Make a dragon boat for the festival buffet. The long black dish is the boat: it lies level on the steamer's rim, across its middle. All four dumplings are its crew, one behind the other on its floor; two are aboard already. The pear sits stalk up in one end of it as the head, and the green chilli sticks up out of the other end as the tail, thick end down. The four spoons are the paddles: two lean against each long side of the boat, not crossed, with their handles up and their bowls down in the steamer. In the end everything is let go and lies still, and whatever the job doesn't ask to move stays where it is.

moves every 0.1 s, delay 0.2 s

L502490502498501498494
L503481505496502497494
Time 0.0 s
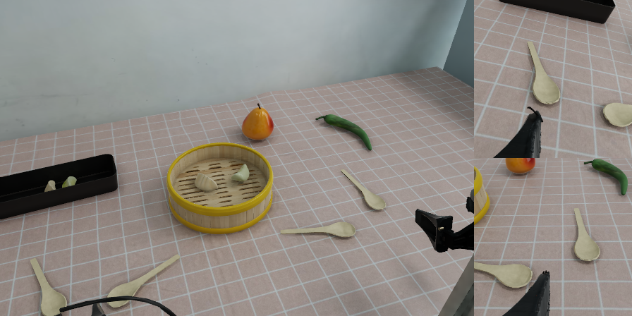C538 R584617365471537588595504530100 L444619316472540587590480538099

L506462514493504495488
L507448522491505493488
L508442533489505492488
L510443541488504491488
L512450549488504492488
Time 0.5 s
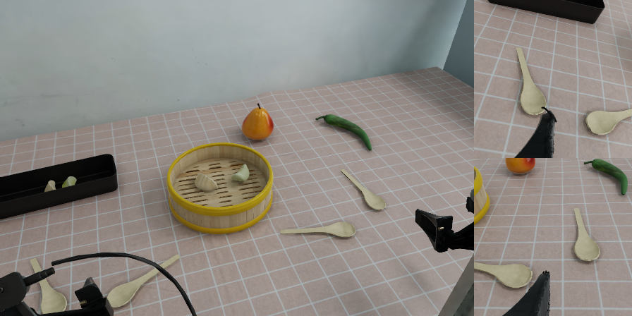C538 R584617365471537588595504530100 L446604322479551584591479536081

L513455554489503493488
L514464560489502495488
L518472563488502495488
L521482565488501496490
L524489566488501497495
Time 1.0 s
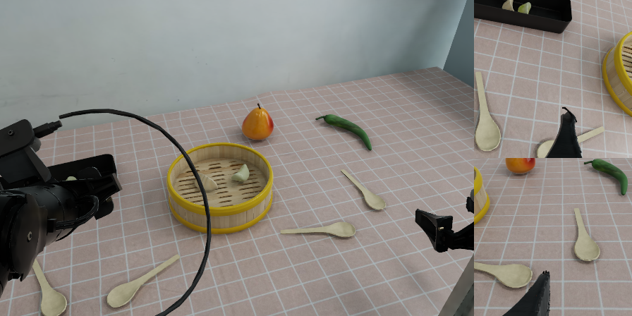C538 R584617365471537588595504530100 L452585347490567573590474535056

L528498565489500498500
L531505564489500499500
L534511561490499499500
L535516559491499500500
L538524554491499500500
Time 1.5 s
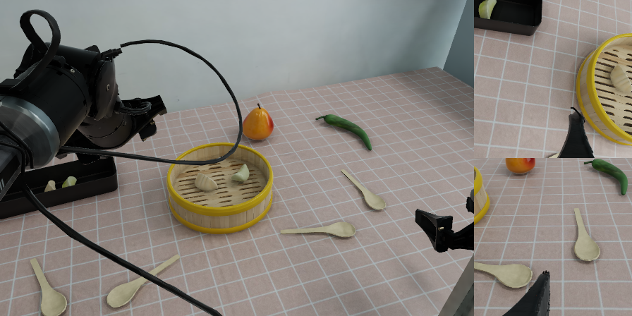C538 R584617365471537588595504530100 L462586373493578562590478539053

L539528551491499501500
L541533546492499501500
L542537542492498502500
L542540535493498502500
L540541530494498502500
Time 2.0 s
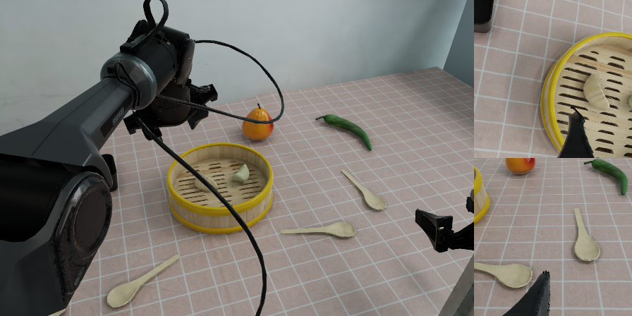C538 R584617365471537588595504530100 L478599395492586551589483542053

L532535521495498502500
L525527515496499502500
L514513508
L507503504
L503498501
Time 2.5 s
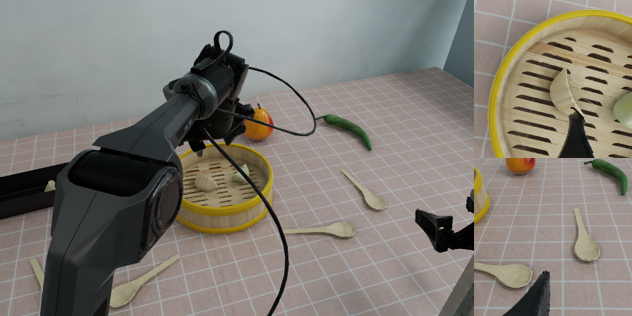C538 R584617365471537588595504530100 L490615404489590543589489544053

L502497501
L502498501
L502498501
L501499500
hold
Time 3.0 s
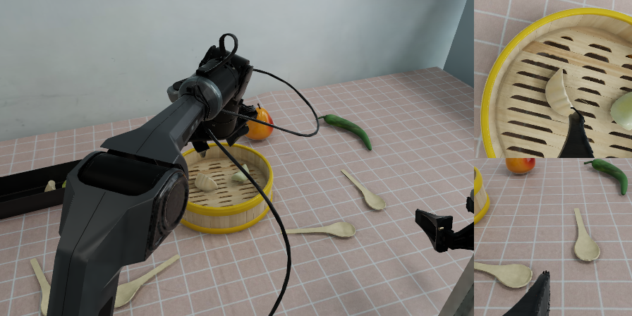C538 R584617365471537588595504530100 L490614405489589544589489545053

hold
hold
L494512501499492501500
L488523502499485502500
L483532503498480503500
L481535504497478504500
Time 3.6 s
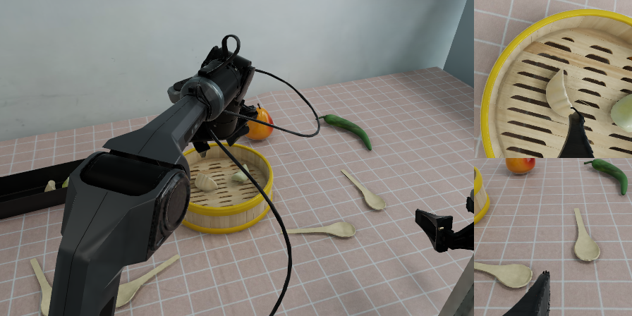C538 R584617365471537588595504530100 L489617405485589543586490550053

L482535503497479504500
L484531503497482503500
L488523502498487502500
L492519501499492502500
L494516501499495501500
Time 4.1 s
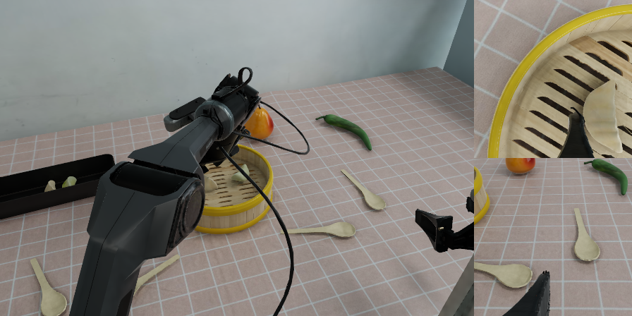C538 R584617365471537588595504530100 L483632406470590532569498572053

L495514501499496501500
L496510501
L497508501
L497507501
L497508501
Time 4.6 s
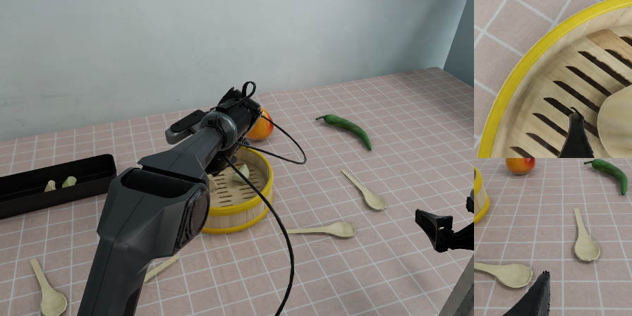C538 R584617365471537588595504530100 L482637406467590530567499575053

L497510500
L497511501499499501500
L498511501
L498508501
L498503501
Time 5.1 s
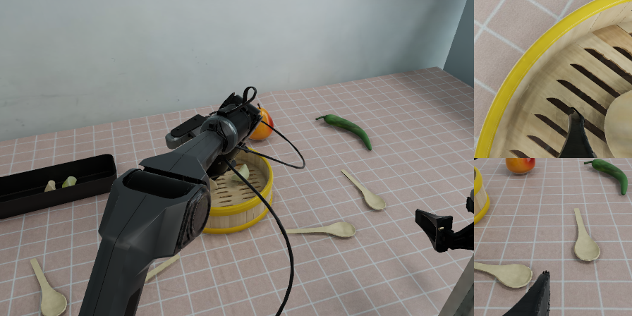C538 R584617365471537588595504530100 L482640405466590528566501575053

hold
hold
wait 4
L499500501500500500494
L499500500500500500494
L499500500500500500488
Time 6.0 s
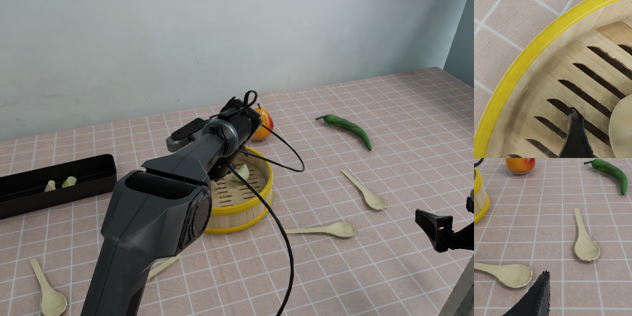C538 R584617365471537588595504530100 L482641406466590529566501575049

L499500500500500500488
L499499500500500500488
L500499500500500500488
L500500500500500500488
L500500500500500500488
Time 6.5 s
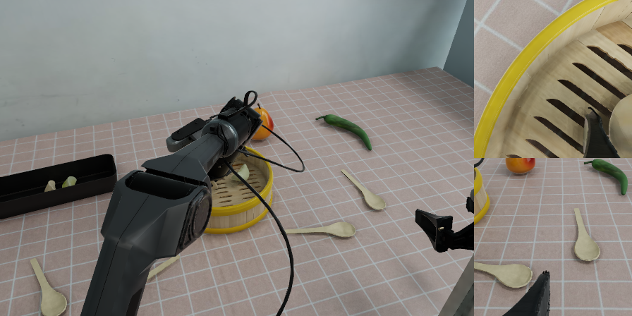C538 R584617365471537588595504530100 L482641406466590529566501575026

L500499500500500500488
L500499500500500500488
L500500500500500500494
L500500500500500500494
L500489500501501499494
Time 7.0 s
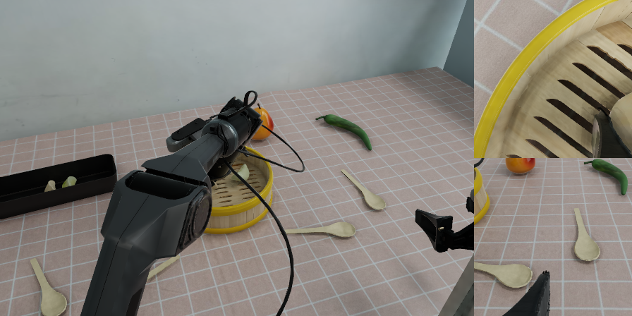C538 R584617365471537588595504530100 L482641406466590529566501575023

L500478500503502499504
L494464501504504498500
L488455503504506497500
L471463506501509497500
L457474507498511498500
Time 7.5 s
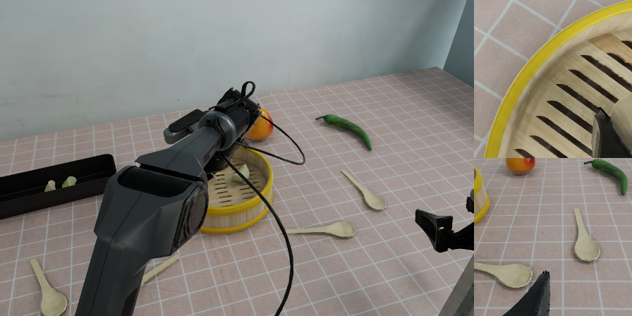C538 R584617365471537588595504530100 L479630406469589534569496572023

L443488509496513499500
L437496510495514499500
L434500512496515499500
L434500513497516499500
L435501514499516500500
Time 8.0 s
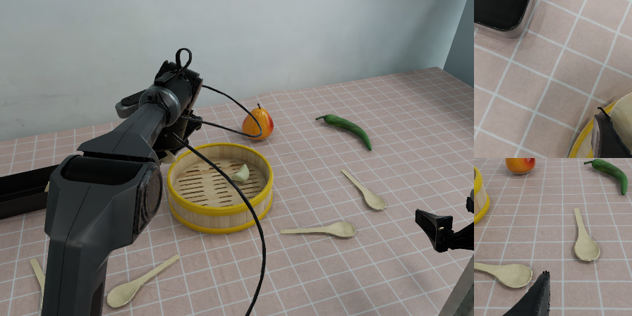C538 R584617365471537588595504530100 L456625409476591533579499562023

L436503515501517501500
L439507515502516502500
L442509515503516502500
L455508514504513501500
L466506512504511501500
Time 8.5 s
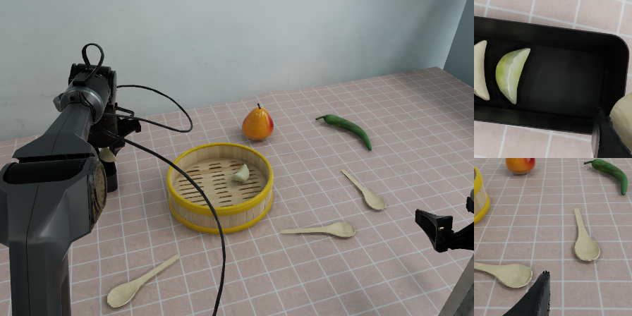C538 R584617365471537588595504530100 L428627413481591536590501544023

L482503509503506500500
L496500507502504500500
L503499506502502499500
L504499505
L504499504
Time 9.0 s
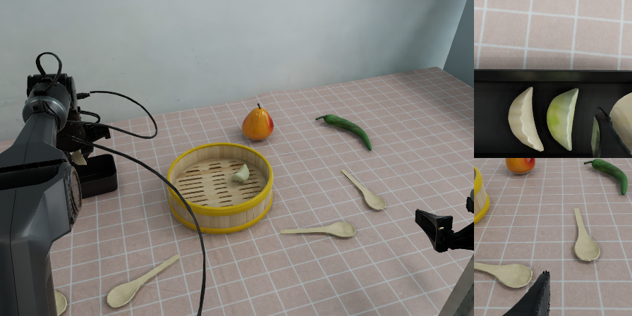C538 R584617365471537588595504530100 L417629414483590539593501537023

L504499504
L503499504
L502500503
L501500502
hold
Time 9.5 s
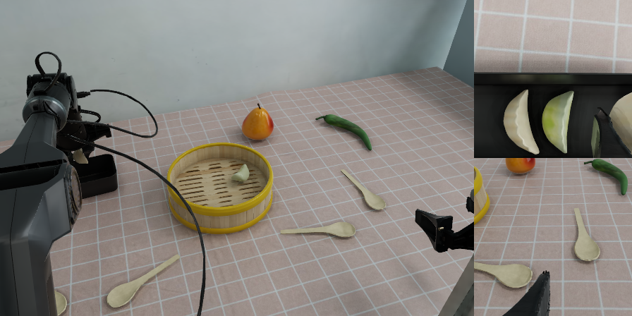C538 R584617365471537588595504530100 L418629415484590541593500537023

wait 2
L499514500
L497525499
L497526498
L496526498
L496523498
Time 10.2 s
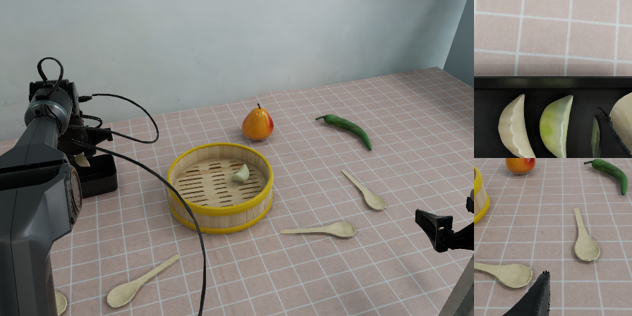C538 R584617365471537588595504530100 L418635415485590541593499536023

L496520498
L497519497
L497517497
L497515497
L497511497
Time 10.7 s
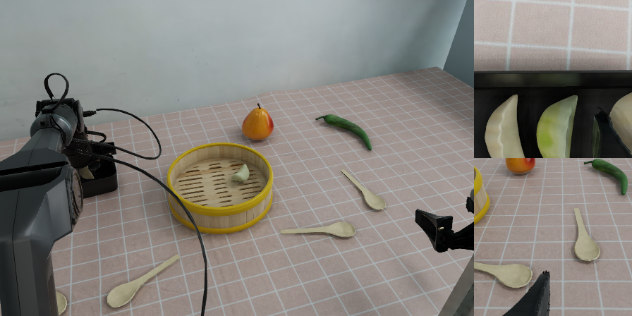C538 R584617365471537588595504530100 L418641416485590542594499535023

L497510497
L496510496
L497512496
L497513496
L497510497
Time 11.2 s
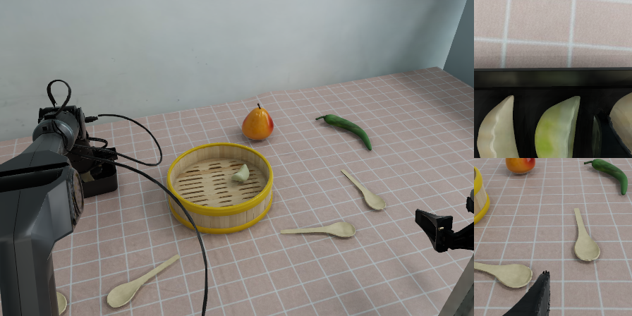C538 R584617365471537588595504530100 L418644416485589542594499535023

L496507496
L496504496
L496503497
L496503496
L496503496
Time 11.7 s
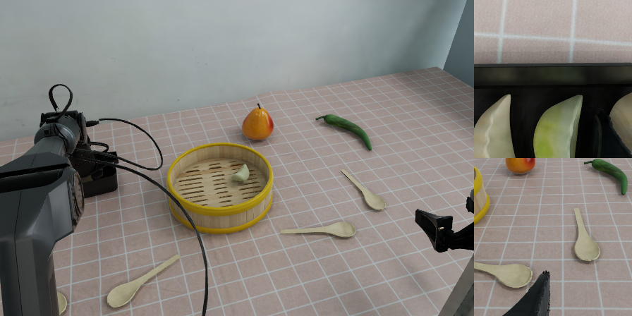C538 R584617365471537588595504530100 L418646415485590542594499535023

L497503497
L498502498
hold
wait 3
L500500500500499500514
L500500500500499500507
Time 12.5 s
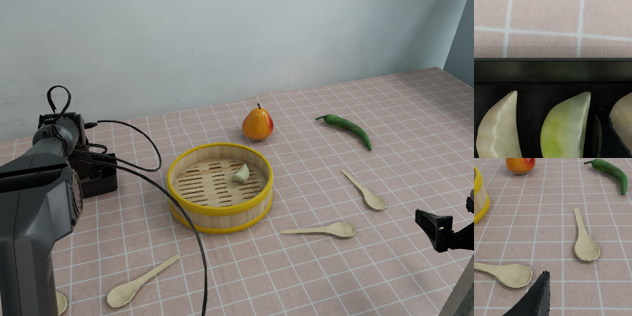C538 R584617365471537588595504530100 L418646415485590541593499536023

hold
hold
hold
hold
hold
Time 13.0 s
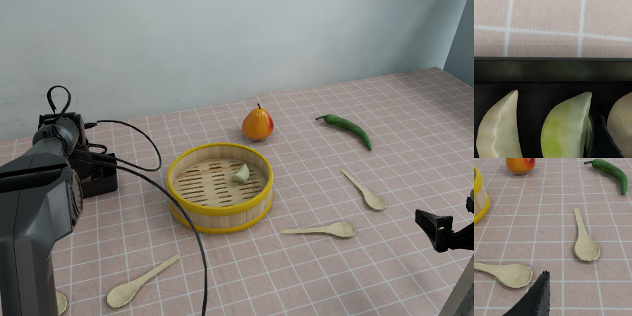C538 R584617365471537588595504530100 L418647415485590541593499537030

L501488500
L500477499
L503462499500501501500
L506449500500502501500
L522451498500506500500
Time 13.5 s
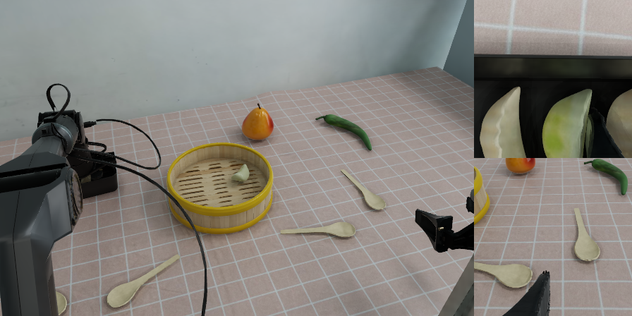C538 R584617365471537588595504530100 L417641414485590540593499537030

L538459494498510500500
L559469492497515500500
L572476491496518500500
L577480490496520499500
L578482489497521499500
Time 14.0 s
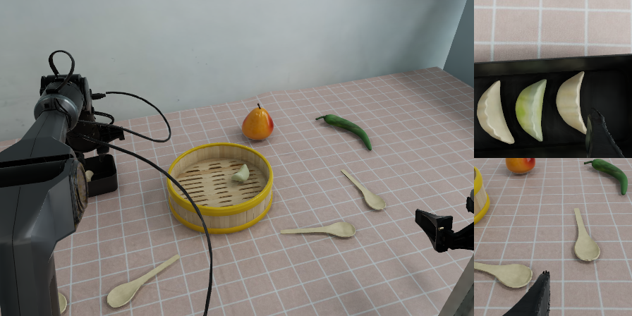C538 R584617365471537588595504530100 L431627413488591540597501526030

L577483489498521499500
L577483488498521499500
L576484488499521499500
L577484487499522500500
L577484488500522500500
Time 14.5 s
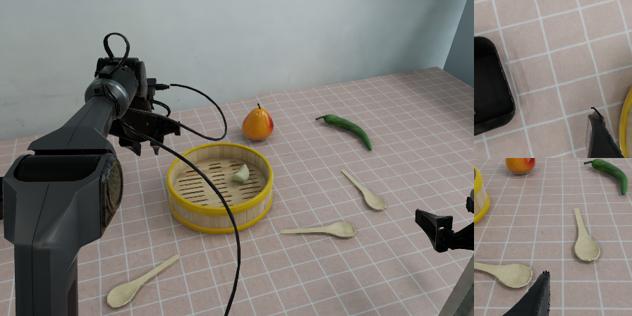C538 R584617365471537588595504530100 L462621411500592539600501498030

L577484488501522499500
L575485489502521499500
L572488490502520499500
L559492491501516499500
L547496492500513499500
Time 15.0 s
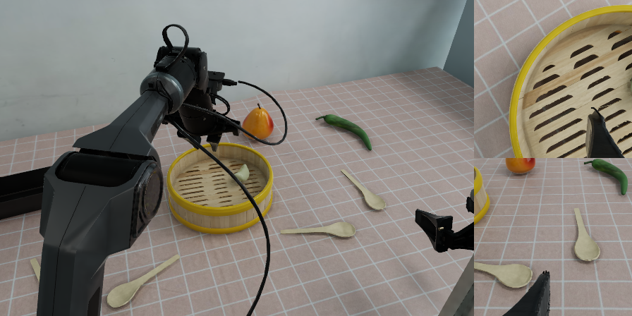C538 R584617365471537588595504530100 L495615408512591539594502467030

L527498494500508499500
L514499496500505499500
L507499498
L505499498
L505499498
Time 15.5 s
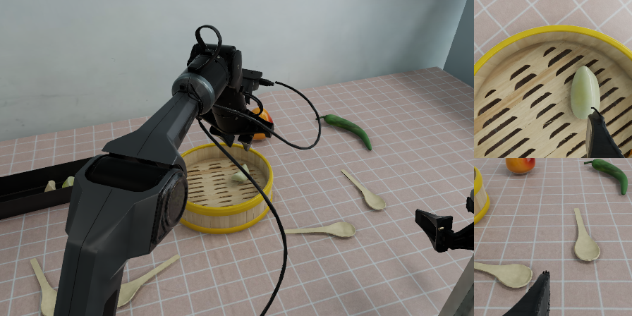C538 R584617365471537588595504530100 L503615406516591539592501460030

L505499498
L504499499
L503499499
L502499499
hold
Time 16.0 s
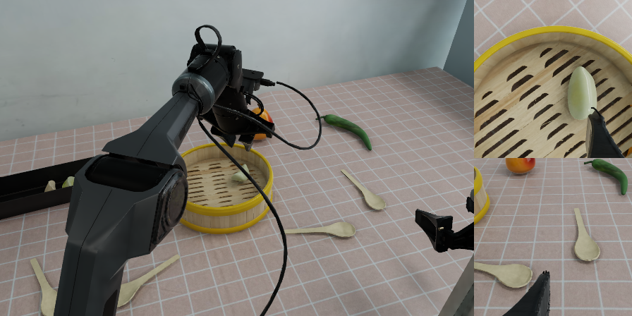C538 R584617365471537588595504530100 L503614406517591538591501459030

hold
hold
hold
L500513506498500501522
L500527512496500502522
L499532512495500502511
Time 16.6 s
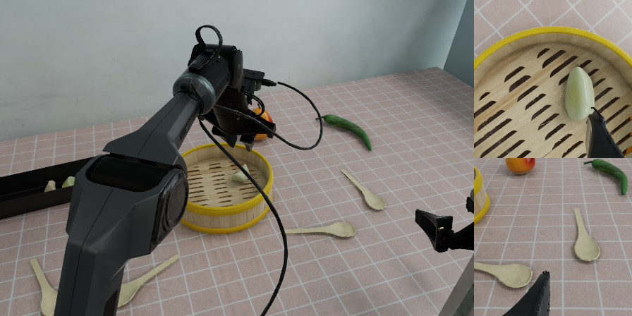C538 R584617365471537588595504530100 L504615407517591538591501458041

L497538511494500502500
L496537511495500502500
L495532512496499501500
L495528508
L494523505
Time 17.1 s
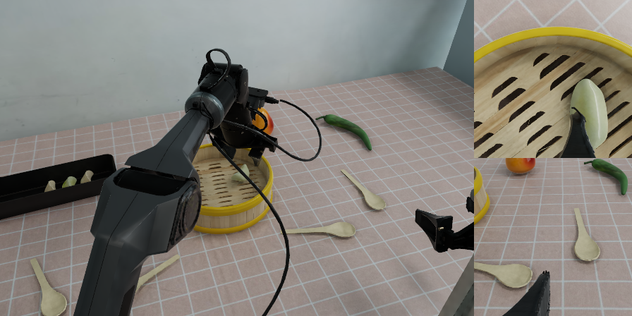C538 R584617365471537588595504530100 L506629411516593532590500457052

L494519504
L495513504
L495512504
L495512504
L495513503
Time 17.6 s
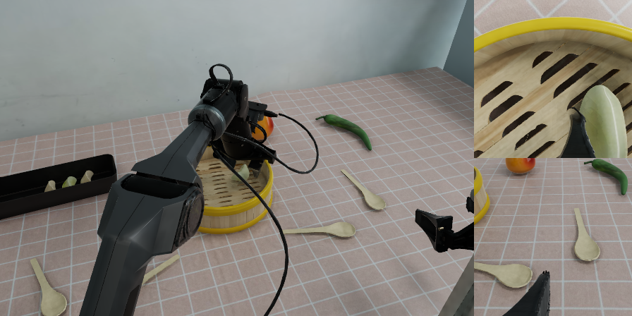C538 R584617365471537588595504530100 L505635411515594531590499457052

L494514503
L494514503
L495513503
L495510502
L495508502
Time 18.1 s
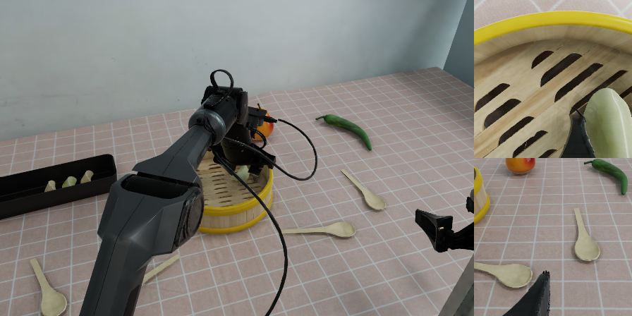C538 R584617365471537588595504530100 L505639412515594531590499457052

L495506502
L495504502
L495504502
L495504502
L495503502
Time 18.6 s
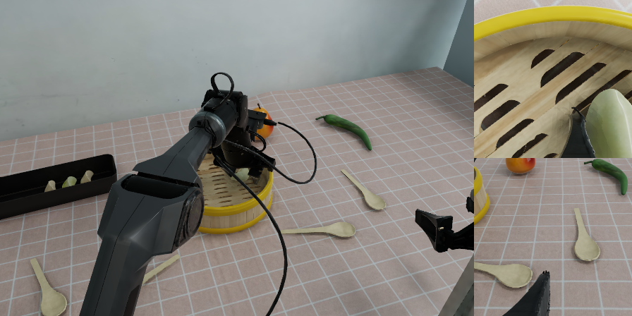C538 R584617365471537588595504530100 L505640412515594531590499457052

L496502501
L498502500
hold
hold
hold
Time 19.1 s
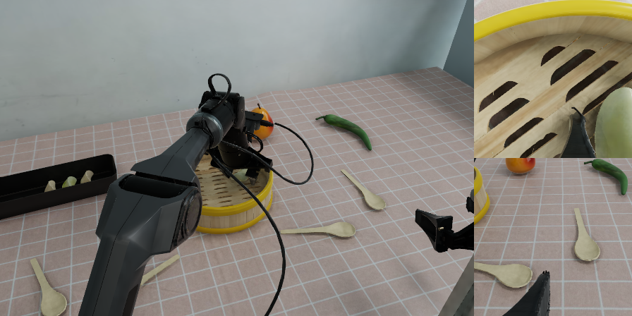C538 R584617365471537588595504530100 L504641412515594531591499458052

hold
L501499500500500500494
L501499500500500500494
L500499500500500500488
L500499501500500500488
L500499500500500500488
L500499500500500500488
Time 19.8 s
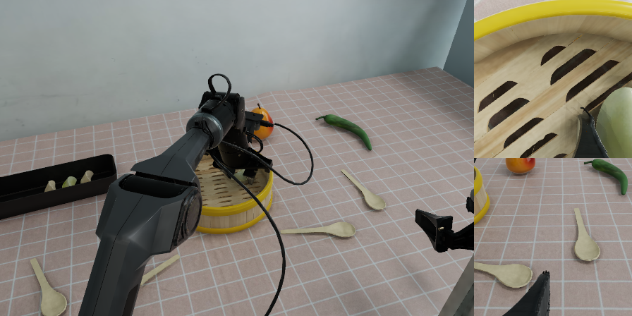C538 R584617365471537588595504530100 L504641412515594531591499458035

L500499500500500500488
L500499500500500500488
L500499500500500500488
L500499500500500500488
L500500500500500501494
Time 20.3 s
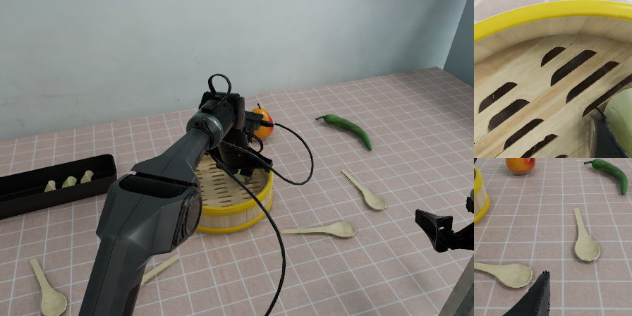C538 R584617365471537588595504530100 L504641412515594531591499458027

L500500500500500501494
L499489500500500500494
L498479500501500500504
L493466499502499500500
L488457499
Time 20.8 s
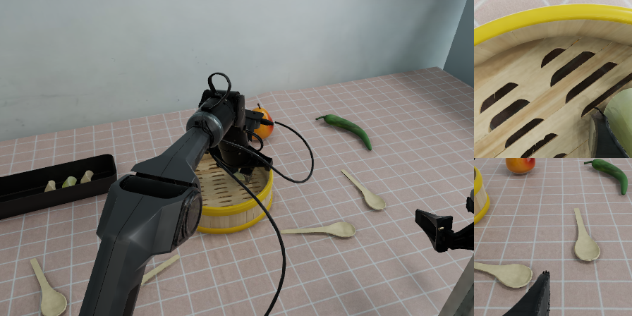C538 R584617365471537588595504530100 L504638412515594531591499458027

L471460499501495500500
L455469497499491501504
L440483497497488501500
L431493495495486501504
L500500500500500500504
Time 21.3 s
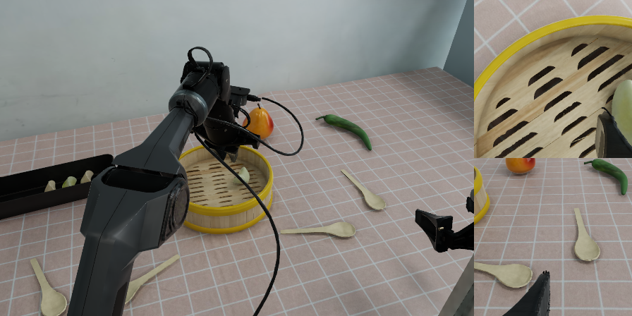C538 R584617365471537588595504530100 L492625412513594532593499464017

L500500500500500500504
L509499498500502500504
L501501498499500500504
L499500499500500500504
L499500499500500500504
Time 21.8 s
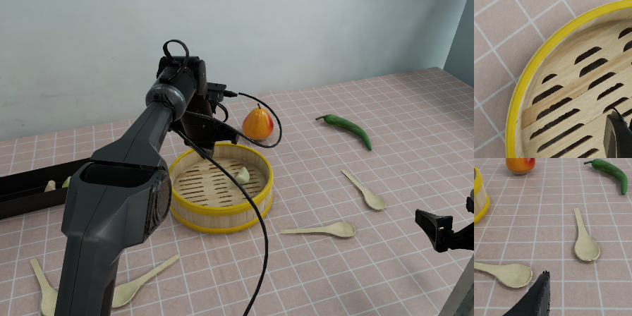C538 R584617365471537588595504530100 L486625412511594532595499468005

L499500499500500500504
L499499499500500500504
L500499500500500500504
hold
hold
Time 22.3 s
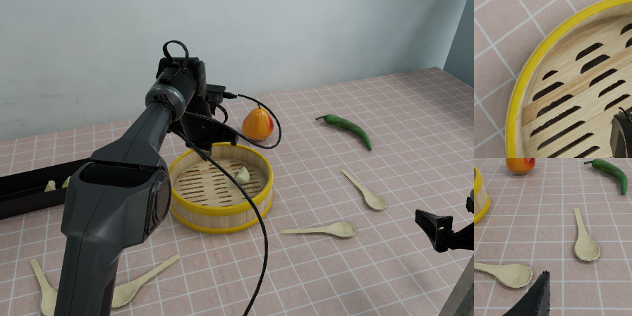C538 R584617365471537588595504530100 L486625411511594531595499468007

L505493498501500500540
L511487496502500499540
L521480491503501499539
L531476487504502499519
L540478485504503499506
L543481485504503499500
L536489487503502500500
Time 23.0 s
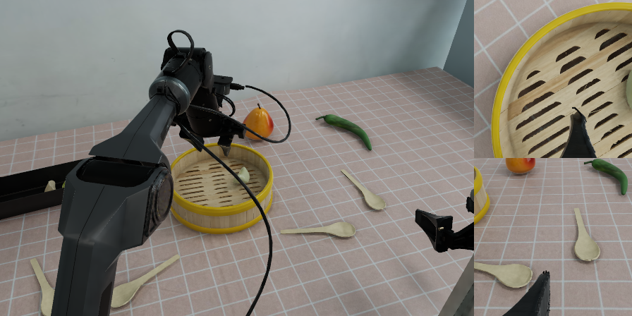C538 R584617365471537588595504530100 L493617408513593534594499467051

L529495489
L517499494
L508501498
L503501500
hold
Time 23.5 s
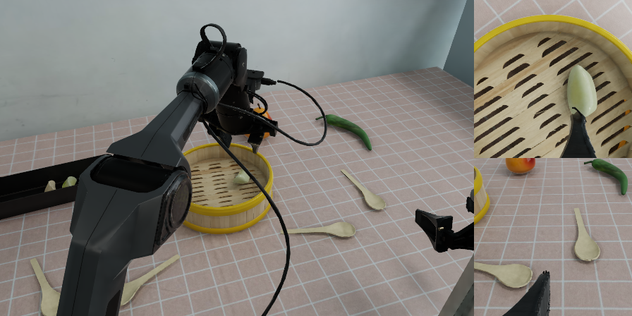C538 R584617365471537588595504530100 L504614404514592536594499465051

hold
hold
hold
L502501500
hold
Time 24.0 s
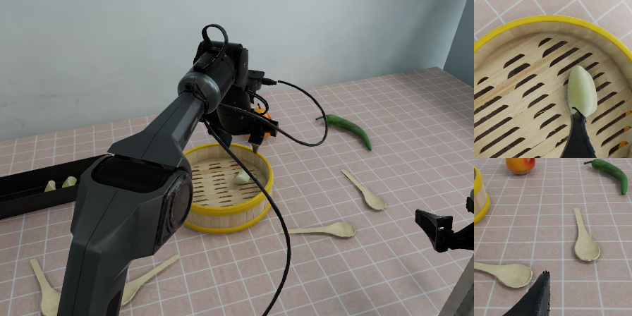C538 R584617365471537588595504530100 L504614405514592536594500465051

hold
hold
L499515504499498500500
L498529509497496501500
L498533510496495501500
L497539510495494501500
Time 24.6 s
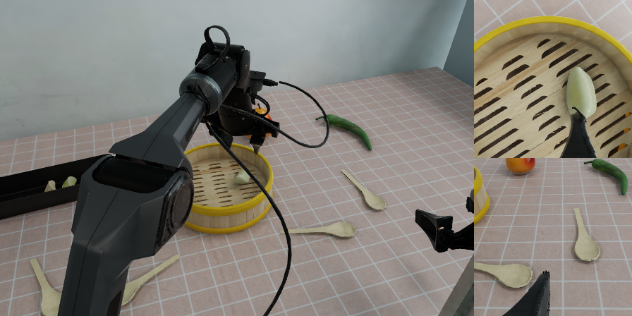C538 R584617365471537588595504530100 L504617406513592537594500467051

L497536510495494501500
L497531511496495501500
L497527508497496501500
L496523504497498501500
L495519502497498501500
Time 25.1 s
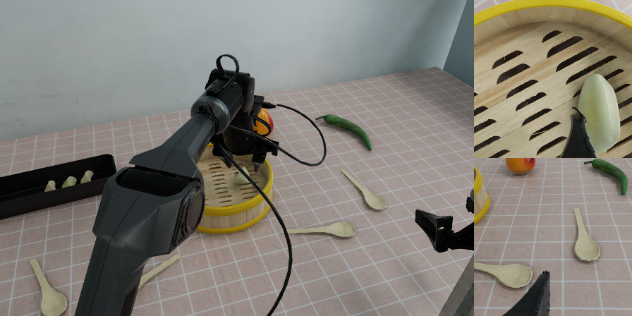C538 R584617365471537588595504530100 L504632409509595531596499473051

L496513503
L496511503
L496509503
L496509503
L496512502
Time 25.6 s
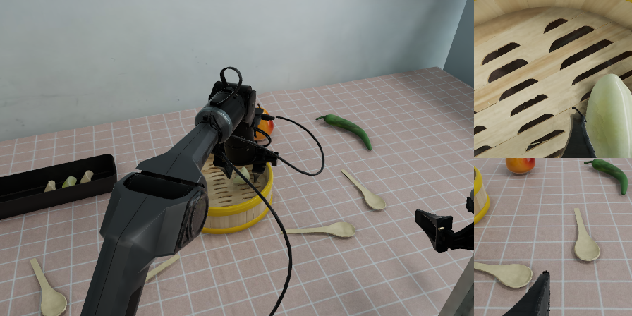C538 R584617365471537588595504530100 L504637409509595529596499474051

L496512502499499501500
L495512502
L496510501
L496506501
L496505501
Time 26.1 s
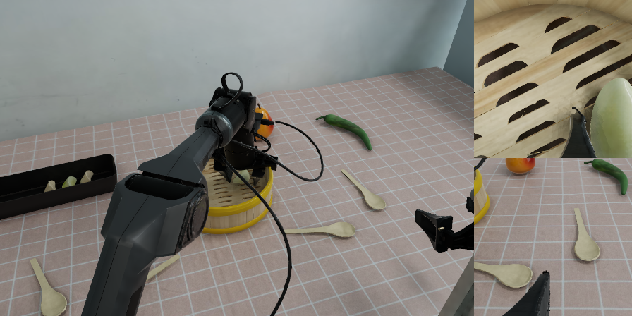C538 R584617365471537588595504530100 L504640409508595529597500474051

L496504501
L496504501
L496504500
L497503500
L498502500
L498501501
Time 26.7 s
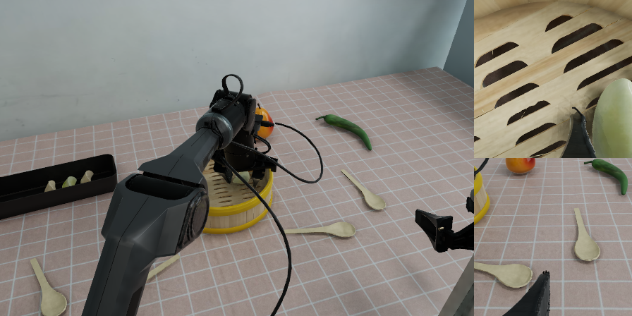C538 R584617365471537588595504530100 L504641409508596529597500474051

hold
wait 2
L499500500499500500494
L500500500499500500494
L500500499499500500488
L500500498499501500488
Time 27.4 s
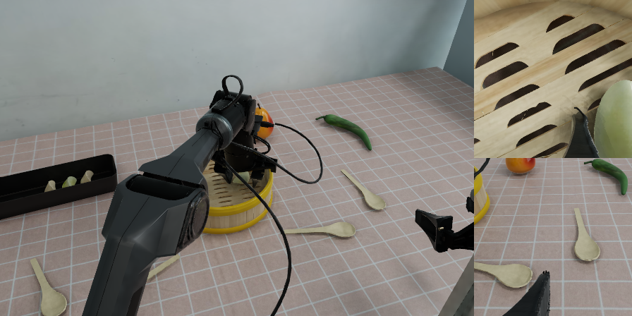C538 R584617365471537588595504530100 L504641409508596529597500474044

L500500499499501500488
L500500499499500500488
L500500499500500500488
L500500499500500500488
L501500500500500500488
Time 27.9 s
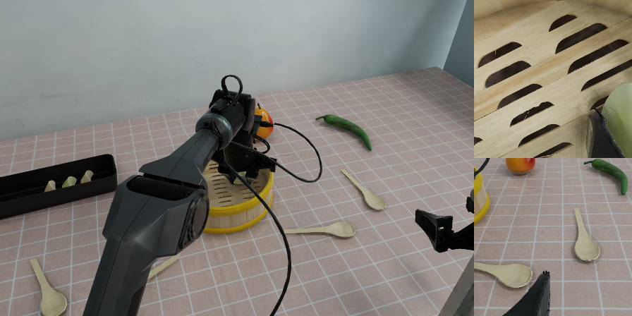C538 R584617365471537588595504530100 L504641409507596528597500474029

L501500500500500500488
L500500500500500500494
L500500500500500500494
L500489500501500499494
L500479500502500499504
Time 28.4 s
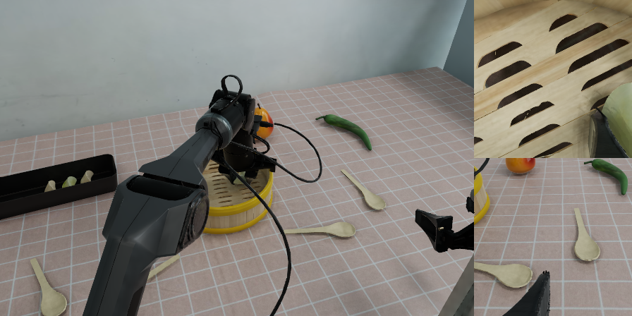C538 R584617365471537588595504530100 L504641409507596528597500474027

L494465499503499499500
L488452501504498498500
L471455501503496499500
L457465500501494500500
L442479499499491500500
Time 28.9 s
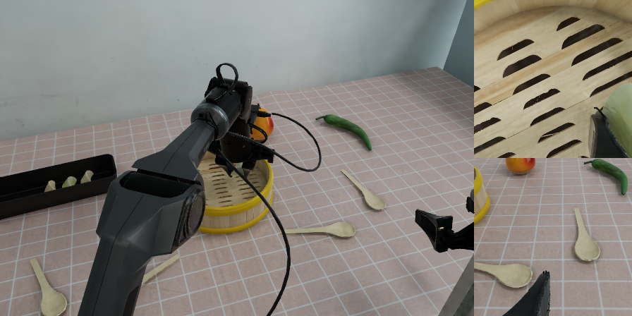C538 R584617365471537588595504530100 L500631409507595530597500476027

L434490498497490500500
L431495497497489500500
L431495498498489500500
L431494498499488500500
L432494499500488499500
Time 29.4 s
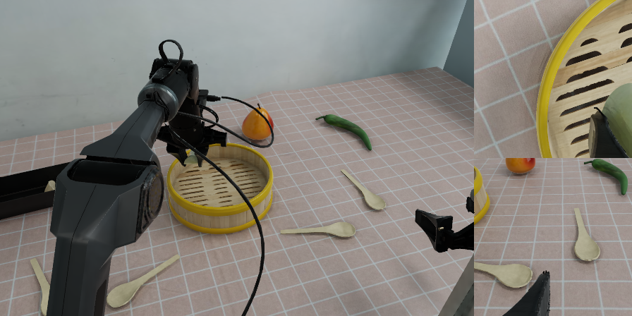C538 R584617365471537588595504530100 L470627407501597526600501493027

L432495499501488499500
L432496498501489499500
L432497499502489500500
L432497499503489500500
L432498500504488500500
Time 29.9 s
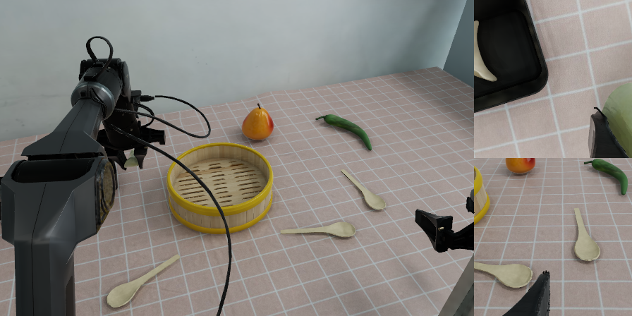C538 R584617365471537588595504530100 L440627405497597524599500511027

L432499502505489500500
L431500503506489501500
L431501503507489501500
L434502503507490502500
L437502504507491502500
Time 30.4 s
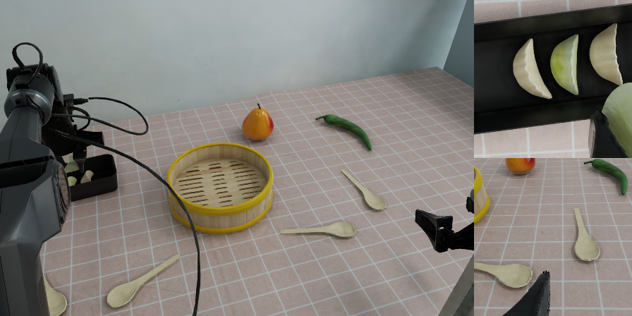C538 R584617365471537588595504530100 L411628403491596528596501529027

L450501504507493502500
L461500504506495502500
L478498504505498502500
L491496506504500501500
L499495506503501501500
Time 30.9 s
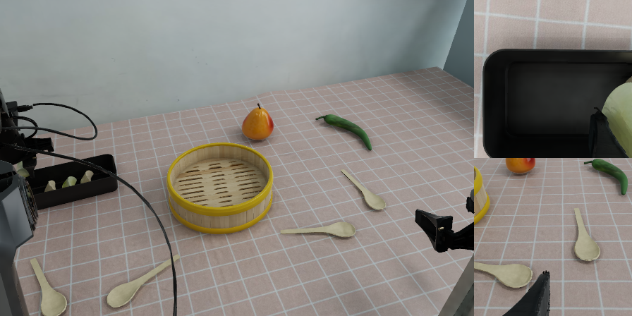C538 R584617365471537588595504530100 L392630401486594531593501538027

L501496506
L501496505
L501496505
L501497505
L501498503
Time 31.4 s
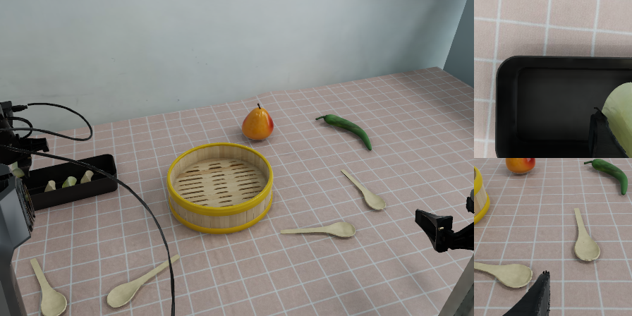C538 R584617365471537588595504530100 L392629402486594532593501537027

L501499502
L502500501
hold
hold
hold
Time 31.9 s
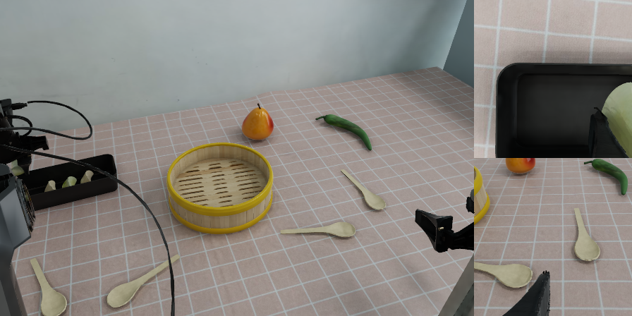C538 R584617365471537588595504530100 L391629403485593534593501537027

hold
hold
hold
hold
hold
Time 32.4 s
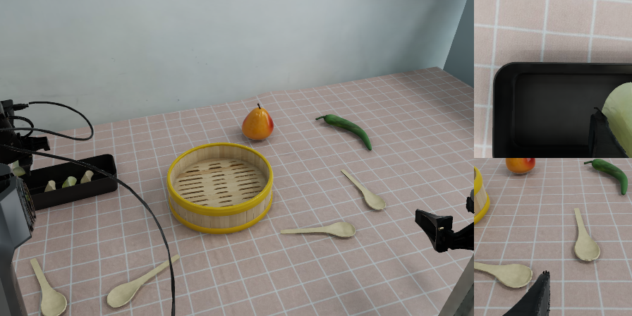C538 R584617365471537588595504530100 L392629403486593533593501537027

L500498500
L499513500498499499500
L499524500495499497500
L499525500495499497500
L500528498495500497500
L500525497495499498500
L499521498496499498500
L499520499
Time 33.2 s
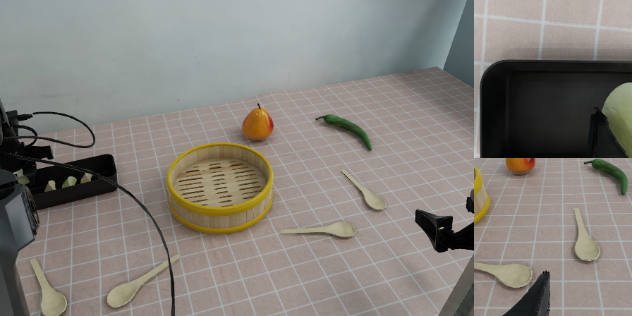C538 R584617365471537588595504530100 L392637403488595529593500537027

L499517498
L500515498
L499512498
L499511499
L499509500
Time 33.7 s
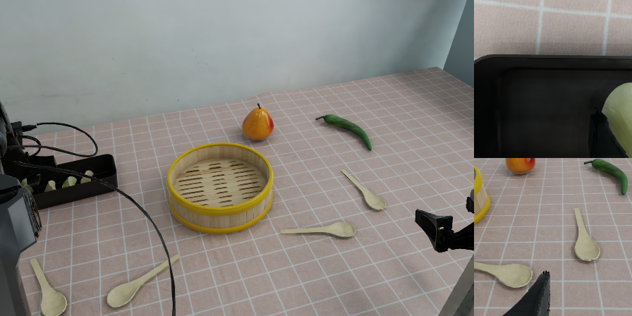C538 R584617365471537588595504530100 L392643402489596527593500537027

L499510500
L499511499
L499510499
L499506499
L499504499
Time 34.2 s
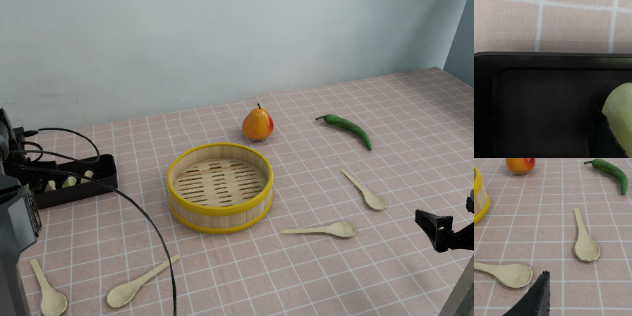C538 R584617365471537588595504530100 L392646403489596527593500537027

L499504499
L500504499
L500504499
L499504499
L499504499
L499502499
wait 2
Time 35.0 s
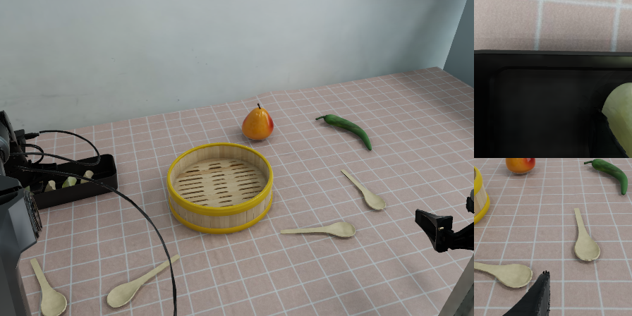C538 R584617365471537588595504530100 L392647402489596527593500537027

hold
L499499500500500500514
L500499500500500500507
hold
hold
hold
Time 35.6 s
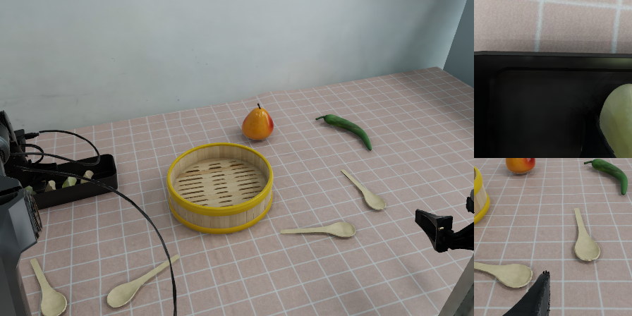C538 R584617365471537588595504530100 L392647403489596527593500538034

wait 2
L500490499501500501500
L500480499
L502466500503500502500
L504455501504500502500
L516454505504500503500
L528459508502501504500
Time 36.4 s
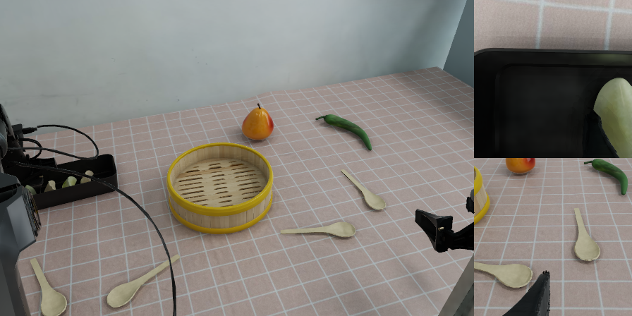C538 R584617365471537588595504530100 L392638403488595529592500538034

L547471512501501504500
L559478515500501505500
L565485516500500505500
L566489517501500505500
L563494515501500505500
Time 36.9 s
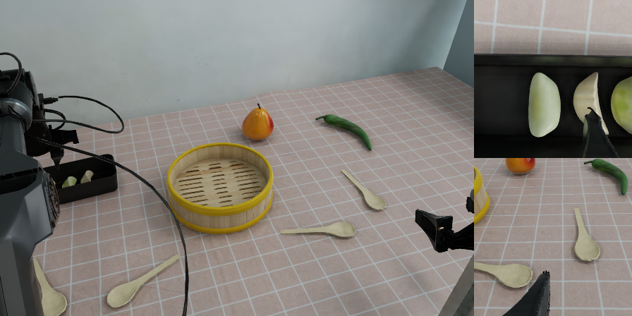C538 R584617365471537588595504530100 L413627409483594531593505537034

L559497514501500505500
L546499510501500505500
L535500508502499504500
L518501505501499503500
L506502503
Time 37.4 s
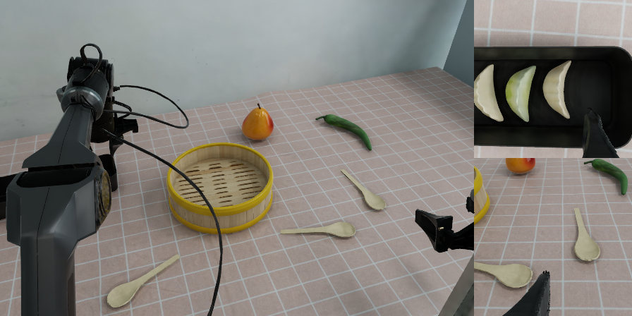C538 R584617365471537588595504530100 L434625415478592532593509537034

L500501502
hold
hold
hold
hold
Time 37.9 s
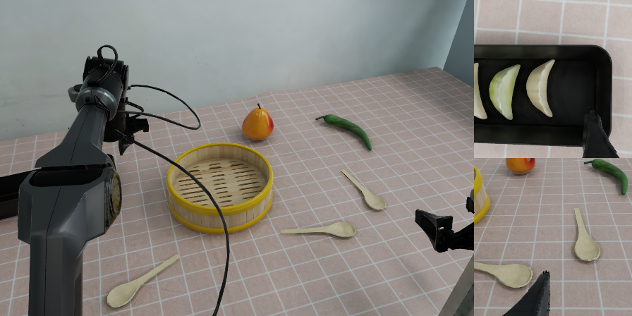C538 R584617365471537588595504530100 L435626415477592532592510537034

hold
hold
hold
L499513506501501500494
L497524511501501499494
L496528513501500499488
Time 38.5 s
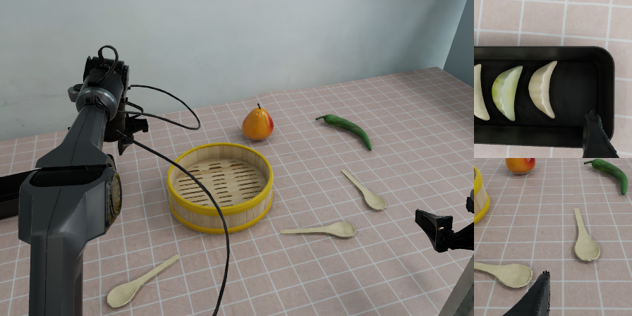C538 R584617365471537588595504530100 L435627416476592532592511537030

L495527510500500499488
L495521507501500499493
L495515505501500499500
L496513504
L495513502499500499500
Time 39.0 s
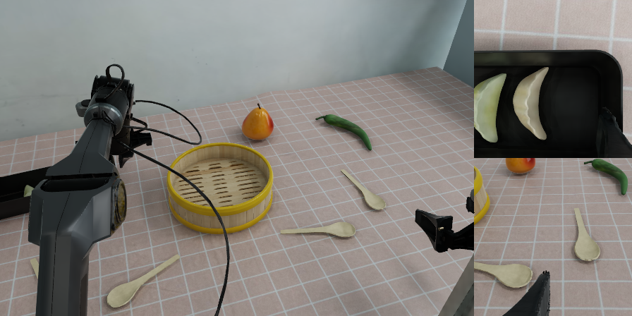C538 R584617365471537588595504530100 L435637419477592532593511536018

L495510501
L496509500
L496508499
L496508500499499499500
L496509500
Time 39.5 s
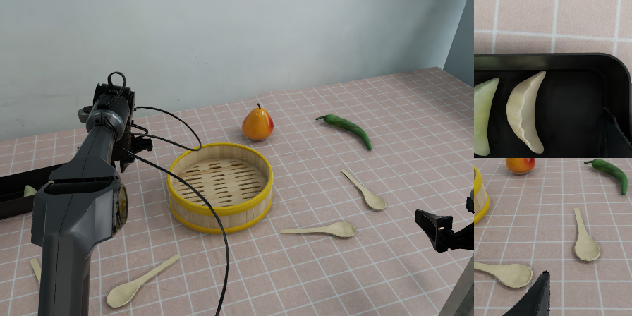C538 R584617365471537588595504530100 L434641419477593530593511536018

L496507500
L496505499
L496503500
L496503500
L496502500
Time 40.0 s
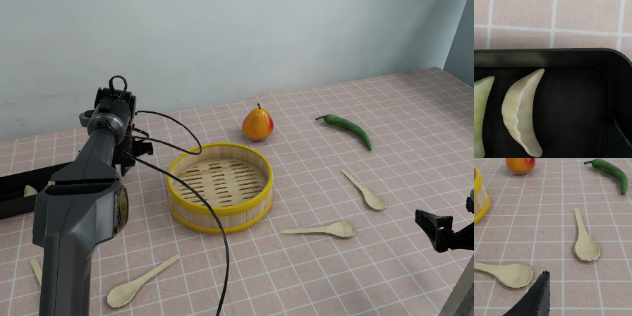C538 R584617365471537588595504530100 L434643419477593529593512536018

L496502500
L496501501
L498500501
hold
hold
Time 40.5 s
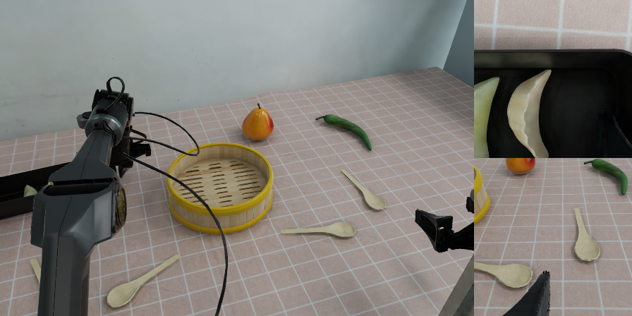C538 R584617365471537588595504530100 L433644419477593529592511537018

hold
L501499501500501500494
L500499501500501500494
L500500500500501500492
L500500499499500500493
L500500499499500500495
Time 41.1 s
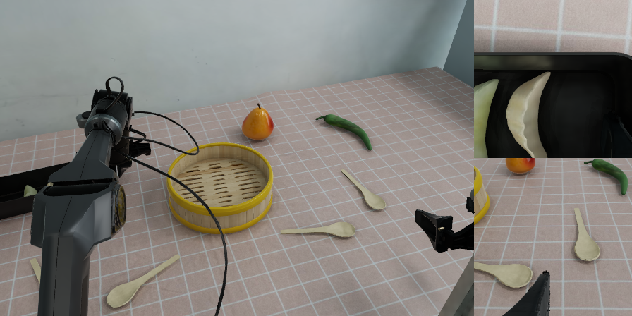C538 R584617365471537588595504530100 L433644419478593530592510537005

hold
hold
hold
hold
R498489503499499500500 L499494496
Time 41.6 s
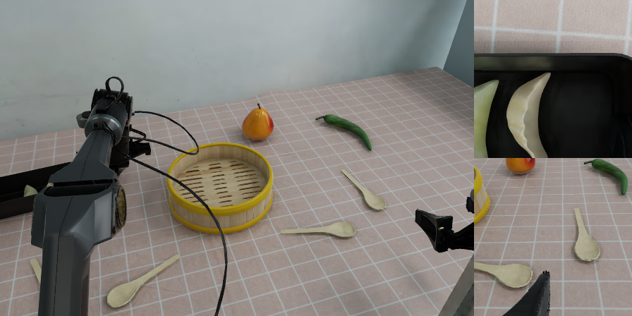C538 R584617365471537588595504530100 L433644419478593529593511536002

R496478506498499499500 L498488493500501500500
R491459515497498499500 L499480486500505500500
R487447523497497498500 L501472482501509500500
R481442534496495497500 L503460476503516501500
R477443541496495497500 L505451473504522502500
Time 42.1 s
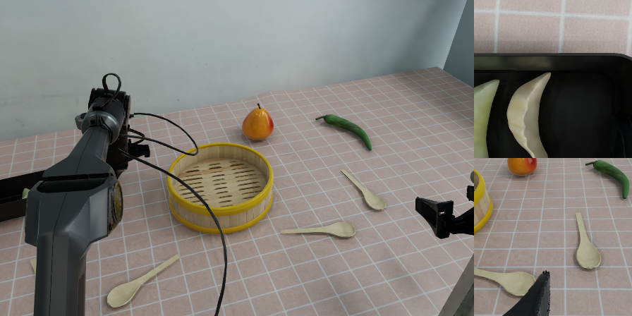C538 R583607369470542586595505531100 L434642414481595526594510533002

R473450548497495497500 L513449470504526502500
R470456552497495498500 L519451469504528502500
R468466557497495498500 L529460467504529501500
R466472560497496498500 L537468465504529501500
R463482562497496497500 L544475467504530501500
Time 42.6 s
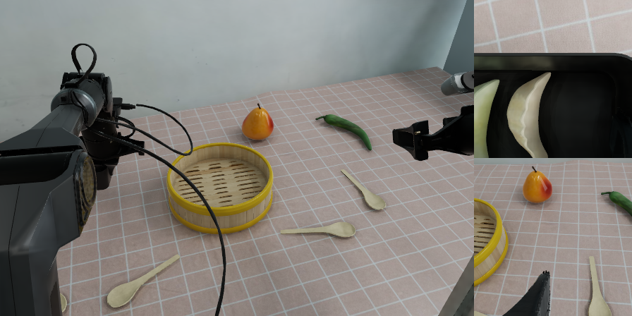C538 R571587388466549580593504537100 L440625399491594532600509500002

R461489562496496497500 L551479470504531501500
R461498562497496497500 L554481473504532501500
R461505561497496497500 L555482475505532501500
R461512559497496497500 L554485477505533500500
R459516558497496498500 L553487478505533500500
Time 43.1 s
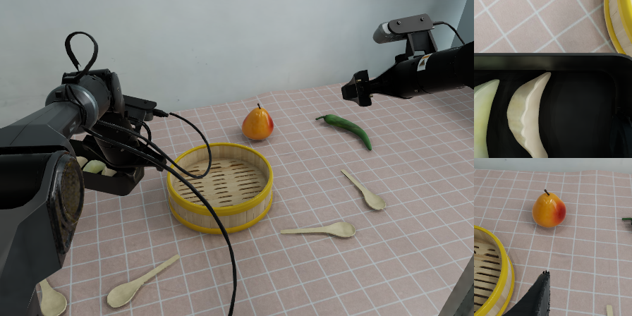C538 R553586416464558573591503542100 L461618384508594532589507456002

R459523554498496498500 L552489480504533500500
R459528552498496498500 L552491481504532500500
R460534548498496498500 L551494482503532500500
R460537546498496498500 L551496483503532500500
R463539541498496498500 L549499485503532500500
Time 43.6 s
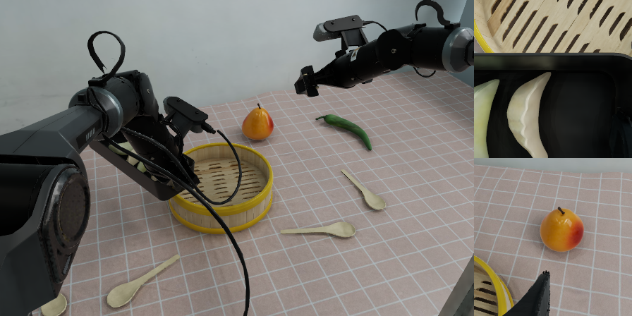C538 R538598435464563568589502546100 L480616377522594528565507424002

R465540536498496498500 L548501488502532500500
R472533527499497498500 L540502493502527500500
R478526520500497499500 L533501496502522499500
R486513511 L521498499503513499500
R493502507 L512497501503507499500
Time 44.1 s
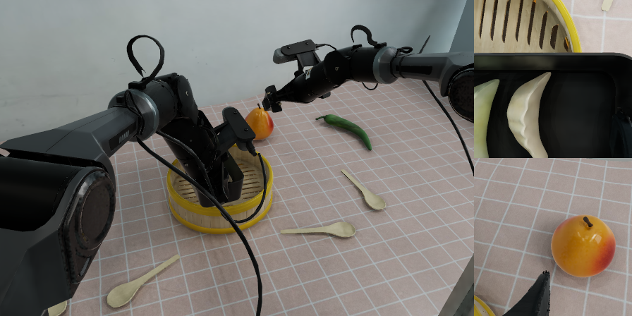C538 R524617449463568563587501549100 L498618372532594516529507404002

R496495504 L506495502503503499500
R497493503 L504495502503502499500
R497494502 L504495502
R497495502 L504495502
R498496502 L504495502
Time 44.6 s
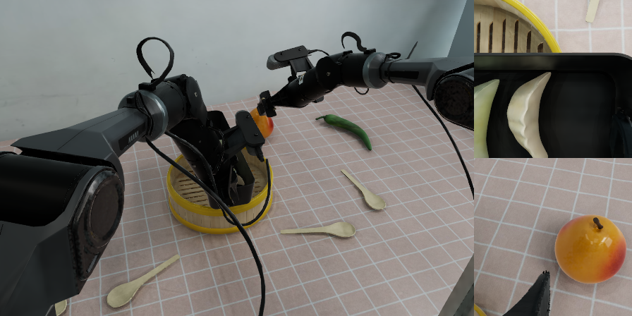C538 R524617450463568563587501550100 L499619372532593515525507403002

R498497501 L503495503
L502496503
L501497502
L500498501
hold
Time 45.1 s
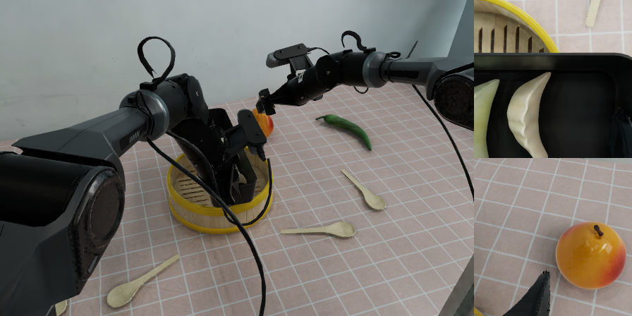C538 R523617450462567564586501550100 L500618372533593516524509403002

hold
hold
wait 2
R496509504 L500512502
R493517508 L500525504
R491523511 L499529504
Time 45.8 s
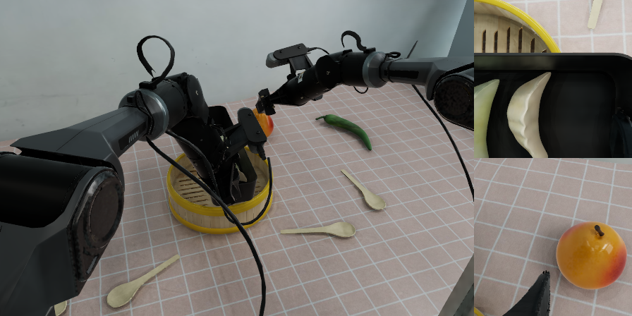C538 R523617450462567564586501550100 L500618373533593518524510403002

R491526512 L499529502
R491525514 L498520500
R491523515 L498512499
R491521515 L498507499
R492520515 L498507499
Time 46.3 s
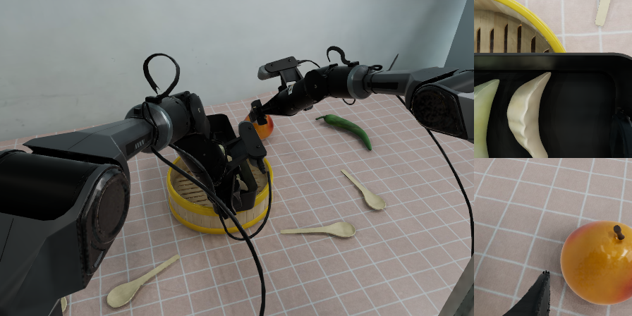C538 R518628456462567564586501551100 L500625374534592518524511403002

R495513510 L498507499
R496511509 L498507499
R496510509 L498506499
R495511509 L498504499
R498509506 L498502499
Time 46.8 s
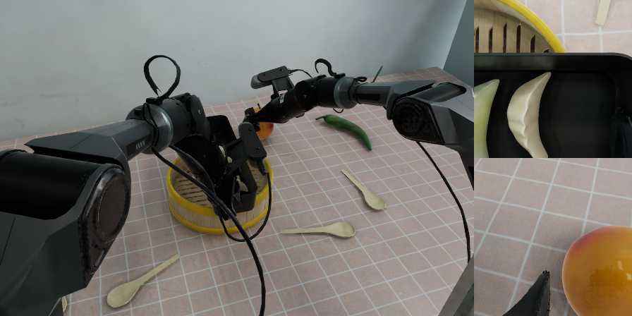C538 R515634460461566564586501551100 L500626374533593517524510403002

R498508504
R499507504
R499507504
R499508504
R499509504
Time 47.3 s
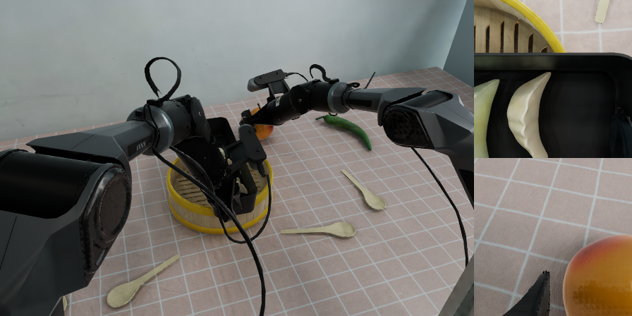C538 R513637463461566564586501551100 L500626374533593518524510403002

R499508504
R500506501
R501504500
R502503499
R502502499
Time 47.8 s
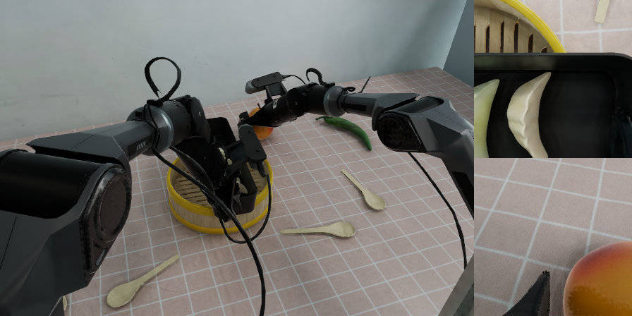C538 R513639464461566564586501551100 L500626374533593518524510403002

R502503498
R502502498
R502502499
R501502499
hold
hold
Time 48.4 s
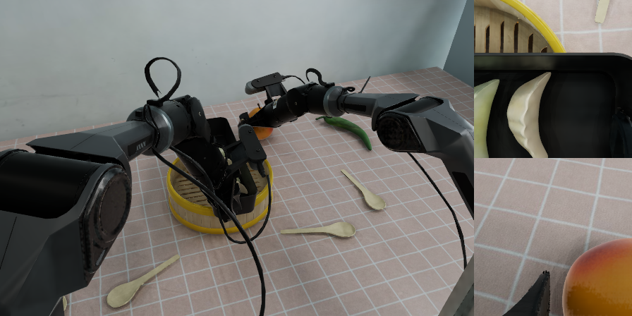C538 R513640464462567564586501551100 L500626374533593518524510403002

hold
R500500500500499500494 L500500500499500500521
R500500500500499500494 L500500500499500500521
R500500500500500500488 L500500500500500500512
R501500500500500500488
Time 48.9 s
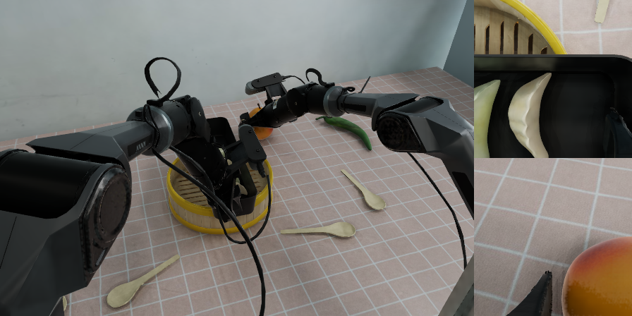C538 R513640464462567564586501551095 L500626373533593518523510403021

R501500500500500500488
R501500500500500500488
R500500500500500500488
R500500500500500500488
R500500500500500500488
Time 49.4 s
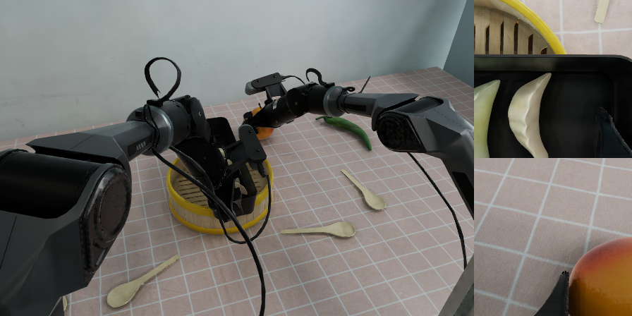C538 R513640464462567564586501551076 L500626373533593518524510403021

R500500500500500500488
R500500500500500500494
R500500500500500500494
R501490498500500500494 L501490499
R502480496500500500504 L501481498
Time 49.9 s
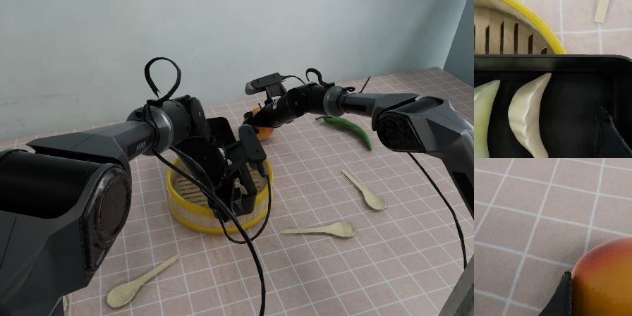C538 R513640464462567564586501551075 L500626374533593518524510403021

R499464490 L498469496499499501500
R496451486500500501500 L495461494499498502500
R486444477499501501500 L485470490498493505500
R479443470499502500500 L476481486496489507500
R470446463499504500500 L463495480493483512500
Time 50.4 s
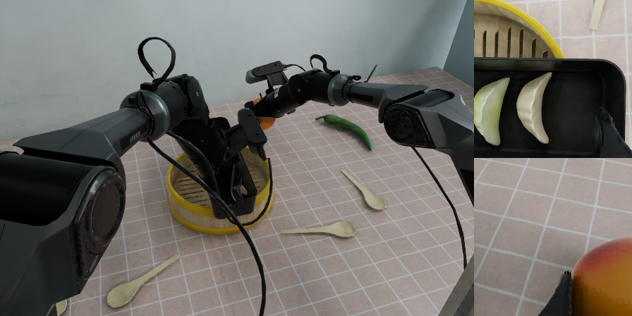C538 R512627460462568563586502551075 L499615372532593517526508404021

R466448460500505500500 L453504475491479515500
R463454458500508501500 L446513471489476518500
R462460456500510501500 L443516470489475519500
R462471456501512501500 L446518472489476519500
R464478457502513500500 L449519474490477519500
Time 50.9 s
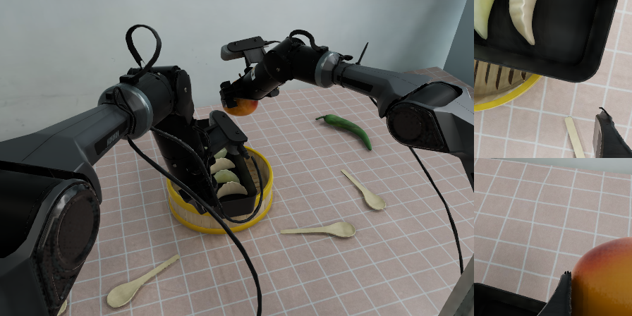C538 R496608441468569564590502543075 L481617360507599510552504415021

R472488466502512500500 L460516480492482516500
R479497474502511500500 L468514484493486513500
R489502487502508500500 L481508491496492508500
R499501498501505499500 L489504495498496505500
R503499503501503499500 L494503498499498503500
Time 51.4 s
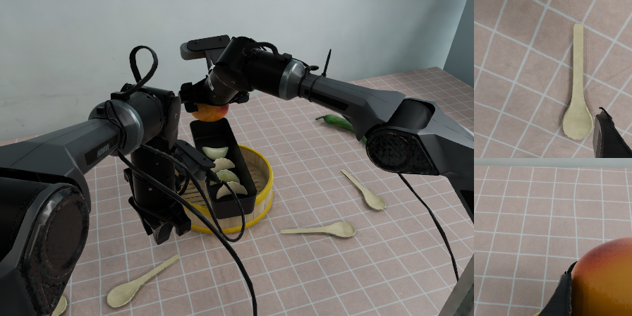C538 R484604427475568569594501533075 L469621353490599499568507427021

R503497503 L496503498
R503498503 L496503498
R503498503 L497503499
R502499502 L497502499
R502499502 L498501499
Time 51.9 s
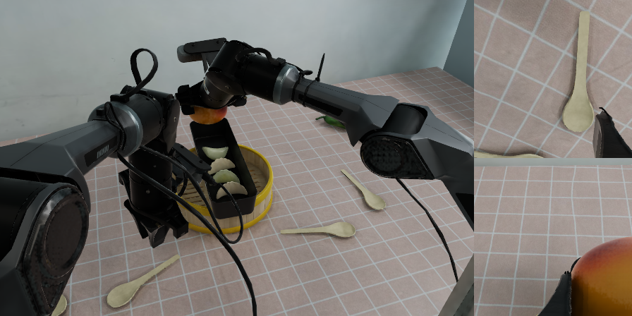C538 R485604427477568570595500531075 L467622353488599499569508428021

L499501499
L500501500
hold
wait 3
R499511500 L496514500497500500511
R499523501 L491529500494499501511
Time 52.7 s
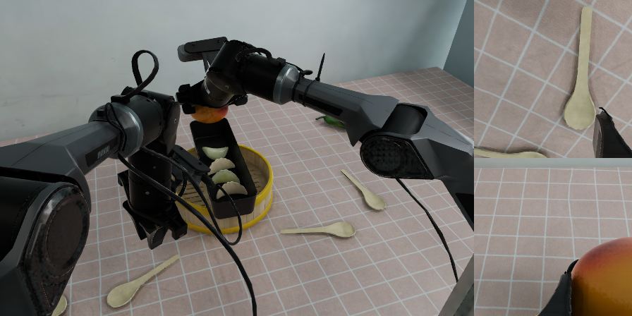C538 R485604428477567570595500531075 L467622353487599498569508428021

R499526501 L490532500494499501505
R498521500 L490535501495500501500
R498513500 L491533503496500501500
R498509500 L491531503496501501500
R498505500 L493522503497501501500
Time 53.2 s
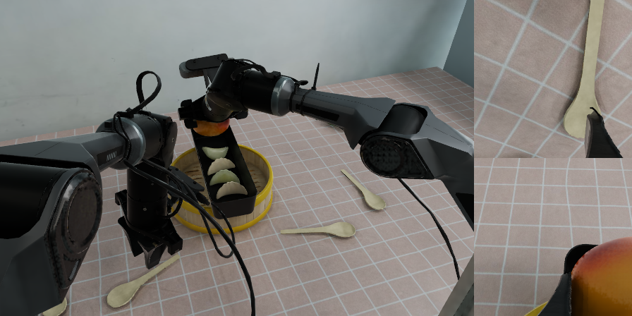C538 R485614428479568570595498530075 L463636351485598487571501430032

R498505499 L496518503
R498506499 L497516503499501500500
R499507499 L498515502
R498505499 L498514502
R498502499 L499509502
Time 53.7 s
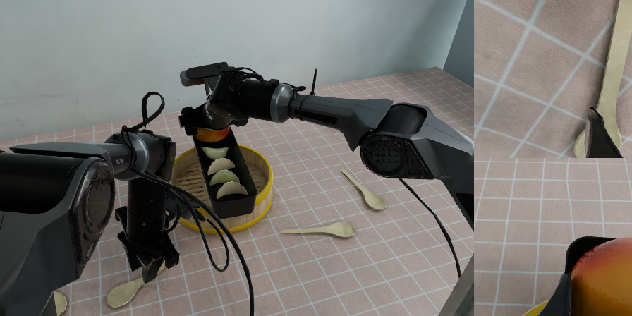C538 R485617428479568570595499530075 L461643351485597483571499430032

R498500499 L499507502
R498500499 L499508502
R499500499 L499509502
R499500499 L499510502
R499498499 L500508502
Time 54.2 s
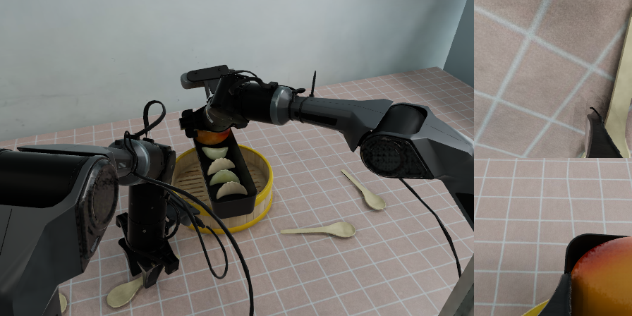C538 R485618428479568570595499530075 L461646351485597484571499429032

R499498499 L500505502
R499498499 L500503502
R499498499 L500502502
R499499499 L500501502
L500501501
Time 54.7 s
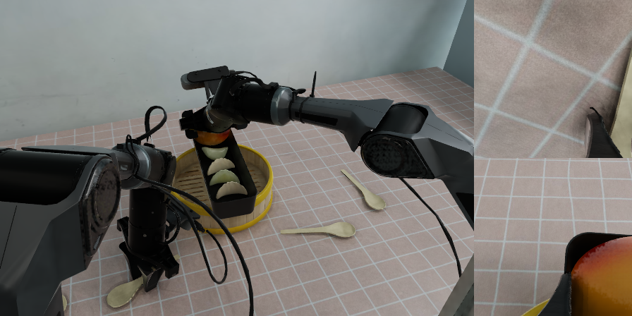C538 R485618428478567570595499530075 L461648351485597483571499429032

L500502501
L500501501
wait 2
R500501500500500500525 L500501501500500500494
R500500500500500500525 L500501501500500500494
R500500500500500500514 L500501500499500500488
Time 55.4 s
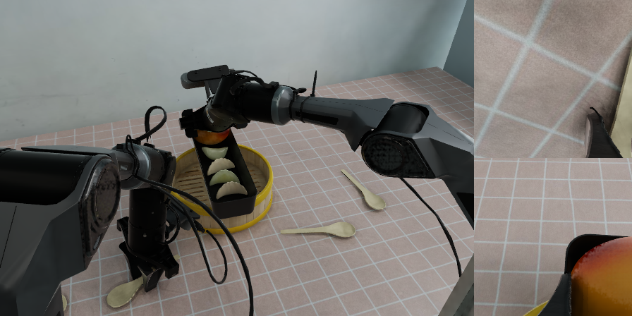C538 R485618428478567571595500530091 L461648352484597484570500429028

L501501499499500500488
L501501499499500500488
L501501499499500500490
L501501499499499500492
L501501499499499500493
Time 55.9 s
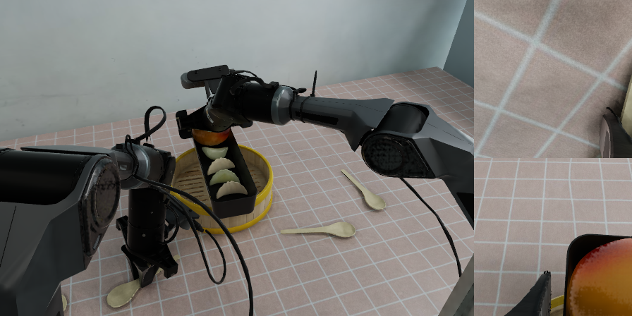C538 R485618428478567571595500530099 L460648352484597485570500429013

L500501500499500500495
L500501500500500500495
R503492493 L501489498500500500504
R505484486 L501478496
R508473478 L503461501503500493500
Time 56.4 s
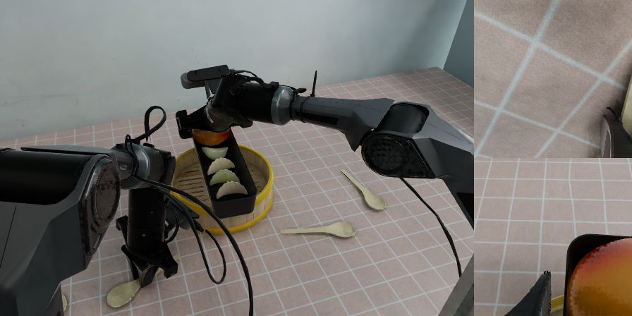C538 R486617428478567570595500530099 L460648352484597484570500429013

R508466471 L507445508507500487500
R516469472499501497500 L514440524513502478500
R524475476497501495500 L517441535516505473500
R541490487493501490500 L521446542518509470500
R553504495489500486500 L522449544520511469500
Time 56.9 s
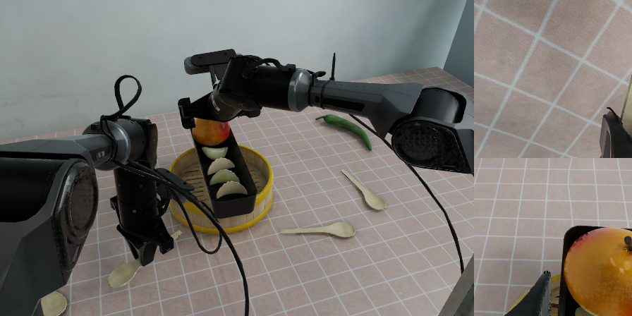C538 R491603418478568570595499531099 L464630359507600496568492427013

R566515502485500484500 L523454544521514470500
R572520505482500484500 L524459544522515471500
R574521505481499485500 L524466544522516472500
R573522504480499487500 L524469545523516472500
R572523503479499490500 L523474544524516474500
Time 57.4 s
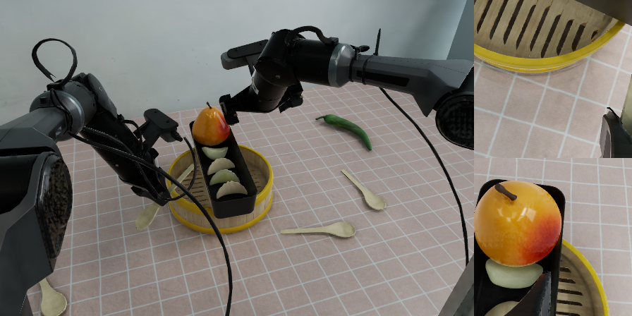C538 R515606420492581557594487532099 L471617377544588517553490416013

R571524502478499492500 L522477542524515475500
R570525501478499495500 L519481534521512480500
R569525501478499497500 L516483526517509484500
R565525500479499500500 L510485514511505490500
R561525500480500503500 L505485506507503495500
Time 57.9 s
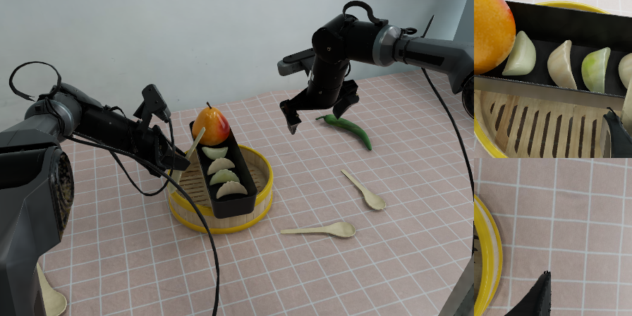C538 R548615424501595531593487535099 L479614394573562529536502407013

R548523499483500504500 L502486501504502498500
R536521498485499504500 L502486500503502499500
R519516496490499503500 L502487499503501499500
R506510496494499502500 L502488499503501499500
R498506497496499502500 L501490499
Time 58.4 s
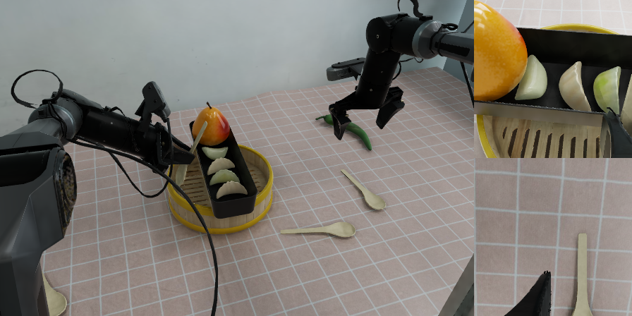C538 R567620425499599514594496535099 L480613395574560530535503406013

R498505497497499501500 L501491499
R497505497497499501500 L500493499
R497505497497499501500 L500496500
R498505498
R499503499
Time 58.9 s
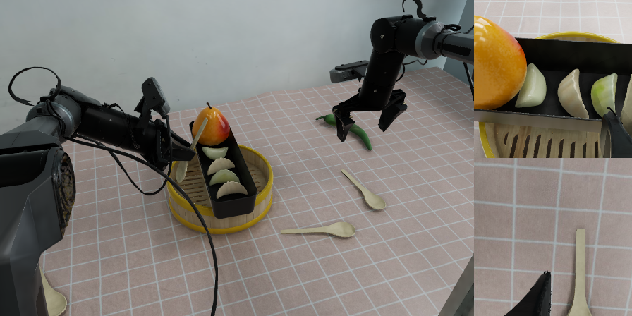C538 R566621425497599512593498536099 L480611395575559530534505406013

hold
hold
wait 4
R498515498496500498494 L500509500499501499500
R496529496493500497494 L501519501498503499500
R495532495492500497488 L501522501498503499500
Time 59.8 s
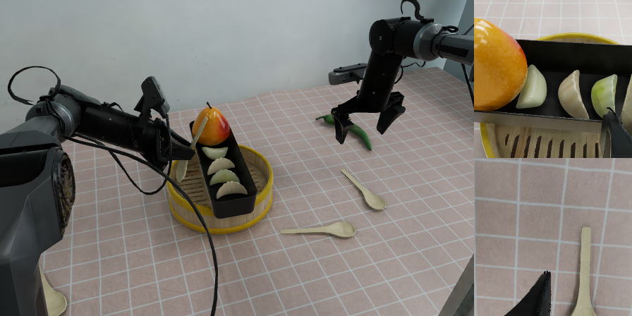C538 R566622425497599511593499536096 L480611395575559531534506406013

R495535494491500497488 L501525500497502499500
R495534494491501497488 L501522499497502499500
R495532495492501497488 L501520499498502499500
R496523496495501498488 L501518499
R497518497497501499488 L501517499
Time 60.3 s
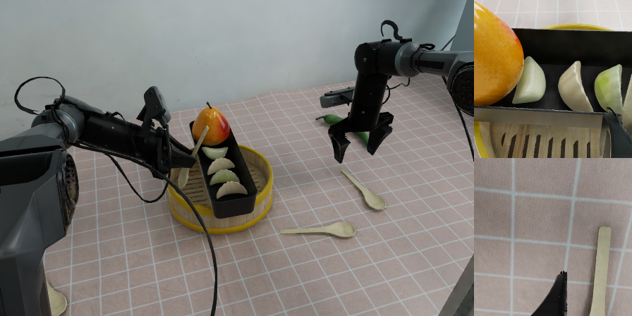C538 R564637423501600498593500537075 L480617396577558528531505405013

R497515499498501499488 L501516498
R498515499498501499488 L500516498497500499500
R498514499498501499488 L500515499497499500500
R498508500500501499488 L500513499
R497507501501501500488 L500513499
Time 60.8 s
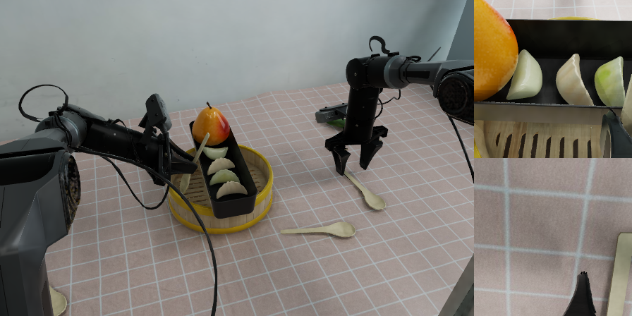C538 R564644421503600492593500537050 L481620396577557527530504405013

R498507502501500500488 L500514499
R498510501500500500489 L500515499
R499511500500500500494 L501516499
R499509500 L501514499
R499506500 L501512499
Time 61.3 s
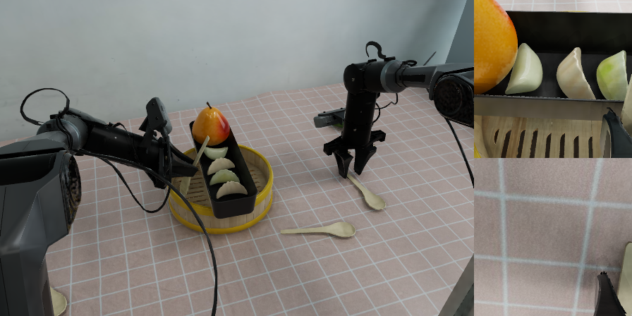C538 R564646421504600492593500537033 L480622396577558527530504405013

R499505499 L501510499
R499504498 L501510498
R500504498 L500508499
R500503498 L500505499
R499503498
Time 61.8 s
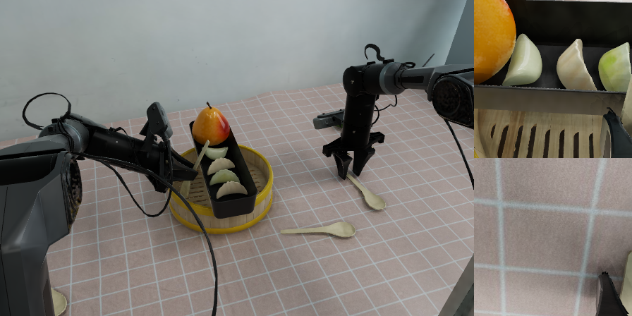C538 R563647422503600492593500537033 L480625396577558527531503405013

R499503498
R499501499
hold
hold
R499501499500500499494 L500500500500501500515
R499501499500500499494 L500500500500500500515
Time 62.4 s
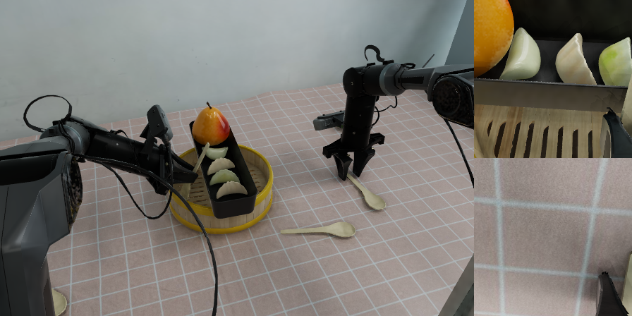C538 R564648422503600492593500537033 L480625395577558526531502405013

R500501500500501500488 L500499500500500500509
R502501500500501500488
R503501500500500500488
R503501500499500499490
R503501501499500499492
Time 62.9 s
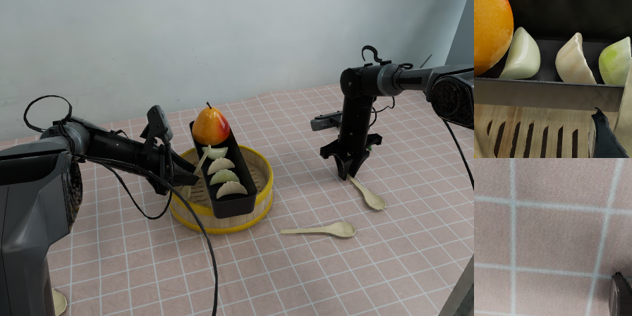C538 R562648421503600493593500537012 L480625395577558526531502405027

R503501500499500499494
R503501501500500499495
R503501502500500500495
R503490499501500500504 L492493498
R503480496 L483486495
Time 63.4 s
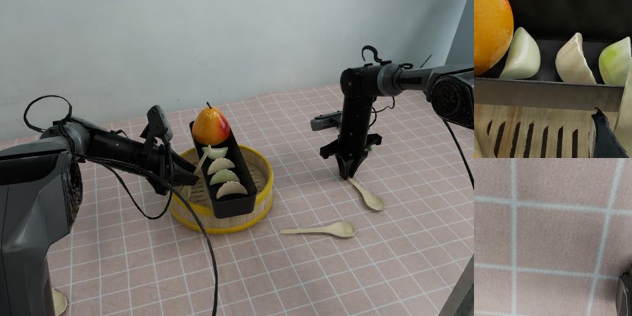C538 R562648421503600493593500537010 L480625395577558526531502405027

R496465492503496505500 L475475491501498501500
R489449489504492509500 L468467489502495503500
R476445488506484515500 L468472487497491504500
R464448487506478520500 L471482484490488505500
R457453486507474523500 L472494479481483505500
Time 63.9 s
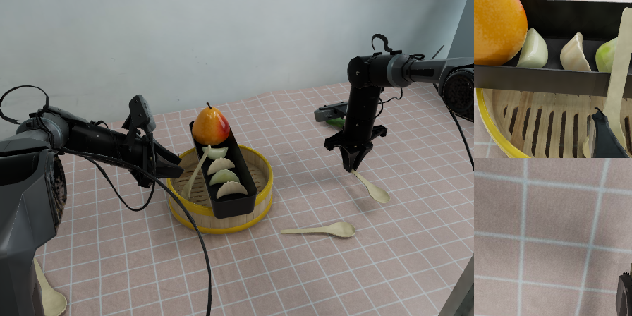C538 R559635419494600497589507545010 L470615393573560532537504407027

R454455485507472524500 L471500477476480505500
R454457485509472524500 L469503476474476505500
R453458484510471524500 L467503476473474506500
R453459485511471524500 L466504475474473506500
R452460485512471524500 L466504475475472506500
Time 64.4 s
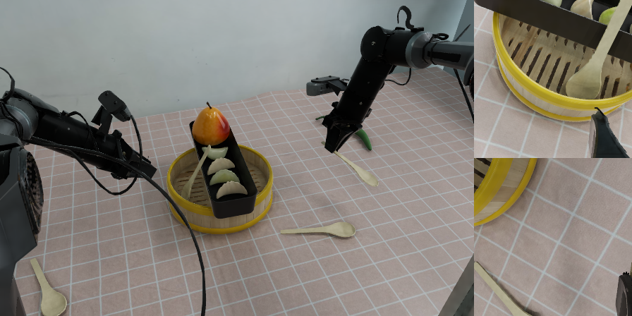C538 R544620414464593497562526574010 L458614384559575530563480425027

R451461484513472524500 L467505475476471506500
R451462484514472525500 L468506475477470506500
R450463484515473525500 L468506475479469507500
R450464484516473526500 L467506475480469507500
R450467484516474526500 L466506476481468508500
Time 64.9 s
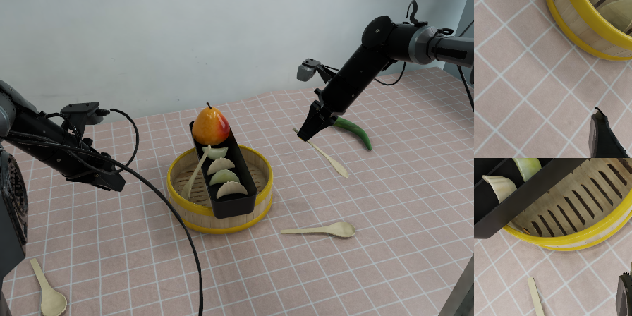C538 R529611410440580493526529592010 L447616375544586525586468461027

R449470484517475527500 L466507477482468508500
R451474485516477526500 L466508477483467508500
R452475485516479526500 L466508477484467509500
R460478488514484522500 L467508476485466509500
R467480490512488519500 L466508476486466510500
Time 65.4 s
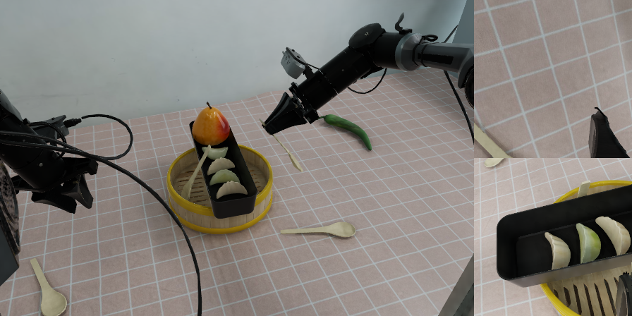C538 R511604404420558483488513598010 L434618366525595517596473510027

R479483493508493513500 L467508477487467510500
R487485496505496508500 L468508478488469510500
R492487497503498505500 L474506482491475509500
R494489497503498503500 L479505485493480508500
R494488497503498503500 L487503491496488505500
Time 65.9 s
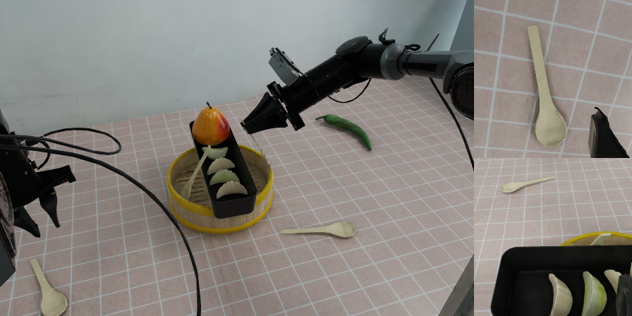C538 R504602402415547479478504597010 L423621358508599506583490554027

R494488497502498503500 L492501494498494503500
R495490497502499503500 L495500497499498502500
R497493498 L496501497
R499495498 L497500497
R500497499 L497500498
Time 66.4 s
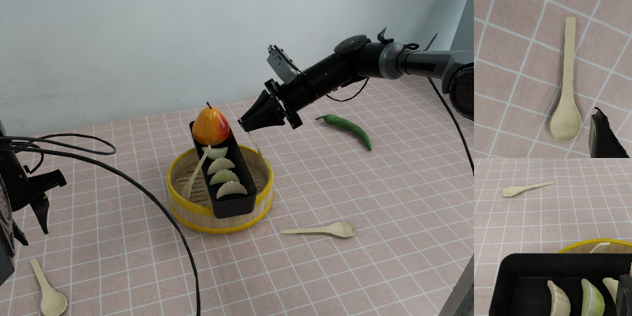C538 R503600402414546479477501597010 L420622356505600503578494562027

R501497499 L497500498
R501498499 L498500499
hold
hold
hold
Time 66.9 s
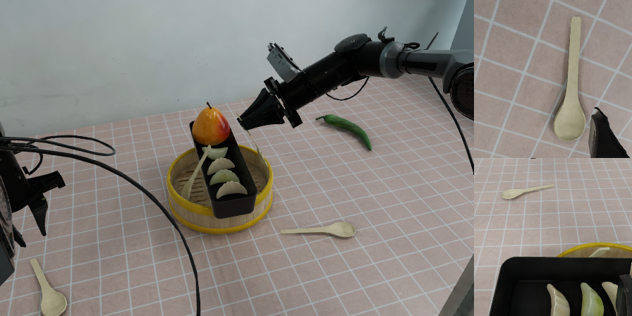C538 R503599402413545479477500597010 L419622355504600502578496562027

hold
R499510500 L500514495496500498505
R498519500 L500529490492500496505
R498522500 L499533490490500495500
R497524502 L499538490489501495500
R498524502 L499537491490502495500
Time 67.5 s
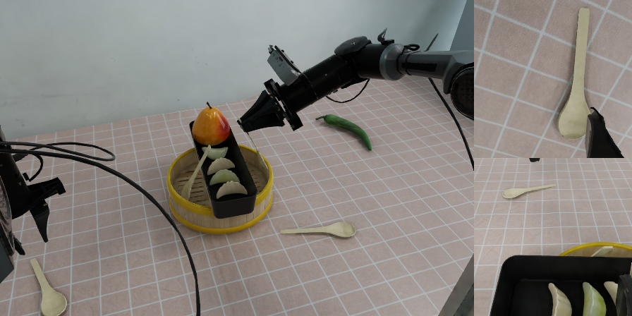C538 R503602401413545479476500597010 L420628353507600496577497564031

R498522502 L500535491491502495500
R498517502 L499527493493502496500
R498515502 L499522496495501497500
R498515502 L499519498497501498500
R499515502 L500518499
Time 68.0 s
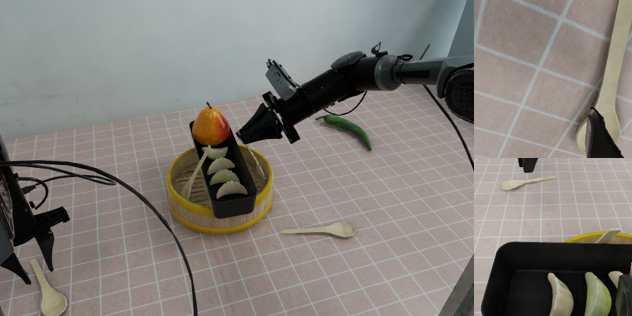C538 R502607401413545479476500597010 L420639349513598485577500563031

R499514502 L500517499498501499500
R499511501 L500512500
R499511501 L500511500
R499512501 L500511500
R499513501 L500513500
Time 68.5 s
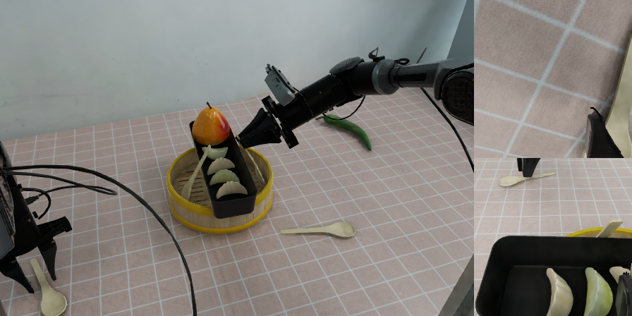C538 R502610401413545479476499597010 L419644349514598483577500563031

R499514501 L500514500
R499513501 L500512500
R499511501 L500509500
R500509501 L500506500
R500508501 L500505500
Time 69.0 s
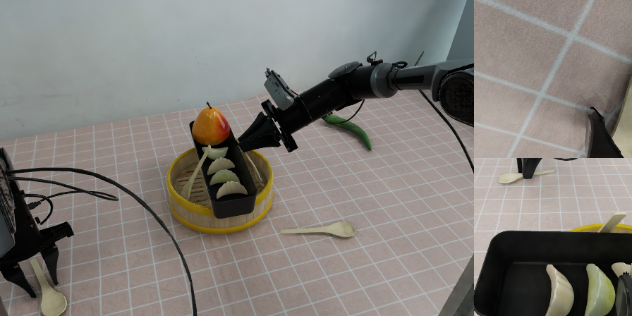C538 R502612401413545479476499597010 L419647349514598483577500564031

R500507501 L500505500
R500506501 L500505500
R500504501 L500503500
R500502500
hold
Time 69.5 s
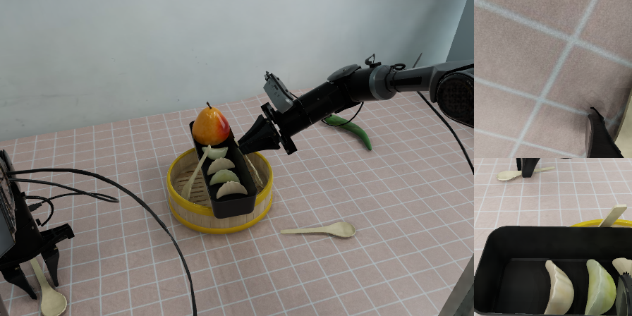C538 R502614401413545479477500597010 L419648349514597483578500563031

hold
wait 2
R500500500500500499518 L500501500500500500494
R500500500500500499518 L500501500500500500494
R500500500500500500511 L501501500500500500488
L501501500500500500488
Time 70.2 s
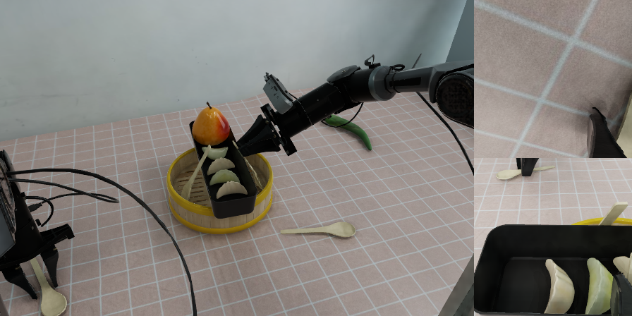C538 R501614401413545479476501597026 L419648348514597482578500563026

L501501500500500500488
L501501499500500500491
L501500499500500500492
L501501499499500500495
L501501499499500500495
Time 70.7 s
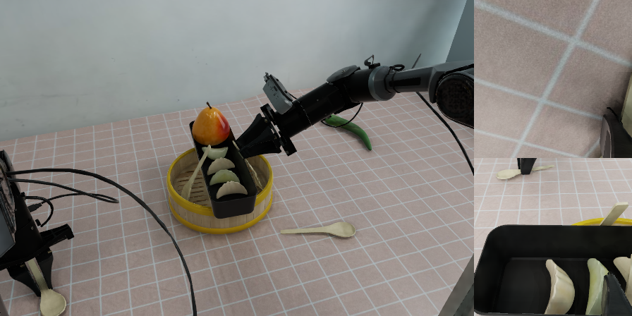C538 R501614401413545479476501597027 L419648348514597482578500563013

R510494503 L502489497500500500504
R519488505 L503478496501500500500
R530479504500500498500 L510465500506505498500
R537470504501501498500 L516453506510510497500
R536476496500501491500 L524454517515518494500
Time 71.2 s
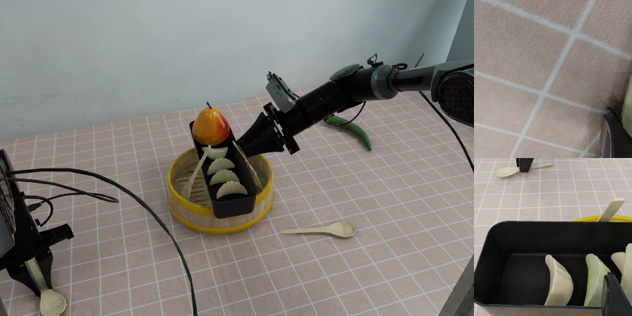C538 R507611403414546480477500597027 L420642348514598485580498561013

R532486489499501485500 L531459527518524491500
R531501481498502475500 L536462535520528490500
R532510476497503469500 L538462539522530490500
R534516473498505464500 L539463539523531490500
R534518472499507463500 L539464539524531491500
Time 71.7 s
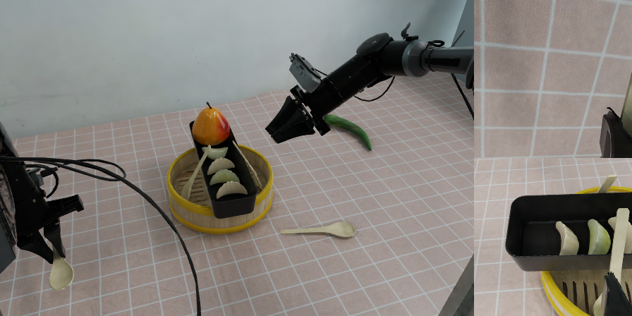C538 R519607400426565482481505598027 L430631357521598500592480533013

R535521473502508463500 L539465539524531491500
R536523475504509463500 L540466539525531492500
R535524478507508465500 L540469539525531492500
R533524480509507466500 L541472538525531492500
R527519485509505473500 L541475538525531493500
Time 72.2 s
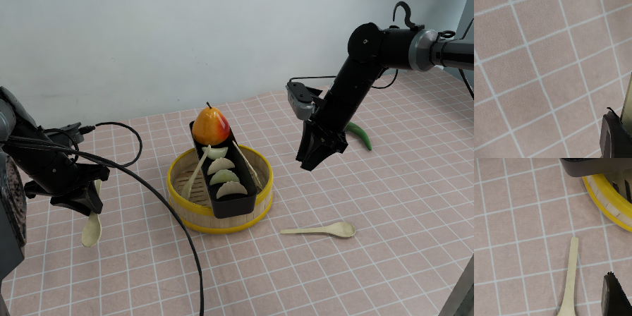C538 R533616388468594488493510599027 L444621373536591519593466484013

R522515490509504479500 L541475539526531493500
R513507496506502488500 L541477539527530493500
R506502501504501495500 L542478538528529493500
R502498503503501499500 L543479537529528493500
R501498502 L543480538530528494500
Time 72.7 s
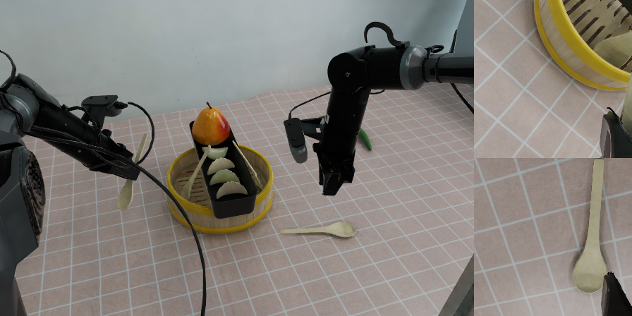C538 R541622383495600498498502600027 L458615389554579530574473438013

R501498501 L541482538530526494500
R501498501 L539483536530524494500
R500498501 L533484529525519495500
L527485522521515496500
L518485512513509497500
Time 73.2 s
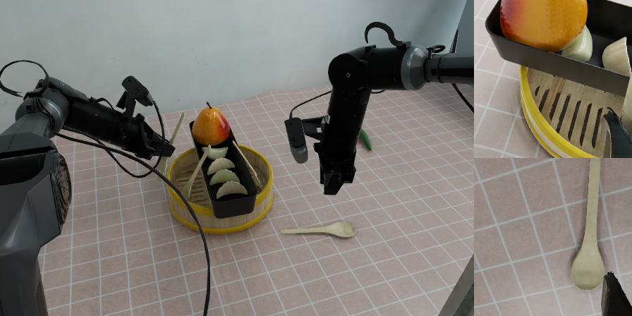C538 R541622383495600499499501600027 L472614405570562535545500411013

L511485506508505498500
L508486502505503498500
L506486501503502498500
L506487501503502498500
L506487500503501498500
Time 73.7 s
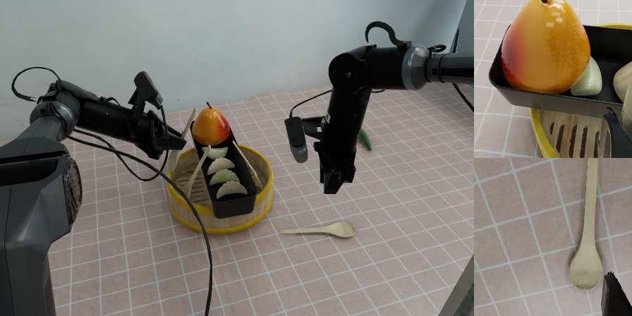C538 R541622383495600499499500600027 L474614407572559536541506409013

L506489499
L505492499
L502494499
L501496499
L500497499
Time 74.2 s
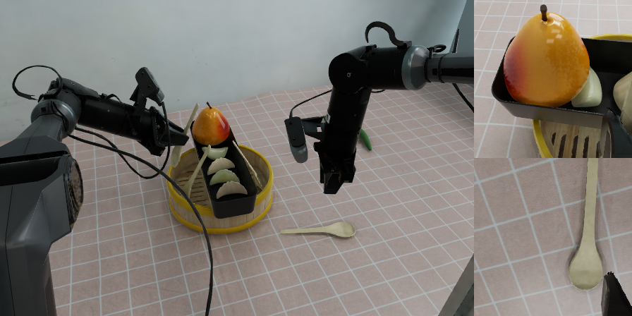C538 R541622383495600499499500600027 L476612408574557537540507409013

L499498500
hold
hold
hold
R499515498500500500505 L500510500499501500500
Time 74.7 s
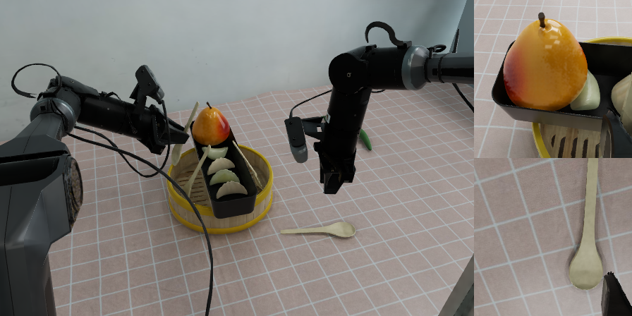C538 R541622383495600499499500600028 L476611408574557537540508409013

R498530495500500500505 L501519500498503500500
R497533495 L501522500498503500500
R496537495 L502525501498502500500
R496537496 L502522501498502500500
R497535496 L502520501
R498527497 L501517501
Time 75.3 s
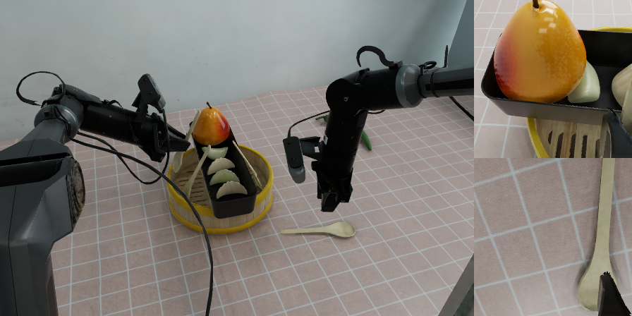C538 R540635381495600500498500600031 L476617407575557534537506407013

R498523498 L501515501
R498520499 L501514501
R499519499 L501514501
R499516499 L501514502
R500511499 L500512502
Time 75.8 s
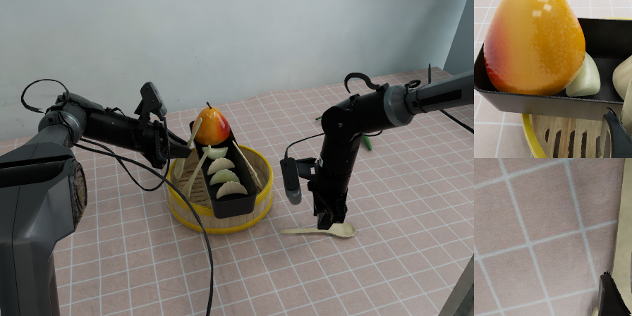C538 R540642380495600501498499600031 L477620407575557533536506407013

R500511499 L500512502
R500511499 L500513501
R500513498 L500514501
R500513498 L500515501
R500512498 L501513501
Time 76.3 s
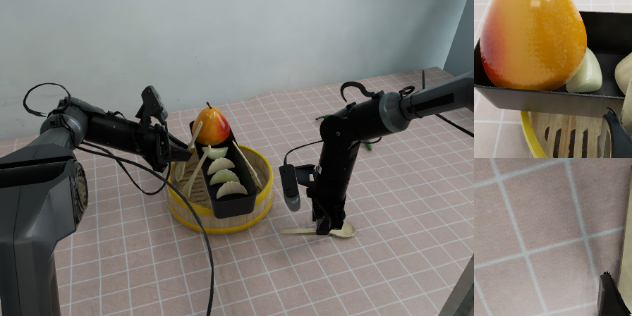C538 R540645380495600501498499600031 L477622407575557533536506407013

R500509499 L500511501
R500506499 L500509501
R500505499 L500508501
R501504499 L500508501
R500504499 L500508501
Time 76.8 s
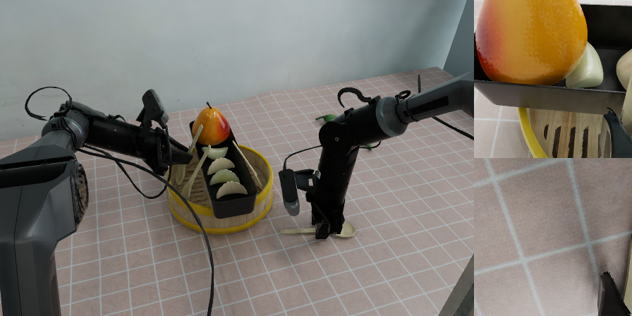C538 R540647380495600501498499600031 L477623407575557533536506407013

R500503499 L500507501
R500502499 L500505501
hold
hold
hold
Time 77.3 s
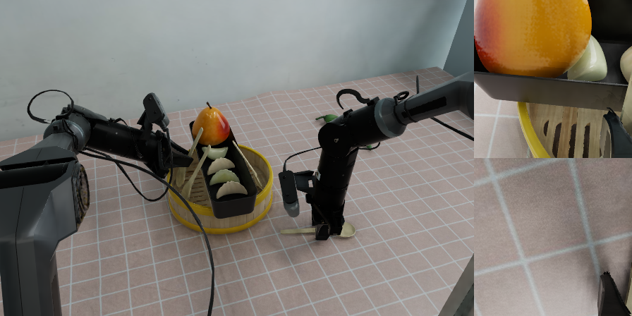C538 R540648380495600500498500600031 L477625408575558533536505407013

hold
R500501500500501500494 L500499500500500500515
R500501500500501500494 L500499500500500500515
R500501500500500500488 L500499500500500500509
R501501500500500500488
R501501501500500500488
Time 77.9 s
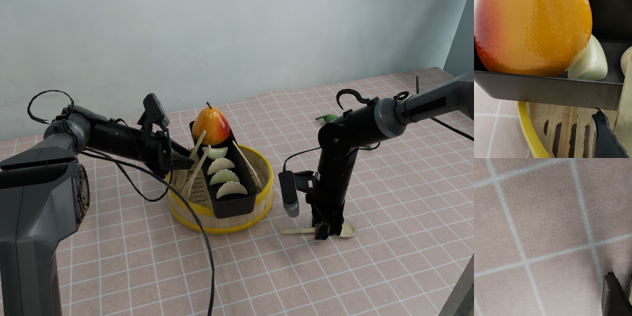C538 R540648379495600500499500600019 L477625408575558533536505407027

R501501501500500500490
R501501501500500500492
R500501500500500500493
R500501500500500500495
R500500500500500500504
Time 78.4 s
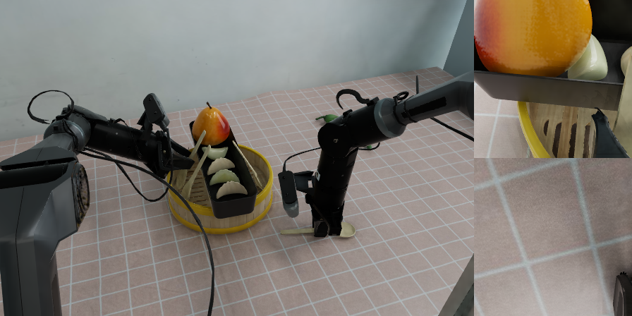C538 R540648379495600500499500600013 L477625408575558533536505407027

R502490499 L494495497
R503480498501500500500 L488490495
R501466501509500502500 L480481491501499500500
R499453505517501505500 L473473488502497501500
R492452512525501510500 L468469487502495502500
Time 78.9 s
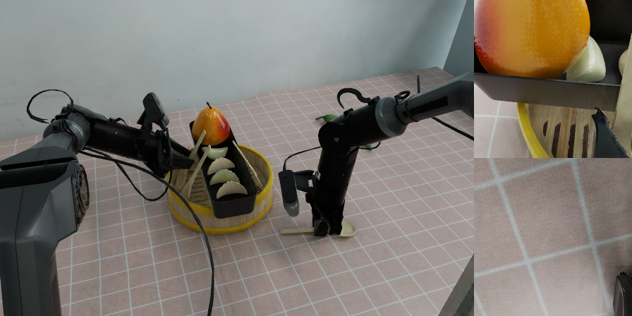C538 R540643380493600504500496600013 L475622406575557533537506407027

R486456517529501514500 L468469487503495503500
R480460522530501519500 L469470486503495503500
R477461525529502523500 L470471486502494503500
R474461527526501527500 L474476487502495502500
R472461528523500530500 L478480489501495502500
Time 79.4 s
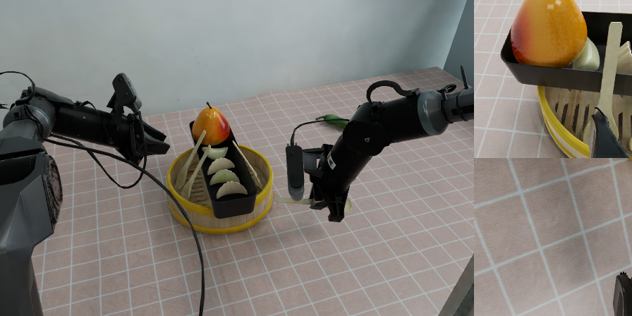C538 R535630386476590536505464593013 L464610403571557541543512410027

R471461529517499533500 L486489492500497501500
R471461530512497536500 L492495494
R471463531504494536500 L495500495
R470468529498491536500 L496501496
R470474526491487532500 L496500496
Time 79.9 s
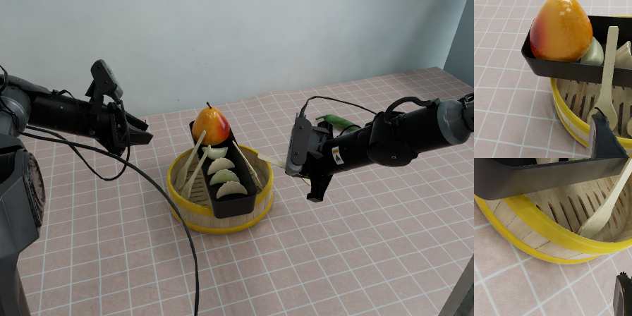C538 R522618399438559552527454585013 L460605401568557545546514412027

R470474525488484531500 L496500496
R472476524485480526500 L497500497
R474479522485477522500 L498500498
R477483520485475517500
R479486518487474512500
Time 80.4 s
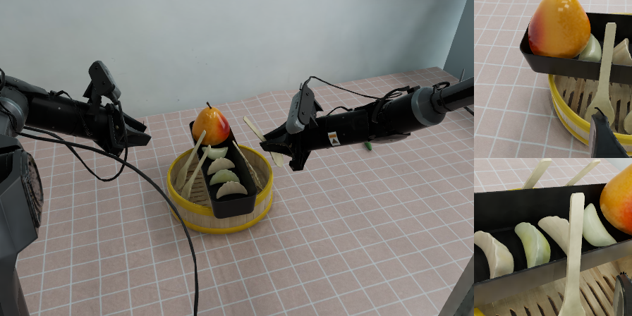C538 R509613410410538522517483597013 L459605400568558545546514412027

R485489513491478507500
R490490509495482504500
R495491505499490502500
R498491504501495501500
R500491503
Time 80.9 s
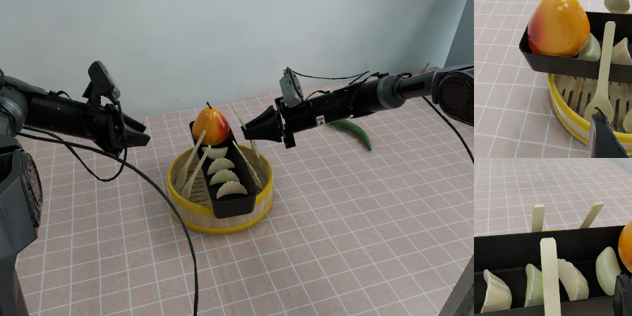C538 R504613414405530494493498600013 L459605400568558545546513412027

R501490504
R501490504
R501490505503501500500
R501491504
R501493503
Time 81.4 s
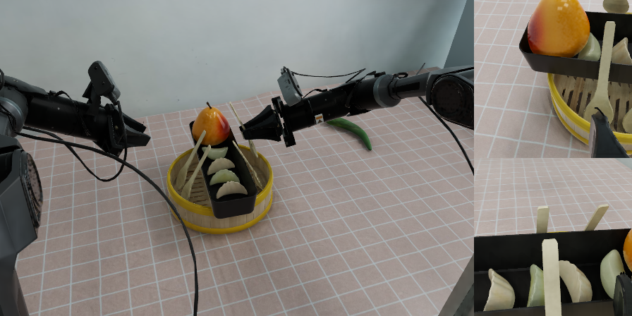C538 R503612414405530492491498600013 L459605400568558545546513412027

R501494502
R500496501
R500498501
hold
hold
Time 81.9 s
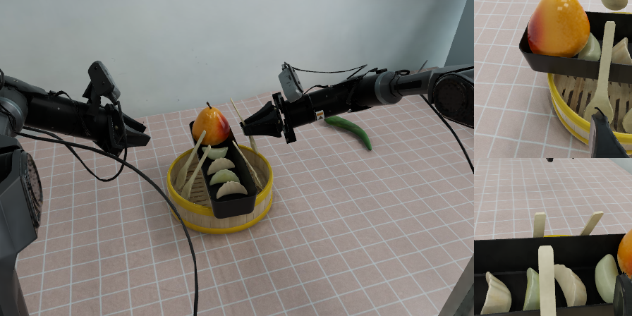C538 R504610414405530493491496600013 L459605400568558545546513412027

hold
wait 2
R499511499
R498521499500499498500
R498522499
R498526498
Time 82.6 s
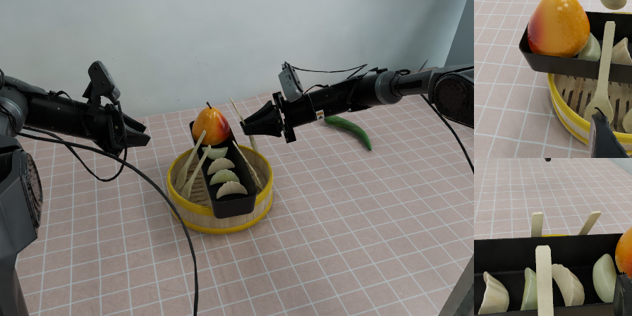C538 R504612415405531493492495600013 L459605400568558545546513412027

R498526498499499499500
R498524497
R498521498499499499500
R498519498
R498517497
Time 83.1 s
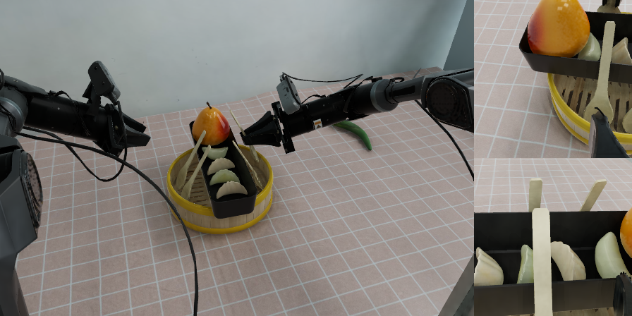C538 R504618415406532493491494599013 L459605400568558545546513412027

R498516497
R498516497
R497517496
R497514496
R498511496
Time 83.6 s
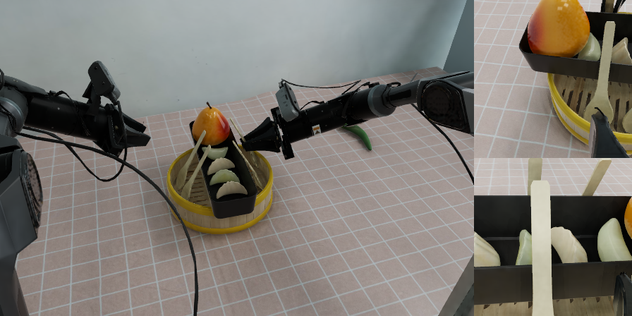C538 R504622416406533493490494599013 L459605400568558545546513412027

R498509496
R498508496
R498508496
R498508496
R498507497
R499504498
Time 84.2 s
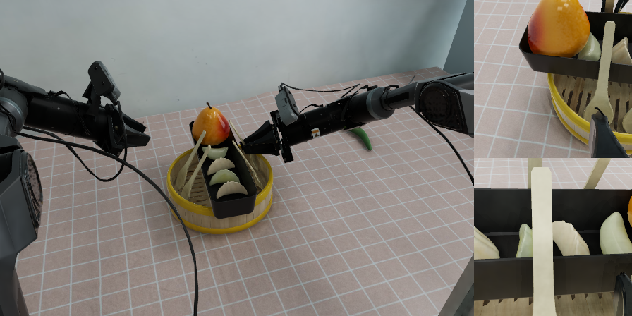C538 R503624415406533493490495599013 L459605400568558545546513412027

hold
hold
hold
hold
R500500500500500500515
R500500500500500500515
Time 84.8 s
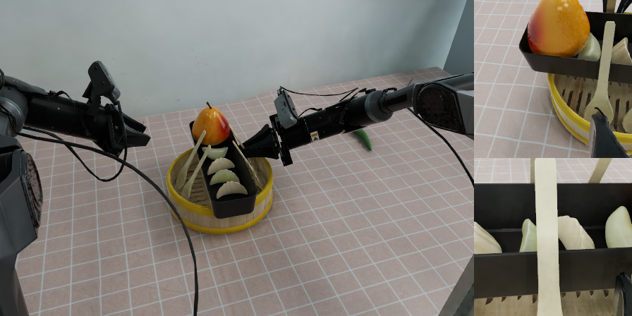C538 R503625415406533492490495599013 L459605400568558545546513412027

R500500500500500500509
hold
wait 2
R509496500
R519492501
R530484502501503500500
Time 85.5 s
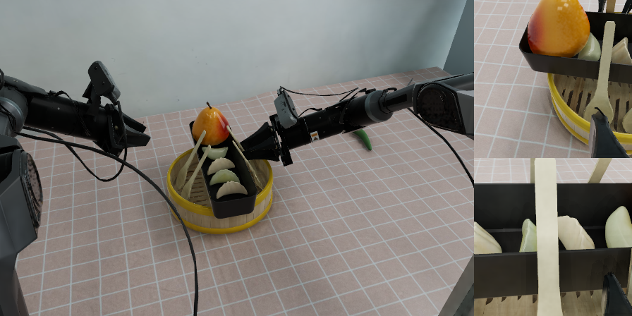C538 R504625414406533492490496599027 L459605400568558545546513412027

R539475504502505500500
R540475509505513499500
R538480512507520498500
R535488518510527495500
R534492524511531492500
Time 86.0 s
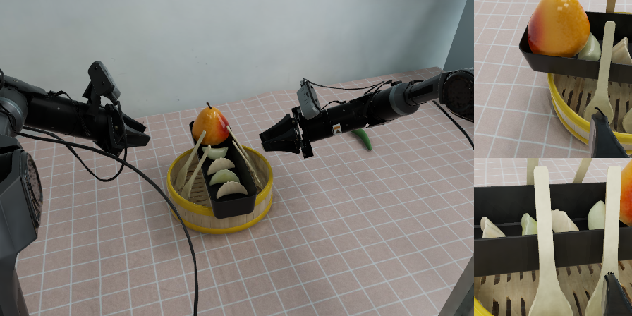C538 R516619416406534504502494600027 L459605400568558545546513412027

R536493528512532489500
R537493529512531487500
R539494529511530484500
R539494528510530483500
R542495528507530481500
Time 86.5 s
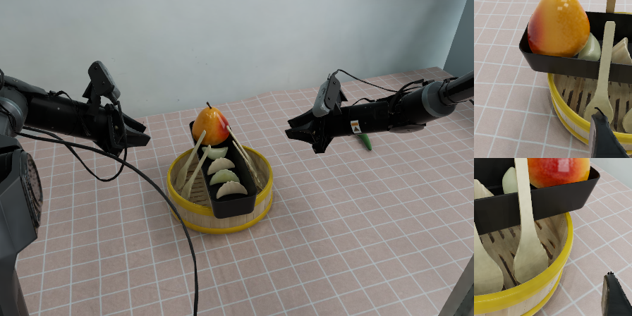C538 R532617428427544552544473586027 L459605400568558545546513412027

R544496528504529480500
R547496528498529480500
R548495530495528480500
R547491531492527485500
R534492522492519491500
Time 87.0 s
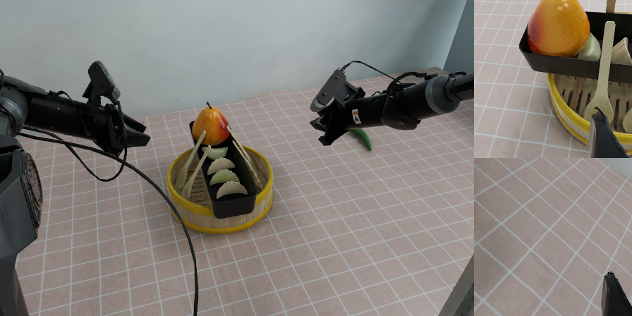C538 R550618440468559574563455563027 L459605400568558545546513412027

R535498521486518492500
R541502524480518495500
R551502529475520498500
R554503529473515505500
R552505527472511510500
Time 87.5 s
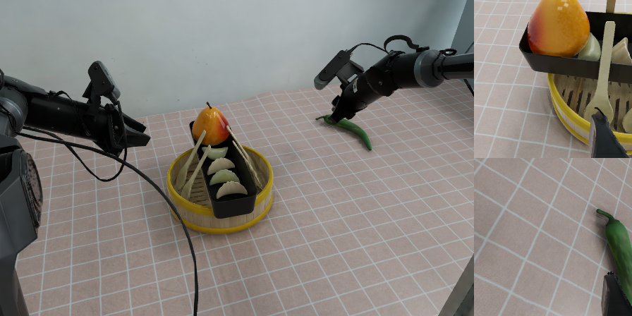C538 R563618449492576565574461555027 L459605400568558545546513412027

R546505523476504515500
R540504520481499517500
R530502515488495515500
R521500510493494512500
R512498505496496507500
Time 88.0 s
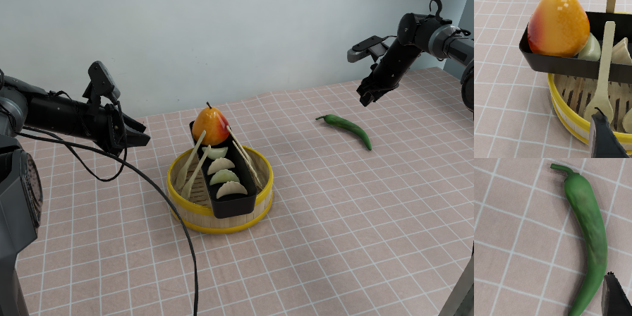C538 R581621461481591538582494556027 L459605400568558545546513412027

R505496502499498503500
R501495501
R501495501
R502495501
R502495501
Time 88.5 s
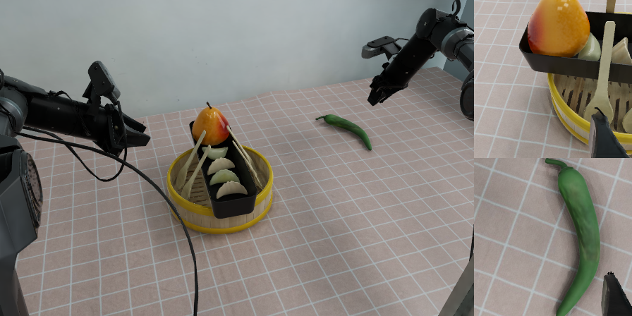C538 R584622462474591533581501559027 L459605400568558545546513412027

R502495501
R501495501
R501496501
R500497500
R500498500
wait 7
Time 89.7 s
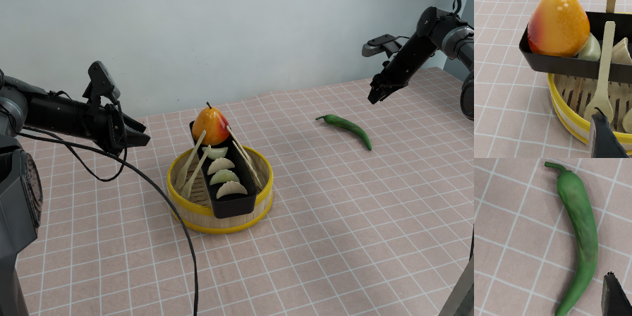C538 R584621462474590534581501559027 L459605400568558545546513412027

R496514502500500500515
R492528504500500500515
R492530504500500500507
R490536505
R489540506
R490540506
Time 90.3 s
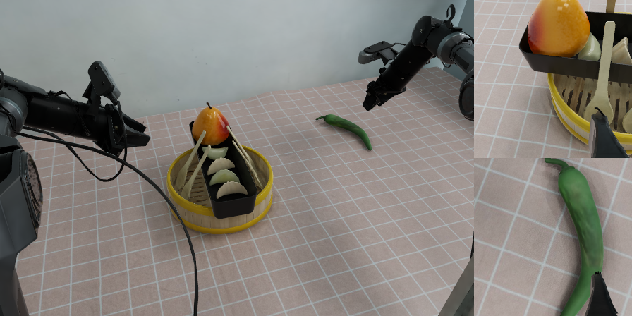C538 R582627463475590535581500559041 L459605400568558545546513412027

R491537504
R493532502
R495527502
R496523502
R497521501
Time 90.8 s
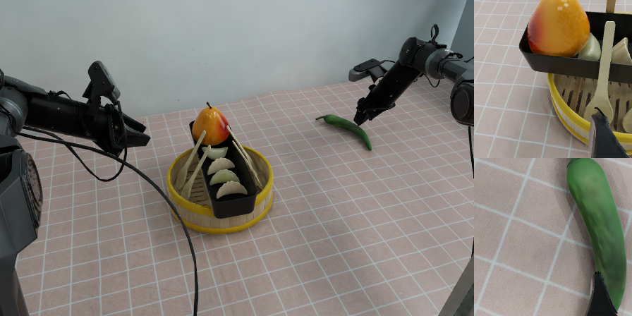C538 R579639464475590535581500559041 L459605400568558545546513412027

R497520500
R498519499
R498519499
R498519499
R498518499
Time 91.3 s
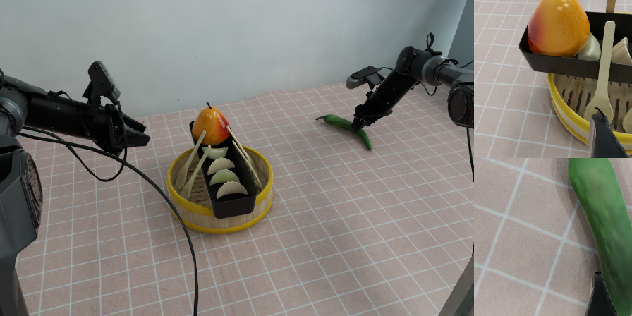C538 R579642465475590535581500559041 L459605400568558545546513412027

R498515499
R498513499
R498511499
R498511499
R498511499
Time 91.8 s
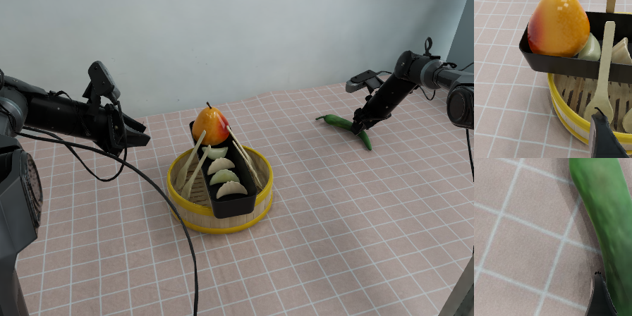C538 R579644465475590535581500559041 L459605400568558545546513412027

R498510499
R498509498
R499505499
R499502500
hold
hold
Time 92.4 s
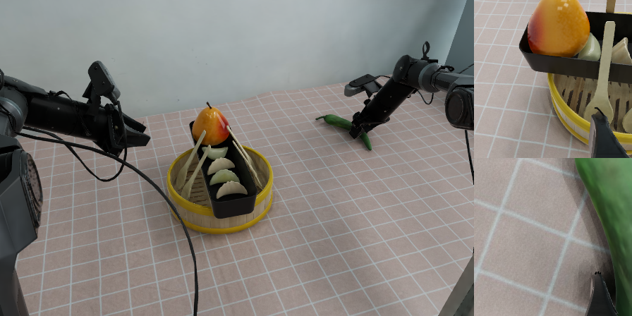C538 R579647464474590534581501559041 L459605400568558545546513412027

hold
R500499501500500500494
R500499500500500500494
R500499500500500500488
R500499501500500500488
R500499500500500500488
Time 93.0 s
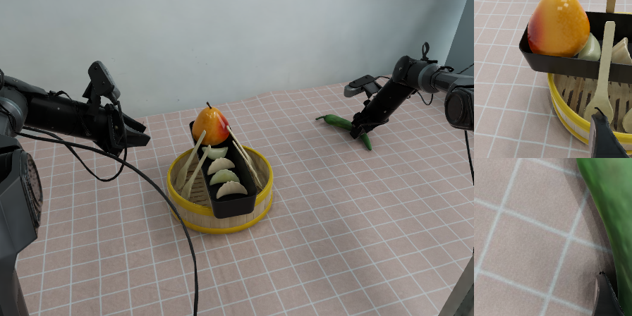C538 R579647464474591534581501559031 L459605400568558545546513412027

R500499500500500500488
R500499500500500500488
R500499500500500500488
R500499500500500500494
R500499500500500500494
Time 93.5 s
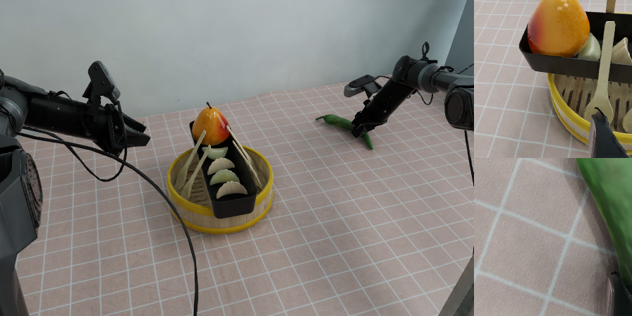C538 R579647464474590534581501559022 L459605400568558545546513412027

R500488497500500500494
R500477495500500500504
R496460488501496497500
R492447483502493494500
R481445474505484487500
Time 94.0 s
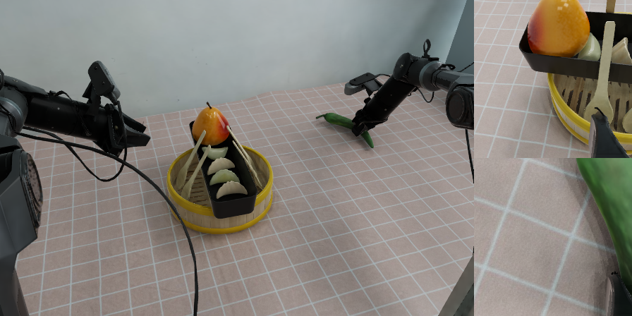C538 R578640463474590534579500561022 L459605400568558545546513412027

R472450467506478482500
R466458464507473478500
R465462464507471477500
R467465464508471476500
R469465465509471476500
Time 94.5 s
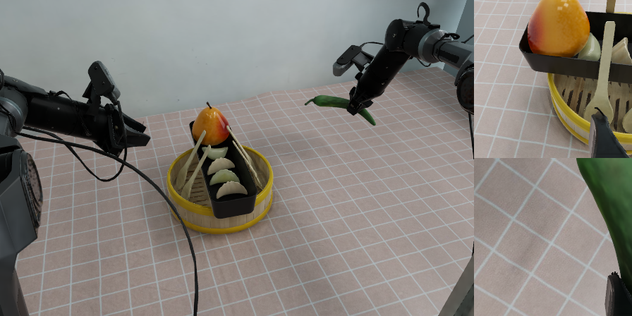C538 R566620452482591537557479580022 L459605400568558545546513412027

R469467466510471477500
R469469466510471477500
R470471466510471477500
R470473467510471477500
R470475468511471477500
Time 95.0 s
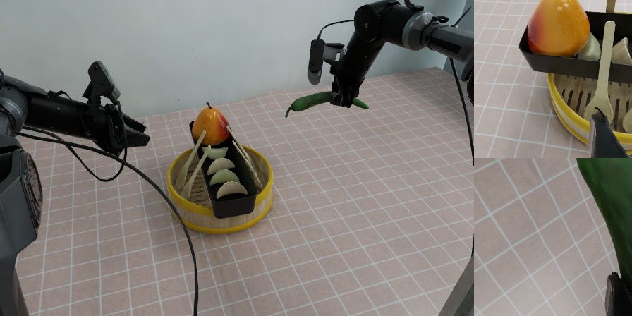C538 R551606437492589545510455589022 L459605400568558545546513412027

R470476468511471477500
R470479468512471477500
R470480468512471477500
R469482469512472477500
R469483470513472477500
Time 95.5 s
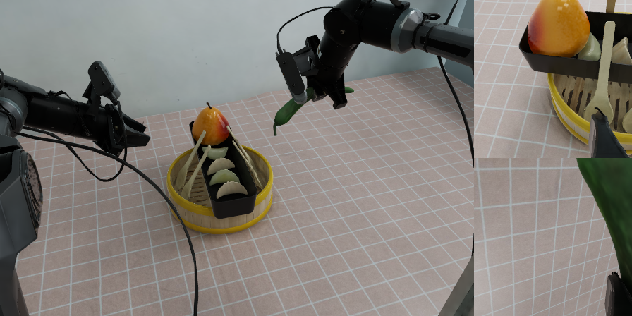C538 R536596423494582557459446574022 L459605400568558545546513412027

R469485470513473477500
R470487470514473476500
R469488470514473476500
R469490470515474476500
R469492470516474476500
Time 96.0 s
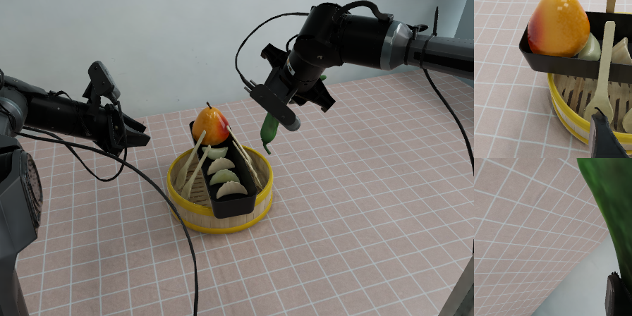C538 R519590408490571569417455534022 L459605400568558545546513412027

R469493470516475476500
R469495471517475475500
R468497471518476475500
R467503472518476474500
R466507471519477473500
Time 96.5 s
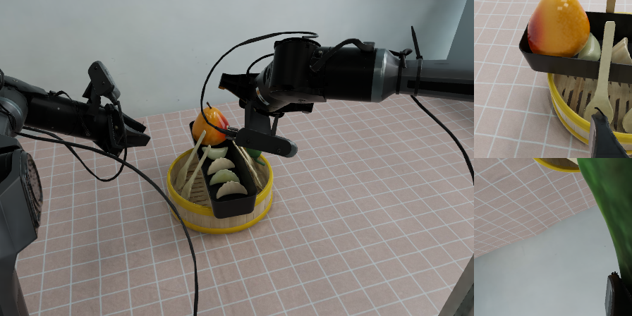C538 R504587394480558579403479491022 L459605400568558545546513412027

R465509471520478473500
R465510471520478473500
R466511473521480474500
R468512474521481475500
R475511479518485480500
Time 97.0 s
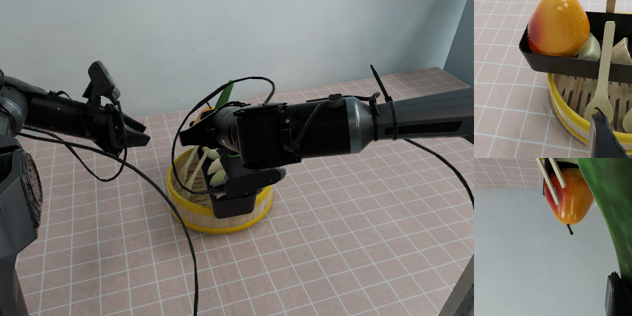C538 R488590380470545584410517459022 L459605400568558545546513412027

R481509484515488483500
R490506493510494489500
R497503499506497493500
R501501502504499496500
R503500502503500497500
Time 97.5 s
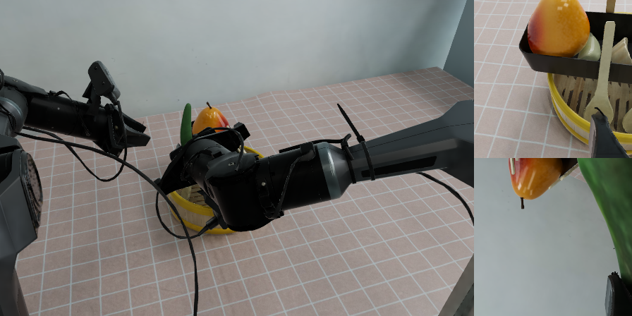C538 R481593374464538585420535451022 L459605400568558545546513412027

R503500502503500497500
R503501502503500497500
R502501502502500498500
R502501501
hold
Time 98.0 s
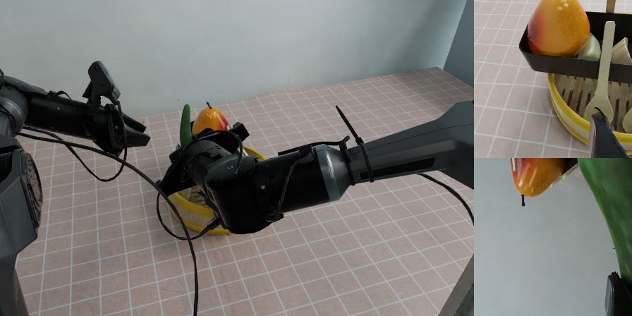C538 R482593374464537586421538451022 L459605400568558545546513412027

hold
hold
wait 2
R503513500
R506524499
R505523499
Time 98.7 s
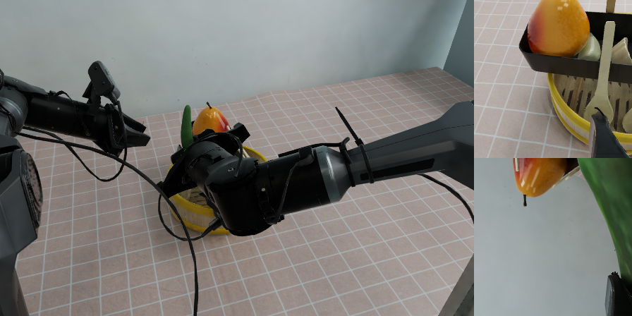C538 R483595375465537586422540452022 L459605400568558545546513412027

R502522498
R500521497
R500520497
R500519496
R499516496
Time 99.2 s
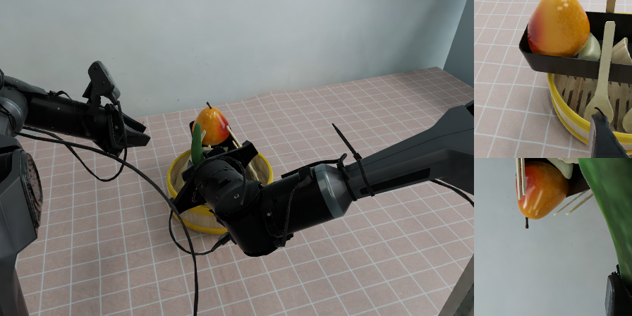C538 R486602375466536587421539453022 L459605400568558545546513412027

R498514497
R498510497
R498510497
R498510497
R498512497
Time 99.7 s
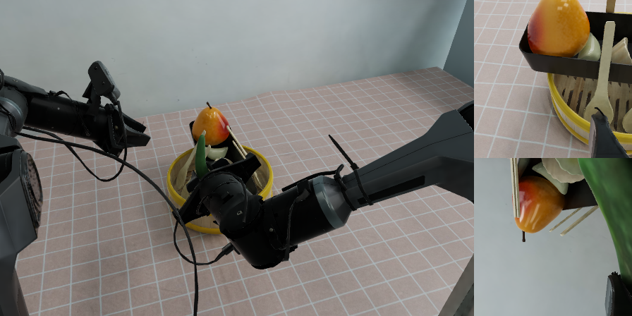C538 R487606375466536587421539453022 L459605400568558545546513412027

R498512497
R498510497
R498507497
R497505497
R497504497
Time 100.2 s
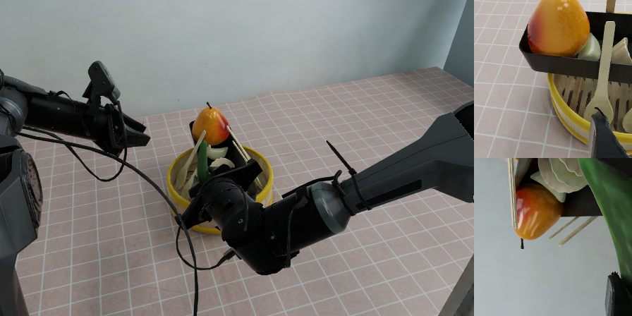C538 R487609375466536587421539453022 L459605400568558545546513412027

R497504497
R497504498
R498503498
R498502499
hold
hold
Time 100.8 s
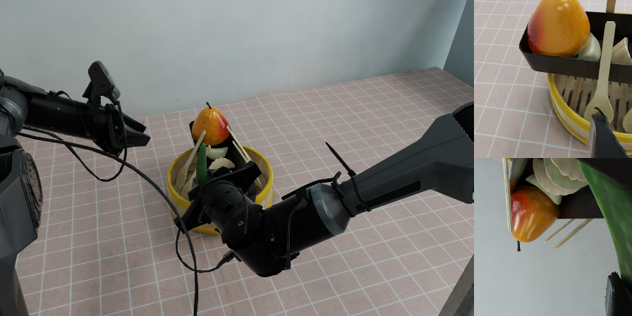C538 R486610374465536586421538452022 L459605400568558545546513412027

hold
R500500500500500500526
R500500500500500500526
R500500500500500500516
hold
hold
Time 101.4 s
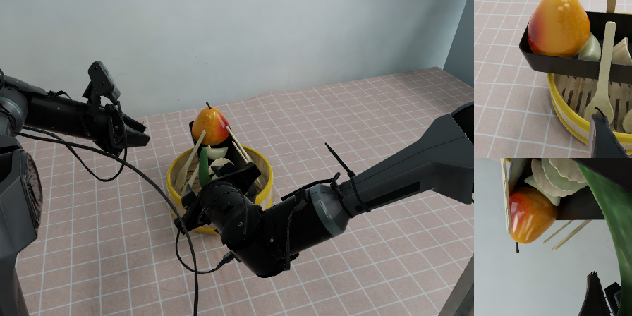C538 R486610374465537586421538452047 L459605400568558545546513412027

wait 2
R504496491
R507492482
R512486470
R517481465
R521477463
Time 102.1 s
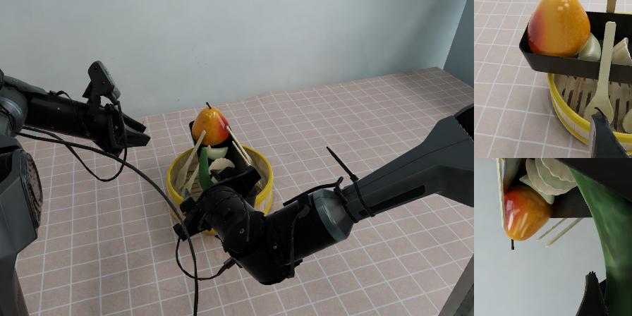C538 R487609368463536585422539450047 L459605400568558545546513412027

R522475463499502499500
R520476470
R518479475499501499500
R513487487
R509492495
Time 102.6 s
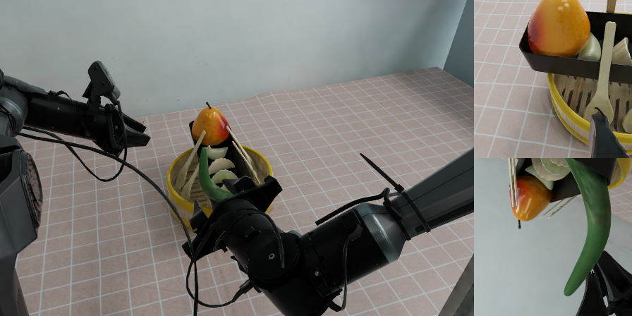C538 R493599352462537585422537449047 L459605400568558545546513412027

R507497501
R506498502
R506498503
R506498503
R505499502
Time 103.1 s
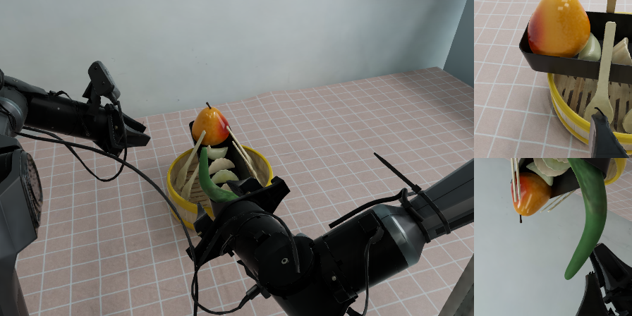C538 R494598351462537585423537449047 L459605400568558545546513412027

R503499501
hold
hold
hold
hold
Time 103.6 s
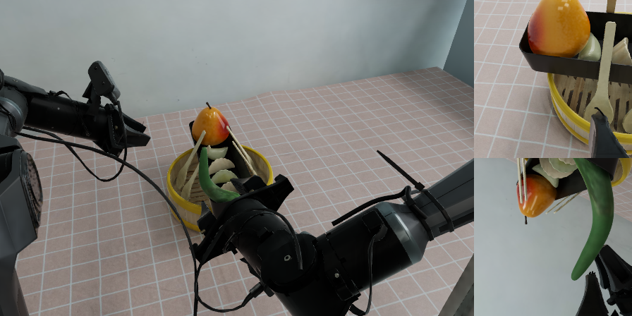C538 R495598352463537585422538450047 L459605400568558545546513412027

hold
hold
hold
hold
hold
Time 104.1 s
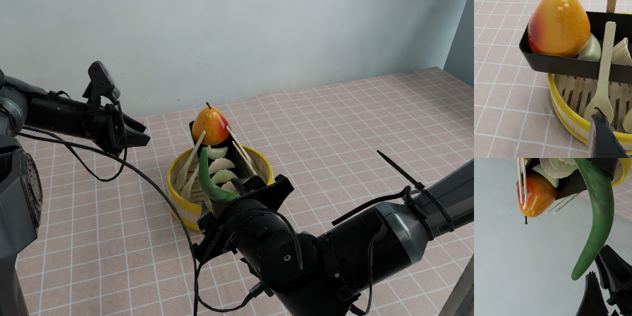C538 R495598352463537585422538450048 L459605400568558545546513412027

hold
hold
hold
hold
hold
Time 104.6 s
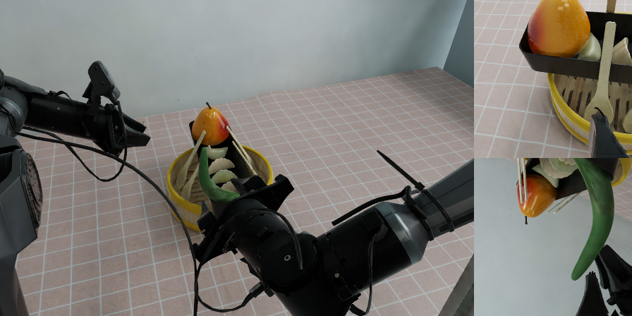C538 R495598352463537585422538450048 L459605400568558545546513412027

done
